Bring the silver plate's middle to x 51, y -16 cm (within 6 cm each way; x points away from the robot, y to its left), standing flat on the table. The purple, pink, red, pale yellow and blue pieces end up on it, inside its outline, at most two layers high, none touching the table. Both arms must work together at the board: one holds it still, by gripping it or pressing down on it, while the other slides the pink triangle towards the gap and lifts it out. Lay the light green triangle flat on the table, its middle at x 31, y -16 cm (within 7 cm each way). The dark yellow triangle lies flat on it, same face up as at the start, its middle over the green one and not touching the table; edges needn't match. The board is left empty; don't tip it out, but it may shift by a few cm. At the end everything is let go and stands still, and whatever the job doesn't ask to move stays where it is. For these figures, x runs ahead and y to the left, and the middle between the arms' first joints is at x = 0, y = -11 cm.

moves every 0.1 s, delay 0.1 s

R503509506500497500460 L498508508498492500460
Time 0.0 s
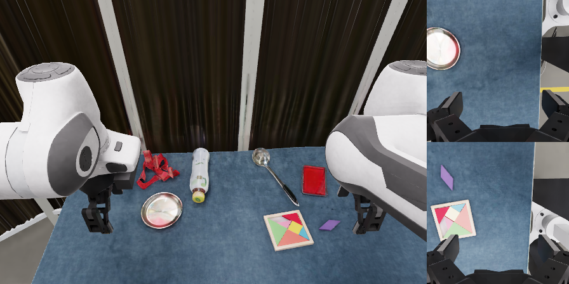C543 R567636339500600495500495400085e568548224 L443632341500600502499502400085e442548222

R506517512500493500460 L496516516497485500460
R510526518500490500461 L494524523495478500460
R513534521500489500476 L493530528492475499460
R515539522499488500491 L494533532491474498464
R515541522498488499500 L496533534491474497474
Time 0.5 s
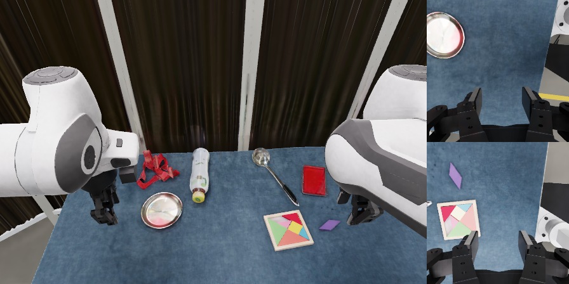C543 R568640343500600498508498400044e568546228 L440637345499600500519500402039e443546228

R514540522498488499500 L497533535491473496484
R513539522498487499500 L498532535492473495500
R513538522498487499500 L498531534492473495500
R513537522499487499500 L498531534493473495500
R513536523499487500500 L498531534493473494500
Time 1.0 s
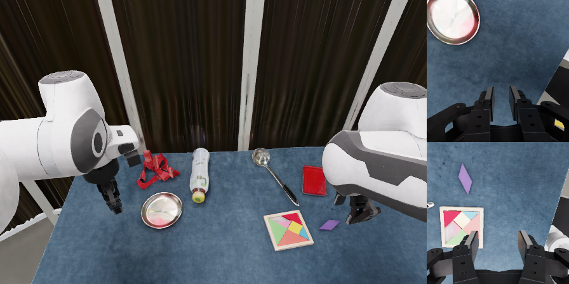C543 R573653351500600498523498403044e569542242 L437648356504600492552491415018e443541250

R513536523499487500500 L498531534493472494500
R513536524498487499500 L497531534493472494500
R513536525498487499500 L497531534494472494500
R513536526498487499500 L497532534494473493500
R514536527499487499500 L497532534495473493500
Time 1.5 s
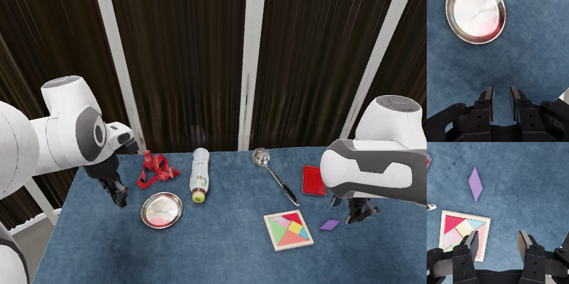C543 R576662358500600499536499407044e570540255 L435657365512599489574484434018e441541265

R514536527499488499500 L496532533495473493500
R513537526499488499500 L495532534495472493500
R512537526499488500500 L495532534496472492500
R511538525499488500500 L495532534496472492500
R510539525499489501500 L494533534497473492500
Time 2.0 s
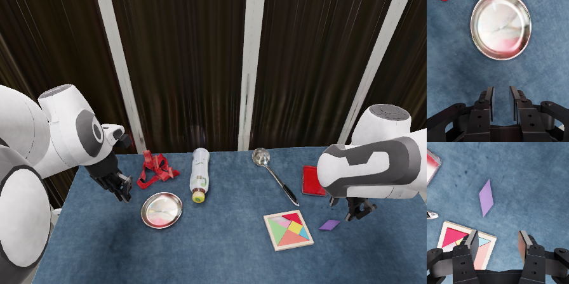C543 R581674366501600500551499414044e570541272 L433668376523597492590475465018e437544281

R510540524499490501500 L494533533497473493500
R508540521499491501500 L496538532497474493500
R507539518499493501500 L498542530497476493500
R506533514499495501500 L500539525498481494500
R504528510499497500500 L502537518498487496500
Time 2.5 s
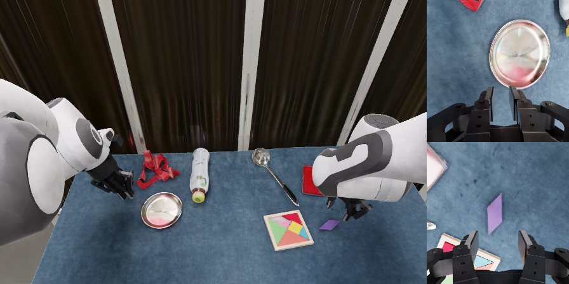C543 R584684372501600500559500419044e569544284 L431678385531595498595469491018e435548292

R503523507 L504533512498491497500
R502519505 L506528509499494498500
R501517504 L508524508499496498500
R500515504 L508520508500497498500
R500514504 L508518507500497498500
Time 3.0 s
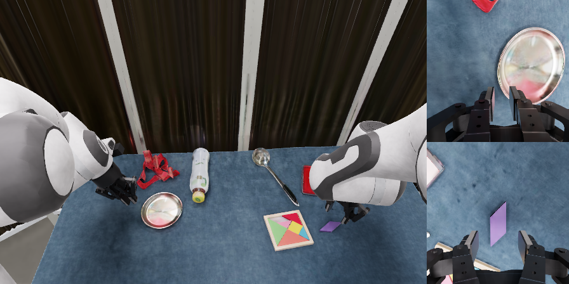C543 R585690373501600499560499420044e569546290 L432688387532595499595468498018e433553299

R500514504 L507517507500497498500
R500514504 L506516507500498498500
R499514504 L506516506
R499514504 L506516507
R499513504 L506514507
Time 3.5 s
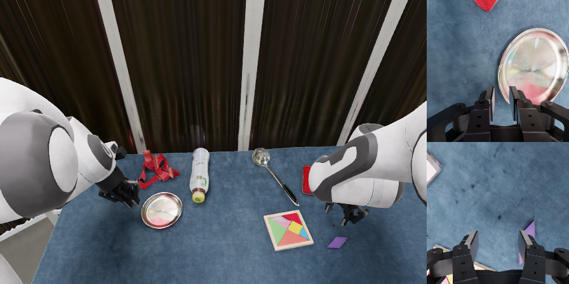C543 R585692373501600500560499420044e569547292 L433691387533595499595467500018e433554302

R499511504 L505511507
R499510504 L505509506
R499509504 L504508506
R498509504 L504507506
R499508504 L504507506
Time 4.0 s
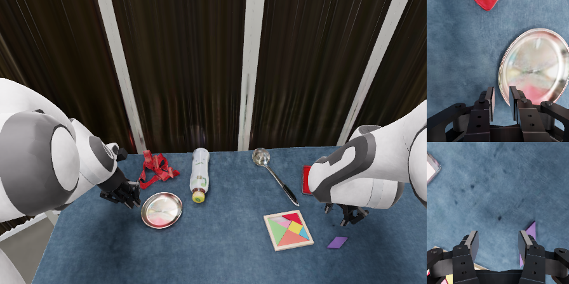C543 R585693373501600500560499420044e569548293 L433693387533594499594467500018e433555303

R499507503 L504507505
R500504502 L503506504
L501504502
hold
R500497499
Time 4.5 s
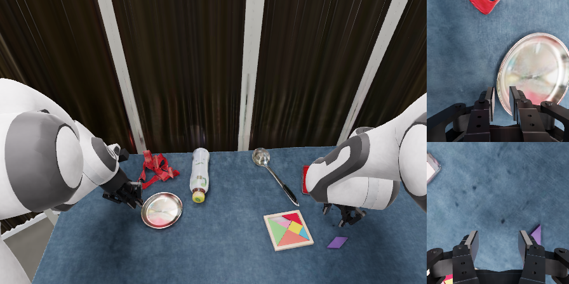C543 R584695374501600499560499420044e569549296 L434695389534594500594466500018e433556305

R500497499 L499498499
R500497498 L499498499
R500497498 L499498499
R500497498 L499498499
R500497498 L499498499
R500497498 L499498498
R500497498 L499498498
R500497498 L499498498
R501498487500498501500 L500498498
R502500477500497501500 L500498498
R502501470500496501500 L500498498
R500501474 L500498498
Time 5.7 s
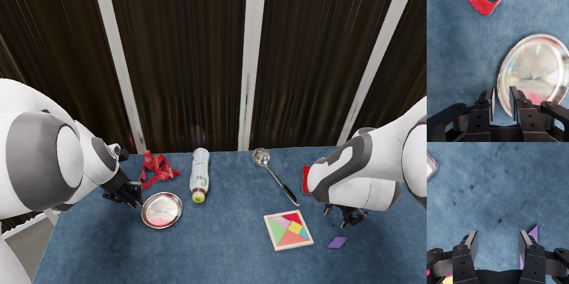C543 R585695372500600499562499421044e569548295 L434695389534594500594466500018e433556305

R499500476 L500498498
R498499480500498500500 L500499498
R498500481 L500500497
R499500483500497499500 L501500497
R500500484 L501500497
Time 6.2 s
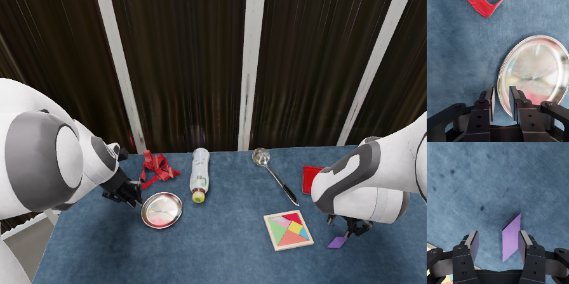C543 R585696364500600498564499423044e570547291 L434694389534594500594466500018e433556305

R501500485501497499500 L501500497
R502500485501497499500 L501500498
R503500485501497499500
R503500488
R502499492
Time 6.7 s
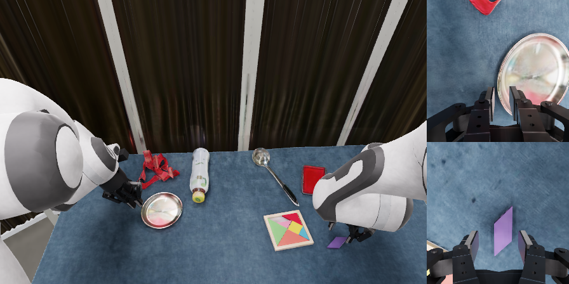C543 R585696361499600499565500424044e570546289 L434695389534594500594466500018e433556305

R501499494
R501499496
R501500496
R501500496
R501500496
R501499497
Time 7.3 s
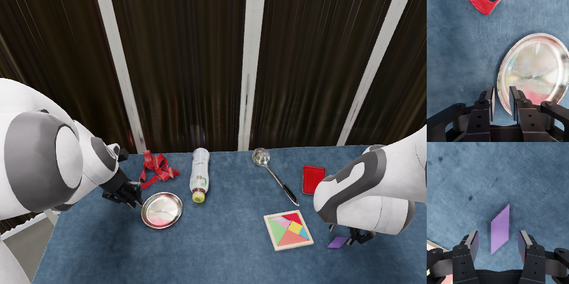C543 R585696360500600499566500425044e570546288 L434694389534594500594466500018e433556304

R501499498
hold
hold
hold
hold
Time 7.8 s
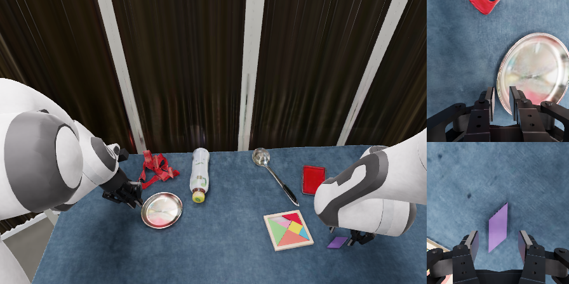C543 R586696359500600500567500426044e570545287 L434694389534594500594466500018e433556304

hold
hold
hold
R499506501 L501506501
R499510501499501500500 L502511502
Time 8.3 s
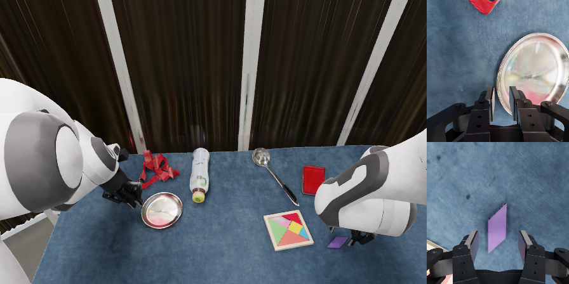C543 R586696359500600500566500425044e570545287 L434695388534594500594466500018e433556305

R498514501 L503515503
R498514501 L503515503
R498517502 L503517504
R498518502 L502518505
R498519503 L502518506
R497520503 L501517507
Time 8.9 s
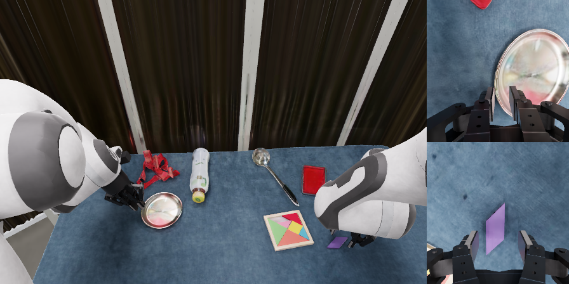C543 R586698358501600500566499425044e570546289 L436697387535594498594465501018e433557306

R497520503 L501516507
R496519504 L501515507
R497516504 L500513508
R497514505 L500512508
R498511505 L500510508
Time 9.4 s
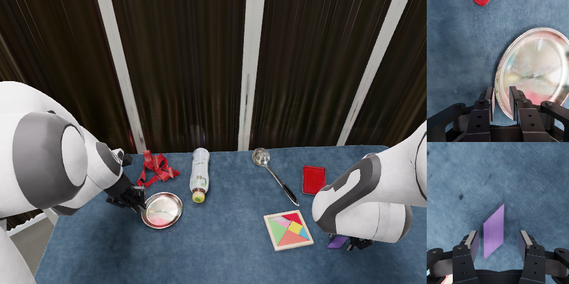C543 R586700358502600499566498425044e570547292 L436699387535594498594465501018e433558307

R498510506 L499510508
R497510506 L499510508
R497510506 L499510508
R498509506 L500509507
R500508505 L500506506
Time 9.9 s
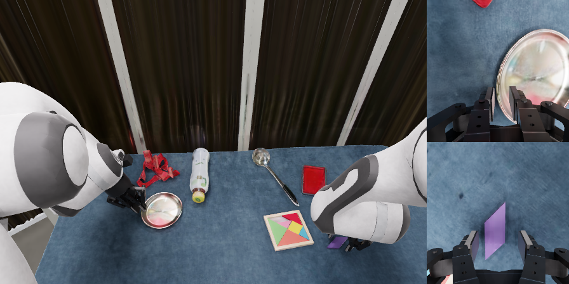C543 R585702358501600499565499424044e570548293 L436701388534594499594466500018e433558308

R502505504 L500503506
R502502503 L499500505
L499498503
R500497500 L499498501
R499497499
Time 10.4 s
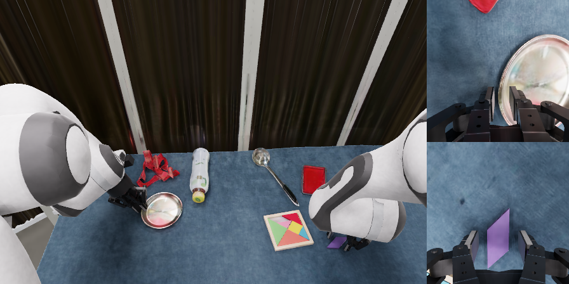C543 R586704359501600499566499425044e570549296 L436702390534594500594466500018e433560309

R499497498 L500499498
R499497498 L500499498
R499497498 L500499498
R499497498 L500499498
R499497498 L500499498
R499497498 L500499498
R499497498 L500499498
R499497498 L501499498
R499498498 L501501498
R499500498 L502503498
R499502497 L502504499
R499504497 L503506499
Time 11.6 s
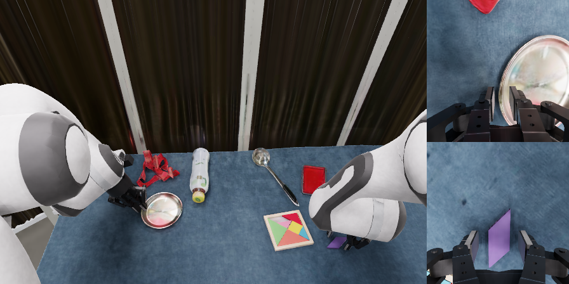C543 R586704360500600499566499425044e570549296 L436702390534594500594466500018e432560309

R499504498 L502506499
R500503499 L501505499
R500503499 L500504500
R501503500 L500503500
R501503500 L500503500
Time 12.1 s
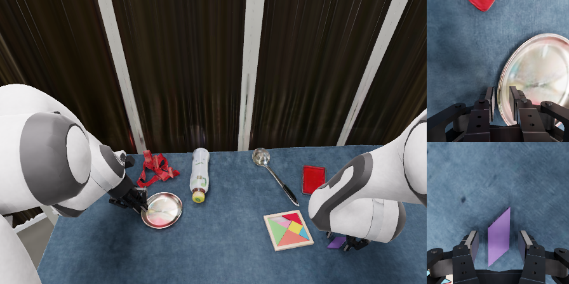C543 R585704359500600499566499425044e570549296 L437703389535594499594465500018e432560310

R501503500 L500503500
R501503500 L499502500
R501503500 L499502501
R501502500
R500502501
R500502501
R500502501
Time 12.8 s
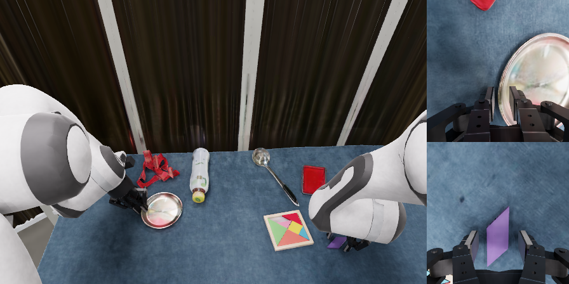C543 R585704359500600499566499425044e570549296 L437703389534594500594466500018e432560310

R500502501
R500502501
R500502501500500500460 L500500500500499500482
R500502501500500500460 L500500500500499500482
R500501501500500500460 L500500500500500500482
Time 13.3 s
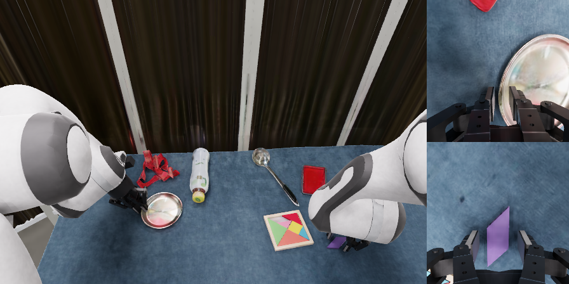C543 R585704359500600499566499425027e570549296 L436703389534594500594466501008e432560310

R501501501500500500473 L501500499499500500493
R501501500500501500478 L501500499499500500492
R501501500500501500478 L501500499499500500492
R501501500500500500478
hold
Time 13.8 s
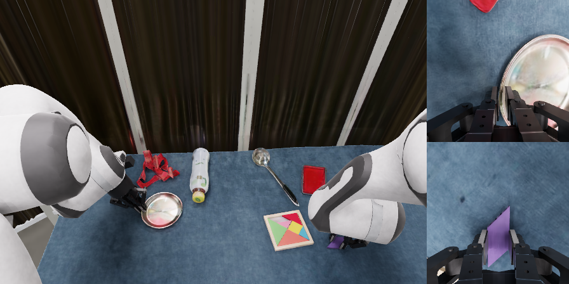C543 R585704359500600499566499424022e570549296 L437703389534594500594466501008e432560310

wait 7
R500498500 L500499499500500493492
R501496500 L499497499500500486492
R501488500 L497491500500500479493
R500481500 L494486503502500475493
R497462502500497500490 L492475507503500474493
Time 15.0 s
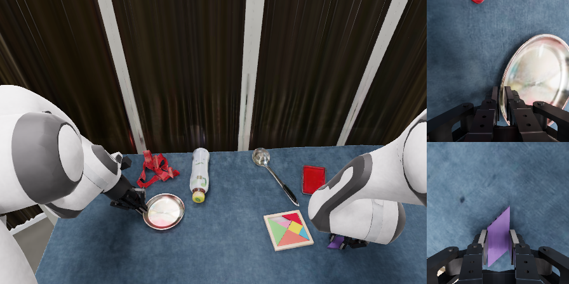C543 R585704359500600499566499424022e570548295 L438701387549587497587451503006e428561309

R494444503500494500490 L492466509504500473494
R489445505500489500490 L496458506504500480500
R485453505500487500490 L499454502504500487500
R482466503500485500490 L503452499505499492500
R482479501499483499490 L520456497505499495500
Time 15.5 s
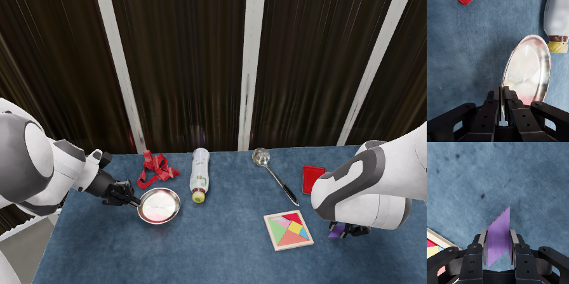C543 R583693363499600500573501431022e570545287 L436690387568574497574432503003e421561307

R482487502499481499490 L532461494505499496497
R482489503498482499490 L539469490503499498497
R482489505499482499490 L545480488
R482489506499482499490 L546487489
R483490507499482498490 L545492492502497501497
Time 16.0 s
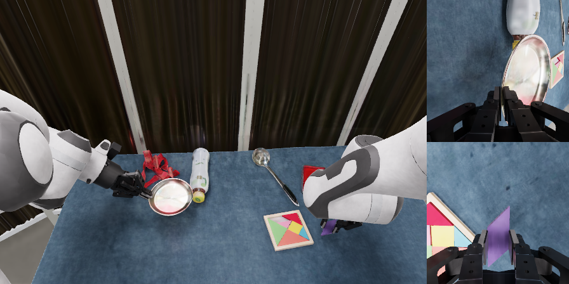C543 R576691364499600501586501449022e568545285 L448680386572570497570428500003e425556302

R483491507498482498490 L545494493502497502497
R483492507498482498490 L544495493502496502497
R483492507498482498490 L542494494502496502497
R484494508498482498490 L542494494502496503497
R484494508498481498490 L541493494502496503497
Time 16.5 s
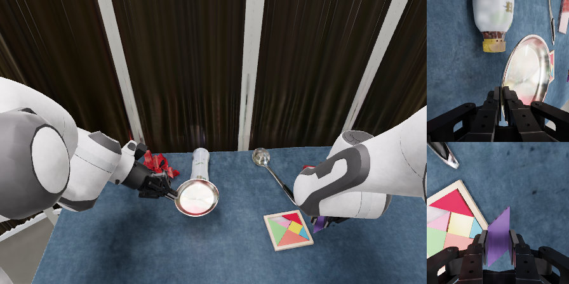C543 R570690367499600501595501468022e567545286 L467680385572569497569428500003e431554302

R484495509498482498490 L541493494502496503497
R484495509498482498490 L541494494502497502497
R484495509498482498490 L541495494502497502497
R484494509498482498490 L539496494502497502497
R484494509498481498490 L534508497502496503497
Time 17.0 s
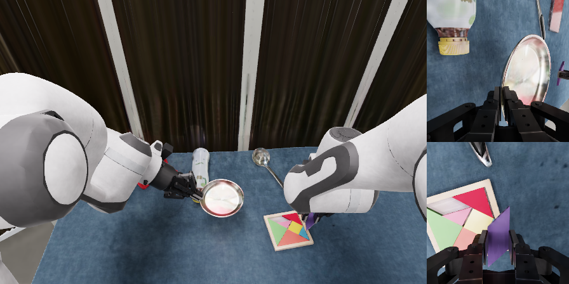C543 R563690370499600502599501490022e565545288 L486680384572569497569428500003e437554302

R484494509498481498490 L528521499502496503497
R485494508498482498490 L522528501502496502497
R485494508498482497490 L511539504501497502497
R485494509498482497490 L503546507502498501497
R485493509498482497490 L498549512503498500497
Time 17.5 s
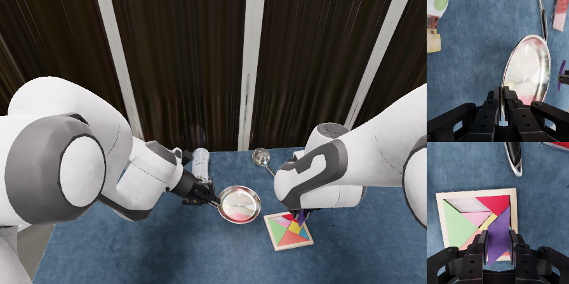C543 R556690374499600501599501515022e564546290 L497689381570571497571430502003e440557306

R482493511498479498490 L497540515504498502497
R481493512499477497490 L497530515504498504497
R479493513499475497490 L498519514504499507497
R478493513499474497490 L499510512505499509497
R477493513498474497490 L498505510504500511497
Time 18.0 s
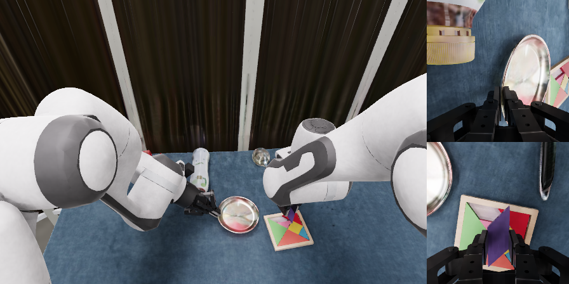C543 R549689377498600501592501539022e563547292 L497701383569573498573431503003e440563314

R478493514498474497490 L496503508503500512497
R479493515499474497490 L493503506502499511497
R479493515499473497490 L491504505502499511497
R479493515499473496490 L489504503502499509496
R479493514499474496490 L488504503502500507496
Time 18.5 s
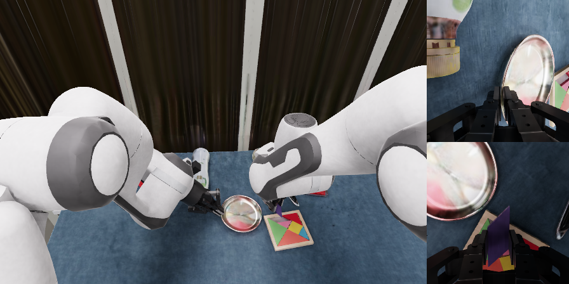C543 R540689382497600501575501567022e561549296 L500701384564577499577436502004e444563314

R475497514499481496490 L487504502502500506496
R471501514499489497490 L487504502502500506496
R470504513499494496490 L488504502502500506496
R472505512499497496490 L490503501501500504496
R477504511499499496490 L493501499
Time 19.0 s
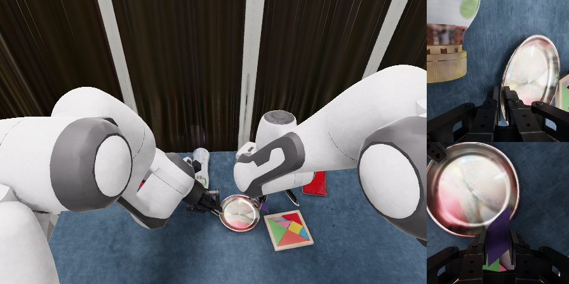C543 R528691385497600501560501580022e558552301 L498702385560580500580440501004e444563314

R486499509499500496490 L496500498
R490497508500501496490 L497500497
R493495507500501495490 L499500497
R493494506500501495490 L500500496
R492494505500501496490 L500500496
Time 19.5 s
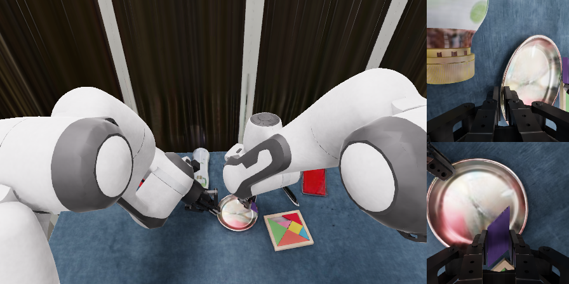C543 R522694388497600500559502580022e556555305 L497702386559581500581441501005e445563313

R492494505500501496490 L500500497
R493494505500501496490 L500500497
R493494506500501495490 L501500497
R495494505500501495490 L501500498
R498493504500501495490 L501500498
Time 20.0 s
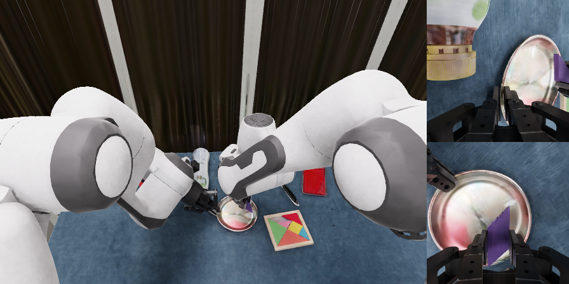C543 R518695388497600500559502580022e555557307 L496702385559581500581441501005e445563313

R501492504500501496490
R503491503500501496490
R503490503500501496490
R503490503500501496490
R503491503500501496490
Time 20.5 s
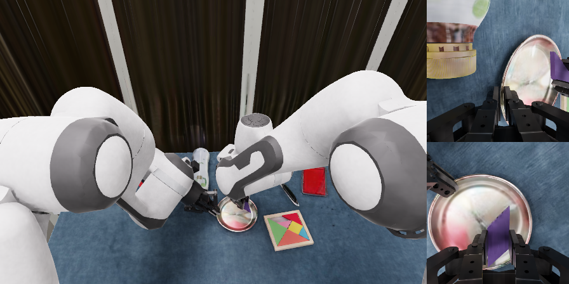C543 R517696389497600500559502580022e554557308 L496702385559581500581441501005e445563313

R502492501500501497490
R502494499
R502496498
R503497498
R503497498
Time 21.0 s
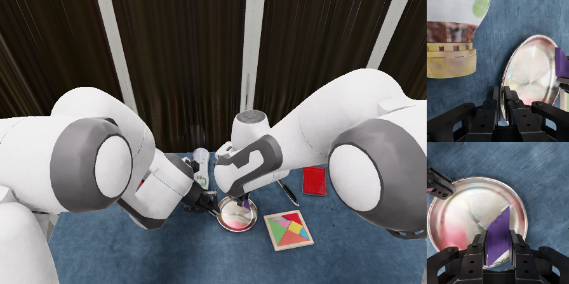C543 R517694390500600500560500580022e554557307 L496702385559581500581441501005e445563313

R502498498
R502498498
R501499497
R501500497
R501501497
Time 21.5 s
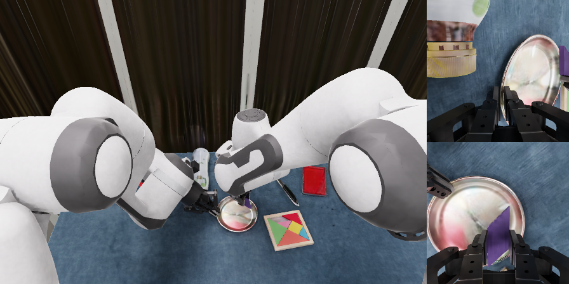C543 R518693390501600500560500580022e554557307 L496702385559581500581441501005e445563313

R501501497
hold
hold
hold
hold
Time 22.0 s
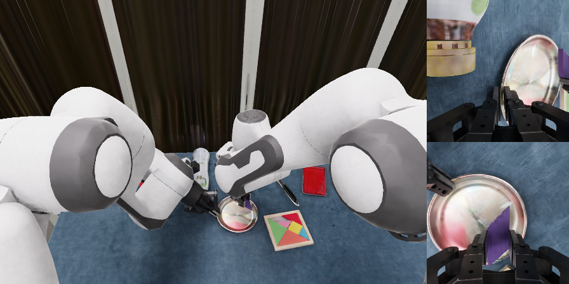C543 R518694389501600499560500580022e554557306 L496702385559581500581441501005e445563313

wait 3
L500500501500500500514
L500500501500500500510
L500500501500500500510
L501499502
L501498503
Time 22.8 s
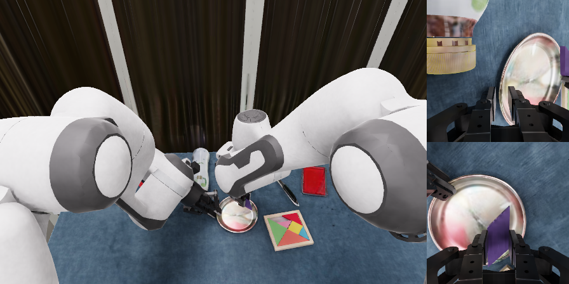C543 R518693389501600500560500580022e554557306 L496702384559581499581441501015e445563313

L501498504
L501498504
L501498504
L501498504
L501498504
L501498503
R500503500 L499496502
R499506499 L498493500
R499509498 L495488499
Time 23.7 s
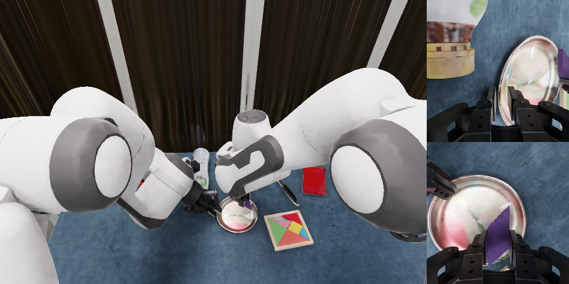C543 R518694389501600500560500580022e554557306 L496702385559581500581441500014e444562313

R499511498 L492483498
R499512499 L484474491500502504500
R499513500 L476467483499505508500
R498512501 L477470480499505508500
R498513501 L477473471500508512500
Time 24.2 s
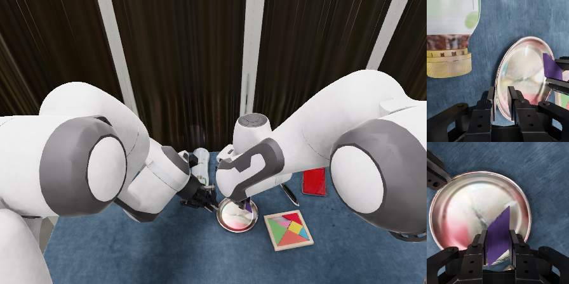C543 R518695388500600500560500580022e554557307 L492694385556583498583444495014e445558308

R498514501 L478479463500511516500
R498517502 L480483458501513519500
R498518502 L483485459501513518500
R498518503 L485486464502511515500
R498515503 L486489470502508512500
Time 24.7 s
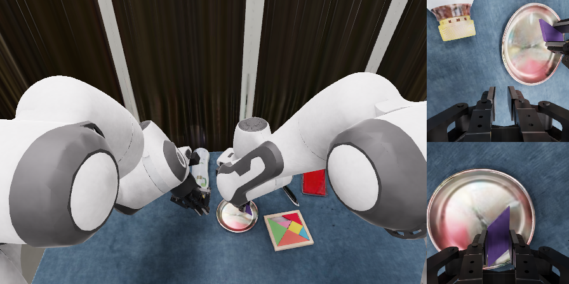C543 R518699387500600500560500580022e553558308 L486688375538592491590461479014e446551297

R498512504 L486491475502506510500
R497510504 L487493478502505509500
R497509504 L489495481502504508500
R497508504 L491495483502503507500
R497509504 L492495484502503507500
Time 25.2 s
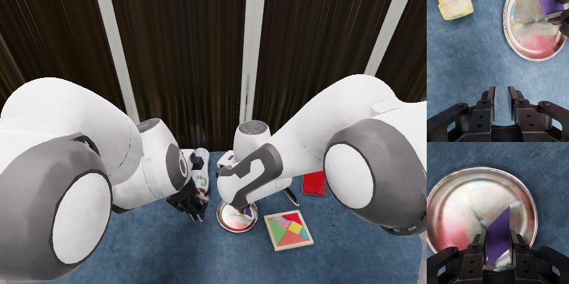C543 R518700387500600500560500580022e553559309 L483685369528595490591470470014e447547290

R497509504 L493495486502502506500
R497510504 L494496489502501505500
R497511504 L496498491502499503500
R497511504 L496499493501499502500
R497510504 L497500494
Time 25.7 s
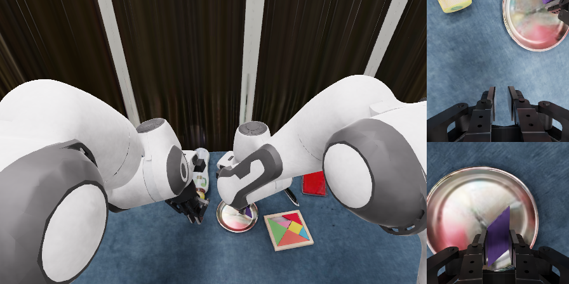C543 R518701387500600500560500580022e553559309 L482684367524597490591474467014e448546287

R497509505 L497500494
R497508505 L498500495
R497507505 L499499496
R497506505 L499499498
R497505505
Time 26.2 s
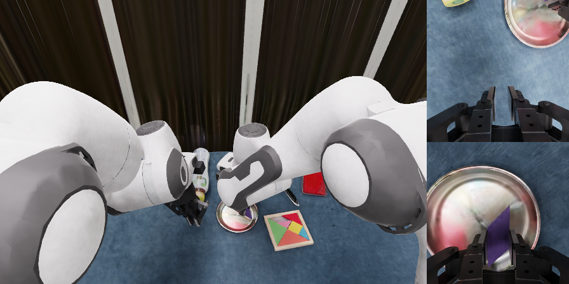C543 R518702387500600500560500580022e553560310 L481684366523597491591475467014e448546286

R498503505
R499501504
R500499502
hold
R501498499
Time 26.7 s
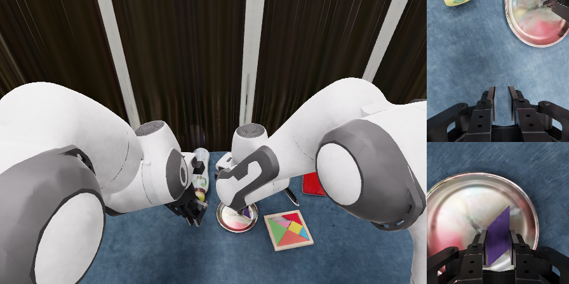C543 R517703388500600500560500580022e552561312 L481684366523597491591476468014e448545285

R501498498
R501498498
R501498498
R501498498
R501498498
R501498498
R501498498
R501499498500500500514 L500501501500500500485
R501498498500500500508 L500501501500500500485
R501498498500500500508 L501501501500500500486
R501498498
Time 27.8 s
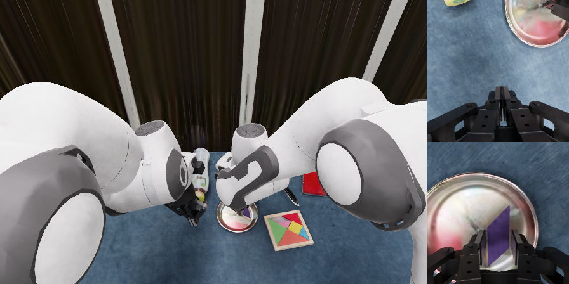C543 R517703388500600500560500580031e552561312 L481684366523597491591476467001e448545285

R501498498
R501498498
R501498498
R501499498
R501499498
R501500498
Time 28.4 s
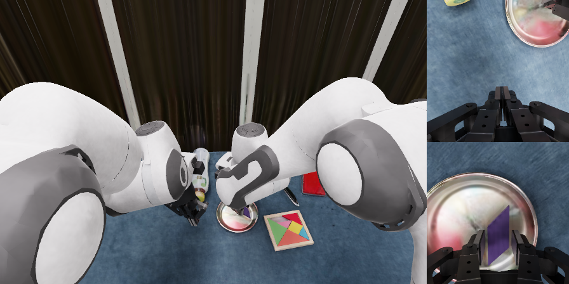C543 R517703388500600500560500580030e552561311 L481684366523597491591476467001e448546285

hold
hold
R501485499501499501500
R503470499
R504457498502498502500
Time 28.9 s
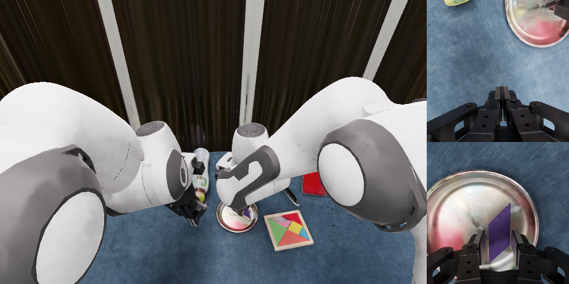C543 R518702388501600500560499580030e553560310 L481684366523597491591476467001e448546286

R503463497501498502500
R510473490504494507500 L515501501504503500499
R517486485506490511500 L529502500507506500499
R519495484507490512500 L534503499508507501499
R524500483508490514500 L540504496509509500499
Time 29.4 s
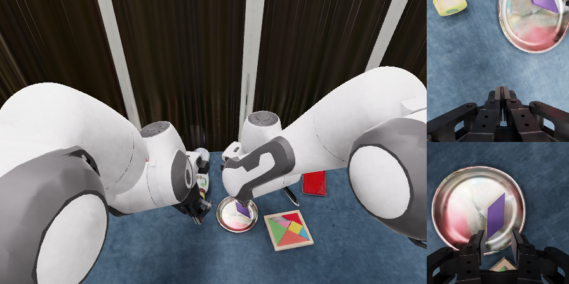C543 R523690386494600506555499584030e558553301 L487684367522597496590478463001e449546286

R524500483509489515500 L541505495509509500499
R520499486509490513500 L534505494508508500499
R522498487510490513500 L534505494509509500499
R523497487510490514500 L536505495510509500499
R520497489509491513500 L530505495509508500499
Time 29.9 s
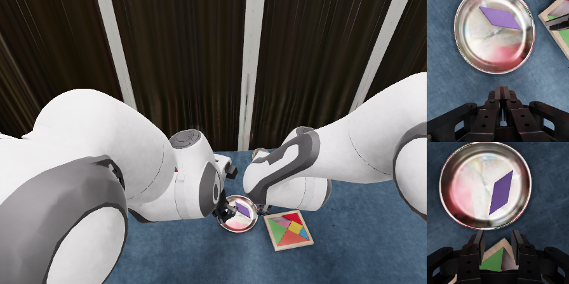C543 R532691379475596512543500590030e567550297 L503685367523597505585482450001e454547288

R524497489509490513500 L533505496510510500499
R525497490509490514500 L535505498511511499499
R520497492508491513500 L530504500509509499499
R520498491507490515500e561509492 L533505502510511498499
R520497490507489518500e594522487 L535504507510512498499
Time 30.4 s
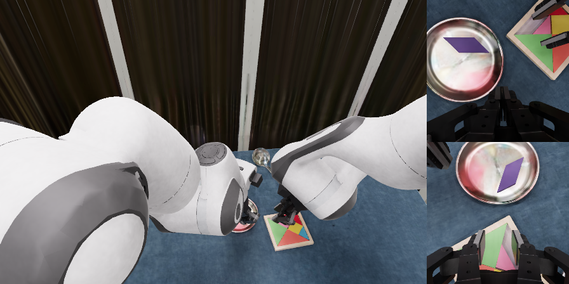C543 R543691373460590516532497595030e580549292 L518686367526596514579488439001e458549291

R513497494507490517500e594525489 L529504509509511498499
R516497494508488522500e614538481 L532504512510512497499
R519495497509488527500 L536505514511514496499
R511494504509492524500 L528504512509512497499
R511492505509492526500 L531505513509513497499
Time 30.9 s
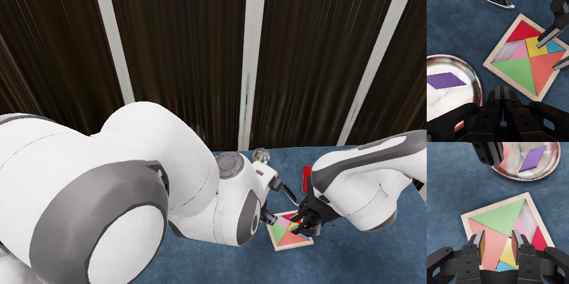C543 R554692364445583510517499598030e603555285 L532687369533592522570492429001e461553296

R511490504509490526500e591564464 L533505516510514496499
R507489507508492522500 L525503515509512497499
R514489509507493523500 L527507515509512496499
R516491509506493522500 L527510515509512496499
R517492508506493521500 L526510514508512496499
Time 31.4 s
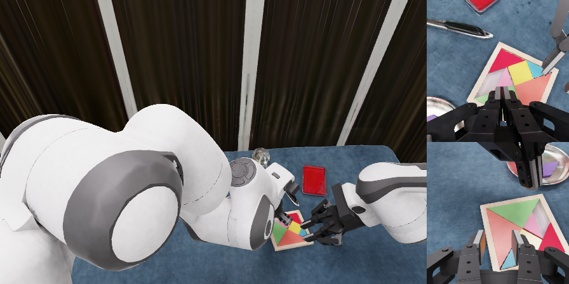C543 R559691359429570505505499600030e625567275 L543687372540588526560496420001e463558303

R514500512506496518500e548564477 L518516512506509497499
R510506514506498515500e542563483 L510518510504506498499
R504509516506499513500 L503519508504505499499
R501509516504500511500 L501517507503504500499
R501507517503501510500e526552491 L500513506503504501499
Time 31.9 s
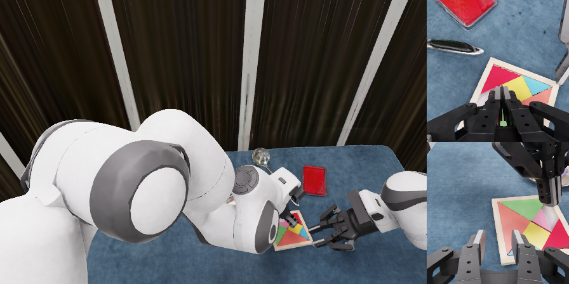C543 R564694357420560500498497600030e637582268 L549694375546585527555497416001e464565311

R503507516503501508500e523550490 L500510505503504501499
R504506516503501508500 L500509505503504501499
R503506516503502509500 L499509505503504501499
R504507515503502508500e519551486 L499510505503503501499
R504505515502502507500e518550485 L498508505503503501499
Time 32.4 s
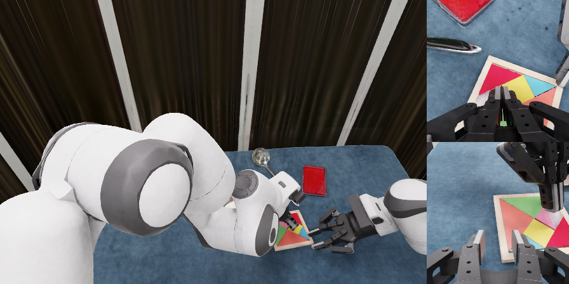C543 R564697356419558498495496600030e642591266 L550697375546585527554497416001e465568314

R502501516502503507500 L498505505503503501499
R501498517502504508500 L498503504503503501499
R501497517502504507500 L497501504503503501499
R502497516502504505500 L497501504503503501499
R502498515502503505500 L497501504503503501499
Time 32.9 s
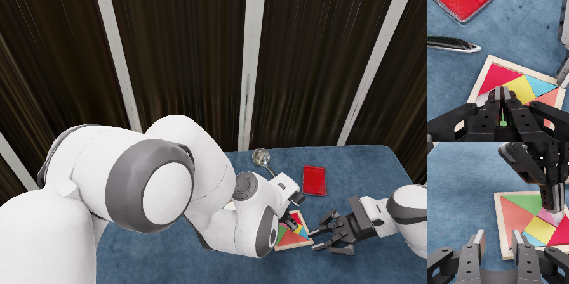C543 R565699357417556498495495600030e644598264 L551698375547584527553497416001e465570315

R501497513502503504500 L497501503502503501499
R499497510501502504500 L497501503
R497497506501501503500 L498501502
R497498503
R498498500
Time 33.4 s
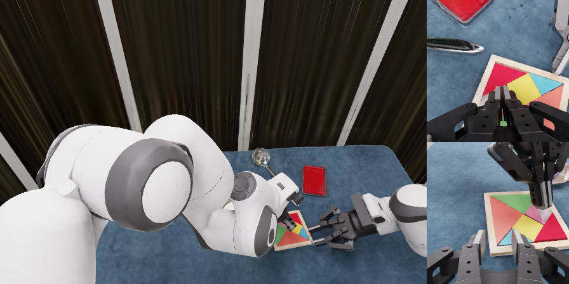C543 R565698360415553501498494600030e646602263 L549698376547584528551500414001e464570316

hold
R501499498
R501499498
R501500498
R501501498
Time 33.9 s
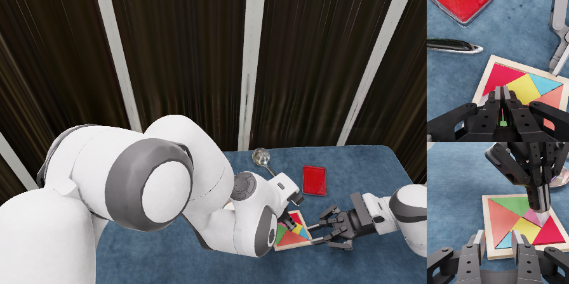C543 R565698361415552502498493600030e646603263 L550698376547584527551500414001e464570316

R501501497
R501501497
R501501498
R501501498
R500502498500500499470 L499501500
R499504497500500499470 L499502500
R498505497500500499471e503514493 L498503501
R497507497500500499487e504520490 L498504501
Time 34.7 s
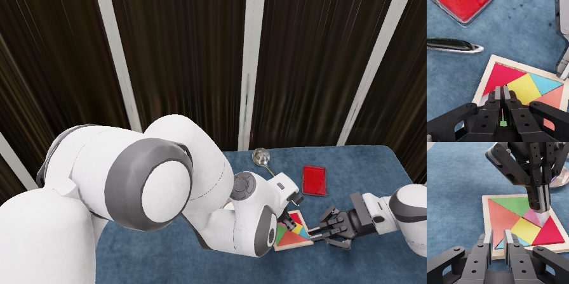C543 R565698361415553501497493600001e646604263 L549699376547584527551500414001e464570316

R496506498 L498505502
R494504501501502504500 L498505502
R493505503501502505500e506535488 L499506502
R492507503501502505499e506538488 L500507501
R492508504501502505499 L501507501
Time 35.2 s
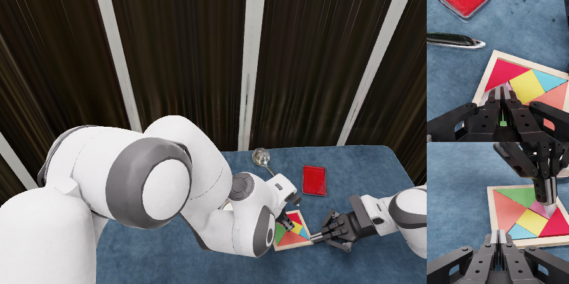C543 R566700359418557500496495600001e647606261 L549701376546584527551499414001e464571317

R492510504501502505499 L501507501
R492510504501501505499e504536493 L501507502
R492510504501500504499e504534495 L501507502
R492510504501500504499 L500507501
R492510504501500504499 L500507501
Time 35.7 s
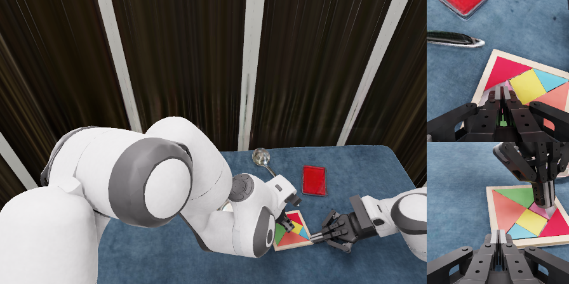C543 R566700359417556501498494600001e647611258 L549702377547584527551499414001e464572318

R492510504500500504499 L500507500
R492510504500500504499 L500507500
R492510504500500503499 L500507500
R492510504500500503499 L500507500
R492510504500500503499 L499507500
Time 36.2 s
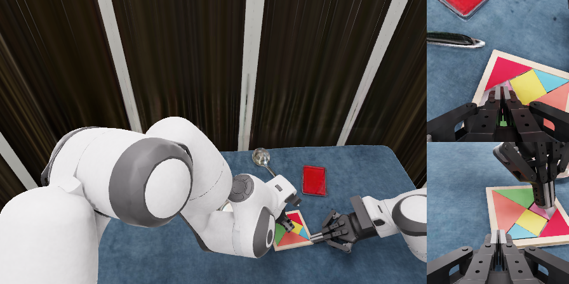C543 R566700359417555501498494600001e648613257 L549702377547584527551499414001e464572318

R492510504501500503499 L499507500
R492510504501500503499 L499507500
R492510504501500503499 L499507500
R492510504501500503499 L499507500
R492510504501500503499 L499507500
R492510504501500503499 L499507500
R492510504501500503499 L496507500
R492510504501500503499 L493507499
R492510504501500503499 L493507499
R492510504501500503499 L490507501
R492510504501500503499 L488507502
R492510504501500503499 L487507503
R492510504501500503499 L486507503
R492510504501500503499 L485507503
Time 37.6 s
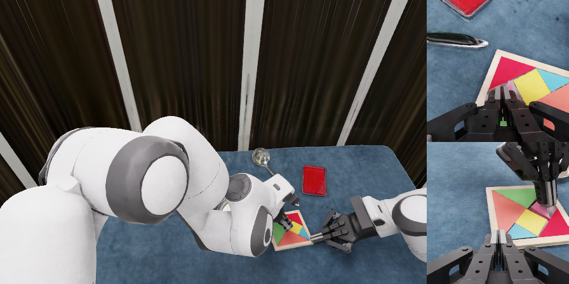C543 R566700359417555501498494600001e648613257 L548702378548584527551499414001e463573319

R492510504501500503499 L488507501
R492510504501500503499 L490507499
R492510504501500503499 L492507497
R492510504501500503499 L493507496
R492510504501500503499 L493507496
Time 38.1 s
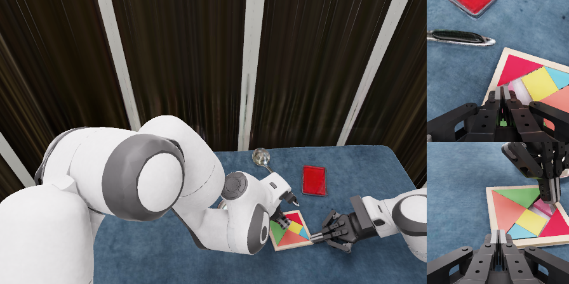C543 R566700359417555501498494600001e648613257 L546702379548583528551500414001e461573319

R492510504501500503499 L493507496
R492510504501500503499 L493507496
R492510504501500503499 L493507496
R492510504501500503499 L493507496
R492510504501500503499 L493507496
R492510504501500503499 L493507496
R492510504501500503499 L493507496
R492510504501500503499 L493507496
R492510504501500503499 L496507497
R492510504501500503499 L499507499
R492510504501500503499 L500507500
R492510504501500503499 L502507498
R492510504501500503499 L504507497
R492510504501500503499 L506507496
R492510504501500503499 L507507495
R492510504501500503499 L507507495
R492510504501500503499 L507507495
R492510504501500503499 L507507495
R492510504501500503499 L507507495
R492510504501500503499 L507507495
R492510504501500503499 L507507495
R492510504501500503499 L507507495
R492510504501500503499 L507507495
R492510504501500503499 L507507495
R492510504501500503499 L507507495
R492510504501500503499 L507507495
R492510504501500503499 L507507495
R492510504501500503499 L507507495
R492510504501500503499 L504504497
R492510504501500503499 L501500499
R492510504501500503499 L501496499
R492510504501500503499 L501491499
R492510504501500503499 L501491499
R492510504501500503499 L501491499
R492510504501500503499 L501491499
R492510504501500503499 L501491499
R492510504501500503499 L501492499
R492510504501500503499 L501492500
R492510504501500503499 L500493500
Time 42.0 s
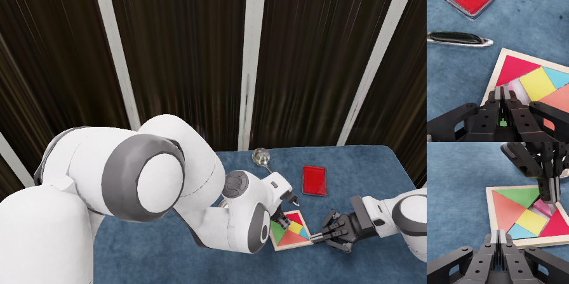C543 R566700359417555501498494600001e648613257 L547701379547584527550499413001e461572319

R492510504501500503499 L500495500
R492510504501500503499 L500498499
R492510504501500503499 L499501498
R492510504501500503499 L499502498
R492510504501500503499 L498502499
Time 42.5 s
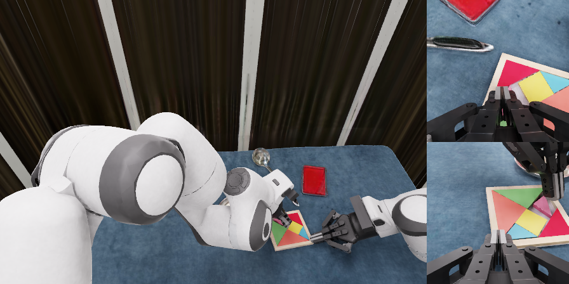C543 R566700359417555501498494600001e648613257 L547699379547584527550500414001e462571318

R492510504501500503499 L498502499
R492510504501500503499 L498501500
R492510504501500503499
R492510504501500503499
R492510504501500503499
R492510504501500503499
R492510504501500503499
R492510504501500503499
R492510504501500503499
R492510504501500503499 L501500499501501500524
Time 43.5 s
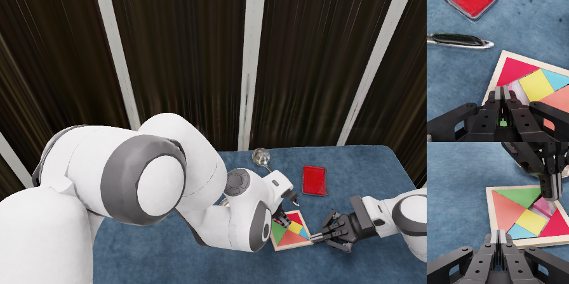C543 R566700359417555501498494600001e648613257 L547700379547584527551499414001e462571318

R492510504501500503499 L502500498501503500524
R492510504501500503499 L503500498501505500523
R492510504501500503499 L503501497501507500511
R492510504501500503499 L504501497501509500500
R492510504501500503499 L504502497501511500500
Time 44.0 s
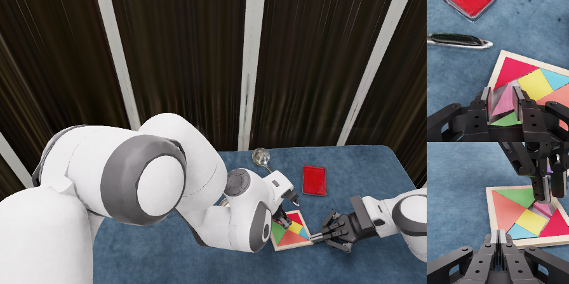C543 R566700359417555501498494600001e648613257 L547700379547584527550499413025e462571318

R492510504501500503499 L504502497501512500500
R492510504501500503499 L504503498500512500500
R492510504501500503499 L503506499500510499500
R492510504501500503499 L503508499500508499500
R492510504501500503499 L504508500501507499500
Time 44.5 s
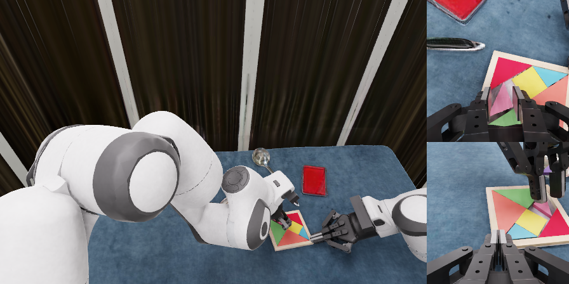C543 R566700359417555501498494600001e648613257 L547699378548585523544500410025e460571318

R492510504501500503499 L504508500500506499500
R492510504501500503499 L505506500501506499500
R492510504501500503499 L505505501501505499500
R492510504501500503499 L505504501501505499500
R492510504501500503499 L505504501501505499500
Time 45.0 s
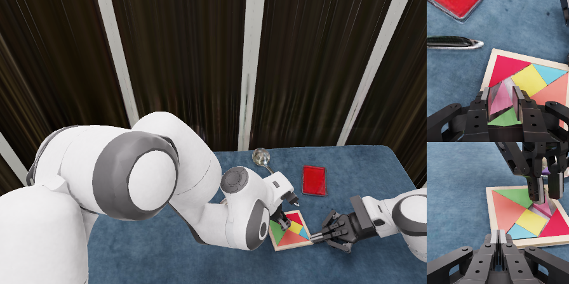C543 R566700359417555501498494600001e648613257 L547700377548585522542500409025e459572319

R492510504501500503499 L504504502500504499500
R492510504501500503499 L503504503
R492510504501500503499 L502502504
R492510504501500503499 L503501504
R492510504501500503499 L503499503
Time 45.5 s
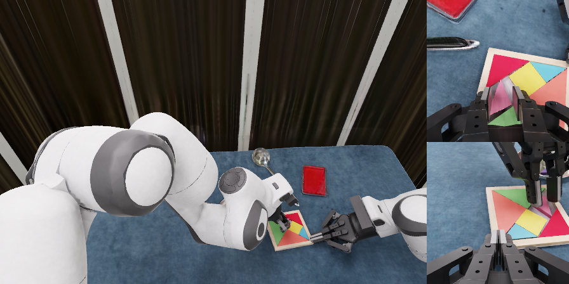C543 R566700359417555501498494600001e648613257 L548701377549584521539500408025e458573320

R492510504501500503499 L503499502
R492510504501500503499 L502499500
R492510504501500503499
R492510504501500503499
R492510504501500503499
R492510504501500503499
R492510504501500503499 L500500499
R492510504501500503499 L500501499
R492510504501500503499 L500502499
R492510504501500503499 L500503499
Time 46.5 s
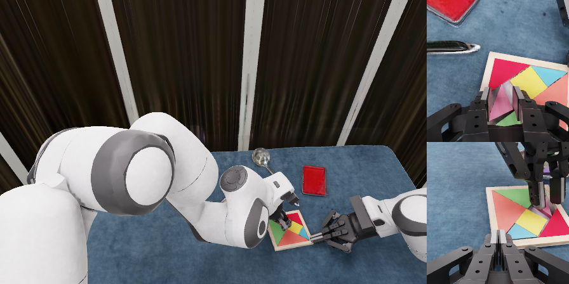C543 R566700359417555501498494600001e648613257 L549701378550584521539500408025e458574321

R492510504501500503499 L499504500
R492510504501500503499 L499505500
R492510504501500503499 L498505501
R492510504501500503499 L498504502
R492510504501500503499 L498503503
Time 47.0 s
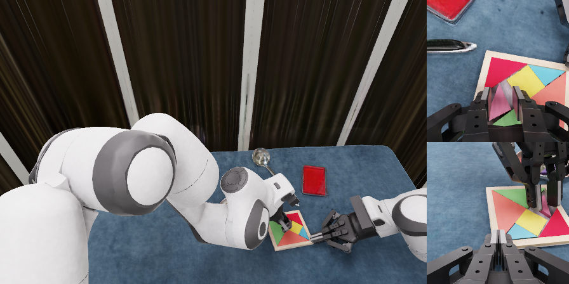C543 R566700359417555501498494600001e648613257 L549702377550584520538499408025e458574321

R492510504501500503499 L499502503
R492510504501500503499 L499501503
R492510504501500503499 L499501503
R492510504501500503499 L499500503
R492510504501500503499 L500500502
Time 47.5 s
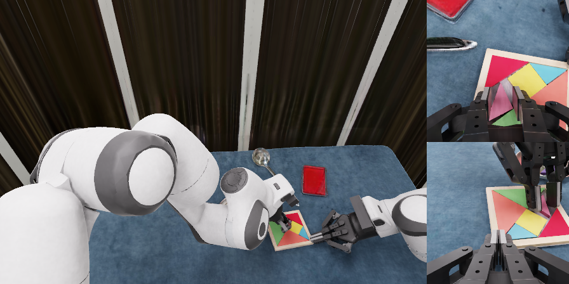C543 R566700359417555501498494600001e648613257 L549703377550585520538499408025e458574321

R492510504501500503499
R492510504501500503499
R492510504501500503499
R492510504501500503499
R492510504501500503499
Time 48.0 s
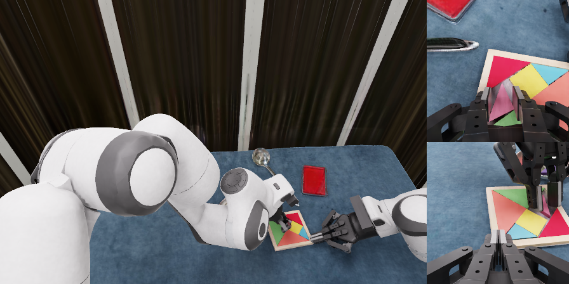C543 R566700359417555501498494600001e648613257 L549703377550584521539500408025e459574321

R492510504501500503499
R492510504501500503499 L500500500500499500475
R492510504501500503499 L500500500500499500475
R492510504501500503499 L500500500500499500476
R492510504501500503499 L499500499500499500482
R492510504501500503499 L499500500500499500482
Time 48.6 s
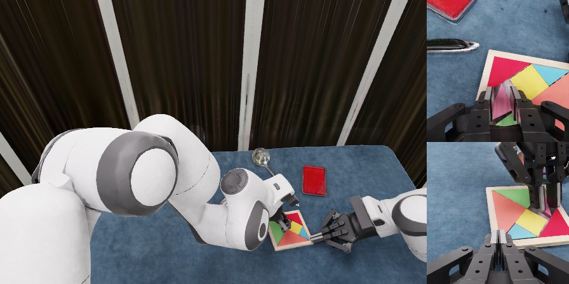C543 R566700359417555501498494600001e648613257 L549703378550584521539500408018e459574321

R492510504501500503499 L499500500499499500482
R492510504501500503499
R492510504501500503499
R492510504501500503499
R492510504501500503499
R492510504501500503499
R492510504501500503499
R492510504501500503499
R492510504501500503499
R492510504501500503499
R492510504501500503499
R492510504501500503499
R492510504501500503499
R492510504501500503499
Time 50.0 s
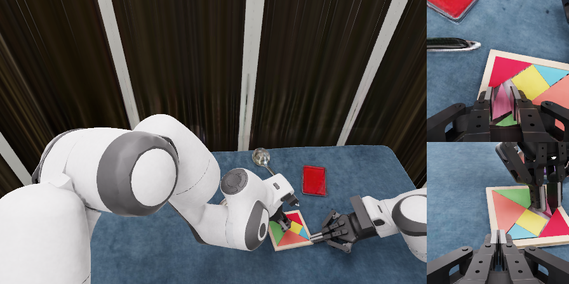C543 R566700359417555501498494600001e648613257 L549703378550584521540500408018e459574321

R492510504501500503499
R492510504501500503499
R492510504501500503499
R492510504501500503499
R492510504501500503499 L500497498
R492510504501500503499 L500495498
R492510504501500503499 L493477500500499500490
R492510504501500503499 L486459502501497500490
R492510504501500503499 L471459506501494500490
R492510504500500503499 L457467507501491501490
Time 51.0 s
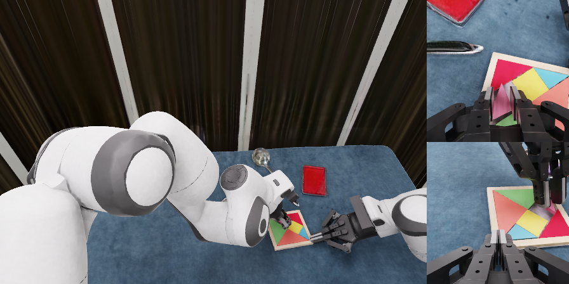C543 R566700359417555501498494600001e648613257 L548697380550584522542499409018e456572320

R492510504500500503499 L447480505501489501490
R492510504500500503499 L444490503500488501490
R492510504501500503499 L445494502501487501490
R492510504501500503499 L449494503502487500490
R492510504501500503499 L450493504502486500490
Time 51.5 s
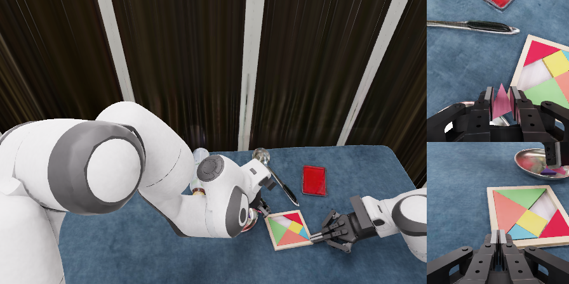C543 R566700359417555501498494600001e648613257 L531694384546585527553498415018e449566316

R492510504501500503499 L451491504502486500490
R492510504501500503499 L453490504502487500490
R492510504501500503499 L466490501503490500490
R492510504501500503499 L474497499503492500490
R492510504501500503499 L481504498503494500490
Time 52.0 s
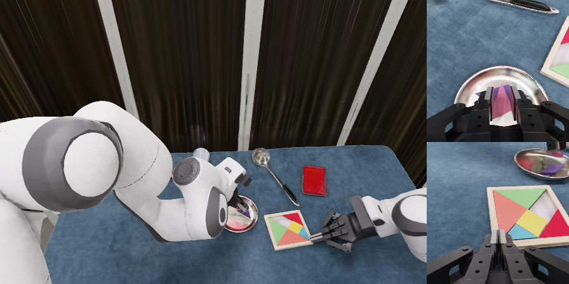C543 R566700359417555501498494600001e648613257 L515694388541585533564498423018e443564315

R492510504501500503499 L484508497502495500490
R492510504501500503499 L485510499502495499490
R492510504501500503499 L487511501502495499490
R492510504501500503499 L489510501503496499490
R492510504501500503499 L493508501503497499490
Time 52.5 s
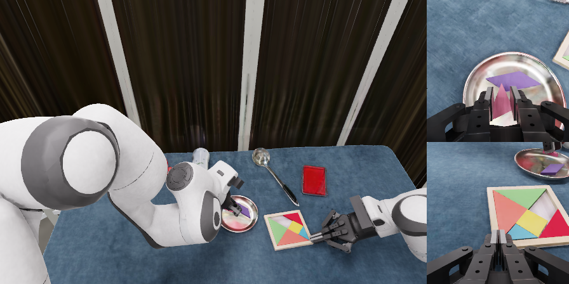C543 R566700359417555501498494600001e648613257 L509698388539585535568499427018e441565316

R492510504501500503499 L496507500503498499490
R492510504501500503499 L498507500503498499490
R492510504501500503499 L498508501503499499490
R492510504501500503499 L499506501503499499490
R492510504501500503499 L499505502503499500490
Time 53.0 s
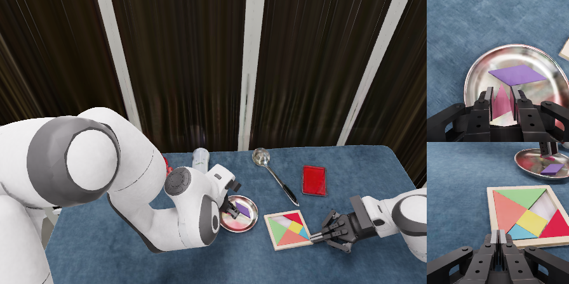C543 R566700359417555501498494600001e648613257 L508701387539585535569498428018e441567318

R492510504501500503499 L500504503504500500490
R492510504501500503499 L500502503504500500490
R492510504501500503499 L501501504504500500490
R492510504501500503499 L502500503504500500490
R492510504501500503499 L502500504504500500490
R492510504501500503499 L502500504504500500490
R492510504501500503499 L501500504504500500490
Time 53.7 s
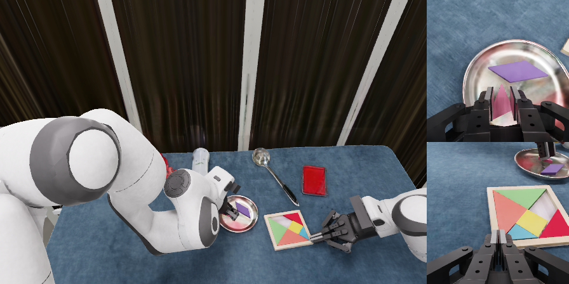C543 R566700359417555501498494600001e648613257 L507702387539585535570498428018e441568318

R492510504501500503499 L501500503503500500490
R492510504501500503499 L501501501
R492510504501500503499
R492510504501500503499
R492510504501500503499
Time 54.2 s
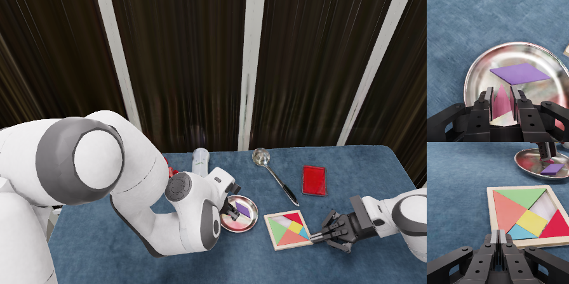C543 R566700359417555501498494600001e648613257 L508702387538584537570500429018e441569319

R492510504501500503499
R492510504501500503499
R492510504501500503499 L500499501501501500514
R492510504501500503499 L500499501500501500508
R492510504501500503499 L500499501500501500508
R492510504501500503499
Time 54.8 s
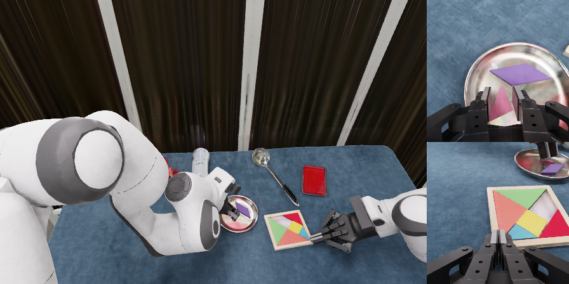C543 R566700359417555501498494600001e648613257 L508702388538584538570500428026e441569319

R492510504501500503499
R492510504501500503499
R492510504501500503499
R492510504501500503499
R492510504501500503499
R492510504501500503499
R492510504501500503499
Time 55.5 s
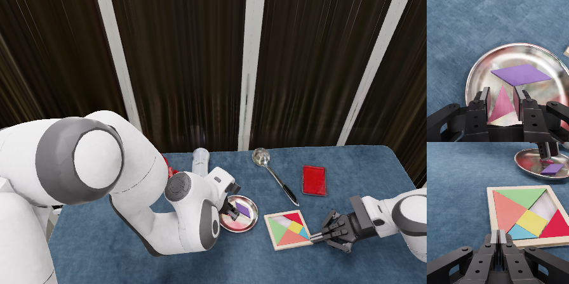C543 R566700359417555501498494600001e648613257 L508702388539584538570501428026e441569319

R492510504501500503499
R492510504501500503499 L507483497499499500500
R492510504501500503499 L513465496498498501500
R492510504501500503499 L526465491496496503500
R492510504501500503499 L536470487494493506500
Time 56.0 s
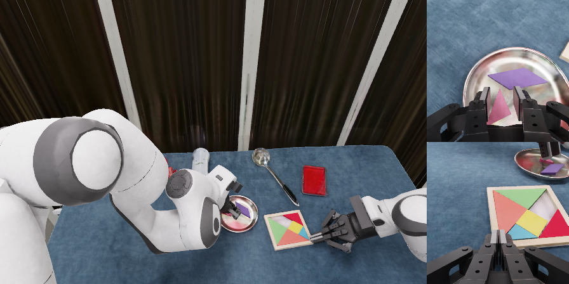C543 R566700359417555501498494600001e648613257 L510700388539585536569500427026e443567317

R492510504501500503499 L541478484494492507500
R492510504501500503499 L547484483494491507500
R492510504501500503499 L549488484494490506500
R492510504501500503499 L543491488494490505500
R492510504501500503499 L542493490494490505500
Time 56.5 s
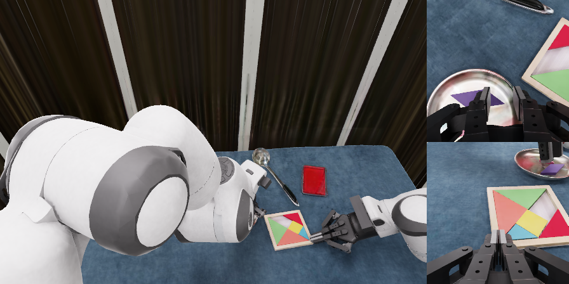C543 R566700359417555501498494600001e648613257 L527695382528591530572501431026e467560303

R492510504501500503499 L542494490494489504500
R492510504501500503499 L540495491494489504500
R492510504501500503499 L543497491494490504500
R492510504501500503499 L542500493494491504500
R492510504501500503499 L538502495495491504500
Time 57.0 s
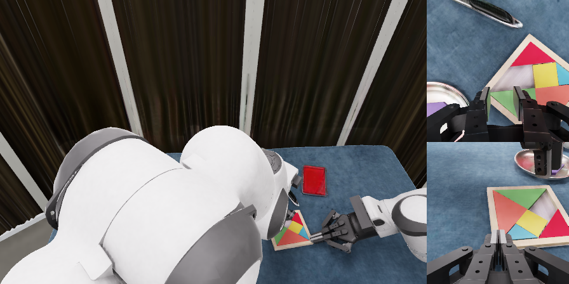C543 R566700359417555501498494600001e648613257 L541693377520595524577500436026e482560292

R492510504501500503499 L531503499496492504500
R492510504501500503499 L524508500498493503500
R492510504501500503499 L518511501498494502500
R492510504501500503499 L514513501499495502500
R492510504501500503499 L512513501499495501500
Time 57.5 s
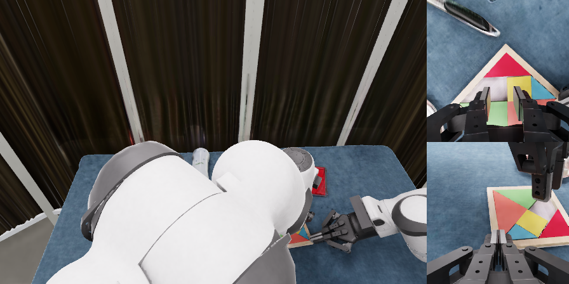C543 R566700359417555501498494600001e648613257 L551695375515597520580500440026e489564290

R492510504501500503499 L512510501499495501500
R492510504501500503499 L512508500499495501500
R492510504501500503499 L513506499499495500500
R492510504501500503499 L513506499499496500500
R492510504501500503499 L511505499500496500500
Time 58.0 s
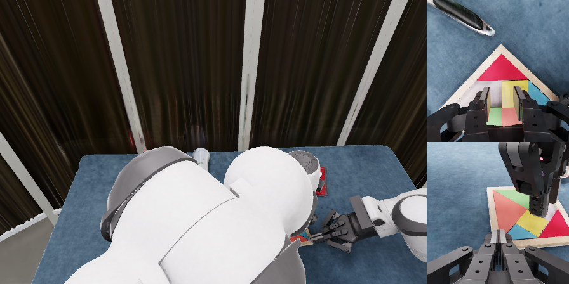C543 R566700359417555501498494600001e648613257 L553699374513598518581500441026e493568291

R492510504501500503499 L509504500500496500500
R492510504501500503499 L508502500500496500500
R492510504501500503499 L507500500500496500500
R492510504501500503499 L506499500500496500500
R492510504501500503499 L506499500500496499500
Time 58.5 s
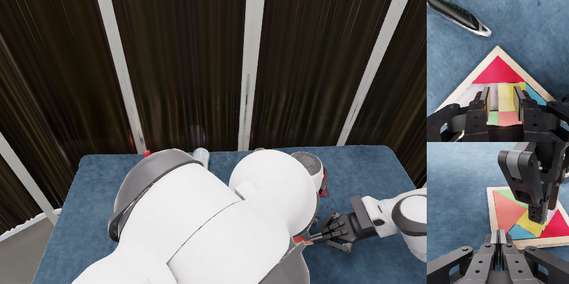C543 R566700359417555501498494600001e648613257 L554700374512598517581500441026e494569291

R492510504501500503499 L505499500501497500500
R492510504501500503499 L503500500
R492510504501500503499
R492510504501500503499
R492510504501500503499
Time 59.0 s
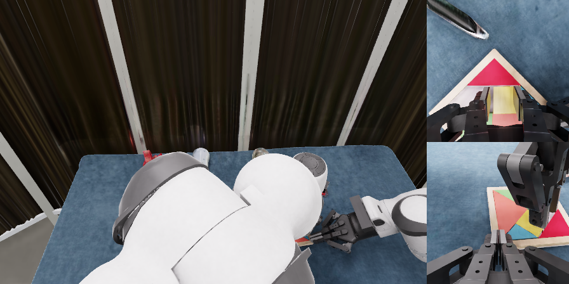C543 R566700359417555501498494600001e648613257 L556700374512598518583501444026e495569290

R492510504501500503499
R492510504501500503499
R492510504501500503499
R492510504501500503499
R492510504501500503499
R492510504501500503499 L500500500500500499473
R492510504501500503499 L500501500500501499473
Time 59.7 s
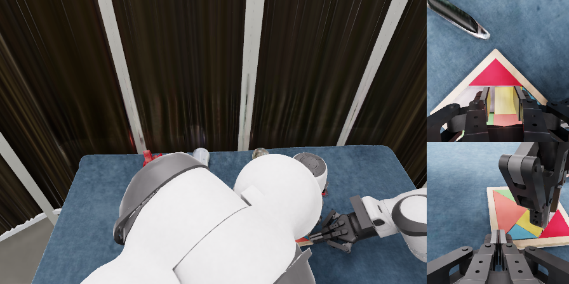C543 R566700359417555501498494600001e648613257 L556700374512598519583501444026e495569290

R492510504501500503499 L500502500500501499474
R492510504501500503499 L501503500500501499489
R492510504501500503499 L501507500
R492510504501500503499 L501510500
R492510504501500503499 L502512501500502499500
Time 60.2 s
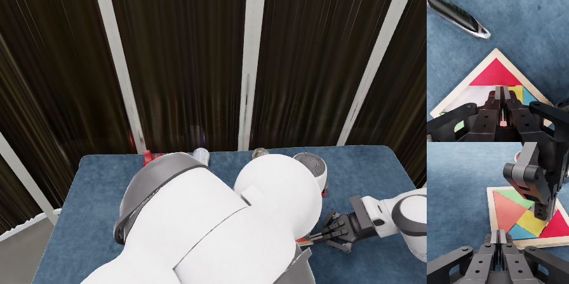C543 R566700359417555501498494600001e648613257 L556700374511598518583501444001e495570290

R492510504501500503499 L503513502500503499499
R492510504501500503499 L504512503500504499499
R492510504501500503499 L504511504500506499499
R492510504501500503499 L504511504500506499499
R492510504501500503499 L504510504500506499499
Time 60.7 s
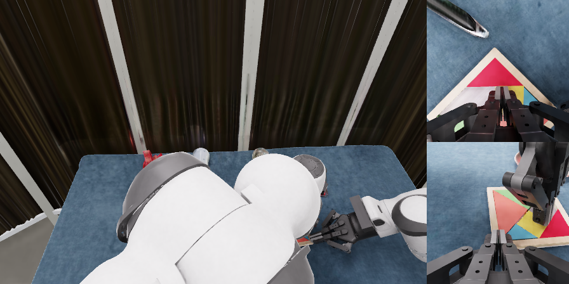C543 R566700359417555501498494600001e648613257 L556702375512598518581500442001e495571291

R492510504501500503499 L499510505500504499499
R492510504501500503499 L495510507500503500499
R492510504501500503499 L491510508
R492510504501500503499 L487510510
R492510504501500503499 L484510511
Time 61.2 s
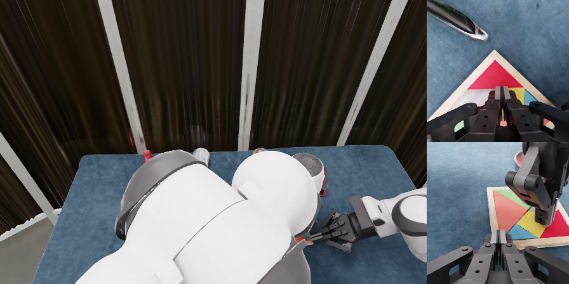C543 R566700359417555501498494600001e648613257 L556702375513598517581500441001e494571292

R492510504501500503499 L482510510
R492510504501500503499 L486507506500500500499
R492510504501500503499 L489503503500497500499
R492510504501500503499 L493499499
R492510504501500503499 L494496498
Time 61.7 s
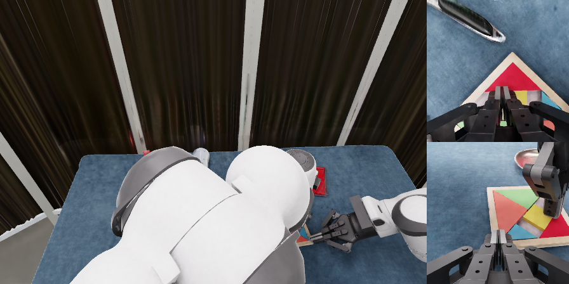C543 R566700359417555501498494600001e648613257 L552702379512598518581500442001e493571294

R492510504501500503499 L495493497
R492510504501500503499 L496491496
R492510504501500503499 L498491492
R492510504501500503499 L499492488
R492510504501500503499 L500492485
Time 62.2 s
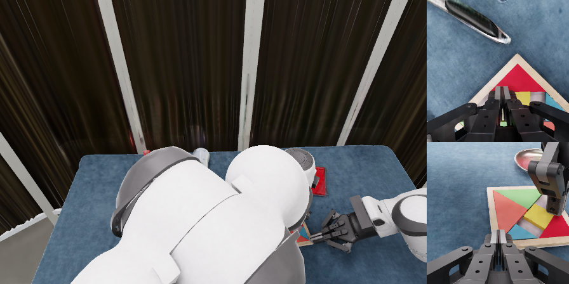C543 R566700359417555501498494600001e648613257 L552702380512598518582501443001e493571294

R492510504501500503499 L499493483499500500499
R492510504501500503499 L497493483
R492510504501500503499 L495493485
R492510504501500503499 L493493487
R492510504501500503499 L492492489
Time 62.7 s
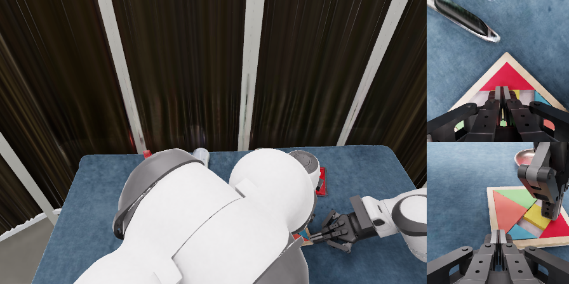C543 R566700359417555501498494600001e648613257 L554701378512598518582501442001e494570293

R492510504501500503499 L492492490
R492510504501500503499 L493493491
R492510504501500503499 L495495493
R492510504500500503499 L497497496
R492510504501500503499
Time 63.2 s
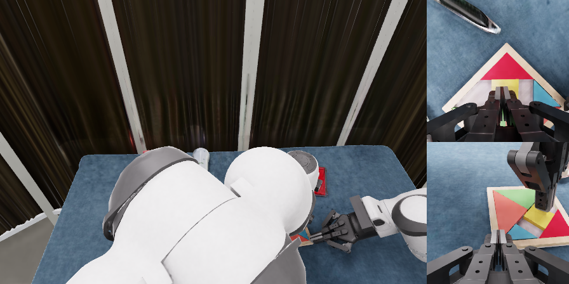C543 R566700359417555501498494600001e648613257 L552699375512598518582500443001e493568291

R492510504501500503499 L501502501
R492510504501500503499 L502502502
R492510504501500503499 L502502502
R492510504501500503499 L502502502
R492510504501500503499 L502502503
R492510504501500503499 L502502503
R492510504501500503499 L502502503
R492510504501500503499 L502502503
R492510504501500503499 L502502503
R492510504501500503499 L502503503501501500540
R492510504501500503499 L503504502501501500540
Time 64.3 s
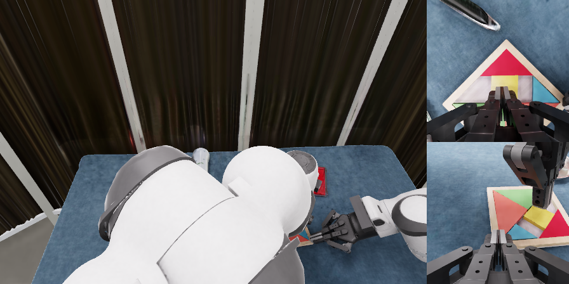C543 R566700359417555501498494600001e648613257 L551699374512598517582500443001e492567291

R492510504501500503499 L503505502501502500540
R492510504501500503499 L504505501500502500533
R492510504501500503499 L504504501500502499520
R492510504501500503499 L505503501500503499508
R492510504501500503499 L506503501500503499500
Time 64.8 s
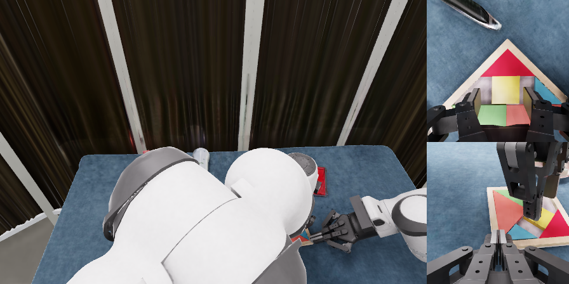C543 R566700359417555501498494600001e648613257 L551700374512598518582501442047e493568291

R492510504501500503499 L506503501500504499500
R492510504501500503499 L505505501500503499500
R492510504501500503499 L504508502500503499500
R492510504501500503499 L503507502500503499500
R492510504501500503499 L503507502499503499500
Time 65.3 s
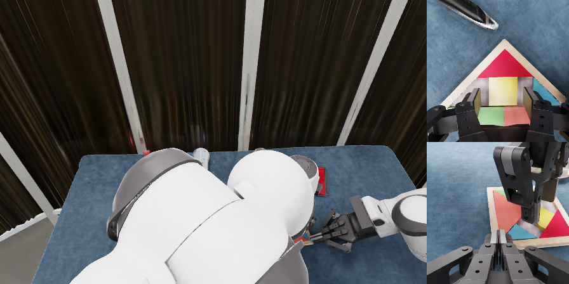C543 R566700359417555501498494600001e648613257 L552702374512598519581501442047e493569291

R493510504501500503499 L503506502499503499500
R492510504501500503499 L503504503499503499500
R493510504501500503499 L503502503499503499500
R492510504501500503499 L503501503499503499500
R492510504501500503499 L503500502499503499500
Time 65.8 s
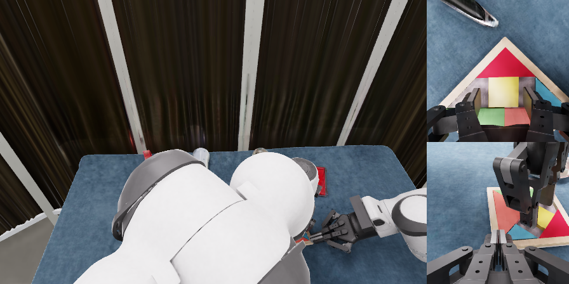C543 R566700359417555501498494600001e648613257 L552704374511598518581501442047e494570292

R493510504501500503499 L503500502499503499500
R493510504501500503499 L503500502499503499500
R493510504501500503499 L503500502
R493510504501500503499 L502501501
R493510504501500503499
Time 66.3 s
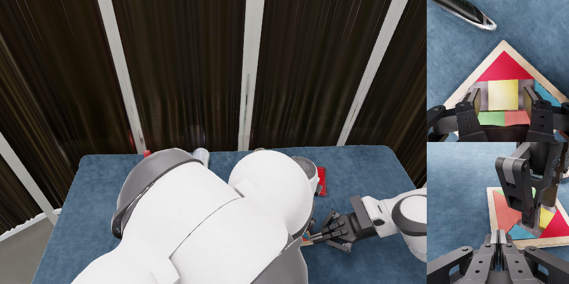C543 R566700359417555501498494600001e648613257 L552704375512598518580501440047e494570293

R492510504501500503499
R492510504501500503499 L501500498
R493510504501500503499 L501500498
R493510504501500503499
R492510504501500503499
R493510504501500503499
R493510504501500503499 L500499499500499500460
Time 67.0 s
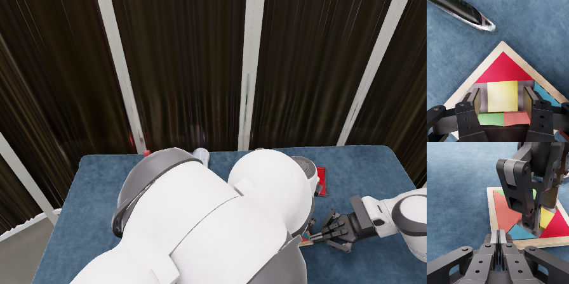C543 R566700359417555501498494600001e648613257 L553704375513598517580500440047e494570293

R493510504501500503499 L500499499500500500460
R493510504501500503499 L500499499500500500460
R493510504501500503499 L498500499500500500469
R493510504500500503499 L498500500500500500469
R493510504500500503499 L498500500501500500469
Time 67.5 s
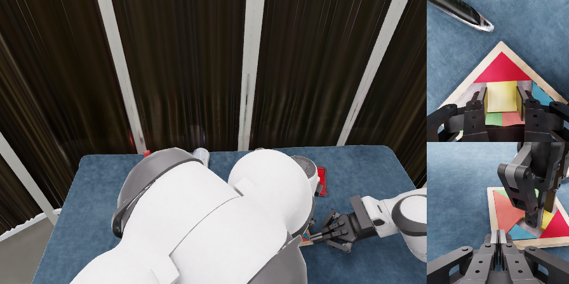C543 R566700359417555501498494600001e648613257 L553704375513598517580500440031e494570293

R493510504500500503499 L498500500
R493510504501500503499 L498500500
R493510504501500503499 L498500500
R493510504501500503499 L498500500
R493510504501500503499 L498500500
R493510504501500503499
R493510504501500503499
R493510504501500503499
R493510504501500503499
R493510504501500503499
R493510504501500503499
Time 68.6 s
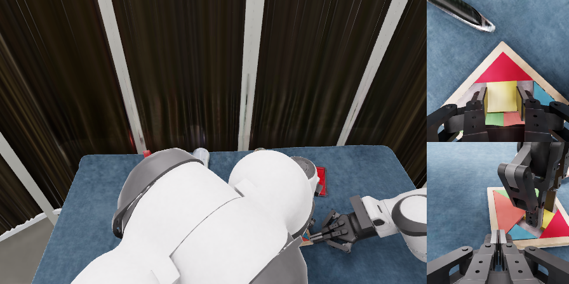C543 R566700359417555501498494600001e648613257 L553704375513597518580500440031e494570293

R493510504501500503499
R493510504501500503499
R493510504501500503499
R493510504501500503499
R493510504501500503499
R493510504501500503499
R493510504501500503499 L499497499
R493510504501500503499 L499495499
R493510504501500503499 L493477500499498500490
R493510504501500503499 L487459500499497500490
R493510504501500503499 L473460501499494500490
R493510504501500503499 L463466499499491500490
R493510504501500503499 L457478497498490500490
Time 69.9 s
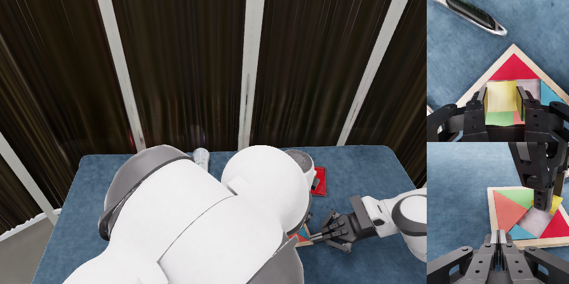C543 R566700359417555501498494600001e648613257 L548697377513597520581501442031e491566291

R493510504501500503499 L453489497498489500490
R493510504501500503499 L453493498499488500490
R493510504501500503499 L457494500499488499490
R493510504501500503499 L458494502500488499490
R493510504501500503499 L458493503500487498490
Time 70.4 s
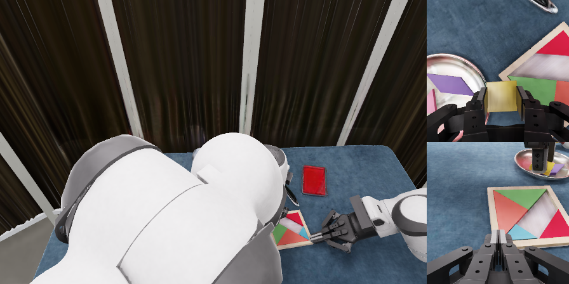C543 R566700359417555501498494600001e648613257 L528695378508598520588502453031e484560289

R493510504501500503499 L460492503500488498490
R493510504501500503499 L474492501500491498490
R493510504501500503499 L483499500499493497490
R493510504501500503499 L490505500500494497490
R493510504501500503499 L493510500500494497490
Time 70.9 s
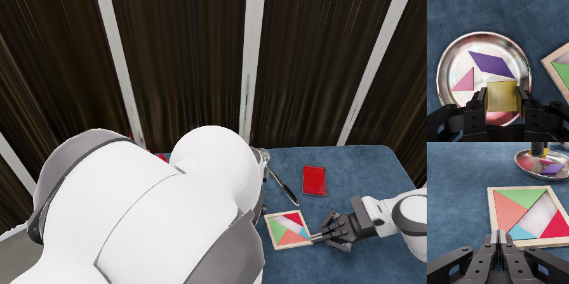C543 R566700359417555501498494600001e648613257 L516695379506598521592502462031e481558289

R493510504501500503499 L494512501500496498490
R493510504501500503499 L496512502500497498490
R493510504501500503499 L498511504
R493510504501500503499 L501508505
R493510504501500503499 L504508506
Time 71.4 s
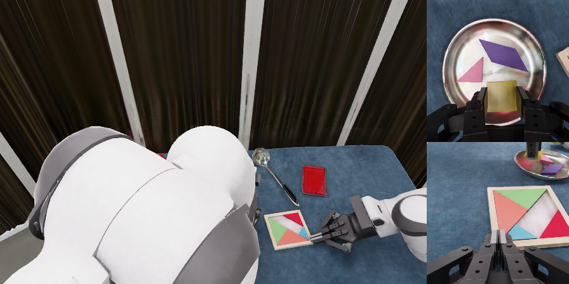C543 R566700359417555501498494600001e648613257 L512699377506598521594501466031e480558291

R493510504501500503499 L506509506
R493510504501500503499 L507510505
R493510504501500503499 L507509506
R493510504501500503499 L506508506
R493510504501500503499 L506507507
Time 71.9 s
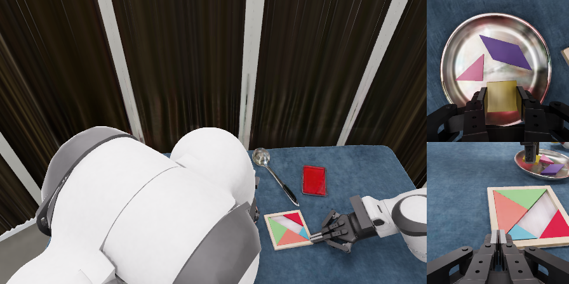C543 R566700359417555501498494600001e648613257 L512702377506598521594501467031e481560293

R493510504501500503499 L507505508
R493510504501500503499 L507503508
R493510504501500503499 L508502508
R493510504501500503499 L508501508
R493510504501500503499 L508501508
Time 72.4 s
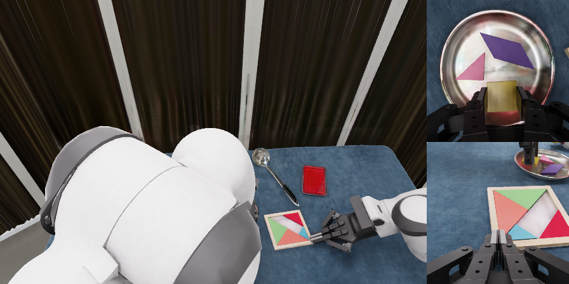C543 R566700359417555501498494600001e648613257 L511703377506598521594501467031e481560294

R493510504501500503499 L508501508
R493510504501500503499 L506501507
R493510504501500503499 L504502505
R493510504501500503499 L502502502
R493510504501500503499
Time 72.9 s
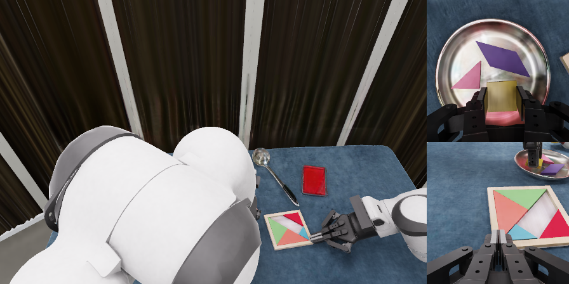C543 R566700359417555501498494600001e648613257 L513703379508597522594500466031e481561295

R493510504501500503499
R493510504501500503499
R493510504501500503499
R493510504501500503499
R493510504501500503499
R493510504501500503499
R493510504501500503499
R493510504501500503499
R493510504501500503499
R493510504501500503499 L500498499500499500514
R493510504501500503499 L500498499500499500508
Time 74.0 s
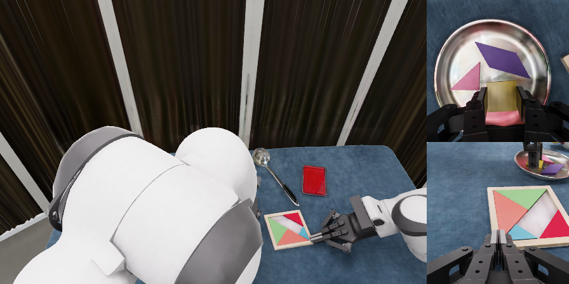C543 R566700359417555501498494600001e648613257 L513703379507597522594500466031e481562295

R493510504501500503499 L500498499500499500508
R493510504501500503499
R493510504501500503499
R493510504501500503499
R493510504501500503499
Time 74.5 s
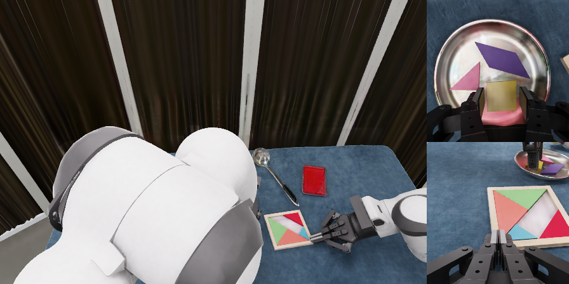C543 R566700359417555501498494600001e648613257 L514703379507597522594500466039e482562295

R493510504501500503499
R493510504501500503499
R493510504501500503499
R493510504501500503499 L499501498
R493510504501500503499 L501483498499503500500
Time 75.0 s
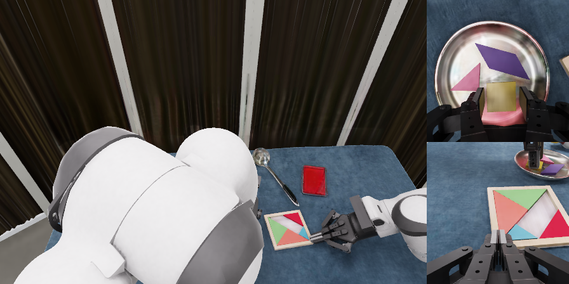C543 R566700359417555501498494600001e648613257 L514703379507597522594500467039e481561294

R493510504501500503499 L503465498500507500500
R493510504501500503499 L509466499501515500500
R493510504501500503499 L512473498502523500500
R493510504501500503499 L512487497502528500500
R493510504501500503499 L511498497502530501500
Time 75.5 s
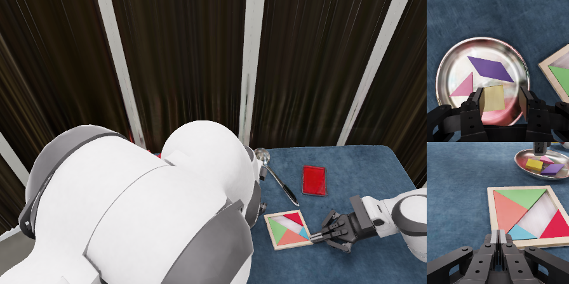C543 R566700359417555501498494600001e648613257 L519693379513597522588499453039e478557292

R493510504501500503499 L510503499502530501500
R493510504501500503499 L512503502503530500500
R493510504501500503499 L515501504503530499500
R493510504501500503499 L518499507504530498500
R493510504501500503499 L519498508503530497500
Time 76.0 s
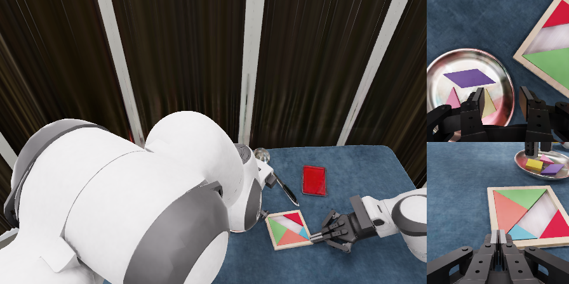C543 R566700359417555501498494600001e648613257 L523694377519597517567500425039e473557295

R493510504501500503499 L520499508503529497500
R493510504501500503499 L520500508502529497500
R493510504501500503499 L521502508502529497500
R493510504501500503499 L521504509501529497500
R493510504501500503499 L522506510501529496500
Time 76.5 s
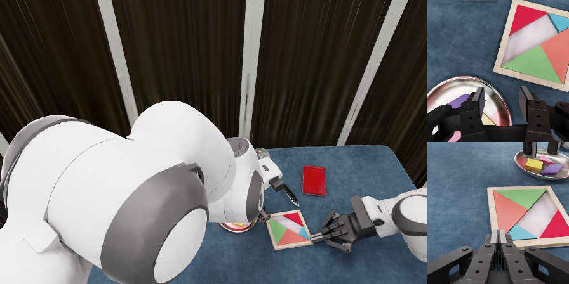C543 R566700359417555501498494600001e648613257 L528692377526596511540500408039e469557298

R493510504501500503499 L522507510501529496500
R493510504501500503499 L523508511501529496500
R493510504501500503499 L523508511501528496500
R493510504501500503499 L523507511501529496500
R493510504501500503499 L523507512501529496500
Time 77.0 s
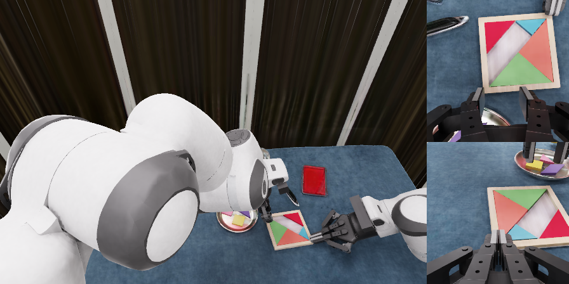C543 R566700359417555501498494600001e648613257 L535692376532595501506499400039e466559303

R493510504501500503499 L522507512501529496500
R493510504501500503499 L521507513501530496500
R493510504501500503499 L520507514501530497500
R493510504501500503499 L519507514501530497500
R493510504501500503499 L519507514501530497500
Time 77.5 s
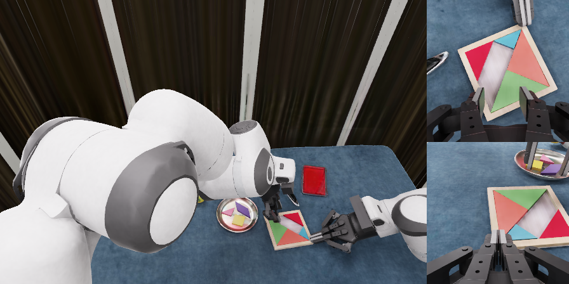C543 R566700359417555501498494600001e648613257 L542692376534593488472498404039e466563308

R493510504501500503499 L519508514501530497500
R493510504501500503499 L519508514500530497500
R493510504501500503499 L519508515500530496500
R493510504501500503499 L519508516500530496500
R493510504501500503499 L519508517500529496500
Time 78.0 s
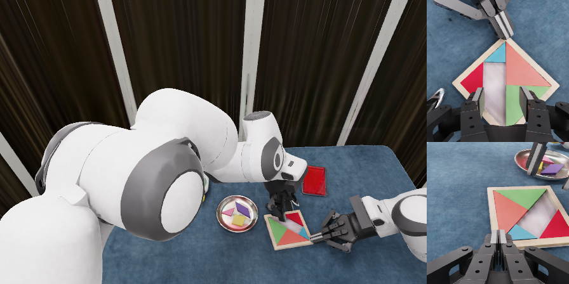C543 R566700359417555501498494600001e648613257 L549691375530592474438498422039e468570314

R493510504501500503499 L518509517500529497500
R493510504501500503499 L515513517501523497500
R493510504501500503499 L511518517501517498500
R493510504501500503499 L507520516502512498500
R493510504501500503499 L504520515502509499500
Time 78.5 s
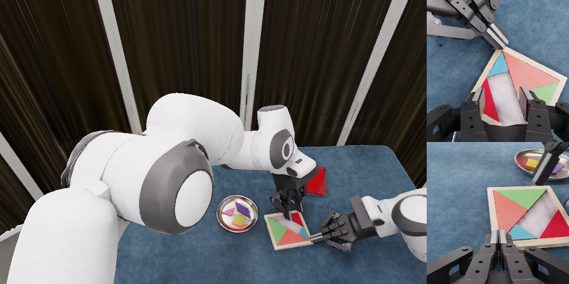C543 R566700359417555501498494600001e648613257 L554693376524590465421498439039e470577319

R493510504501500503499 L504518514502508499500
R493510504501500503499 L503516514502508499500
R493510504501500503499 L503516514502508499500
R493510504501500503499 L503514514502507499500
R493510504501500503499 L502511514502505499500
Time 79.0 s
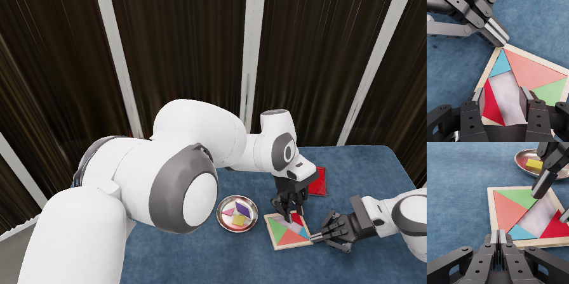C543 R566700359417555501498494600001e648613257 L555697376523590463417498444039e472581321

R493510504501500503499 L501509514502504499500
R493510504501500503499 L500507514503504500500
R493510504501500503499 L499506513503504500500
R493510504501500503499 L499506513503504500500
R493510504501500503499 L500506511502503499500
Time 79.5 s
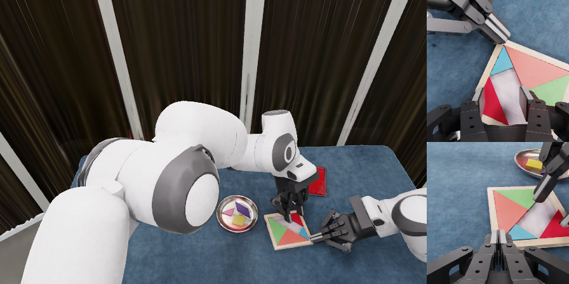C543 R566700359417555501498494600001e648613257 L555698377522591464416499445039e472583322

R493510504501500503499 L501505507
R493510504501500503499 L500503504
R493510504501500503499 L499501502
R493510504501500503499
R493510504501500503499 L499498499
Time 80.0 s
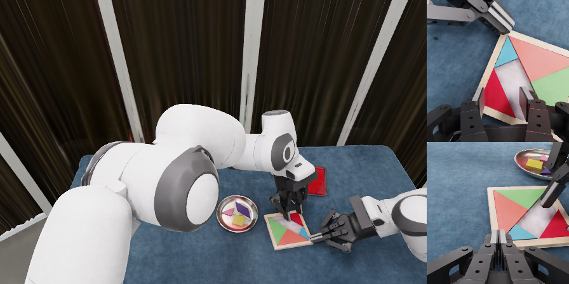C543 R566700359417555501498494600001e648613257 L555700380522591464415500447039e472585323

R493510504501500503499 L500498498
R493510504501500503499 L500498498
R493510504501500503499 L499498498
R493510504501500503499 L498499499
R493510504501500503499 L498499499
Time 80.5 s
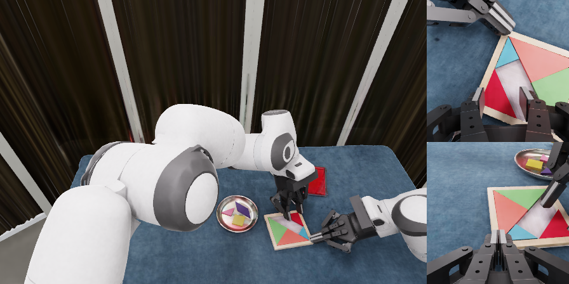C543 R566700359417555501498494600001e648613257 L556700380523591464415500447039e472586324

R493510504501500503499 L498499499
R493510504501500503499 L498499499
R493510504501500503499 L498499499500500501461
R493510504501500503499 L498500499500500501461
R493510504501500503499 L499500499500500501462
R493510504501500503499 L499501499500500501477
R493510504501500503499 L499501499500500501492
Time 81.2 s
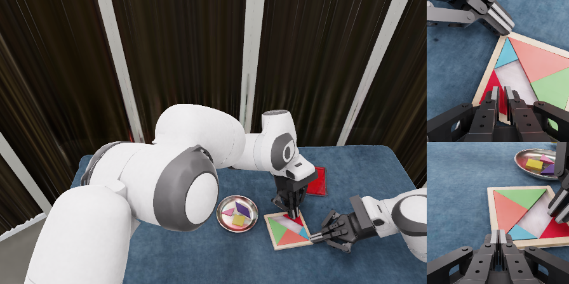C543 R566700359417555501498494600001e648613257 L556700379522591464415500448004e472586324

R493510504501500503499 L500502499
R493510504501500503499 L499505499
R493510504501500503499 L499509499
R493510504501500503499 L499512498
R493510504501500503499 L498515496
R493510504501500503499 L498516496
R493510504501500503499 L499516496
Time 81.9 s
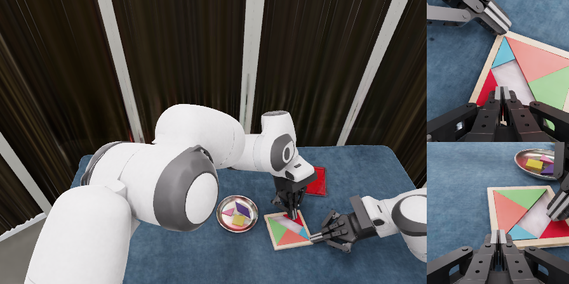C543 R566700359417555501498494600001e648613257 L555701378521590463415499448001e472586324

R493510504501500503499 L496513498
R493510504501500503499 L492511499
R493510504501500503499 L488511498
R493510504501500503499 L483510497
R493510504501500503499 L479510496
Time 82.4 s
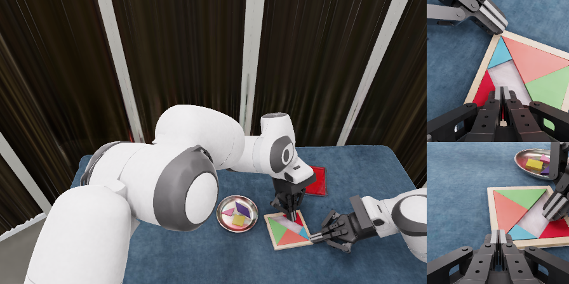C543 R566700359417555501498494600001e648613257 L554702378521590463415499448001e471585324

R493510504501500503499 L476511495
R493510504501500503499 L481507497
R493510504501500503499 L488504498
R493510504501500503499 L493500499
R493510504501500503499 L498496500
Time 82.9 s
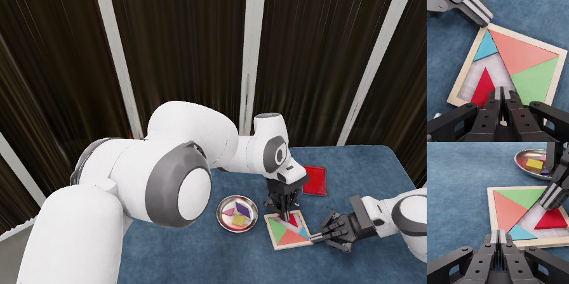C543 R566700359417555501498494600001e648613257 L549702378521591463415498448001e469583323

R493510504501500503499 L499494500
R493510504501500503499 L499492499
R493510504501500503499 L503493498
R493510504501500503499 L506496497
R493510504501500503499 L509498495
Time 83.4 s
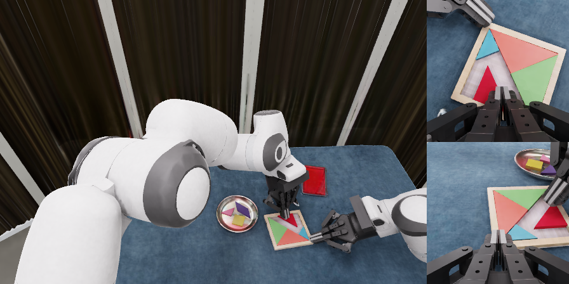C543 R566700359417555501498494600001e648613257 L549700379521591464415499448001e469582323

R493510504501500503499 L511500495
R493510504501500503499 L513500496
R493510504501500503499 L515500497
R493510504501500503499 L514500499
R493510504501500503499 L512500500
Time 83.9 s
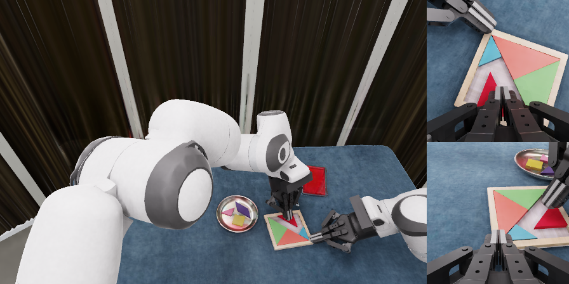C543 R566700359417555501498494600001e648613257 L551699377520591464414499449001e470582322

R493510504501500503499 L510500501
R493510504501500503499 L508501502499497499499
R493510504501500503499 L507501502499497499499
R493510504501500503499 L507501502499497499499
R493510504501500503499 L507502501
R493510504501500503499 L507502501
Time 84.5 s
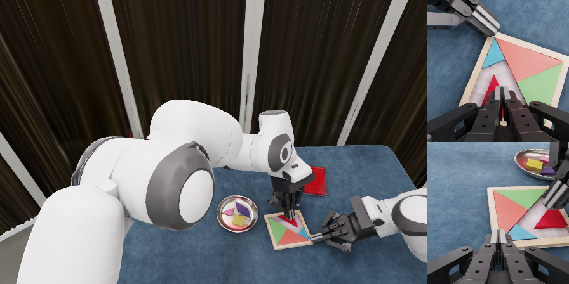C543 R566700359417555501498494600001e648613257 L552698378521591465414500449001e470582322

R493510504501500503499 L506503500
R493510504501500503499 L505503500
R493510504501500503499 L504502500
R493510504501500503499 L503501500
R493510504501500503499
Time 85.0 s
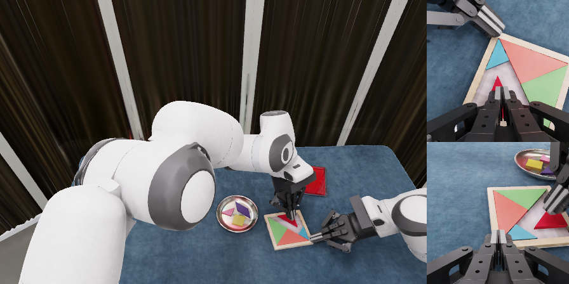C543 R566700359417555501498494600001e648613257 L553699378521591464415499448001e471583323

R493510504501500503499
R493510504501500503499
R493510504501500503499
R493510504501500503499
R493510504501500503499
R493510504501500503499 L499500500500501500539
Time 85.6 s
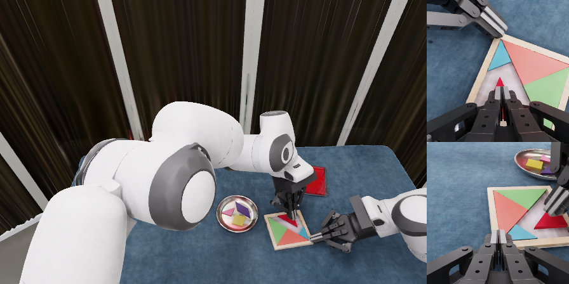C543 R566700359417555501498494600001e648613257 L554699378522591464415500447001e471583323

R493510504501500503499 L500501500500501500539
R493510504501500503499 L500503500500501500538
R493510504501500503499 L500504501500501500526
R493510504501500503499 L501505501500501500513
R493510504501500503499 L501506501
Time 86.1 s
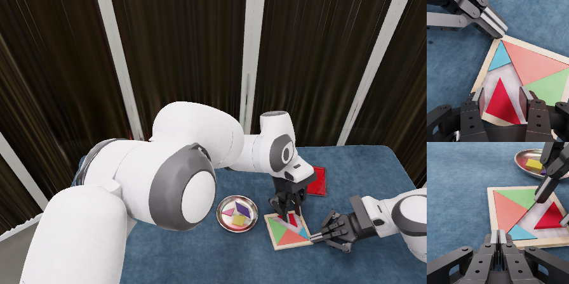C543 R566700359417555501498494600001e648613257 L554699378522591464415500447039e471583323

R493510504501500503499 L501508501
R493510504501500503499 L500510502
R493510504501500503499 L500509502
R493510504501500503499 L500509503
R493510504501500503499 L500509504
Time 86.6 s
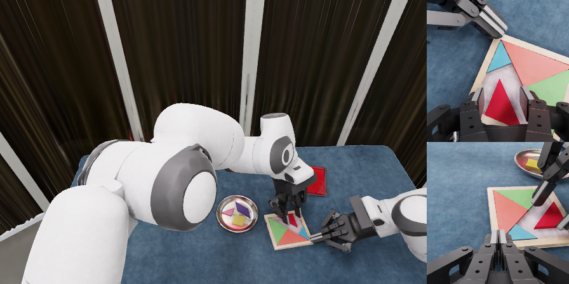C543 R566700359417555501498494600001e648613257 L554701377522590463415499447040e471584323

R493510504501500503499 L500507504
R493510504501500503499 L500506504
R493510504501500503499 L499504503
R493510504501500503499 L499504503
R493510504501500503499 L499503503
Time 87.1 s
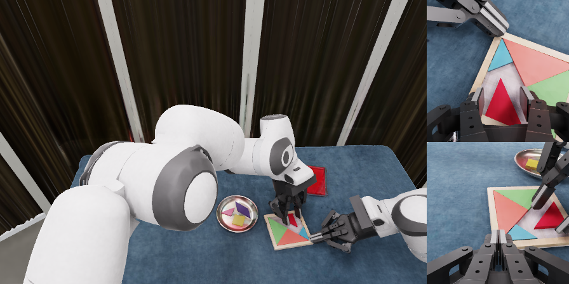C543 R566700359417555501498494600001e648613257 L555702377522590463415499447040e471585324

R493510504501500503499 L499503503
R493510504501500503499 L498502502
R493510504501500503499 L498501501
R493510504501500503499
R493510504501500503499
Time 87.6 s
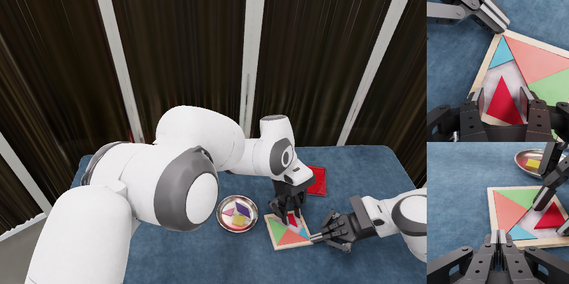C543 R566700359417555501498494600001e648613257 L555703378522590464415500448040e472586324

R493510504501500503499
R493510504501500503499
R493510504501500503499
R493510504501500503499 L499500500501500501460
R493510504501500503499 L499500500501500501460
R493510504501500503499 L499500500500500501461
R493510504500500503499 L499500500500500501473
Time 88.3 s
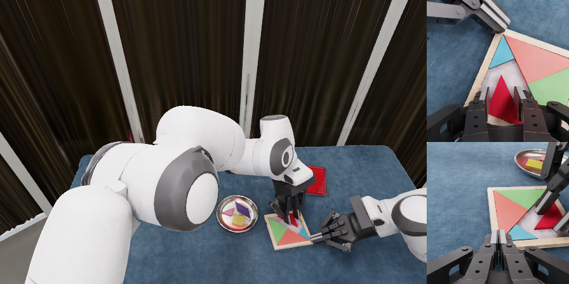C543 R566700359417555501498494600001e648613257 L555703378522591464415500448027e472586324

R493510504500500503499 L498500500500500501473
R493510504500500503499 L498500500500500501473
R493510504501500503499
R493510504501500503499
R493510504501500503499
R493510504501500503499
R493510504501500503499
R493510504500500503499
R494510504
R494510503
R494510503
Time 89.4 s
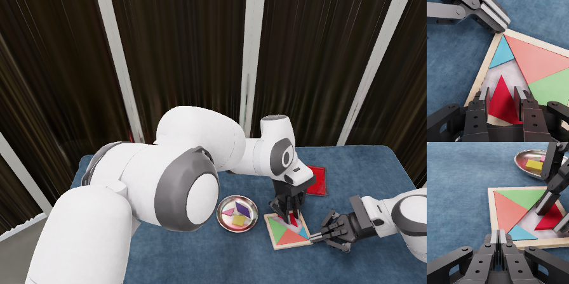C543 R566700359416555501498494600001e648614257 L555703378522591464414500448027e472586324

R494510503
R494510503
R494510503
R494510503
R494510503
R494510503
R494510503
R494510503
R494510503500500502526 L500497499
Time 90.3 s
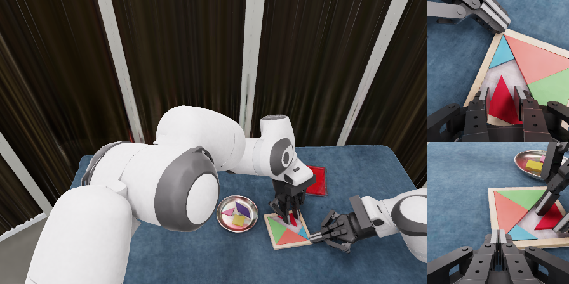C543 R566700359416555501498494600001e648614257 L554703378522591464415499448027e472586324

R494510503500500502526 L500495499
R494510503500500502526 L498480499500499499490
R495510503500500502513 L496465500500497499490
R498508505e501516501 L495455500500496499490
R500504505e501513499 L483460499501489499490
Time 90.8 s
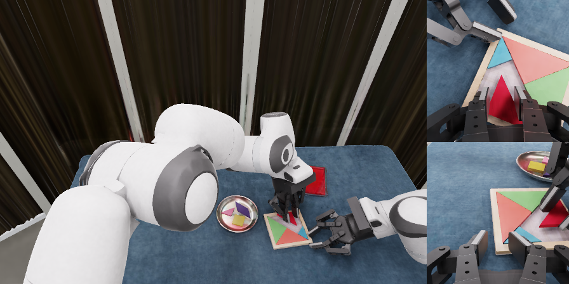C543 R564701359415553500497494600028e648616257 L553700379521591464415498447027e471584323

R502500505 L471470496500483498490
R504495504 L462483492500478497490
R506491504 L457492490500475496490
R505481508 L455496490500473496490
R503472513500500498500 L456496489500472497490
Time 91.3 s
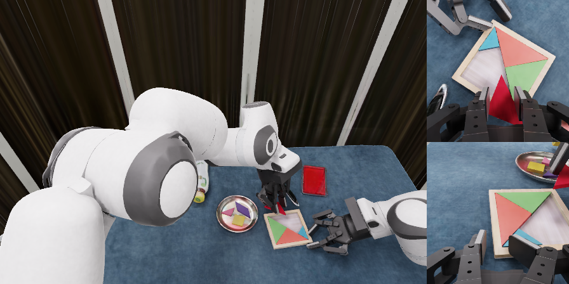C543 R563702360415553501497494600028e648618258 L542692381526592470428498431027e464573319

R499472524499498496500 L457494490500472497490
R494476531498496495500 L457493491501472498490
R490484537497494493500 L457492492501472498490
R487490540497493493500 L456492493502472498490
R488491540497493493500 L463504493502476498490
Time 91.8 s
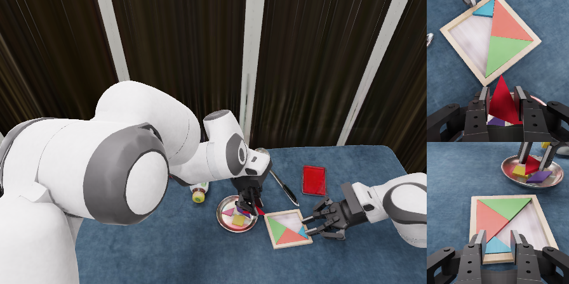C543 R562697369417556499496495600028e648617265 L525693381536591479454498411027e456564313

R491491536498494493500 L470514493502481499490
R495489529498495494500 L479521493501485499490
R498491523498496495500 L490519495501490499490
R500493518499497496500 L497514497501493498490
R500495514499497496500 L502510500502495498490
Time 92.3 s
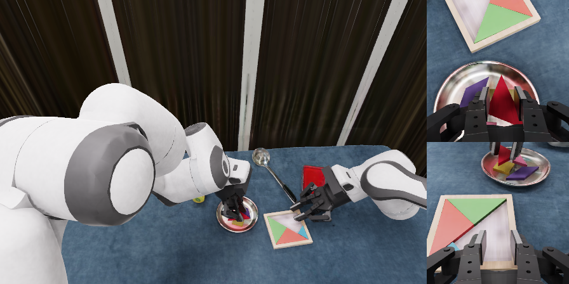C543 R557699382422562492489499599028e645617282 L515698379538592486470498405027e453562311

R500495512499498497500e493485517 L504508501502496497490
R500494507499498498500 L504506501502496497490
R501495504 L504506501501496497490
R502495502 L504506501501497497490
R502494501 L504506501502497497490
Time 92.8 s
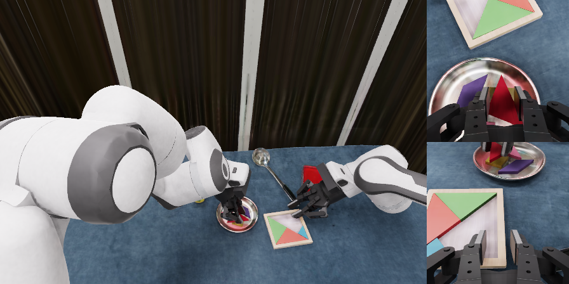C543 R556702384423564491488500599028e643617287 L514699379538592486471498404027e453562312

R502496500 L504505501502497497490
R502499500 L504504502502497497490
R502499501 L505503501502497497490
R502499501 L505503501502497497490
R502499501 L504503501502497497490
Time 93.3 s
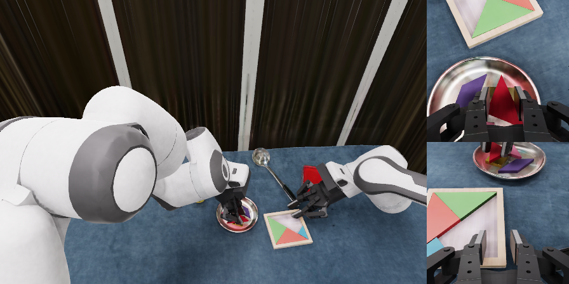C543 R556702384424564491488500599028e643617287 L515700379538592487472498404027e453563312

R502499501 L504503500501498498490
R502499500 L502502499
R502499501
R502499501
R502499501
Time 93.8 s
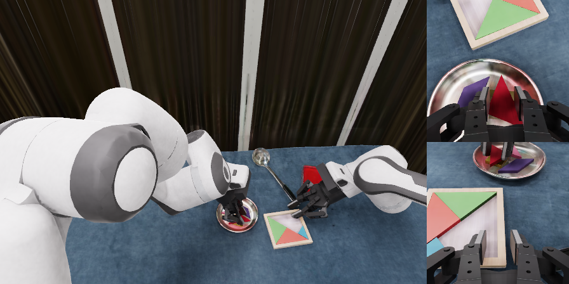C543 R556702384424564491488500599028e643617287 L516701379540591488474499403027e453563313

R502499501
R502499501
R502499500
R502499501
R502499501
R502499501
R502499501501499499472 L500499500500500500514
R502499501501499499472 L500499500500500500508
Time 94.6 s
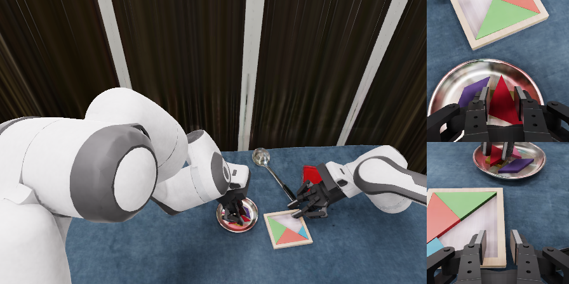C543 R556702384424564491488500599027e643617287 L516701379540591489474499403027e453563313

R502499501501499499474 L500499500500500500508
R502497501501499499489e498489504
R502497501501499499491e498489503
R502497501501499499491
R502497501501499499491
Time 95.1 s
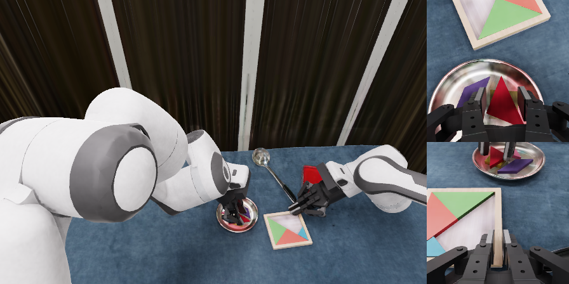C543 R556702385423564491488500599009e643617287 L516701379540591489474499403035e453563312

R502497501
R502497501
R502497501
R502497501
R502497501
R502497501 L503485499500498500500
R502497500 L505470498500495500500
R502497500 L506465498500494500500
R501497500 L512471494499486501500
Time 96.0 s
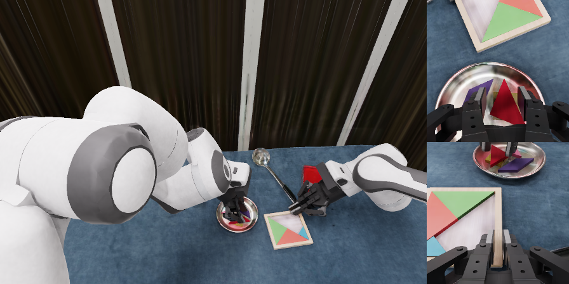C543 R557702385425565490487500599009e642615289 L517696380541591491476501403035e454561311

R499497499 L517483489498480501500
R498499499 L522494486498475502500
R497501499 L525501486499473503500
R497504499 L526503487499472503500
R497506499 L526502488499472502500
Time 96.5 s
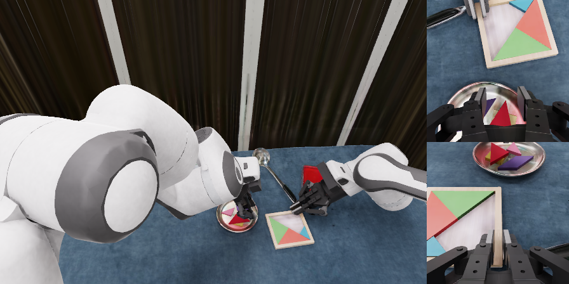C543 R558702385425565491487500599009e642614289 L524692378542591500500500400035e456558306

R497508499 L525501490499472502500
R497510499 L523501492499472502500
R497510499e499504504 L523501493499471502500
R498510499e499504504 L523501494499471502500
R499510499 L524501494499471501500
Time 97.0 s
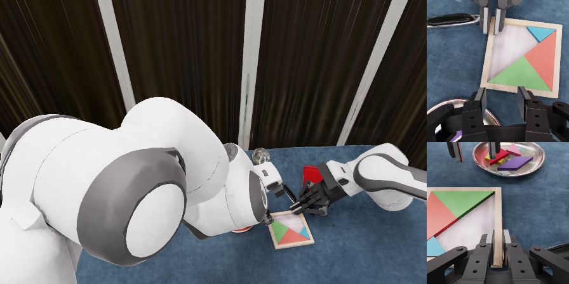C543 R558702385424565491488500599009e642614289 L534692375538592513533500406035e465558302

R499510499 L525501494499472501500
R499510499 L525501494500472501500
R499510499 L526502495500472502500
R499510499 L527502497500472502500
R499510499 L530502499501473502500
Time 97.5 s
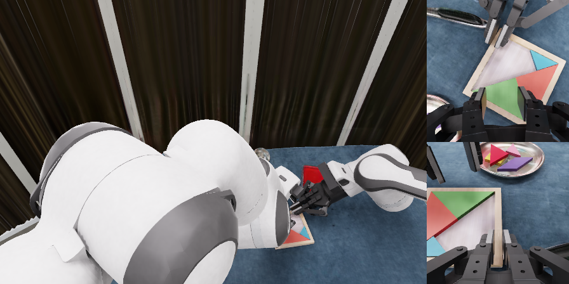C543 R558702385424564491488499599009e642614289 L544692371529592524567498426035e479559292

R499510499 L531504501501473502500
R499510499 L532506503501474502500
R499510499 L533508504501474502500
R499510499 L532508505501475503500
R499510499 L525507507502482503500
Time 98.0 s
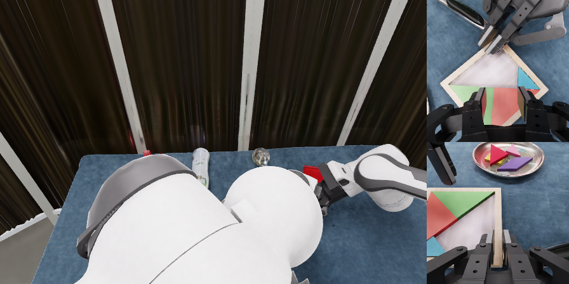C543 R558702385424564491488499599009e642614289 L553692367520593531588497453035e493562279

R499510499 L519510509502487503500
R499510499 L513513510502491503500
R499510499 L509515511501493503500
R499510499 L509514510501494503500
R499510499 L510513508501495503500
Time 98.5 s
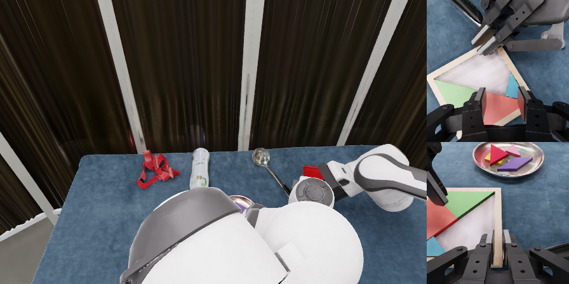C543 R558702385424564491488499599009e642614289 L557695367515593533593498464035e500568274

R499510499 L511512507502495503500
R499510499 L512511506502495502500
R499510499 L511510505502495502500
R499510499 L510507506502496502500
R499510499 L509505506502497502500
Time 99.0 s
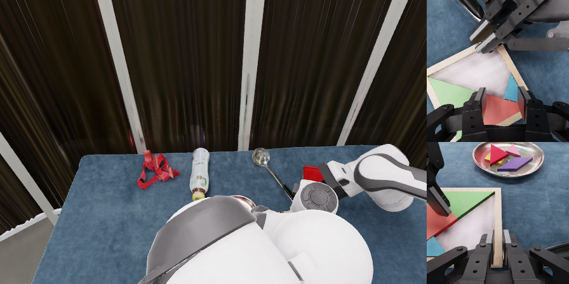C543 R558702385424564491488499599009e642614289 L558698367513593534595498468035e503570274

R499510499 L508503507502498502500
R499510499 L508502506
R499510499 L507502506
R499510499 L507502505
R499510499 L505502503
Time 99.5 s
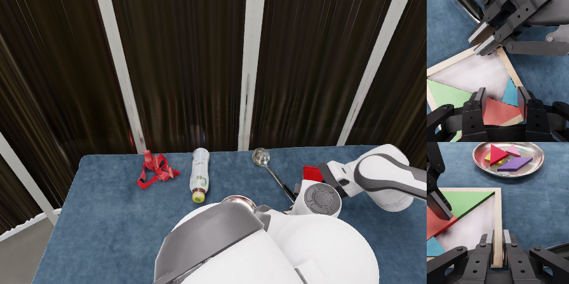C543 R558702385424564491488499599009e642614289 L559699368512593535595499469035e504572273

R499510499 L502502502
R499510499
R499510499 L498500501
R499510499 L498499500
R499510499 L499498500
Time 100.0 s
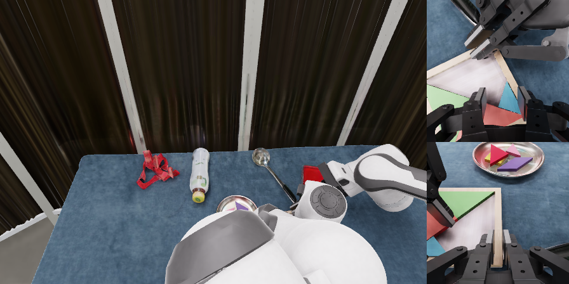C543 R558702385424564491488499599009e642614289 L560700369511593536595501470035e506574272

R499510499 L499499499
R499510499 L499499498
R499510499 L499499498
R499510499 L499499498
R499510499 L499499498
R499510499 L499499498
R499510499 L500500499499500500465
R499510499 L501501499499501500465
R499510499 L503502499499501499466
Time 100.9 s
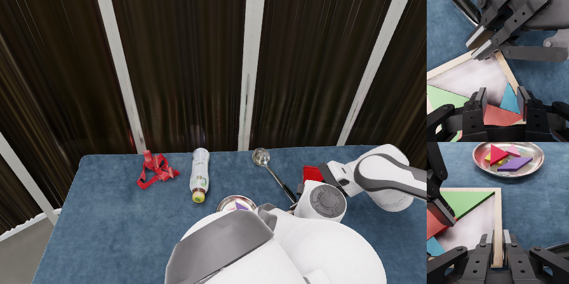C543 R558702385424564491488499599009e642614289 L560700369510593536595501470027e506574272

R499510499 L504503499499501499481
R499510499 L504506499
R499510499 L504508499
R499510499 L503509499
R499510499 L502510499
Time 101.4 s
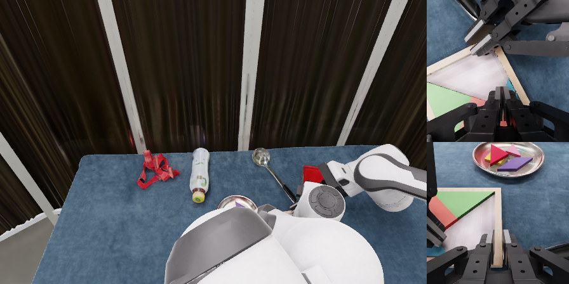C543 R558702385424564491488499599009e642614289 L560702368510593535595501470001e506574273

R499510499 L502510499
R499510499 L501512498
R499510499 L497511501
R499510499 L493511504
R499510499 L489511506
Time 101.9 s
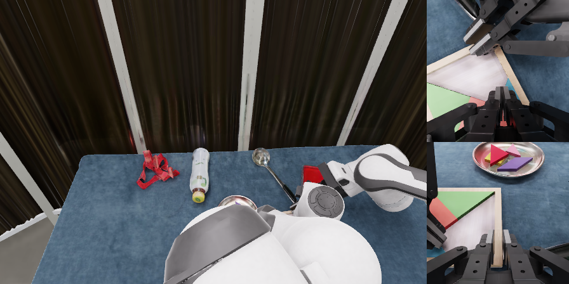C543 R558702385424564491488499599009e642614289 L560702368511593534595499470001e506574274

R499510499 L486511509
R499510499 L482511510
R499510499 L480511510
R499510499 L479511509
R499510499 L478511508
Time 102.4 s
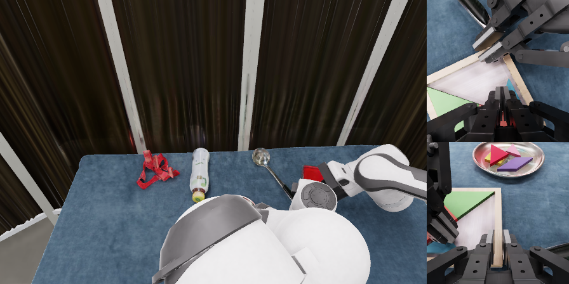C543 R558702385424564491488499599009e642614289 L557702372512593535596499471001e505574277

R499510499 L482508506
R499510499 L486504504
R499510499 L490500501
R499510499 L493496500
R499510499 L494494499
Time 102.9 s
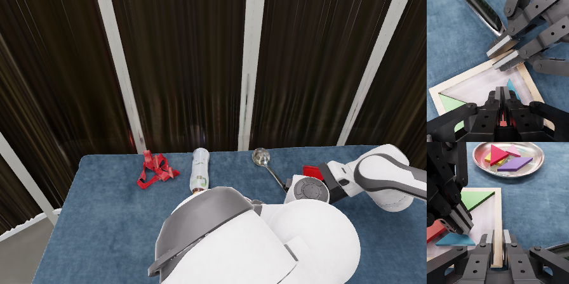C543 R558702385424564491488499599009e642614289 L555702375512593535596499471001e504574279

R499510499 L494492499
R499510499 L498492497
R499510499 L502492495500502502499
R499510499 L505493493500501501499
R499510499 L505495494
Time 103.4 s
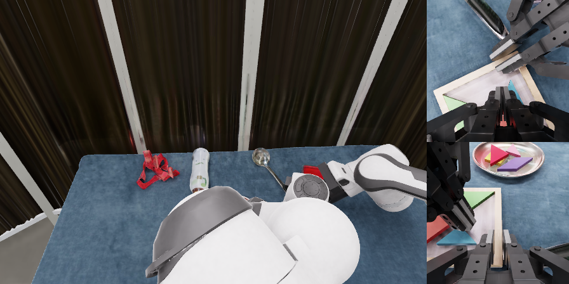C543 R558702385424564491488499599009e642614289 L554700375511593535596499471001e503573279

R499510499 L504496495
R499510499 L501497497
R499510499 L500497499
R499510499 L500497499
R499510499 L500497498
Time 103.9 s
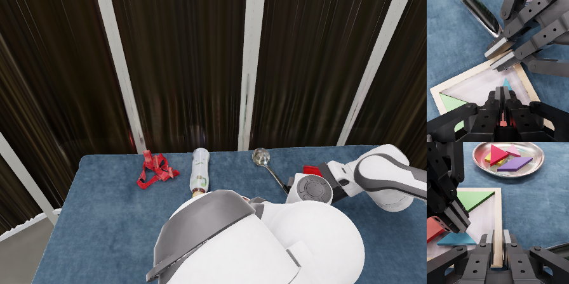C543 R558702385424564491488499599009e642614289 L555700374511593535595500470001e504573277

R499510499 L500498498
R499510499 L500499498
R499510499
R499510499
R499510499
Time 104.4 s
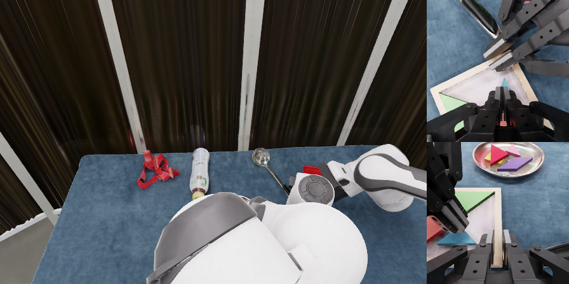C543 R558702385424564491488499599009e642614289 L556699374511593535595500470001e504573277

R499510499
R499510499
R499510499
R499510499
R499510499
R499510499
R499510499
R499510499
R499510499 L502500501501499500528
R499510499 L503501502501498500528
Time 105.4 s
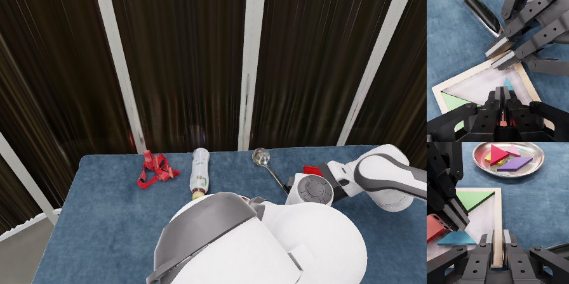C543 R558702385424564491488499599009e642614289 L555699374511593535596500471001e504573277

R499510499 L504502503501498500528
R499510499 L504504505500497500515
R499510499 L504506506500497501500
R499510499 L505507508500497501500
R499510499 L506508508
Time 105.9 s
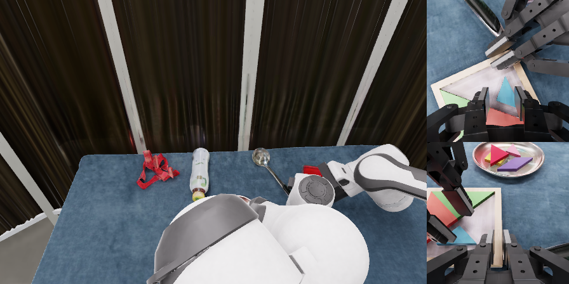C543 R558702385424564491488499599009e642614289 L555699374510593535596499474029e504573276

R499510499 L507510509
R499510499 L507510509
R499510499 L507510509
R499510499 L508509509
R499510499 L508508509
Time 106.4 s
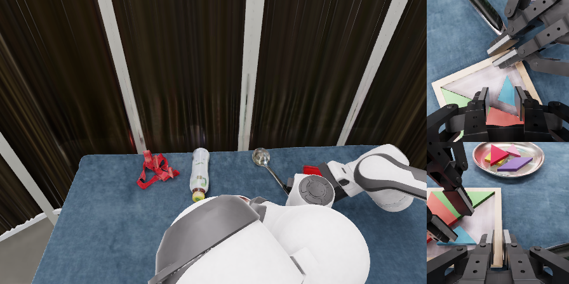C543 R558702385424564491488499599009e642614289 L555700374510593535597499474029e505573276

R499510499 L507507508
R499510499 L504505507
R499510499 L502503505
R499510499 L500500503
R499510499 L499498501
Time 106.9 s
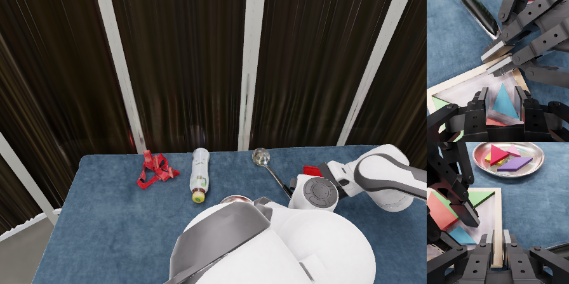C543 R558702385424564491488499599009e642614289 L557702376509593536597501474029e507577276

R499510499 L498497499
R499510499 L498497498
R499510499 L499498498
R499510499 L499498497
R499510499 L499498497
R499510499 L499498497
R499510499 L499498497
R499510499 L499498497
R499510499 L499498497
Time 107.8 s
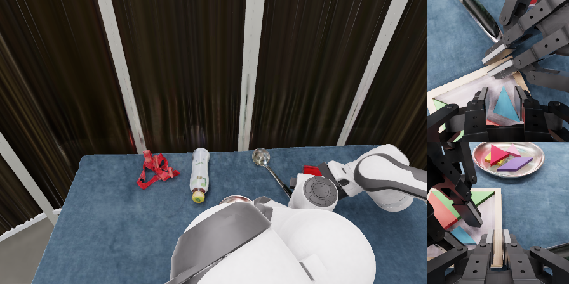C543 R558702385424564491488499599009e642614289 L557702376509593536597501475029e507577276

R499510499 L499499497
R499510499 L498500497
R499510499 L498501498
R499510499 L498501498
R499510499 L499501498
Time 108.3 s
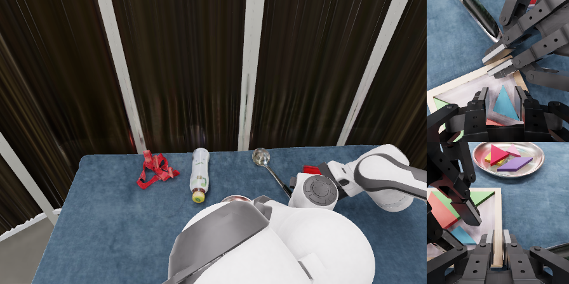C543 R558702385424564491488499599009e642614289 L557702376509593536597500475029e507576276

R499510499
R499510499
R499510499
R499510499
R499510499
R499510499
R499510499 L500499501
R499510499 L501500501
R499510499 L501501501
R499510499 L500502501
R499510499 L500503501
R499510499 L500504501
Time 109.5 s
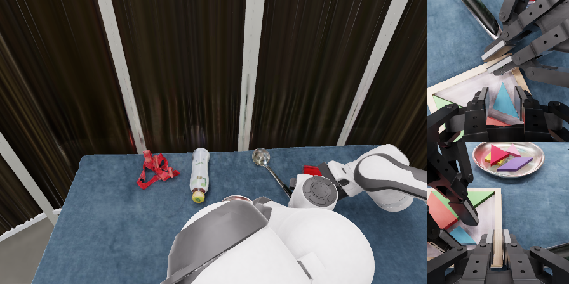C543 R558702385424564491488499599009e642614289 L557702375509593535597500475029e506576277

R499510499 L500505501
R499510499 L500504502
R499510499 L500503502
R499510499 L499503502
R499510499 L500503502
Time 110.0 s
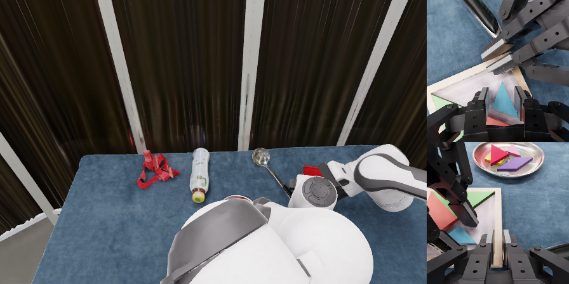C543 R558702385424564491488499599009e642614289 L557702375509593535597500475029e506576277

R499510499 L500503502
R499510499 L500503502
R499510499 L500503502
R499510499 L499503502
R499510499 L500503502
R499510499 L500502502
R499510499 L500501502
R499510499
R499510499 L502500501
R499510499 L502499501
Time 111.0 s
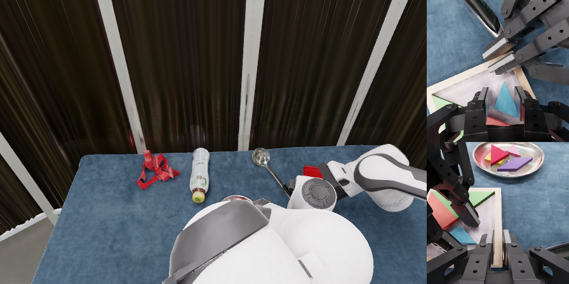C543 R558702385424564491488499599009e642614289 L557703375509593536597500475029e507577277

R499510499 L502499501
R499510499 L502499501
R499510499 L502499501
R499510499 L502499501
R499510499 L502499501
R499510499
R499510499
R499510499
R499510499
R499510499
R499510499 L499501500500500500471
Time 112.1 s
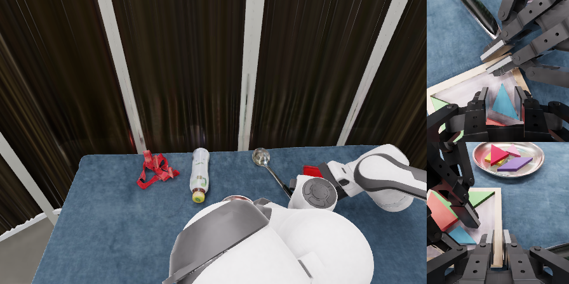C543 R558702385424564491488499599009e642614289 L557703376509593536597500474029e507577277

R499510499 L499501500500500500471
R499510499 L499501500500500500472
R499510499 L499501500500500500481
R499510499 L499501500500500500481
R499510499 L499501500500500500481
R499510499
R499510499
R499510499
R499510499
R499510499
R499510499
R499510499
R499510499
R499510499
R499510499
R499510499
R499510499
R499510499
R499510499
R499510499
R499510499
R499510499
R499510499 L500498500
R499510499 L500496500
R499510499 L498474500500502500490
R499510499 L496453501500505500490
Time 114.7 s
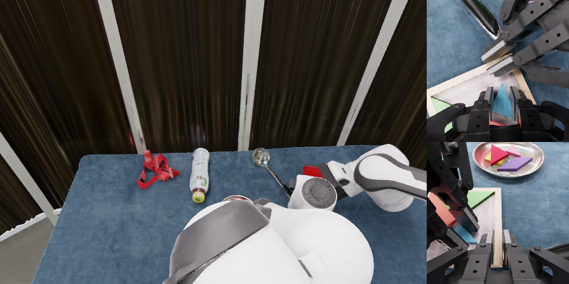C543 R558702385424564491488499599009e642614289 L557703376509593536597500474019e506576277

R499510499 L490453502500512500490
R499510499 L484459499498519500490
R499510497 L478469499498524500482
R499510497 L474477500498526499482
R499510497 L474482499498527499482
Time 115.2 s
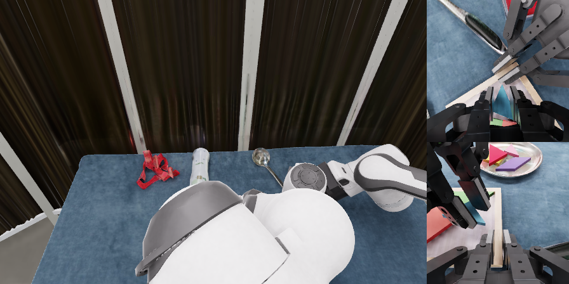C543 R558702386424564492488499599009e642614289 L553695380514593535590502457018e500571281

R499510497 L476483498498528498490
R499510497 L479483497499528498490
R499510497 L480482497499528498490
R499510497 L481481497500528498490
R499510497 L481482497500528498490
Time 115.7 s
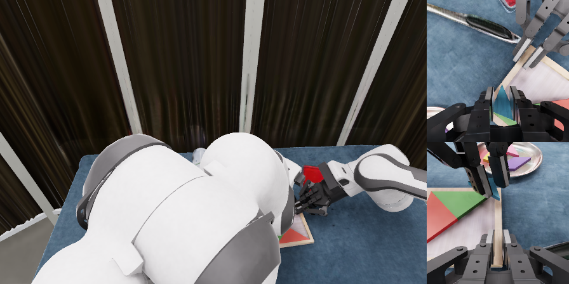C543 R558702386424564492488499599009e642614289 L543695383525593526570501429017e485565295

R499510497 L482482496500528498490
R499510497 L482482496499528499490
R499510497 L481482496499528499490
R499510497 L481482497499528499490
R499510497 L482482498499528499490
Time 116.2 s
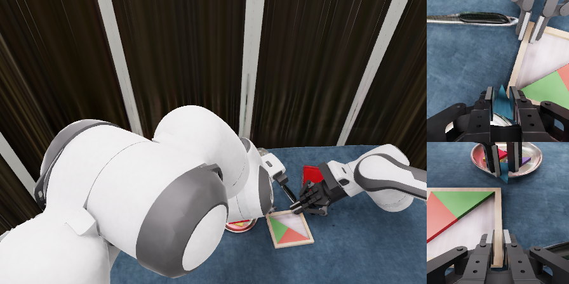C543 R558702386424564492488499599009e642614289 L533695386533593515539501408017e472562304

R499510497 L483482499499528499490
R499510497 L484482501500528499490
R499510497 L484482503500529499490
R499510497 L483483504500529499490
R499510497 L482484505500530500490
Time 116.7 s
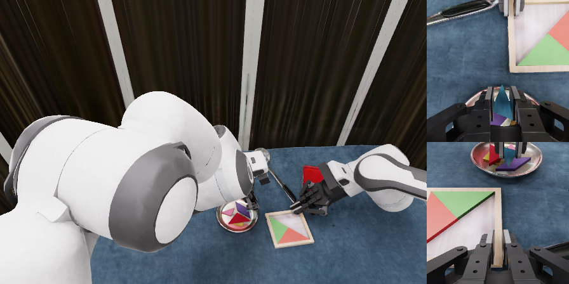C543 R558702386424564492488499599009e642614289 L525694387538593502507499400017e464562307

R499510497 L485493505500525501490
R499510497 L490501504501519502490
R499510497 L495508502501514502490
R499510497 L499511500500511502490
R499510497 L500510501500509502490
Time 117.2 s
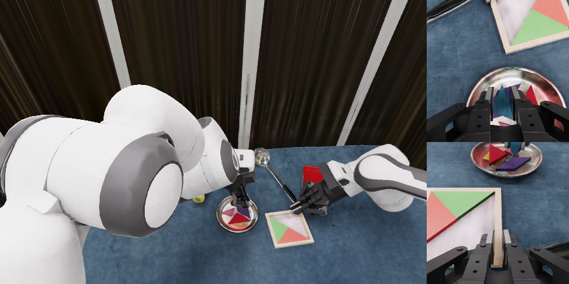C543 R558702386424564492488499599009e642614289 L519696388538592495486500401017e461563310

R499510497 L500505503500508502490
R499510497 L500502504500506502490
R499510497 L500501504500505502490
R499510497 L501501503500505502490
R499510497 L501499502501505502490
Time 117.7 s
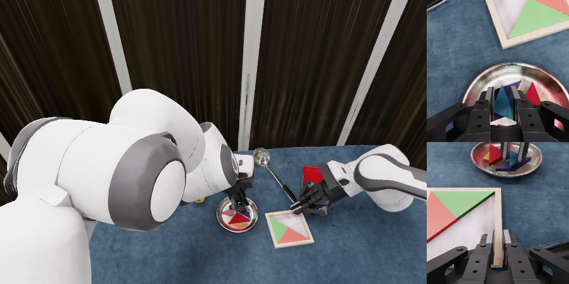C543 R558702386424564492488499599009e642614289 L519700388538592493483500401017e461565313

R499510497 L501499502501504502490
R499510497 L501500502501504502490
R499510497 L501500502501504502490
R499510497 L501500502501504502490
R499510497 L501500502501504503490
R499510497 L501500502501504503490
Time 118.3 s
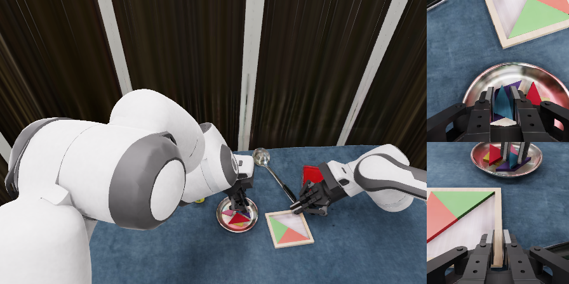C543 R558702386424564492488499599009e642614289 L519701388539592493482500402017e461566313

R499510497 L501500502501504503490
R499510497 L500500502500502502490
R499510497
R499510497
R499510497
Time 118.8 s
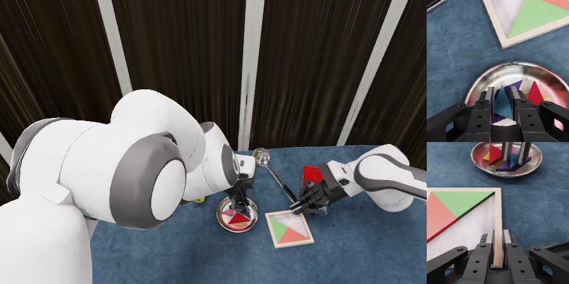C543 R558702386424564492488499599009e642614289 L519701388537593493479501402017e461566314

R499510497
R499510497
R499510497
R499510497
R499510497
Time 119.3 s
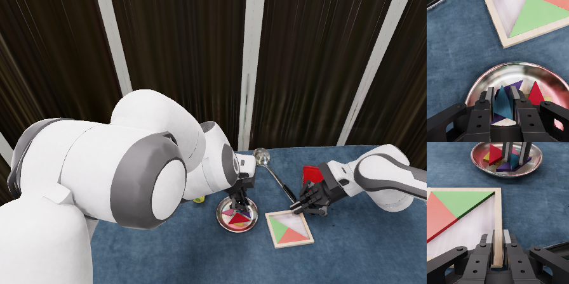C543 R558702386424564492488499599009e642614289 L519701389537593492480500402017e461566314

R499510497 L499499499500501500514
R499510497 L500499499500501500508
R499510497 L500499499500501500508
R499510497
R499510497 L500497500
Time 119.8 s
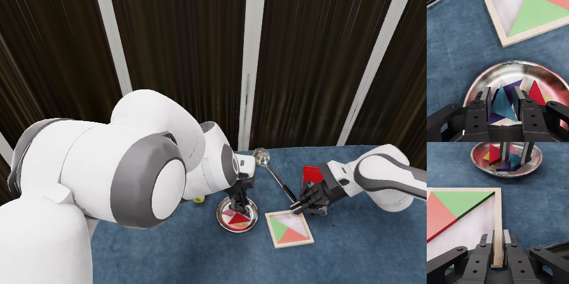C543 R558702386424564492488499599009e642614289 L519702388536593492480499402025e461566313

R499510497 L501497500
R499510497 L501497500
R499510497 L501497500
R499510497 L500497500
R499510497 L500498499
R499510497 L500498499
R499510497 L502481497501503502500
R499510497 L504463495501505503500
R499510497 L510466490502511506500
R499510497 L515475485503515509500
R499510497 L518489482504518511500
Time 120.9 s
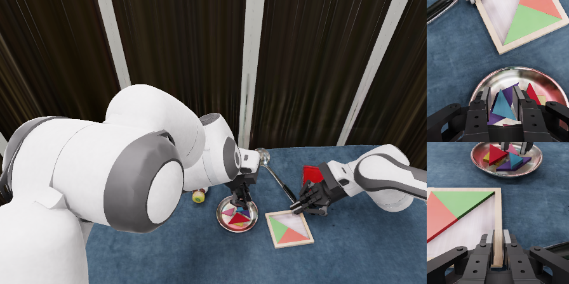C543 R558702386424564492488499599009e642614289 L521694388533594490470500404025e461564311

R499510497 L520501480505519512500
R499510497 L520506481505519512500
R499510497 L519507483506519511500
R499510497 L519506485507519510500
R499510497 L519506486507519510500
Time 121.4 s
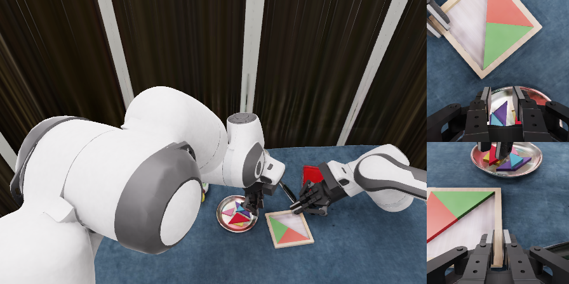C543 R558702386424564492488499599009e642614289 L529693379515598490443500418025e468562306

R499510497 L519506486508520510500
R499510497 L519506487508519509500
R499510497 L515505491506513506500
R499510497 L511509495505508504500
R499510497 L506513499504505503500
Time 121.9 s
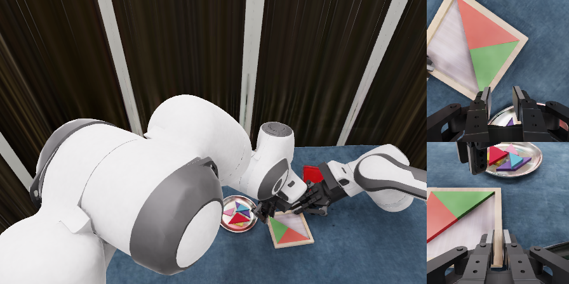C543 R558702386424564492488499599009e642614289 L535694374503600495426499433025e473562303

R499510497 L504516501503503502500
R499510497 L505517501503502501500
R499510497 L506517501503502500500
R499510497 L507516501503502500500
R499510497 L508515501504502500500
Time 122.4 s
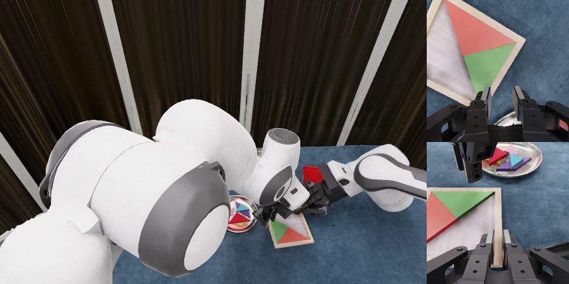C543 R558702386424564492488499599009e642614289 L535698373500600497422498437025e475564304

R499510497 L508514501504502500500
R499510497 L507511501503501500500
R499510497 L506508501
R499510497 L505506503
R499510497 L505505504
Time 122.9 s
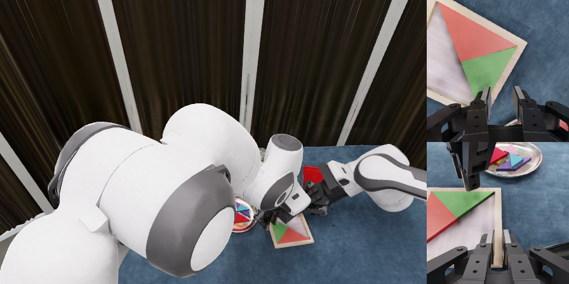C543 R558702386424564492488499599009e642614289 L536700372499600498420498440025e476565304

R499510497 L505505504
R499510497 L505505502
R499510497 L504504501
R499510497 L503503501
R499510497
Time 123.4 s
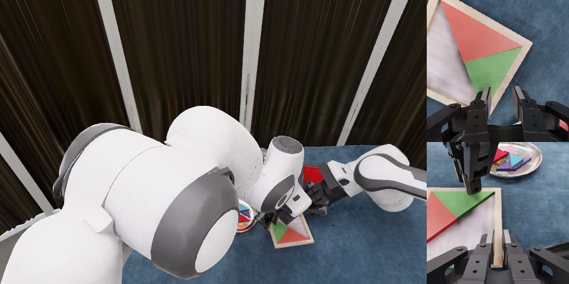C543 R558702386424564492488499599009e642614289 L537702373500600500421500439025e477566304

R499510497
R499510497
R499510497
R499510497
R499510497
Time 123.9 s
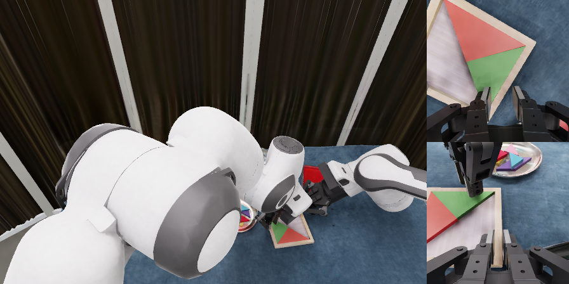C543 R558702386424564492488499599009e642614289 L537702374500600500421500439025e477566305

R499510497
R499510497
R499510497
R499510497
R499510497 L499500499500500500540
R499510497 L499501499500500500540
R499510497 L499501500500500500540
R499510497 L499502500500500500540
R499510497 L500503500500500500533
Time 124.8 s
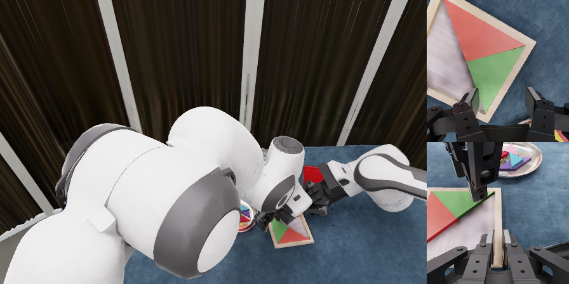C543 R558702386424564492488499599009e642614289 L537702374500600500421500439056e477566305

R499510497 L500504500500501500521
R499510497 L500507500500501500509
R499510497 L500509501
R499510497 L500510501
R499510497 L501510502
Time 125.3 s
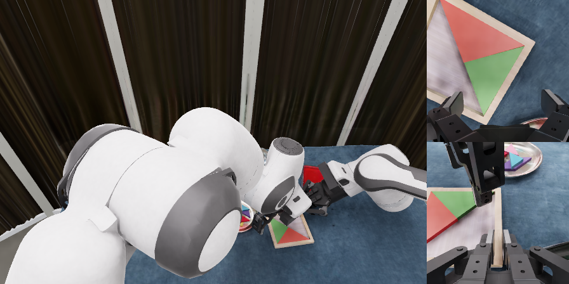C543 R558702386424564492488499599009e642614289 L537703373499600500420499439083e478567305

R499510497 L501510502
R499510497 L501507502
R499510497 L501505503
R499510497 L502503503
R499510497 L502502503
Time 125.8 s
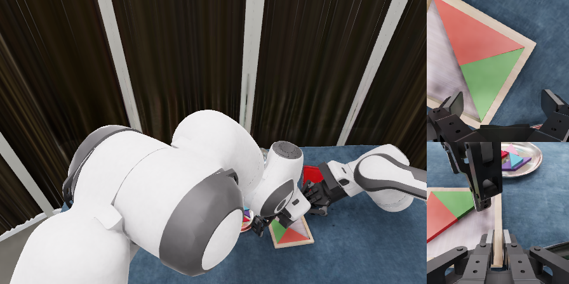C543 R558702386424564492488499599009e642614289 L537705373499600500420499439083e478568306

R499510497 L502501503
R499510497 L502501503
R499510497 L501501503
R499510497 L501502502
R499510497 L500501502
R499510497
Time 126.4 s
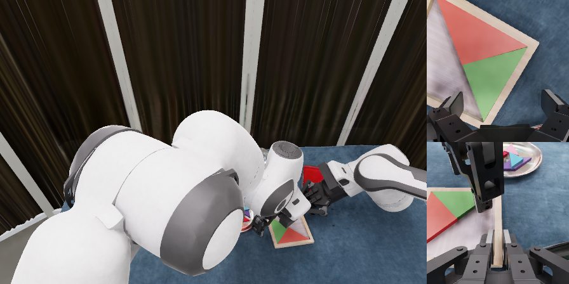C543 R558702386424564492488499599009e642614289 L537706373500600500420500439083e478568306

R499510497
R499510497
R499510497
R499510497
R499510497
R499510497
R499510497 L500500499500500500471
R499510497 L500500499500500500471
R499510497 L500500499500500500472
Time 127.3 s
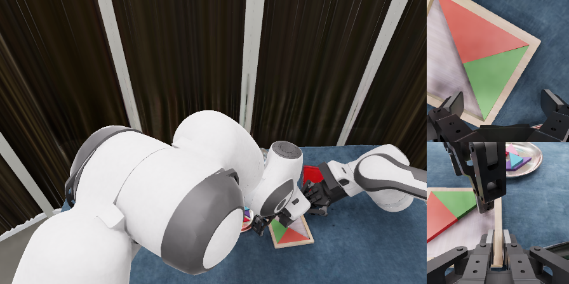C543 R558702386424564492488499599009e642614289 L537706374500600500421500439067e479568306

R499510497 L500500499500500500488
R499510497 L497502496
R499510497 L497502496
R499510497 L497502496
R499510497 L497502496
R499510497 L497502496
R499510497 L497502496
R499510497 L497502496
R499510497 L498501496
R499510497 L498501495
R499510497 L499499494
R499510497 L499498493500500502500
R499510497 L499496493503500504500
R499510497 L499494493505500505500
R499510497 L499492492509499506500
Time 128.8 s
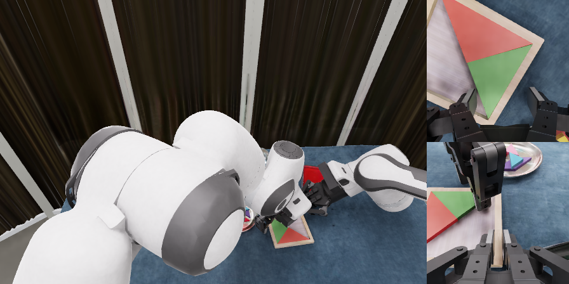C543 R558702386424564492488499599009e642614289 L538705375499600502420501440055e479568306

R499510497 L498491490511498505500
R499510497 L499490490514498503500
R499510497 L499490491517498500500
R499510497 L499489490518498497500
R499510497 L499488490518497496500
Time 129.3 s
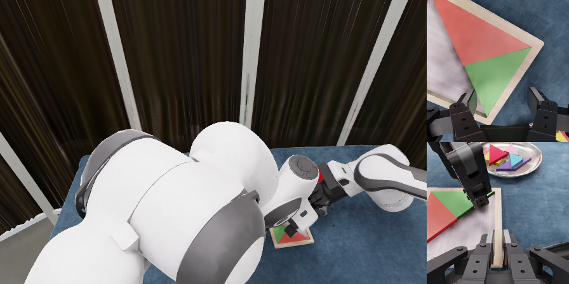C543 R558702386424564492488499599009e642614289 L537705374492598518420505440055e484567299

R499510497 L500488490518497495500
R499510497 L500489490519497494500
R500510497 L500491490513497495500
R500510497 L501493490507498496500
R500510497 L504495494503499496500
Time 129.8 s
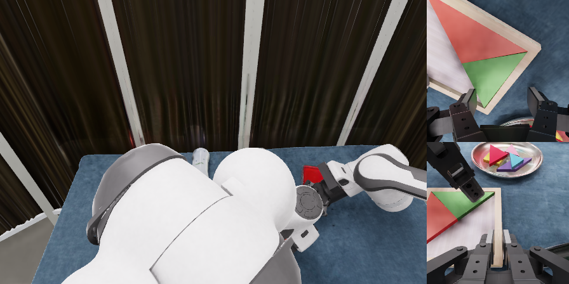C543 R558702386424564492488499599009e642614289 L536703372493592539421519442055e491565289

R500510497 L506494500502499495500
R500510497 L506494501501499495500
R500510497 L506494501501499495500
R500510497 L506494501501499496500
R500510497 L505495500
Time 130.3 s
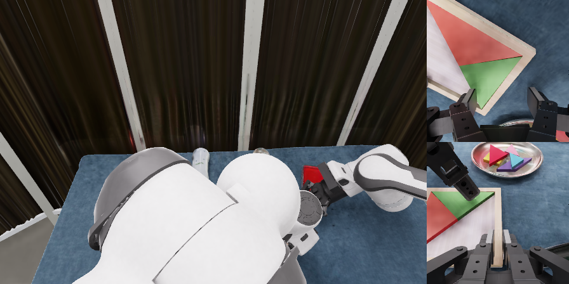C543 R558702385424564492488499599009e642614289 L536703371495591540422522441055e492565287

R500510497 L503496500
R500510497 L502496499
R500510497 L501496499
R500510497 L500497499
R500510497 L500498499
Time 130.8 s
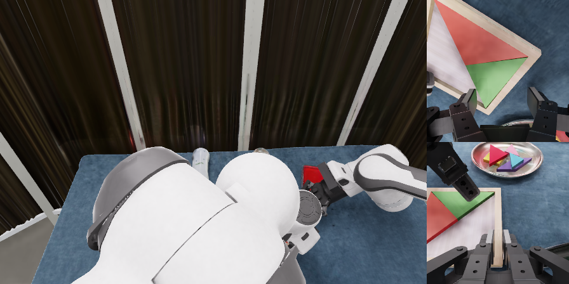C543 R558702385424564492488499599009e642614289 L538702371497591541423524441055e491565287

R500510497
R500510497
R500510497
R500510497
R500510497
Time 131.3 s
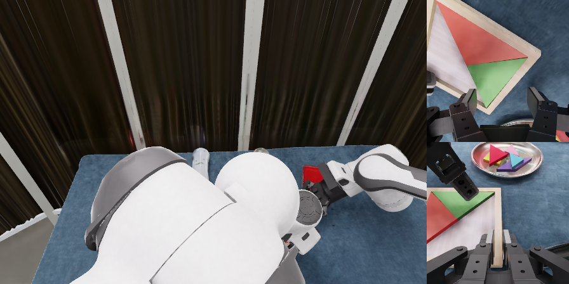C543 R558702385424564492488499599009e642614289 L538702371497591541423524441055e491564287

R500510497
R500510497
R500510497 L499500501500500501529
R500510497 L499500500500500501529
R500510497 L500500500500500500528
R500510497 L501499501500500500515
R500510497 L501500501
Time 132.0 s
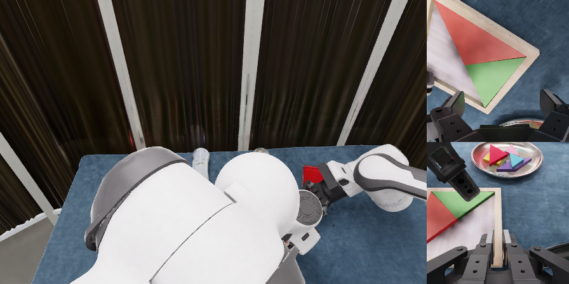C543 R558702385424564492488499599009e642614289 L537702371496591541423523441082e491564287

R500510497 L500500501
R500510497
R500510497
R500510497
R500510497
R500510497
R500510497
R500510497 L500500502492501500500
R500510497 L500499504484503499500
R500510497 L501497507477503498500
R500510497 L501493512474504496500
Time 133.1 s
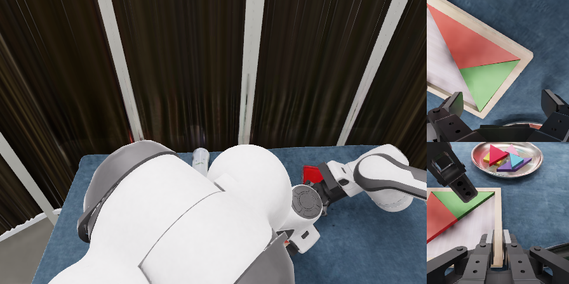C543 R558702385424564492488499599009e642614289 L537703370495594533422517440084e487563291

R500510497 L502492513473503496500
R500510497 L505495510473502496500
R500510497 L510500505481501496500
R500510497 L515504503488501496500
R500510497 L517510500494501496500
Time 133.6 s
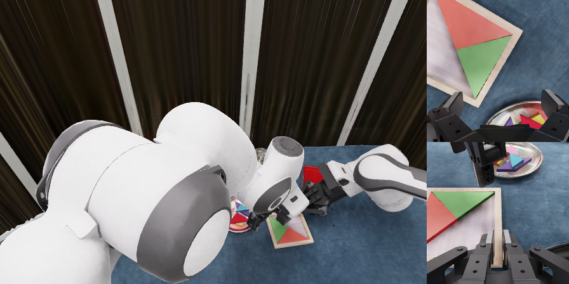C543 R558702385424564492488499599009e642614289 L533697374496600504421500438084e475563302

R500510497 L516512498495501496500
R500510497 L514511499496501496500
R500510497 L512509501496501497500
R500510497 L509507504498501497500
R500510497 L506505504
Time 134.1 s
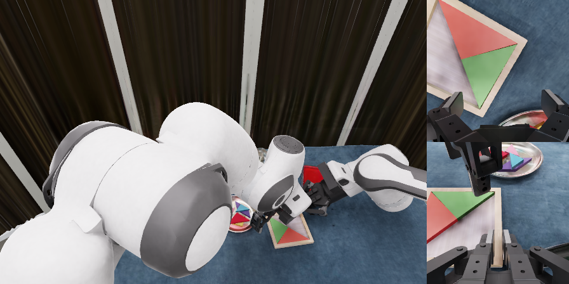C543 R558702385424564492488499599009e642614289 L536700373499600501421499439084e475564304

R500510497 L503502503
R500510497
R500510497
R500510497 L500498499
R500510497 L500498498
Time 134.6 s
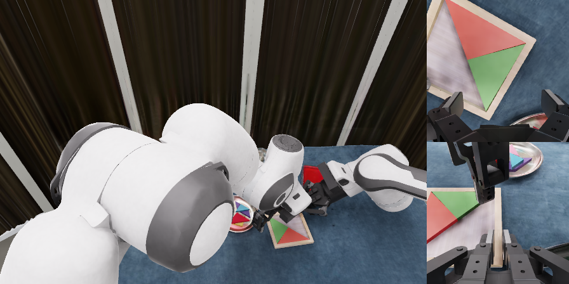C543 R558702385424564492488499599009e642614289 L537701374500600500420500439084e476566306

R500510497 L499498498
R500510497 L499498498
R500510497 L498498499
R500510497 L498498499
R500510497 L498498499
R500510497 L498498499
R500510497 L499503499
R500510497 L499506500
R500510497 L499507500
R500510497 L499510500
R500510497 L499513500
R500510497 L499515500
R500510497 L499516500
R500510497 L500516500
R500510497 L500514501
R500510497 L500511501
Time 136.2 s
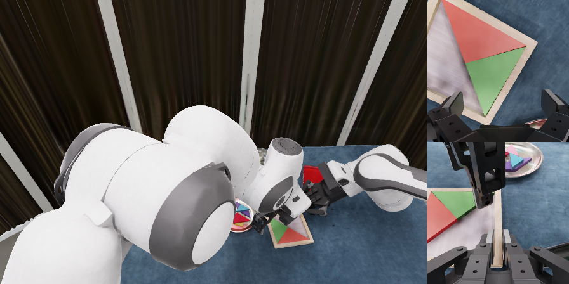C543 R558702385424564492488499599009e642614289 L537704373500600500420500439084e476567306

R500510497 L500509502
R500510497 L500507502
R500510497 L500507502
R500510497 L500507502
R500510497 L499506502
R500510497 L499505502
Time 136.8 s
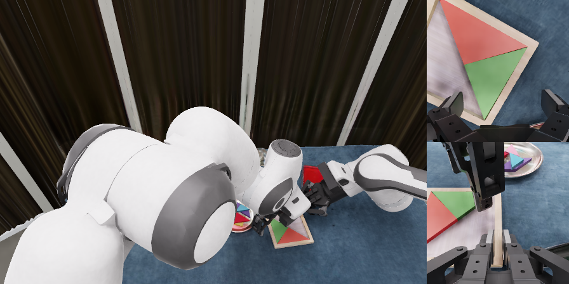C543 R558702386424564492488499599009e642614289 L537705373501600500420500439084e476567307

R500510497 L500503502
R500510497
R500510497 L501499502
R500510497 L501499502
R500510497 L501498502
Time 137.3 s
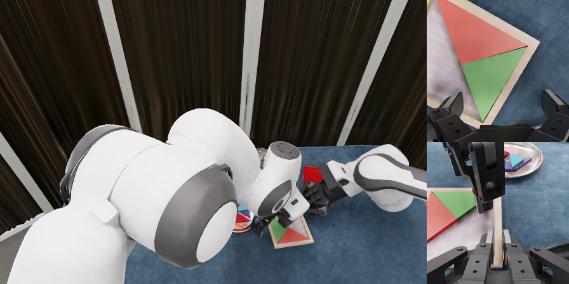C543 R558702386424564492488499599009e642614289 L537706373500600500421500439084e477568307

R500510497 L501498502
R500510497 L500499502
R500510497
R500510497
R500510497
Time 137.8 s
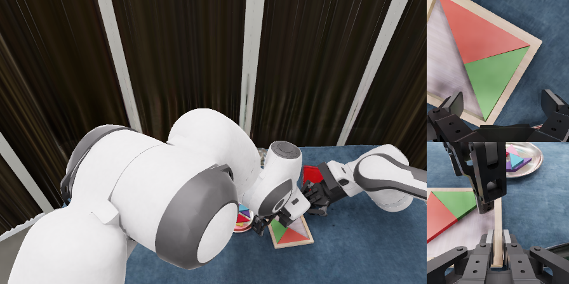C543 R558702386424564492488499599009e642614289 L537706374500600501420501439084e477568307

R500510497
R500510497 L500500499499501501471
R500510497 L500500499499500501471
R500510497 L500500499499500501472
R500510497 L498502497499500501487
R500510497 L499502498
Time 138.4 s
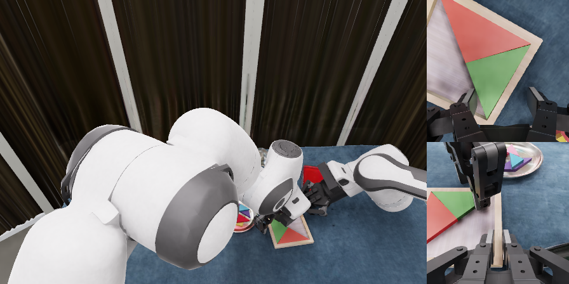C543 R558702386424564492488499599009e642614289 L537705374500600501420500440055e477568307

R500510497 L499502498
R500510497 L499502498
R500510497 L499502498
R500510497 L499502498
R500510497 L499502498
R500510497 L499502498
R500510497 L499501497
R500510497 L500501496
R500510497 L500500496
R500510497 L501498495501500501500
R500510497 L501496495503500503500
R500510497 L500494494506500505500
R500510497 L500492493509500505500
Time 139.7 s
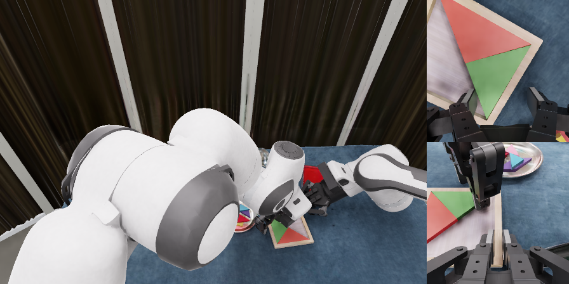C543 R558702385424564492488499599009e642614289 L537705374498600502420500439055e478568307

R500510497 L500491492511500505500
R500510497 L499490491514500502500
R500510497 L499489490517500499500
R500510497 L499488490518500496500
R500510497 L499487489518500495500
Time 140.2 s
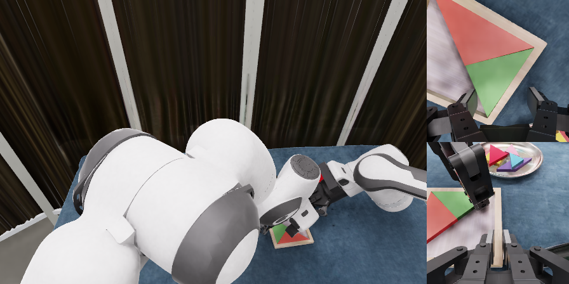C543 R558702385424564492488499599009e642614289 L537705374491597521421505440055e484567300

R500510497 L499488489518499494500
R500510497 L499489489519498493500
R500510497 L499491490513499494500
R500510497 L499492490507499495500
R500510497 L501494494502500496500
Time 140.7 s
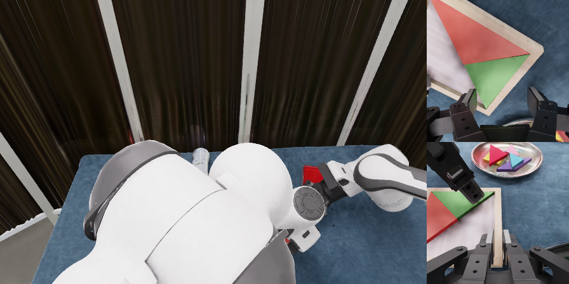C543 R558702385424564492488499599009e642614289 L537703372493592540422520441055e489565291

R500510497 L501494498500500496500
R500510497 L501494500500500495500
R500510497 L501494500500500495500
R500510497 L500494499500500496500
R500510497 L500495498
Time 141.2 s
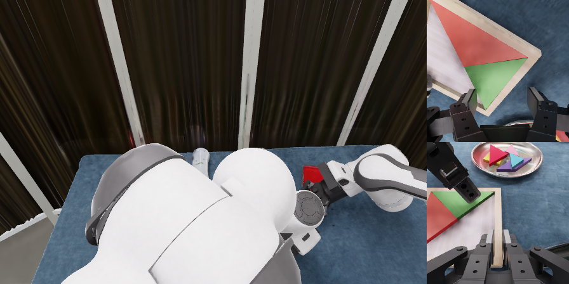C543 R558702385424564492488499599009e642614289 L537703372495591541422522441055e490565289

R500510497 L500495498
R500510497 L501495497
R500510497 L501495498
R500510497 L500496498
R500510497 L500498498
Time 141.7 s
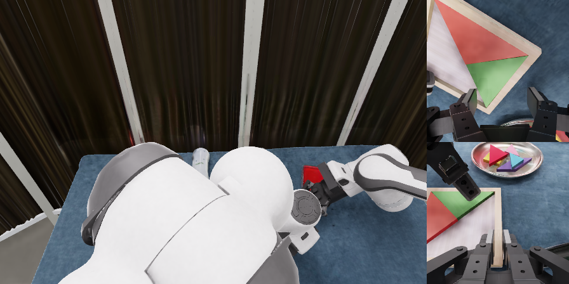C543 R558702386424564492488499599009e642614289 L537702372497591541422524441055e490564289

R500510497
R500510497
R500510497
R500510497
R500510497
R500510497
R500510497 L500501500500500501529
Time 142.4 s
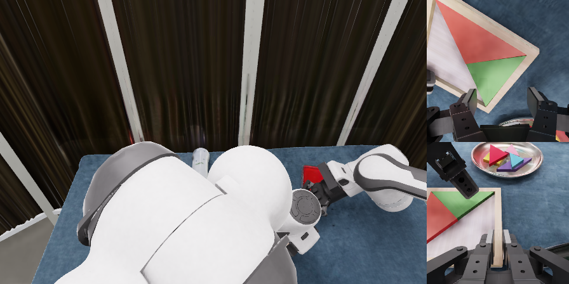C543 R558702386424564492488499599009e642614289 L537701371497591541423524441055e489563289

R500510497 L500501501500500501529
R500510497 L500501501500500501528
R500510497 L500501501500500501516
R500510497
R500510497
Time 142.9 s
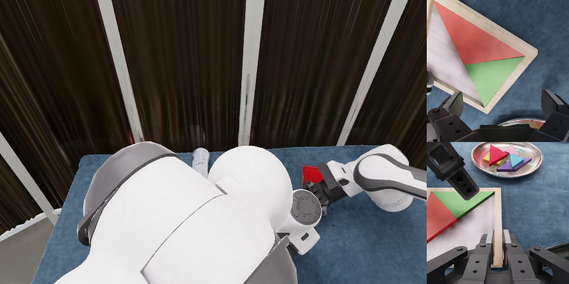C543 R558702386424564492488499599009e642614289 L537702371496591540422523441084e489563289

R500510497 L502500502
R500510497 L502500502
R500510497 L502500502
R500510497 L502500502
R500510497 L502500502
R500510497 L501500502
R500510497 L501500503492502499500
R500510497 L500500505484503499500
R500510497 L499497507478504498500
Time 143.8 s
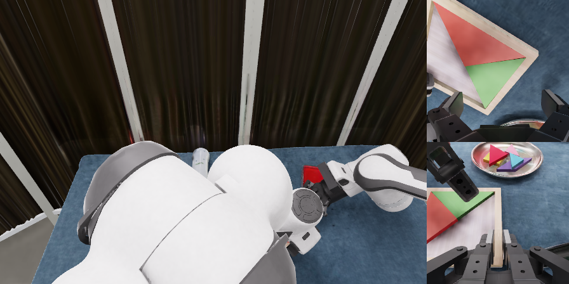C543 R558702386424564492488499599009e642614289 L538702370496593537422520441084e488564290

R500510497 L496492512475503497500
R500510497 L495490514475502497500
R500510497 L498491512475502497500
R500510497 L502495508483501497500
R500510497 L505500505490501498500
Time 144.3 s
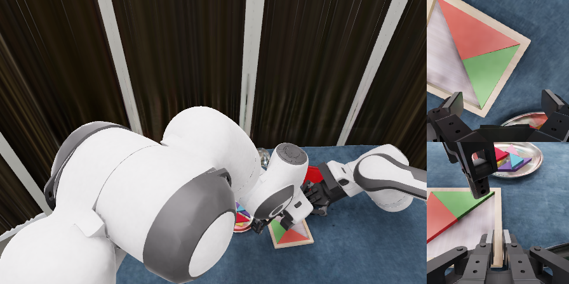C543 R558702386424564492488499599009e642614289 L536700373498600506421502439084e476564303

R500510497 L506506503496500498500
R500510497 L506508500
R500510497 L504507501
R500510497 L502505503
R500510497 L501503505
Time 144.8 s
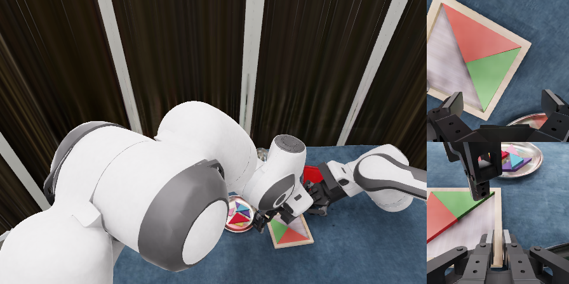C543 R558702386424564492488499599009e642614289 L537700373499600500420499439084e474565306

R500510497 L500502505
R500510497 L500501504
R500510497 L500500502
R500510497
R500510497
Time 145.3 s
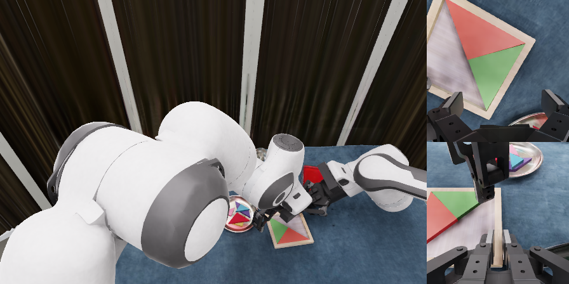C543 R558702386424564492488499599009e642614289 L537700374500600500420500439084e474566306

R500510497
R500510497 L500504499
R500510497 L500507498
R500510497 L499509498
R500510497 L499510498
R500510497 L499511499
R500510497 L499510499
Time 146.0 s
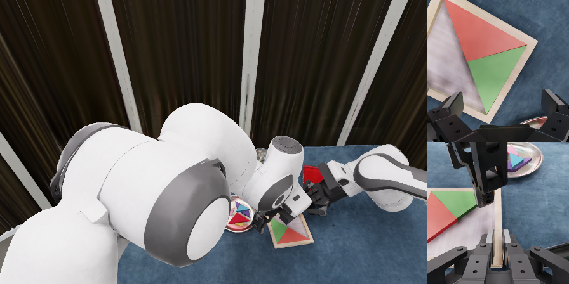C543 R558702386424564492488499599009e642614289 L537703374500600500420500439084e475567307

R500510497 L499509500
R500510497 L499508500
R500510497 L499505501
R500510497 L498503501
R500510497 L498501502
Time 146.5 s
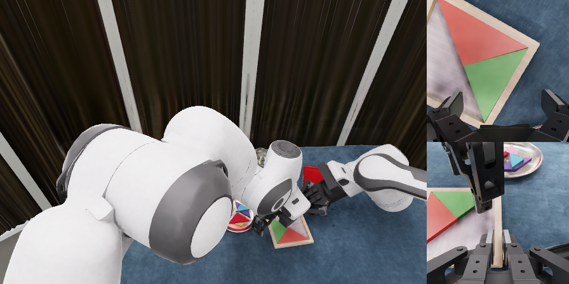C543 R558702386424564492488499599009e642614289 L537706373500600499420500439084e475568308

R500510497 L499501502
R500510497 L499500502
R500510497 L498500502
R500510497 L498500502
R500510497 L498501502
R500510497 L498501501
R500510497 L499501501
R500510497
R500510497
R500510497
R500510497 L500500500500500501471
R500510497 L500500500500500501471
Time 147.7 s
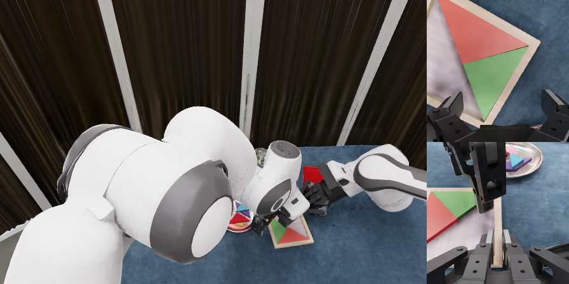C543 R558702386424564492488499599009e642614289 L537706374500600500421500439084e476568308

R500510497 L500500500500500501472
R500510497 L499500501500500501487
R500510497 L496502498
R500510497 L496501498
R500510497 L496501498
R500510497 L496501498
R500510497 L496501498
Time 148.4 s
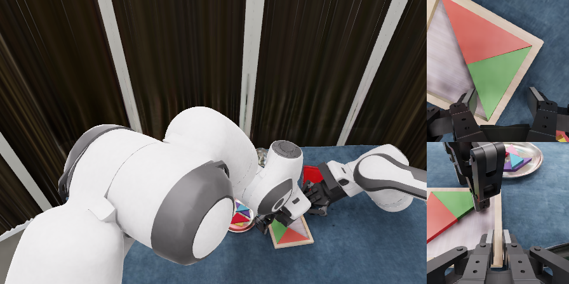C543 R558702386424564492488499599009e642614289 L538705374500600500420501440055e476568308

R500510497 L497501498
R500510497 L497502498
R500510497 L499501498
R500510497 L500501497500500500500
R500510497 L500500496501501501500
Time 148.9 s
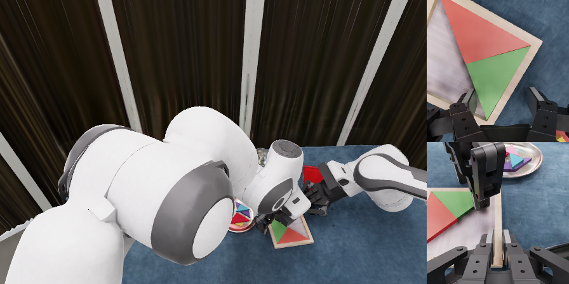C543 R558702385424564492488499599009e642614289 L537705374500600500420500440055e476568308

R500510497 L501499496
R500510497 L501497495504500503500
R500510497 L500495495506500504500
R500510497 L500493494509500505500
R500510497 L500491493511500504500
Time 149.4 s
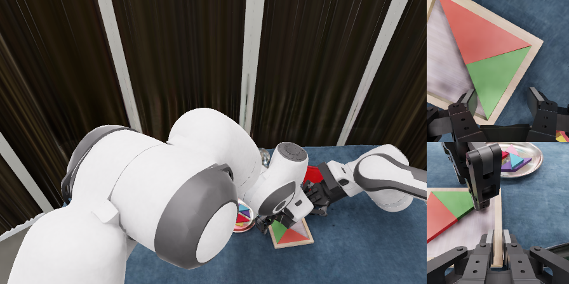C543 R558702385424564492488499599009e642614289 L538705374496600504420499440055e477568307

R500510497 L499490492514500501500
R500510497 L499489491516500498500
R500510497 L499489490518499496500
R500510497 L499488490519499494500
R500510497 L500488489519499493500
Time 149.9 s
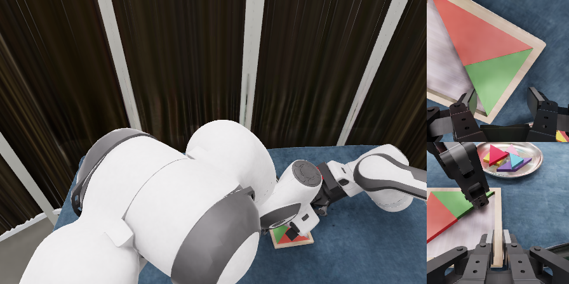C543 R558702385424564492488499599009e642614289 L537705374491597523420507440055e483566300

R500510497 L500489489518499492500
R500510497 L500491490512499493500
R500510497 L501493490506499495500
R500510497 L504494492501500495500
R500510497 L506494494500501495500
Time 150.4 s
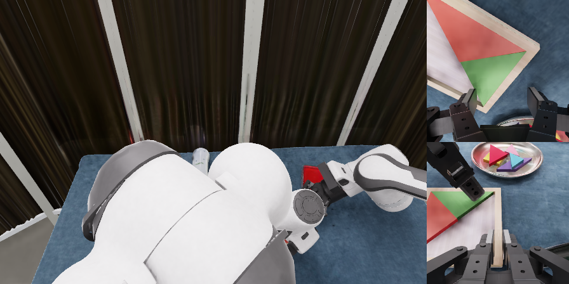C543 R558702386424564492488499599009e642614289 L536703372492591541422520441055e489565291

R500510497 L506495495500501495500
R500510497 L507495495499501494500
R500510497 L505495494499501495500
R500510497 L503496494499500497500
R500510497 L501496496
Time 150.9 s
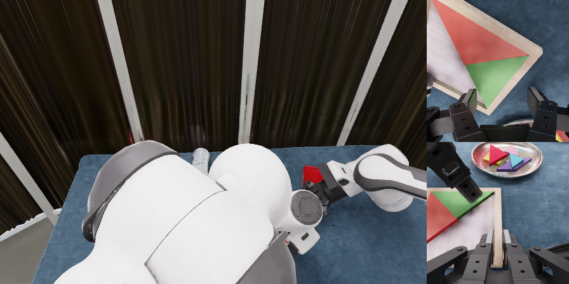C543 R558702386424564492488499599009e642614289 L537703372496591541422523442055e489564290

R500510497 L500495498
R500510497 L500496498
R500510497 L500498499
R500510497
R500510497
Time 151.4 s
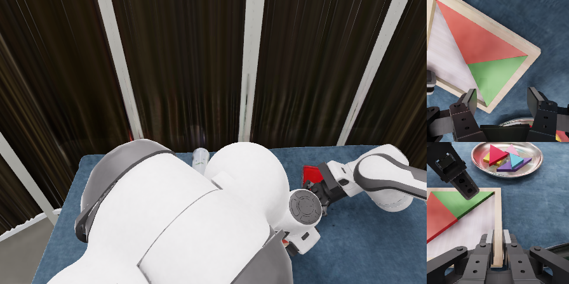C543 R558702386424564492488499599009e642614289 L537701371497591541422524442055e488563290

R500510497 L500502500
R500510497
R500510497
R500510497 L500501500500500500529
R500510497 L500501501500500501529
R500510497 L500501501500500501529
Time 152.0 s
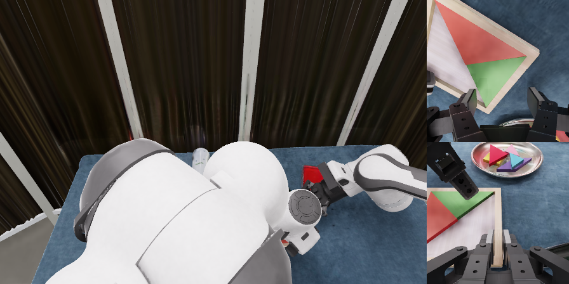C543 R558702386424564492488499599009e642614289 L537702371497591541422523441068e488563290

R500510497 L500501501500500501516
R500510497
R500510497
R500510497
R500510497
R500510497
R500510497 L502500501
R500510497 L502500501
R500510497 L502500501
R500510497 L501499503492502500500
R500510497 L501498505485503499500
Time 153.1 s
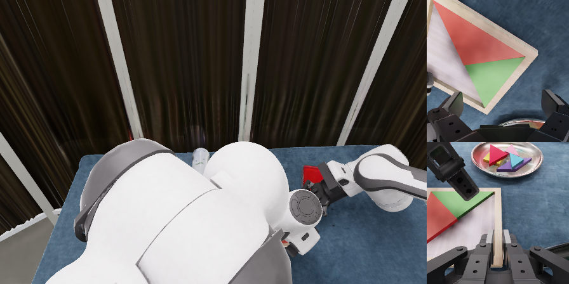C543 R558702386424564492488499599009e642614289 L537702371496592540423522441084e487563291

R500510497 L500496508478504498500
R500510497 L497492513476504497500
R500510497 L495490514476503497500
R500510497 L497490513476502498500
R500510497 L501494508484501498500
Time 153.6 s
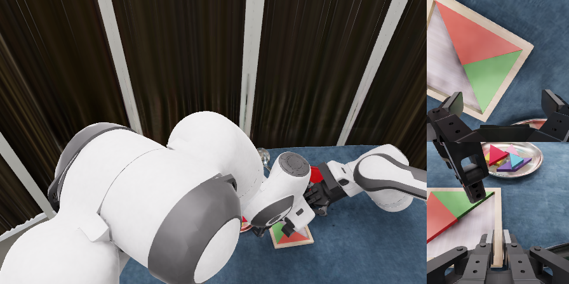C543 R558702386424564492488499599009e642614289 L536701372498599511421505439084e477564302

R500510497 L505500506491501499500
R500510497 L507506504497501499500
R500510497 L506508501
R500510497 L504507502
R500510497 L502505505
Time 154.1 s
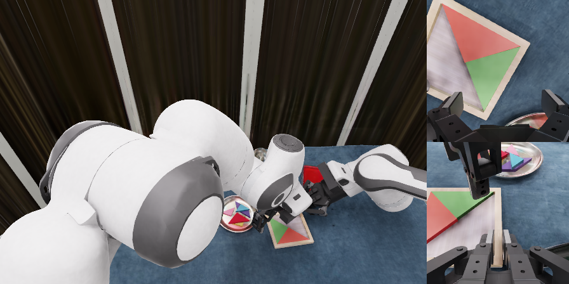C543 R558702386424564492488499599009e642614289 L537700372500600500420500440084e473565306

R500510497 L501503506
R500510497 L500501506
R500510497 L499500504
R500510497 L498500503
R500510497 L498500501
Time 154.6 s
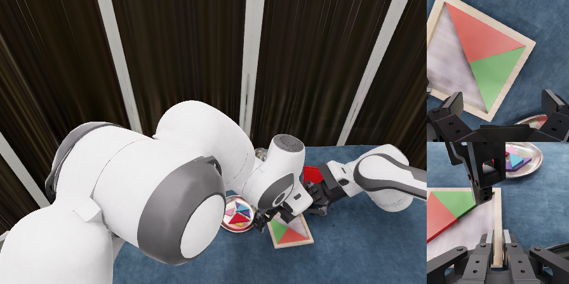C543 R558702386424564492488499599009e642614289 L537700374500600500420500440084e473566307

R500510497
R500510497
R500510497
R500510497 L498504499
R500510497 L498507499500499500500
R500510497 L498508499
R500510497 L499510499
R500510497 L501510499
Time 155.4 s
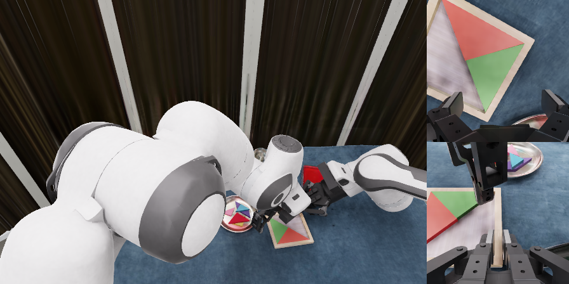C543 R558702386424564492488499599009e642614289 L536702374499600499420499440084e474567308

R500510497 L502510500
R500510497 L502509501
R500510497 L502509501
R500510497 L503506502
R500510497 L503503502
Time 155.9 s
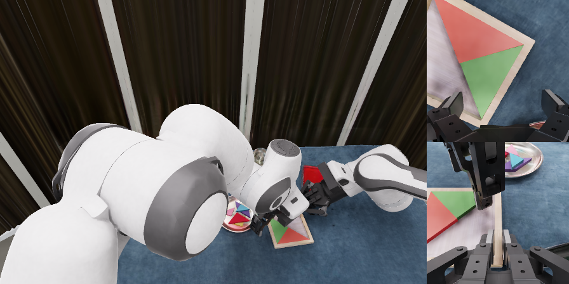C543 R558702386424564492488499599009e642614289 L536705373500600499420499440084e474568309

R500510497 L503501502
R500510497 L503500502
R500510497 L503500502
R500510497 L503500502
R500510497 L502500502
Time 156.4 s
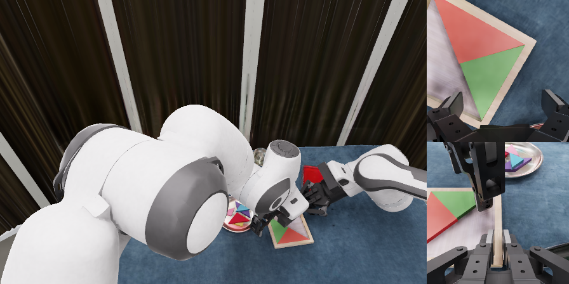C543 R558702386424564492488499599009e642614289 L536706373500600499420499440084e474568309

R500510497 L502501501
R500510497
R500510497
R500510497
R500510497
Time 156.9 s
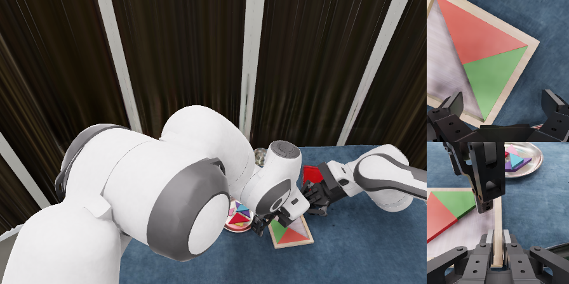C543 R558702386424564492488499599009e642614289 L537706373500600500420500440084e475568309

R500510497
R500510497
R500510497
R500510497
R500510497
R500510497 L499500500500500501471
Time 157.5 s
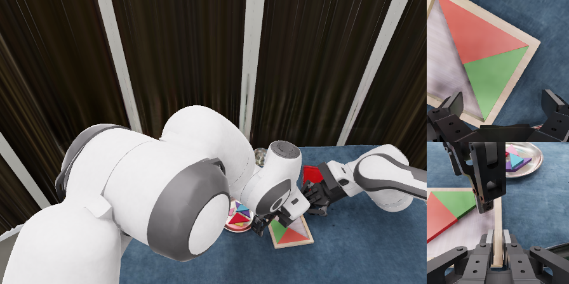C543 R558702386424564492488499599009e642614289 L537706374500600500421500439084e475568309

R500510497 L499500500500500501471
R500510497 L499500500500500501471
R500510497 L499500500500500501487
R500510497 L497502498
R500510497 L497502498
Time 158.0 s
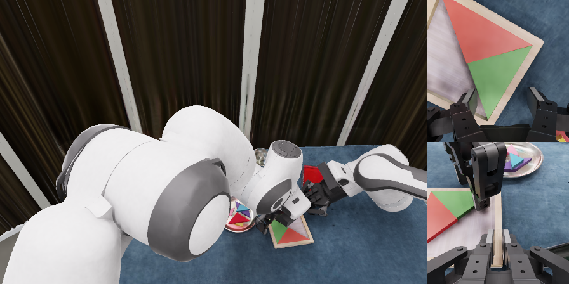C543 R558702386424564492488499599009e642614289 L538705374501600501421501439055e475568309

R500510497 L497501498
R500510497 L497502498
R500510497 L497502498
R500510497 L497502498
R500510497 L497502498
R500510497 L498501497
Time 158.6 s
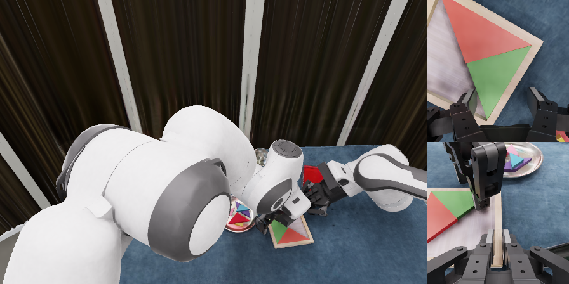C543 R558702386424564492488499599009e642614289 L537705374500600500421500439055e475568309

R500510497 L499501495
R500510497 L499500494500500501500
R500510497 L499499494501500501500
R500510497 L499497493503500503500
R500510497 L499494493505500505500
R500510497 L499493492509500505500
R500510497 L498491491511500504500
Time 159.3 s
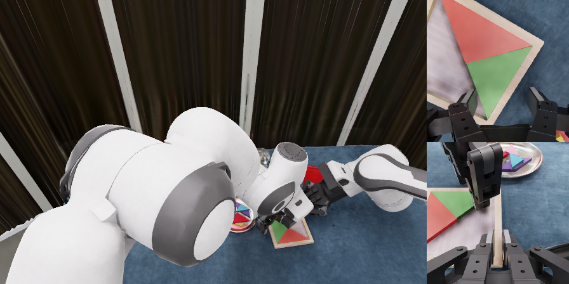C543 R558702385424564492488499599009e642614289 L538705374496600504421499439055e477568307

R500510497 L498490490514500502500
R500510497 L498489489516500499500
R500510497 L498489488517500496500
R500510497 L498489488518499494500
R500510497 L498488488518499493500
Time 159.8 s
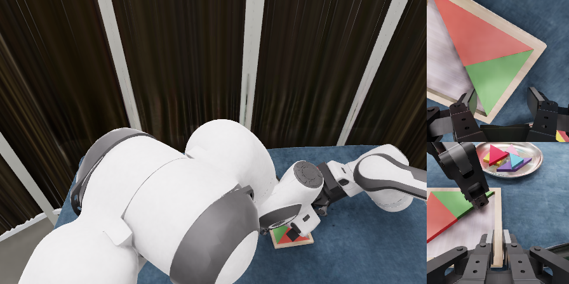C543 R558702386424564492488499599009e642614289 L537705374490597523421507439055e483566300

R500510497 L499489488518498492500
R500510497 L499491488512499493500
R500510497 L499493489505500495500
R500510497 L501494491501500495500
R500510497 L502495494499501495500
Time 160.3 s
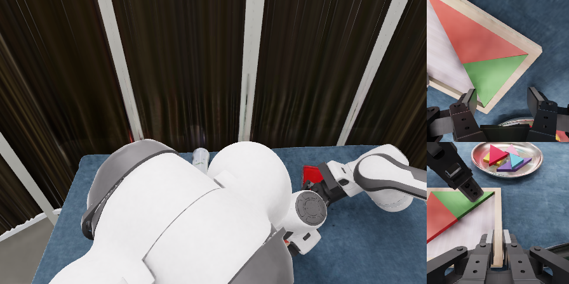C543 R558702386424564492488499599009e642614289 L537703372492591541422520440055e489565291

R500510497 L502495494499501495500
R500510497 L504495493499501495500
R500510497 L503495493499501496500
R500510497 L502495493499500497500
R500510497 L501495495
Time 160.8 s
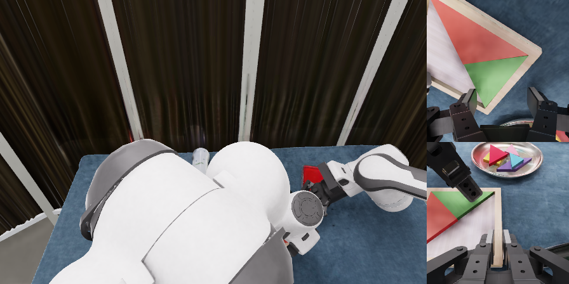C543 R558702386424564492488499599009e642614289 L537703372495591541423523441055e489564291

R500510497 L500496497
R500510497 L500497498
R500510497
R500510497
R500510497
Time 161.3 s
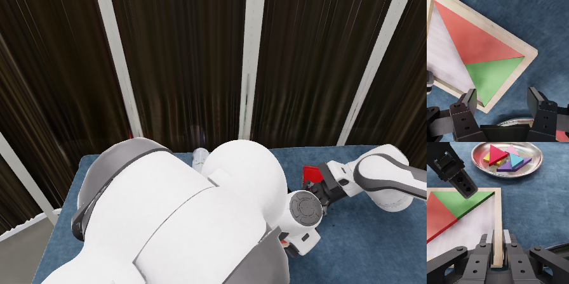C543 R558702386424564492488499599009e642614289 L537701371496591541423523441055e487563290

R500510497
R500510497 L500501502
R500510497 L499501502
R500510497 L500501502
R500510497
R500510497
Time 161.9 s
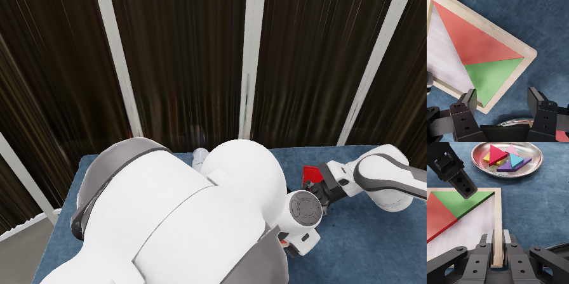C543 R558702386424564492488499599009e642614289 L537702370496591541423523440055e487563290

R500510497
R500510497 L501500502500500500529
R500510497 L501500502500500500529
R500510497 L501500502500500500529
R500510497 L501500502500500500516
R500510497 L501500502
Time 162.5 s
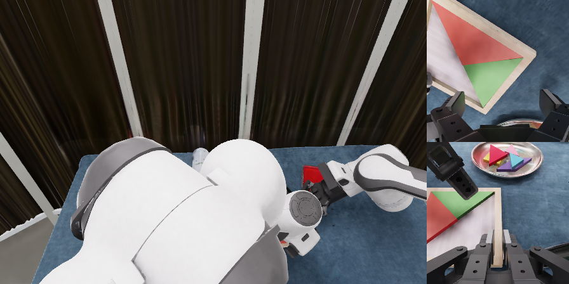C543 R558702386424564492488499599009e642614289 L537702370496591541423523440082e487563291

R500510497 L501500502
R500510497
R500510497
R500510497
R500510497
R500510497
R500510497
R500510497 L500500502492502500500
R500510497 L500499504484503499500
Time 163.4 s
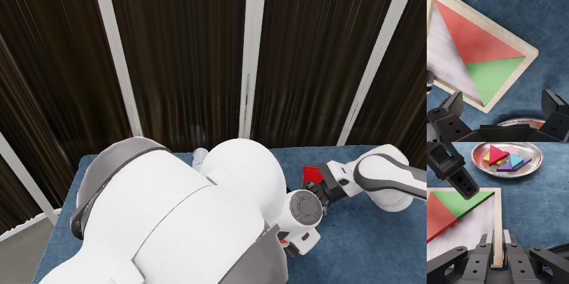C543 R558702386424564492488499599009e642614289 L537702371496591540423523440084e486563292

R500510497 L500497507477504498500
R500510497 L497493510475503497500
R500510497 L497490511475503497500
R500510497 L499491508475502497500
R500510497 L504496503482502498500
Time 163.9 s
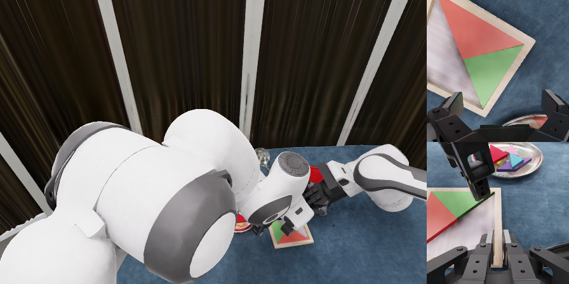C543 R558702386424564492488499599009e642614289 L535700374498600509421504438084e475564303

R500510497 L507502500489501498500
R500510497 L509507497495501499500
R500510497 L508509495497500499500
R500510497 L506507495
R500510497 L504505498
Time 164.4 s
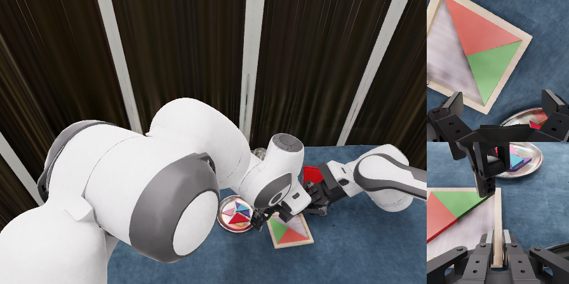C543 R558702386424564492488499599009e642614289 L536700374499600501421500439084e472565307

R500510497 L503503499
R500510497 L502502500
R500510497
R500510497
R500510497 L499500501
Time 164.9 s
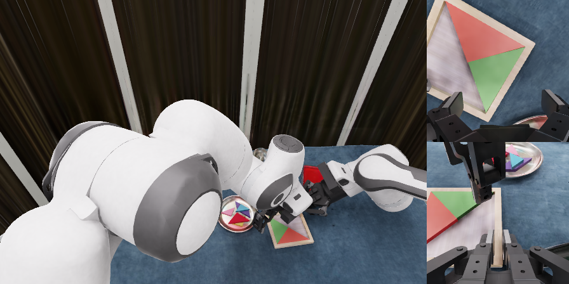C543 R558702386424564492488499599009e642614289 L537701373500600500421500439084e473566308

R500510497 L498499501
R500510497
R500510497
R500510497
R500510497
R500510497
R500510497 L500504500
R500510497 L500507499
R500510497 L500508500
R500510497 L500510500
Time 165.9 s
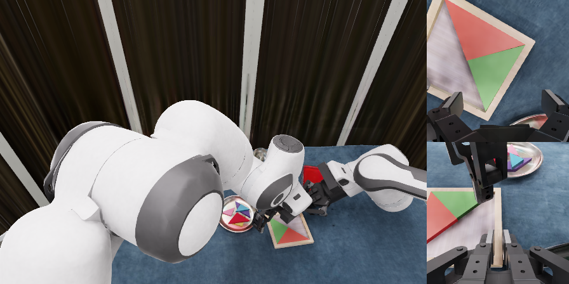C543 R558702386424564492488499599009e642614289 L537701373499600500421500439084e473566308

R500510497 L501512501
R500510497 L501512501
R500510497 L502511502
R500510497 L503511503
R500510497 L503508504
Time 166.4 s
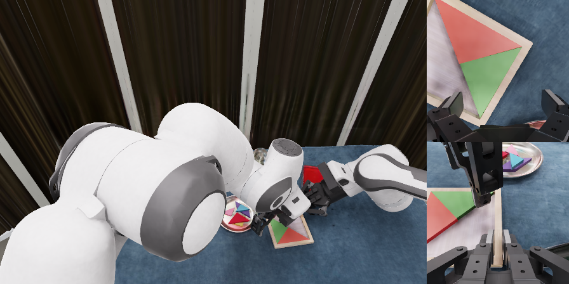C543 R558702386424564492488499599009e642614289 L536704372498600499421498439084e474567308

R500510497 L504506504
R500510497 L504504505
R500510497 L503503504
R500510497 L503503504
R500510497 L503503504
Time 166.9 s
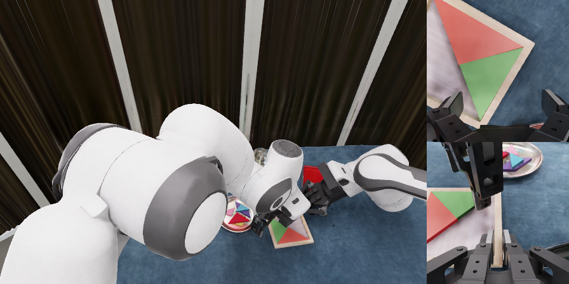C543 R558702386424564492488499599009e642614289 L536705373499600499421498439084e474568309

R500510497 L502503503
R500510497 L501503502
R500510497 L500502501
R500510497
R500510497
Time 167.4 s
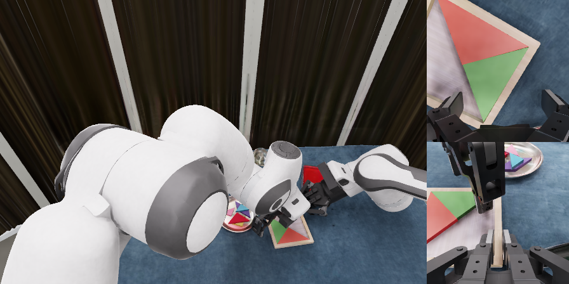C543 R558702386424564492488499599009e642614289 L537706373500600500421500438084e474568309

R500510497
R500510497
R500510497 L499499501500501500471
R500510497 L499499501500501501471
R500510497 L499499501500501501471
R500510497 L499499500500501500486
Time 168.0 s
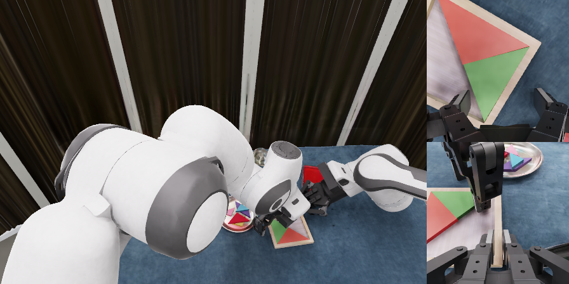C543 R558702386424564492488499599009e642614289 L538705374501600501421501439055e474569310

R500510497 L496502497
R500510497 L496502497
R500510497 L496502497
R500510497 L496502497
R500510497 L496502497
R500510497 L496502497
R500510497 L496502497
R500510497 L497501496
R500510497 L497501496
R500510497 L497500495500500502500
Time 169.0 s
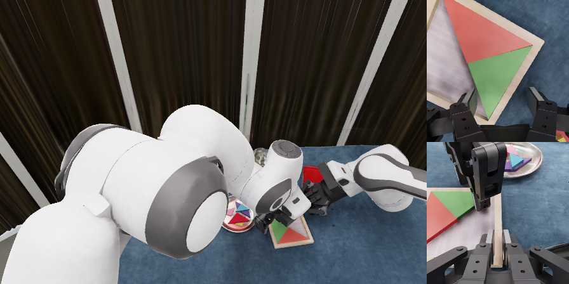C543 R558702386424564492488499599009e642614289 L538705374500600501421501439055e474569310

R500510497 L497498495
R500510497 L497497495502500503500
R500510497 L497496495503499504500
R500510497 L497496494503499503500
R500510497 L497496494502498503500
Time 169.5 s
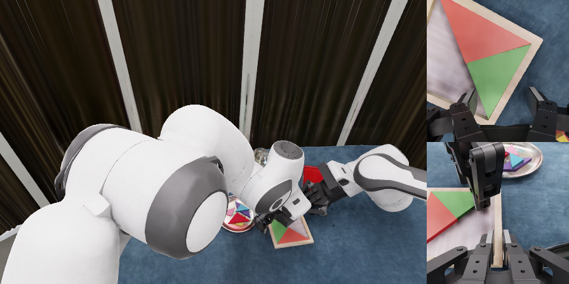C543 R558702386424564492488499599009e642614289 L537705374499600502419500441055e474569309

R500510497 L497496494502497502500
R500510497 L497496494501497502500
R500510497 L497496494501497502500
R500510497 L498497494
R500510497 L499497496
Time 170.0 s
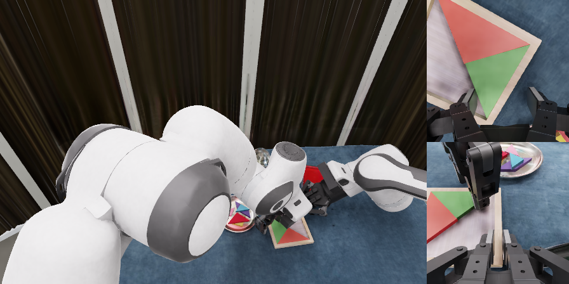C543 R558702386424564492488499599009e642614289 L537705374498600503420500440055e475568309

R500510497 L499497496
R500510497 L499497497
R500510497 L499497497
R501510497 L499497497
R501510497 L499497497
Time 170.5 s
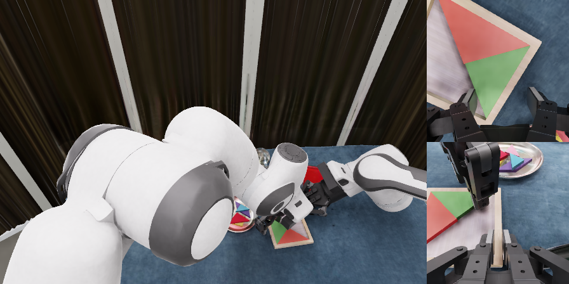C543 R557702385423564491488499599009e642614289 L537705373497600504421499439055e476568308

R502510498 L500498498
R502510498 L501498499
R503510499 L501498499
R503510499 L501499499
R503510499
R503510499
R503510499
R503510499
R503510499 L501499499
R503510499 L501499498501499500500
R503510499 L501498498502499501500
R503510499 L500497497503499502500
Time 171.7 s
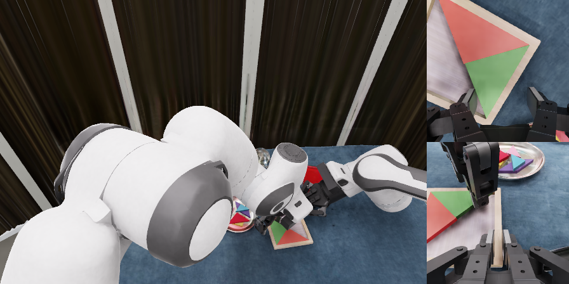C543 R557702385423564491488499599009e642614289 L536704373496600504421499439055e475567307

R503510499 L500497497504500502500
R504510499 L500497497505500502500
R504510500 L501497497506500502500
R504510500 L501498497508499502500
R504510500 L501498497509499501500
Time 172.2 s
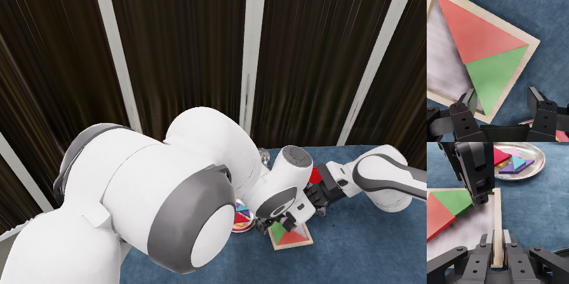C543 R556702385423563491487499599009e642614289 L536703373494599508421500439055e476566305

R504510500 L501498497509500500500
R504510500 L501499497506500499500
R504510500 L501500497504500499500
R504510500 L501501498
R505510501 L501502498
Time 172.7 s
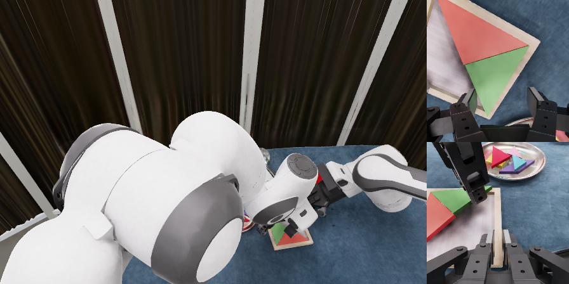C543 R556702385423563491487499599009e642614289 L536702372493598516421504438055e478564302

R505510501 L502503498
R505510501 L502504498
R505510501 L502504498
R505510501 L502504498
R505510501 L502504498
R505510501 L502504498
R505510501 L502505498
R505510501 L502505498
R505510501 L502505498
R505510501 L502505498503499499500
R505510501 L502504497506498499500
R505510501 L502504496509498499500
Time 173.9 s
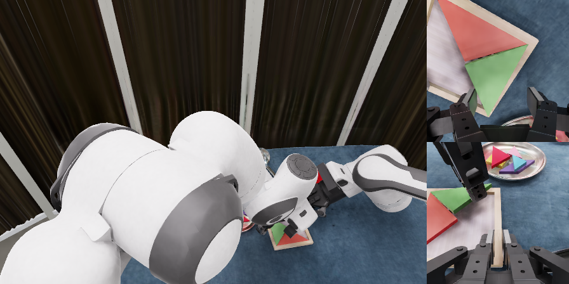C543 R556702385423563491487499599009e642614289 L536702372493598518422506438055e478564301

R505510501 L501504496510499498500
R505510501 L501503496509499498500
R505510501 L501503496509499498500
R505510501 L501502495509499498500
R505510501 L501502495509499498500
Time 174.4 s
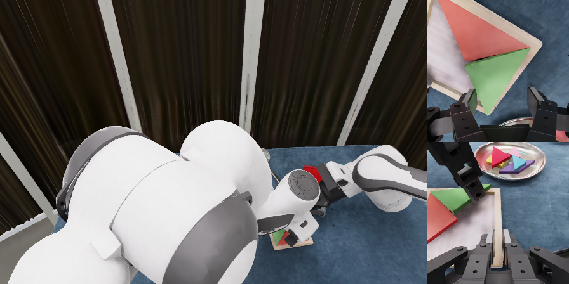C543 R556702385423563491487499599009e642614289 L536702372494595530423514438055e482563297

R505510501 L501502495509499498500
R505510501 L501502495509499498500
R505510501 L502503495506500499500
R505510501 L502504495503501499500
R505510501 L502506496
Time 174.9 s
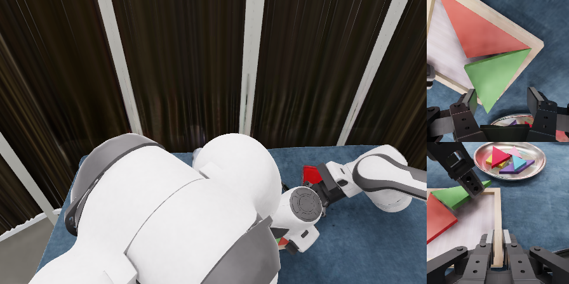C543 R556702385423563491487499599009e642614289 L536701372494591541425523438055e486562292

R505510501 L503506496
R505510501 L503507496
R505510501 L503507496
R505510501 L503506496
R505510501 L503506496
R505510501 L503506496
R505510501 L503506496
R505510501 L503506496
R505510501 L503506496
R505510501 L503506496
R505510501 L506505497500501499460
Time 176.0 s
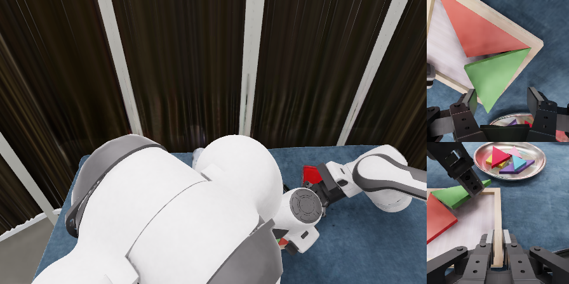C543 R556702385423563491487499599009e642614289 L536701372494591541424523439055e486562291

R505510501 L509503499500501499460
R505510501 L510502500500501499460
R506510502 L508505499499501501460
R506510502 L505506501498501501471
R506510502 L505504505498501501471
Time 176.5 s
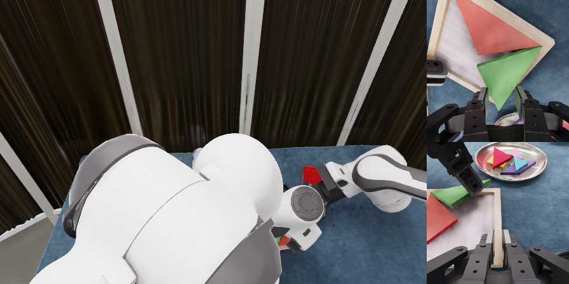C543 R556702384423563490487499599009e642614289 L537699373496591542425525439029e485562291

R506510502 L505501507498501501471
R506510502 L505498509
R506510502 L505495509
R506510502 L505491509
R506510502 L506483509
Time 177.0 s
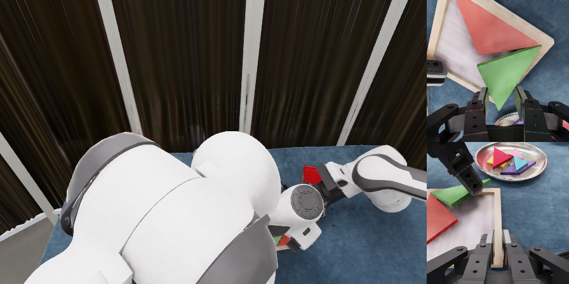C543 R556702384423563490487499599009e642614289 L537699373496591541424524439029e484562292

R506510502 L506475508
R506510502 L507478509
R506510502 L508482509
R506510502 L507489509
R506510502 L508494509
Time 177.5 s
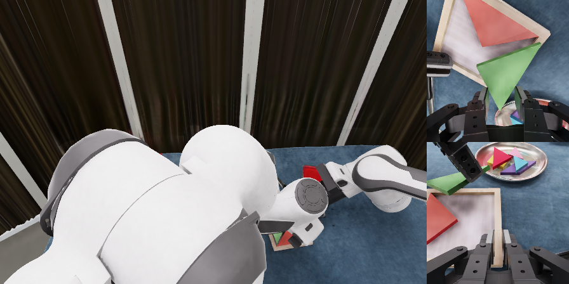C543 R556702384423563490487499599009e642614289 L537693372494591541424523439029e482559290

R506510502 L508497509
R506510502 L509497510
R506510502 L508497510
R506510502 L508497511
R506510502 L507498509
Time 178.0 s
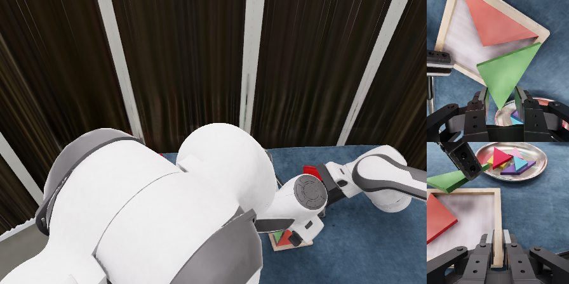C543 R556702384423563490487499599009e642614289 L537693373495592540424522439029e481559290

R506510502 L506500506
R506510502 L504503503
R506510502 L502504501
R506510502 L501505500
R506510502 L500505501
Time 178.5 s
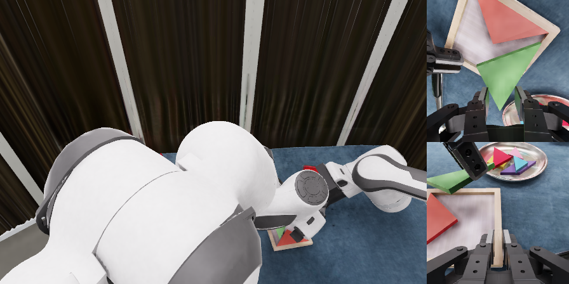C543 R556702384423563490487499599009e642614289 L539691375496591540424523439028e481559291

R506510502 L500503501
R506510502
R506510502
R506510502
R506510502
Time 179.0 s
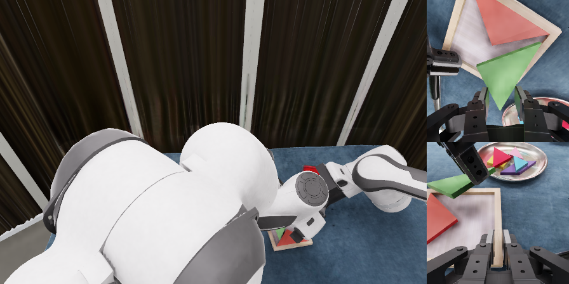C543 R556702384423563490487499599009e642614289 L539693375496592540424523439028e482560291

R506510502
R506510502
R506510502
R506510502
R506510502
R506510502
R506510502500501498514 L499496499
R506510502500501498509 L499494499
R503505502500501498509 L490492488498493502490
R500500499 L482491476496486504490
R501486498 L475491464494480505490
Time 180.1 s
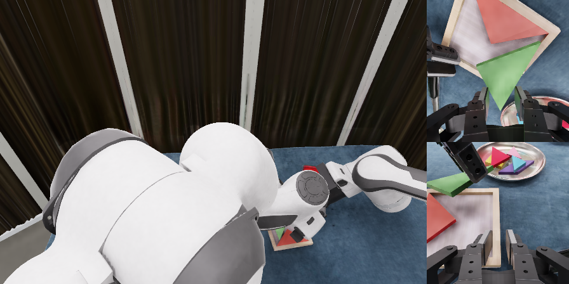C543 R556702385423563491488499599018e642613289 L537692374492592538427520435028e481559290

R501472497 L472492455492477504490
R510463494499499496500 L469493450491476503490
R517455489499500494500 L467494449491475503490
R527455483499500492500 L465494451491475502490
R534459477499500490500 L465494451491475502490
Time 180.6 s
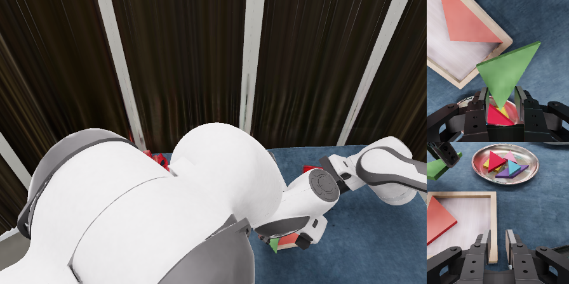C543 R561694386426567492487497599018e642607286 L528692360477595523448508415028e478555286

R537464474498500490500 L466495452491475501490
R538468473498501489500 L466495452492475501490
R537470474498501489500 L466495453492475500490
R535471475498501489500 L466495455492475500490
R524478479498501492500 L473494466494482499490
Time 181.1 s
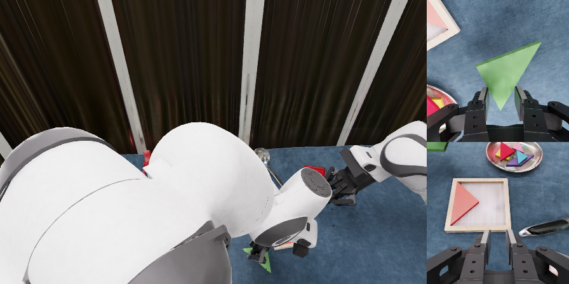C543 R574684382434575493487497599018e642596278 L519692346471596505474497404028e474552283

R512485483498500494500 L480504476497487499490
R502491487498500497500e498490489 L486512484498491499490
R497494489 L490518486499493500490
R496494491 L493520489500495499490
R497493492 L495521492500495499490
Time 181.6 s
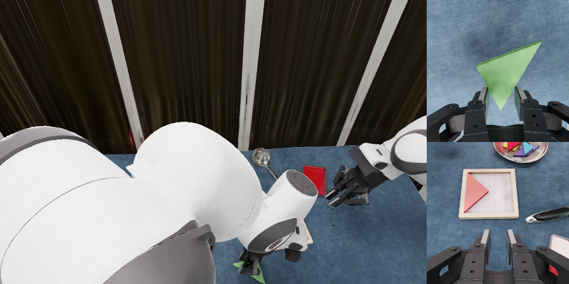C543 R579681379439579493486498599018e640590274 L513694338471596495487491401028e472550282

R498493493 L496520494500496499490
R499494494 L497516496501496499490
R501496496 L498514498501497499490
R501499498 L499514498501497499490
L499514498
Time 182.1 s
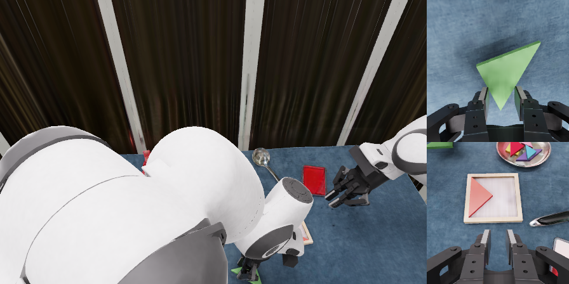C543 R579679377439579492487500599018e641590272 L512699337471595494489490401028e474552284

L499512498
L499511499
R500501501 L500510499
R500501502 L500508499
R500501502 L500506499
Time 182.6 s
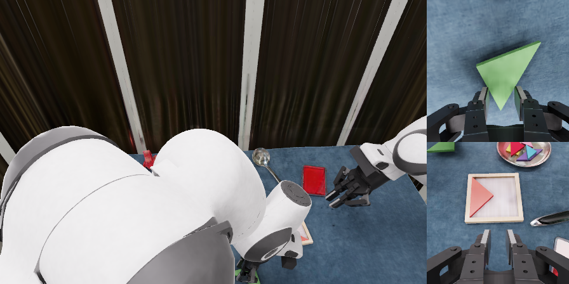C543 R579679377439579492487500599018e641590272 L512701337471595494489490401028e475553285

R500501502 L500505499
R500501502 L500505499
R500501502 L500505499
R500501502 L500504499
L499503499
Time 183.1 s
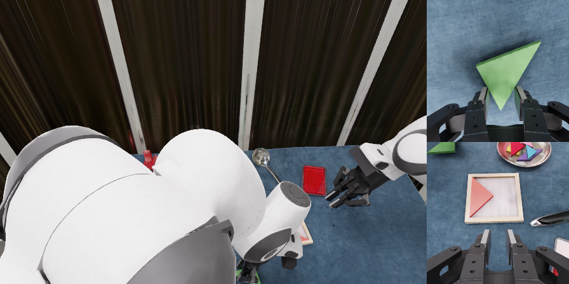C543 R579679377439579492487500599018e641590272 L512702337472596494491491401028e475553286

L498502499
hold
hold
hold
hold
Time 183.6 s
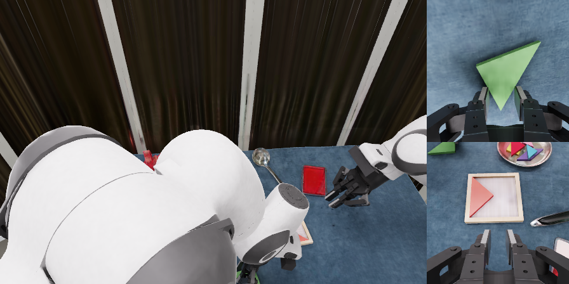C543 R579680377439579492487500599018e641590272 L512703336472596494492491401028e475553286

hold
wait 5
L500498500501501500514
L500498500501501500508
L500498500501501500508
hold
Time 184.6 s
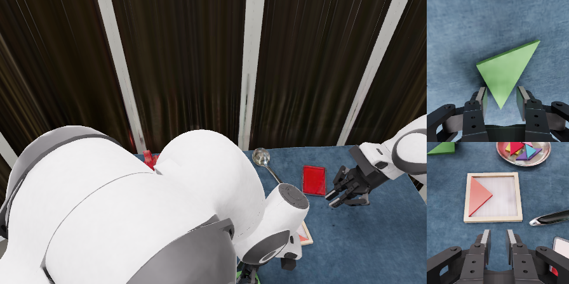C543 R579679377439579492487500599018e641590272 L512703337472596494491491401035e475553286

hold
hold
hold
hold
hold
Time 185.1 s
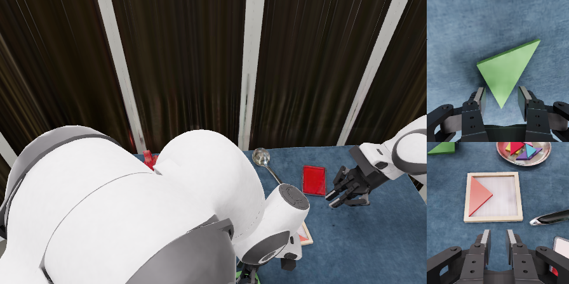C543 R579680377439579492487500599018e641590272 L512703337472596495491492401036e475553286

hold
hold
hold
L506483505500500497500
L513465510500500494500
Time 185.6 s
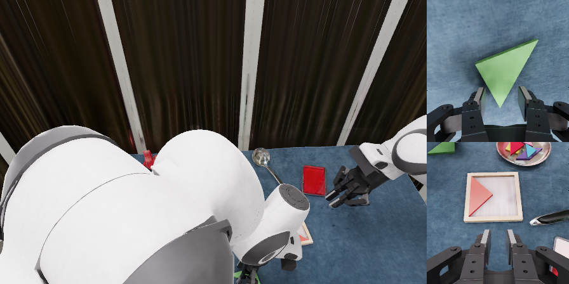C543 R579680377439579492487500599018e641590272 L512702337472596495491492401036e474552285

L525466518499501488500
L533474523498501483500
L532486522497501482500
L536498526497502481500
L539504528496502480500
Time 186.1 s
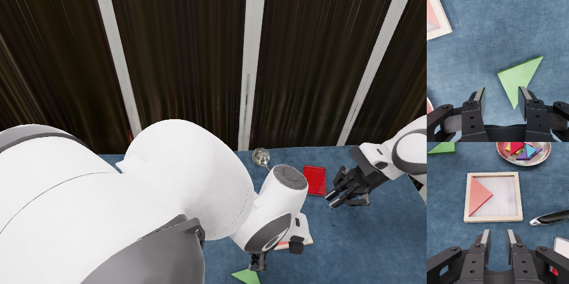C543 R579680377439579492487500599018e641590272 L521692343490599498489497401036e469550283

L539506527496502482500
L542508530497503481500
L545510533497503480500
L542511531497503482500
L543511532496503482500
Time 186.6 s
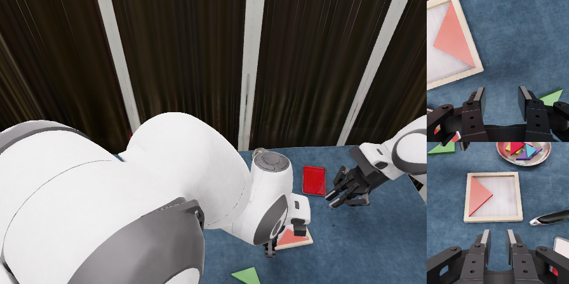C543 R579680377439579492487500599018e641590272 L533691350511599497486498401036e469551287

L542511532496503482500
L542510531497503482500
L534510526497502485500
L528514522498502488500
L524517518498501489500
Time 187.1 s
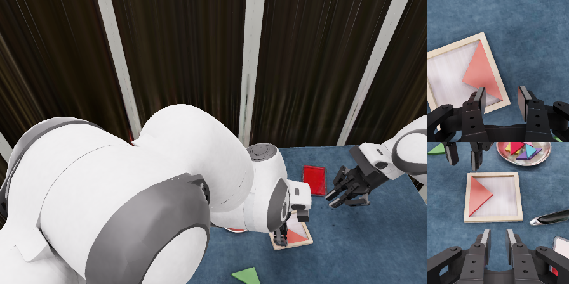C543 R579680377439579492487500599018e641590272 L544692358529596495483500401036e470556296

L522519516498501490500
L520519515498501491500
L518517515498501492500
L518516515498501492500
L517514514498501492500
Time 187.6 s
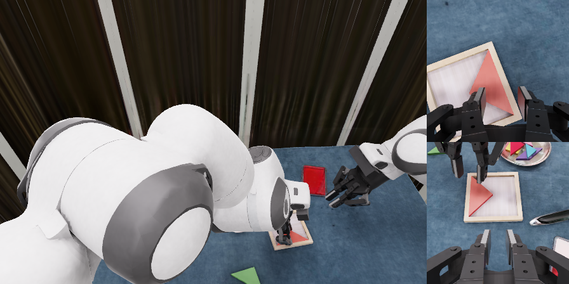C543 R579680377439579492487500599018e641590272 L547695360534594494482500402036e471559301

L517514514498501492500
L516513513498500493500
L514511512498500494500
L513509511499500494500
L512508510499500495500
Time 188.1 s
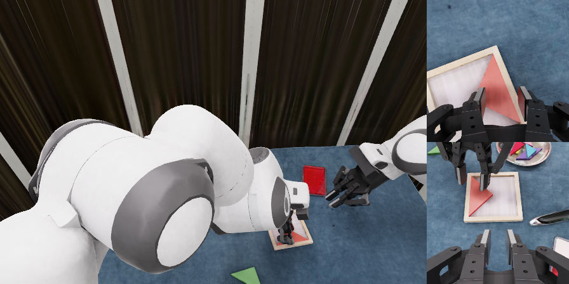C543 R579680377439579492487500599018e641590272 L549698362537593493481500402036e471562304

L510507510499500495500
L510507509499500495500
L510507509499500495500
L508507508499500496500
L506506507
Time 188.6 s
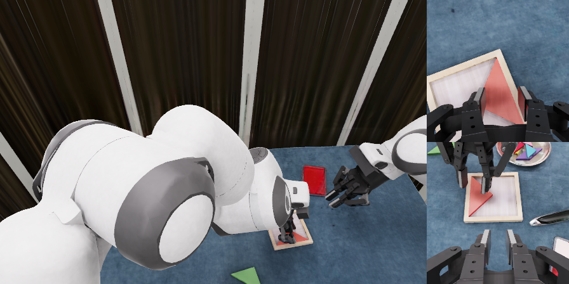C543 R579680377439579492487500599018e641590272 L551698363539592493482500402036e471563305

L504504504
L502500501
L501498499
L499496498
L498497498
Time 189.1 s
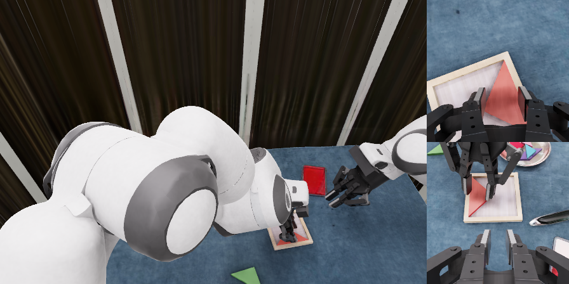C543 R579680377439579492487500599018e641590272 L552700364541591492482500402036e472565308

L497497498
L497497498
L497497498
L497497498
L497497498
L497498498
L497499497
L497500497
L497500497
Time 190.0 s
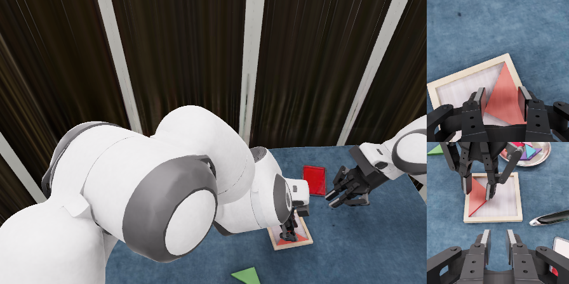C543 R579680377439579492487500599018e641590272 L553699365542591492482500402036e472565307

L498500498
hold
hold
hold
hold
L500501501500500500464
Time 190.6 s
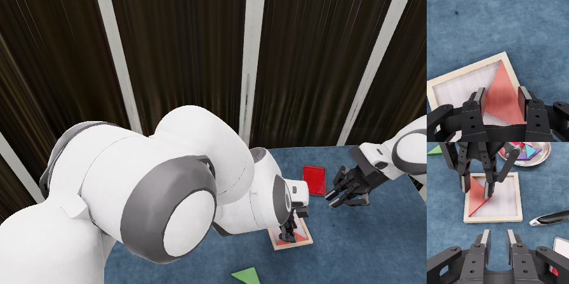C543 R579680377439579492487500599018e641590272 L552699364541591492481500402036e471565307

L500502501500500500464
L500503501500500500464
L500503501500499500480
L500504501500499500495
L501504502
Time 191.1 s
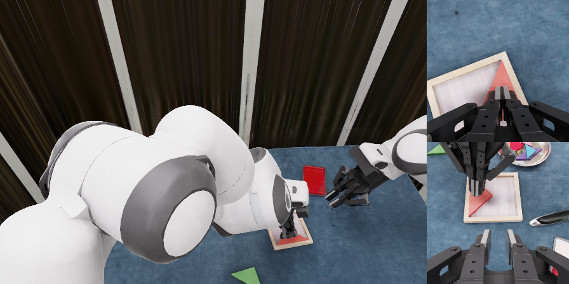C543 R579680377439579492487500599018e641590272 L552699364541591492482500402001e472565307

L500508502
L500511501
L500514500
L499516499
L500517500
L501517500
L502513506
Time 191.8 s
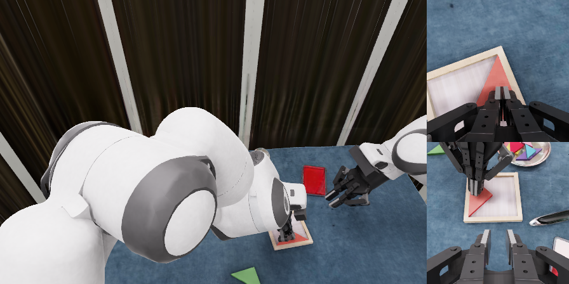C543 R579680377439579492487500599018e641590272 L550701363541591492482499402001e472565307

L502511511
L501511516
L500511521
L500511524
L502512526
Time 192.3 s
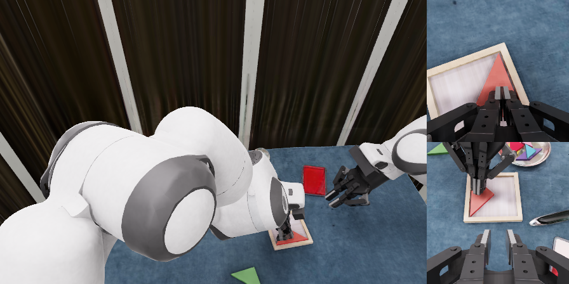C543 R579680377439579492487500599018e641590272 L549702364541591493483500401001e471565308

L504512525
L505512524
L506508521
L507505518
L508501515499503500499
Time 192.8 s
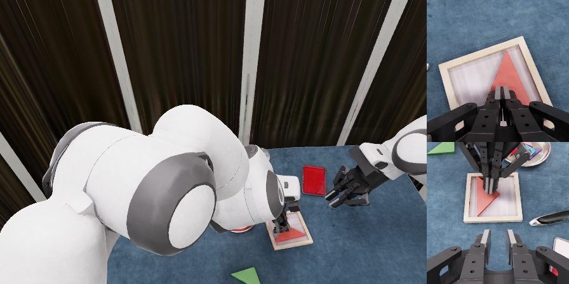C543 R579680377439579492487500599018e641590272 L548701370542591494485500401001e471567309

L508498513499503501499
L507497511500503501499
L505497509
L506499504
L506501499
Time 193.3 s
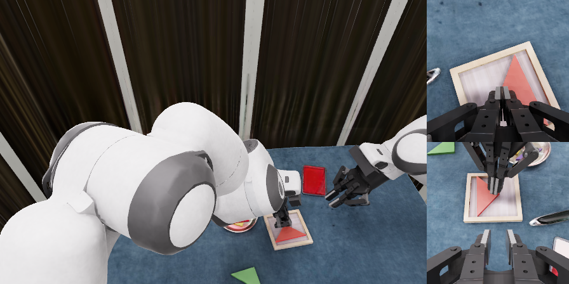C543 R579680377439579492487500599018e641590272 L550699372543590493484501401001e471567310

L507501496499503502499
L508501494499503502499
L508501493500502502499
L507501495
L505501497
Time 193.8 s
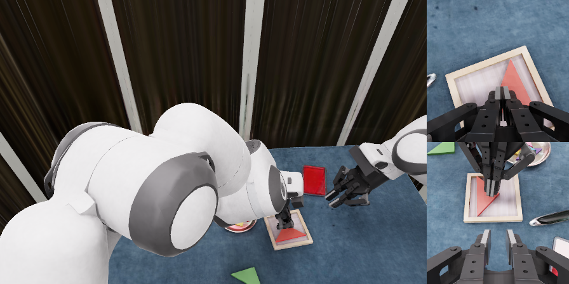C543 R579680377439579492487500599018e641590272 L551699371543590492482500402001e472567309

L503501499
L502501500
hold
hold
hold
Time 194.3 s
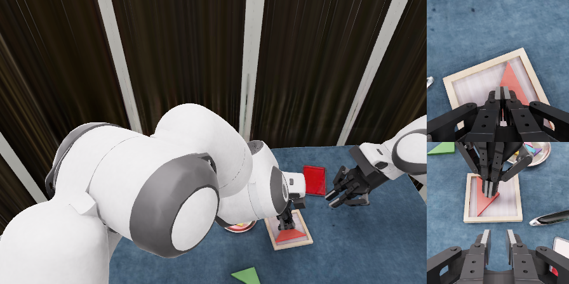C543 R579680377439579492487500599018e641590272 L552699370542591492481500402001e472567309

hold
hold
L501501502
L500501502
hold
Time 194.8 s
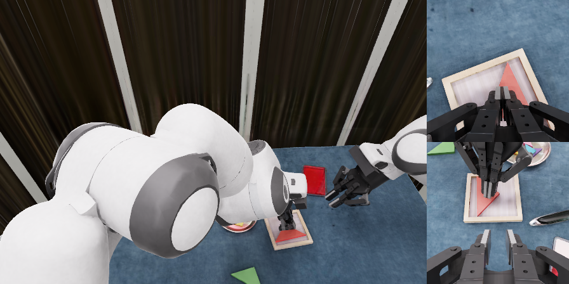C543 R579680377439579492487500599018e641590272 L552699370541591492481500402001e472567309

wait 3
L501502499499500500540
L501503498499500500540
L501503497499500500540
L502504496499499500535
L502505494499499500523
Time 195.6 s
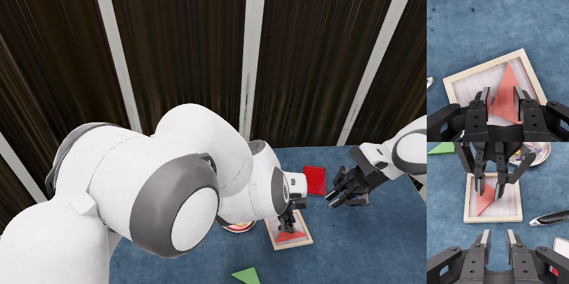C543 R579680377439579492487500599018e641590272 L552699370541591493482500402032e472567309

L502506493500499500511
L501506493
L500507493
L500508494
L499508495
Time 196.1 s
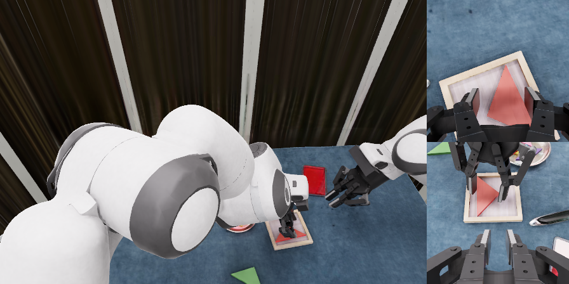C543 R579680377439579492487500599018e641590272 L553700369541591493482500402049e472567309

L500507496
L500506497
L500505497
L500504497
L500504497
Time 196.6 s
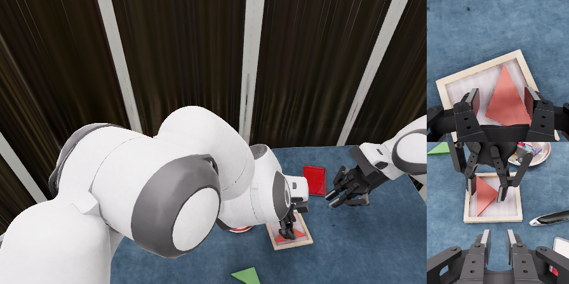C543 R579680377439579492487500599018e641590272 L553701368541591493482500402049e472567309

L500503497
L500502498
hold
hold
hold
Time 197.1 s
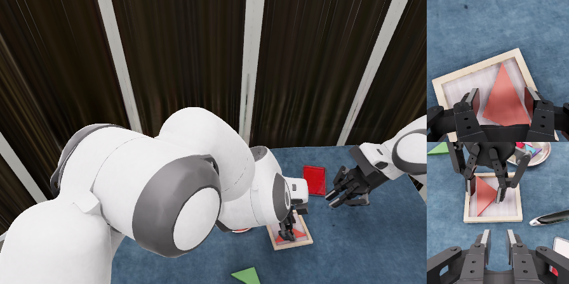C543 R579680377439579492487500599018e641590272 L553702368540591493482500402049e473568310

hold
L500500499
hold
L499501499
L499502500
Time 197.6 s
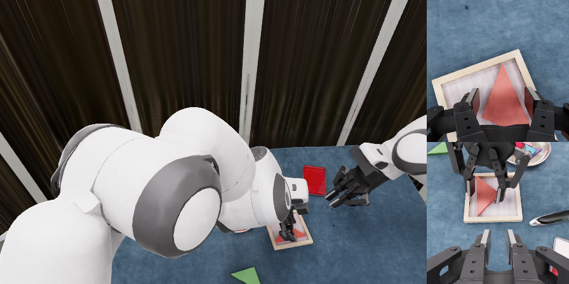C543 R579680377439579492487500599018e641590272 L553702368541591493484500401049e473568310

L499503500
L499503500
L500504500
L500505500
L500505500
L500504501
L500503501
hold
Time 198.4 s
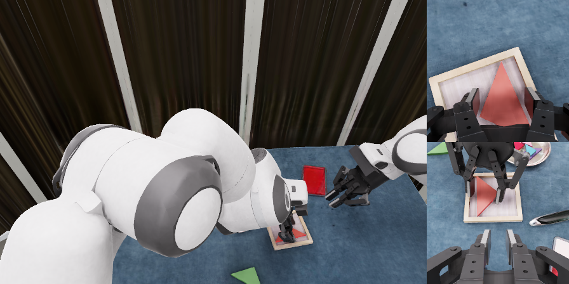C543 R579680377439579492487500599018e641590272 L552703367541591493484500401049e473568310

hold
hold
hold
hold
hold
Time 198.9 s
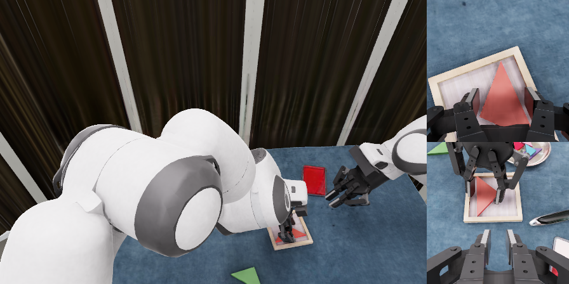C543 R579680377439579492487500599018e641590272 L552704367541591493483500402049e473568310

hold
L501500501499500499460
L501500501499500499460
L501500501499500499460
L501500501499500500461
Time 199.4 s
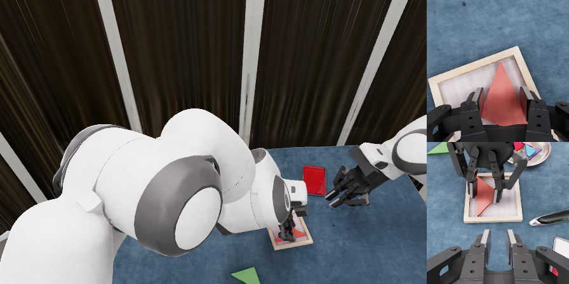C543 R579680377439579492487500599018e641590272 L552704367541591493483500402039e473568310

L501500501500500500461
L501500501500500500461
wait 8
L500498499
L500495499
L497475496500502500490
L494455493500504500490
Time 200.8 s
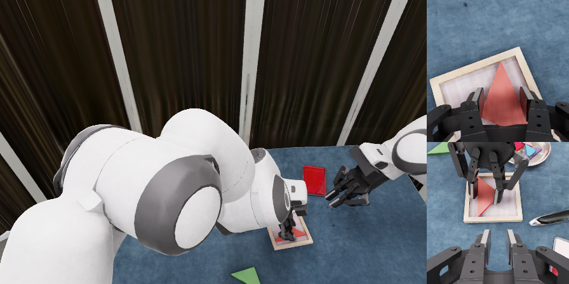C543 R579680377439579492487500599018e641590272 L553703368541591493483500402039e472567309

L482456482500511500490
L470461472500517501490
L466475471500515502490
L458488464501517503490
L455494460501519503490
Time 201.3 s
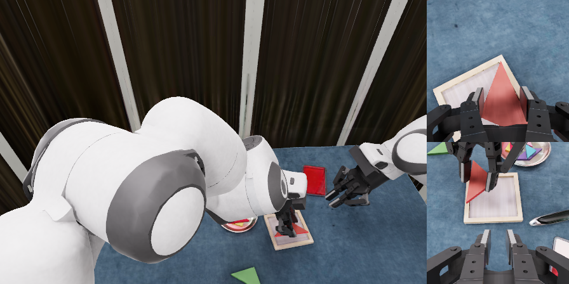C543 R579680377439579492487500599018e641590272 L550693364543590487470500405039e468562305

L461496464501517503490
L459494463501518503490
L457493461502520503490
L462492466502517503490
L458492464502518504490
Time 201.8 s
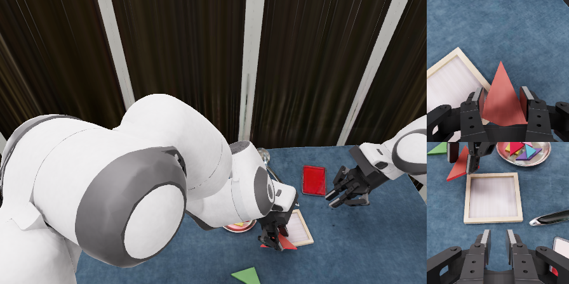C543 R579680377439579492487500599018e641590272 L540694354539589478450501413039e464558302

L455492461502520504490
L460493466502517504490
L457493464502518504490
L456493464502519504490
L459494467502517504490
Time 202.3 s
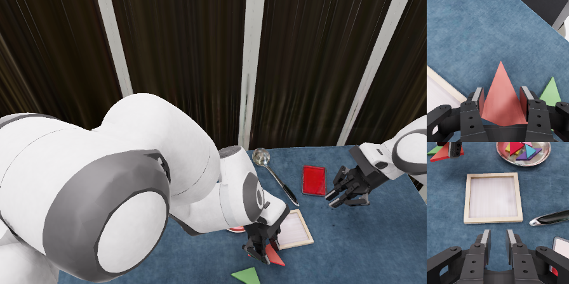C543 R579680377439579492487500599018e641590272 L530693343534589470431502427039e460553298

L463502472502514504490
L468508477502511504490
L472512480501509504490
L475513483501507504490
L477513487502506504490
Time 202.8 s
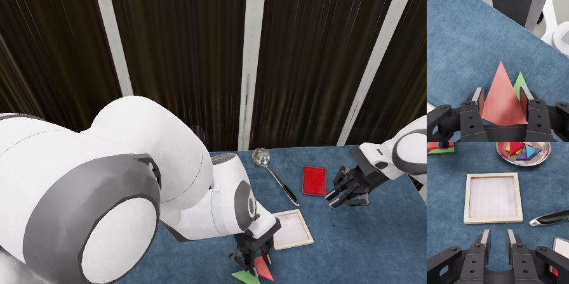C543 R579680377439579492487500599018e641590272 L524695337530589467423502436039e459552295

L480513489502505503490
L483513492502504503490
L485514494502503503490
L486514495502502503490
L487512496502502503490
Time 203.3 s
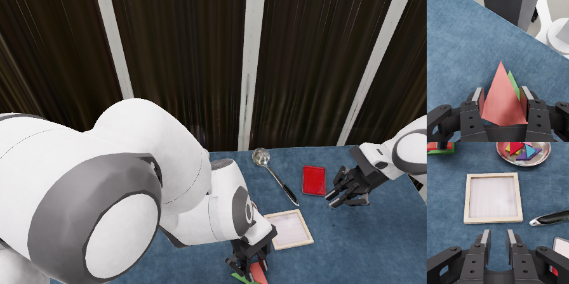C543 R579680377439579492487500599018e641590272 L522698335529589466421502438039e459553297

L487510496502502503490
L488509496502502503490
L488507497502502503490
L488505497502502503490
L488504497502502503490
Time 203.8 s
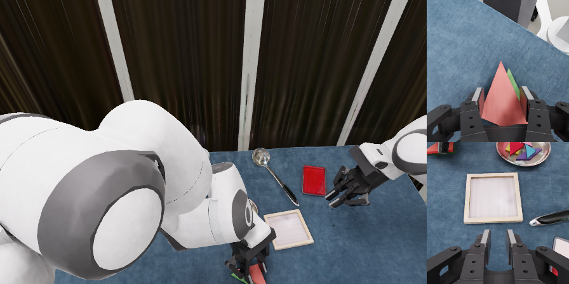C543 R579680377439579492487500599018e641590272 L522701334529589465421501439039e459554298

L488504497502502503490
L488504497502502503490
L489503497502501503490
L492502497
L495500498
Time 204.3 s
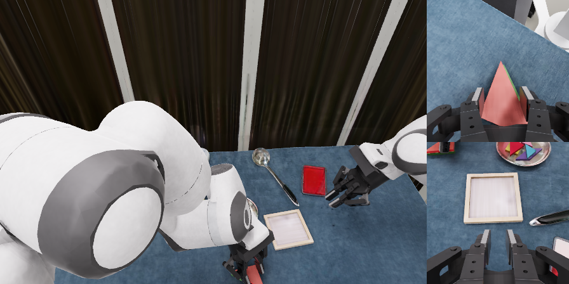C543 R579680377439579492487500599018e641590272 L520702334527590466420501440039e459554298

L498498498
L500497499
L500497500
L500497500
L500497500
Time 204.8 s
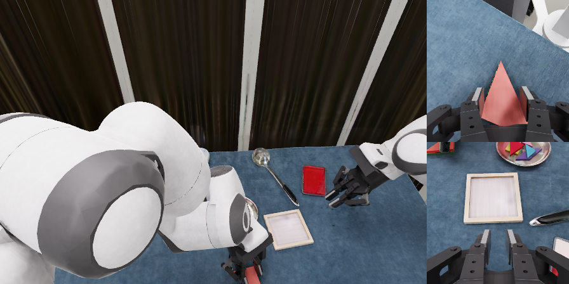C543 R579680377439579492487500599018e641590272 L519702334526591467420501440039e459554298

L500497500
L500497499
L499498499
hold
hold
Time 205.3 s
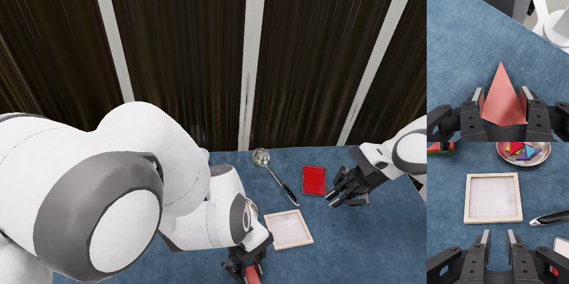C543 R579680377439579492487500599018e641590272 L519701334525591467420501440039e459553298

hold
hold
hold
L501501500499500500516
L501501500499500500516
L501501500499500500516
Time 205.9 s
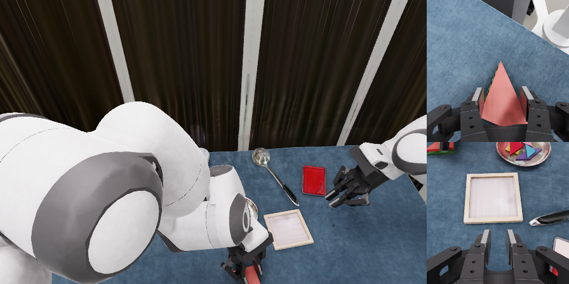C543 R579680377439579492487500599018e641590272 L519701334525591467420501440041e459553297

L501501500499501500512
hold
hold
hold
hold
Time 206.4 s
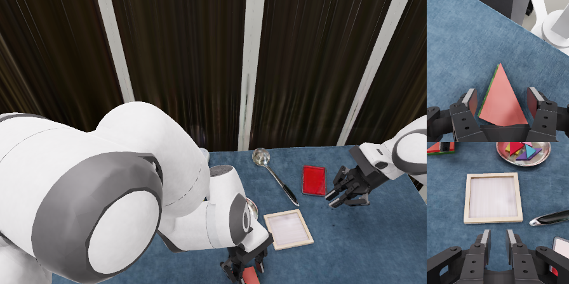C543 R579680377439579492487500599018e641590272 L519701333525591467420500440055e459553297

L501500502
L501500502
L501500503
L499480503
L496460502
L478450501
L459446501
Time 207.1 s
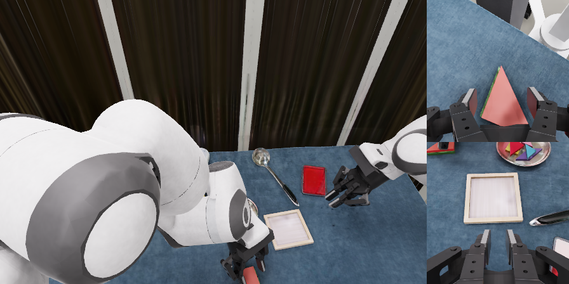C543 R579680377439579492487500599018e641590272 L519697334525590465419499441055e458551295

L446456499
L441468495503500500500
L445480491503501500500
L460489489
L468492490
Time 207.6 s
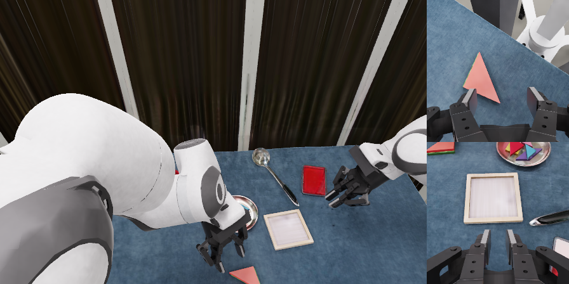C543 R579680377439579492487500599018e641590272 L503683336526590465421499439055e452544281

L473493491502502499500
L475493492502503499500
L476493493502503499500
L478494493502503499500
L481494493502502499500
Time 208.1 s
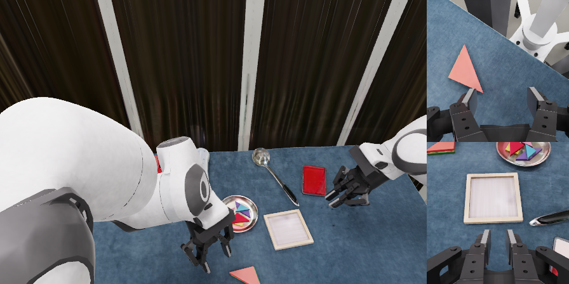C543 R579680377439579492487500599018e641590272 L496681335526590465421499438055e450543276

L483495493502502499500
L484495493502502499500
L484495493502503499500
L485496493502503499500
L488497493502503499500
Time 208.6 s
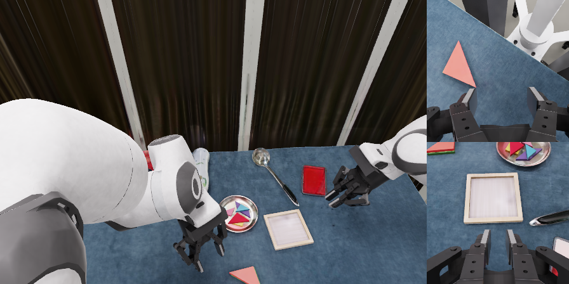C543 R579680377439579492487500599018e641590272 L491680335526590465421498438055e449542273

L491498493503502499500
L493498493503502499500
L493499493502502499500
L494499494502502499500
L496499497
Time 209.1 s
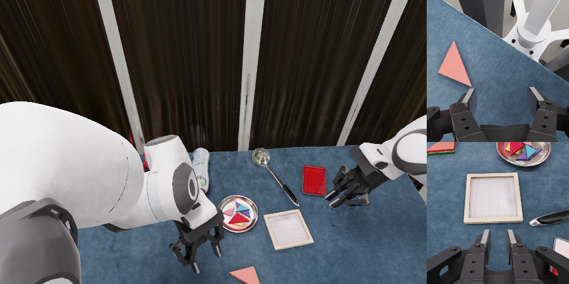C543 R579680377439579492487500599018e641590272 L490679334525590465420499440055e449542272

hold
hold
L503501501
L504501502
L504501502
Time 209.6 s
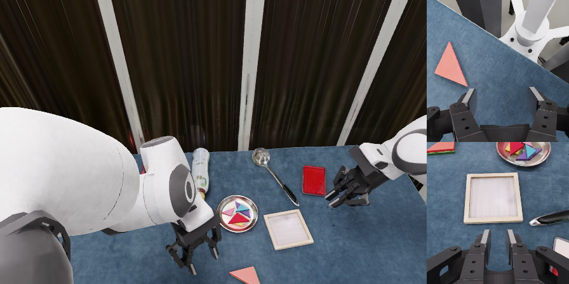C543 R579680377439579492487500599018e641590272 L488679333525591466420500441055e449541269

L504501501
L504501501
L504501501
L504501501
L503501500
L502502500
L501502501
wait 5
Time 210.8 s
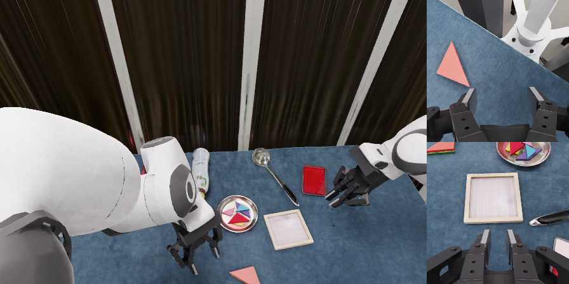C543 R579680377439579492487500599018e641590272 L489679333525591467420500440055e449541270

hold
hold
hold
L501498501
L501498501
L501498501
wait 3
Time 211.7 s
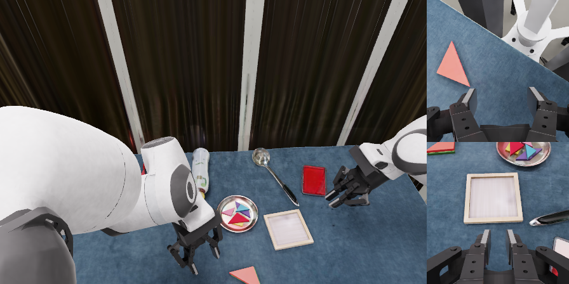C543 R579680377439579492487500599018e641590272 L489679334525591467420501440055e449542270

hold
hold
hold
hold
hold
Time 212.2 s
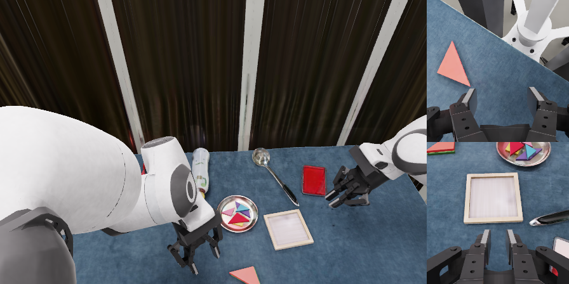C543 R579680377439579492487500599018e641590272 L489679334526591467420501440055e449542270

done
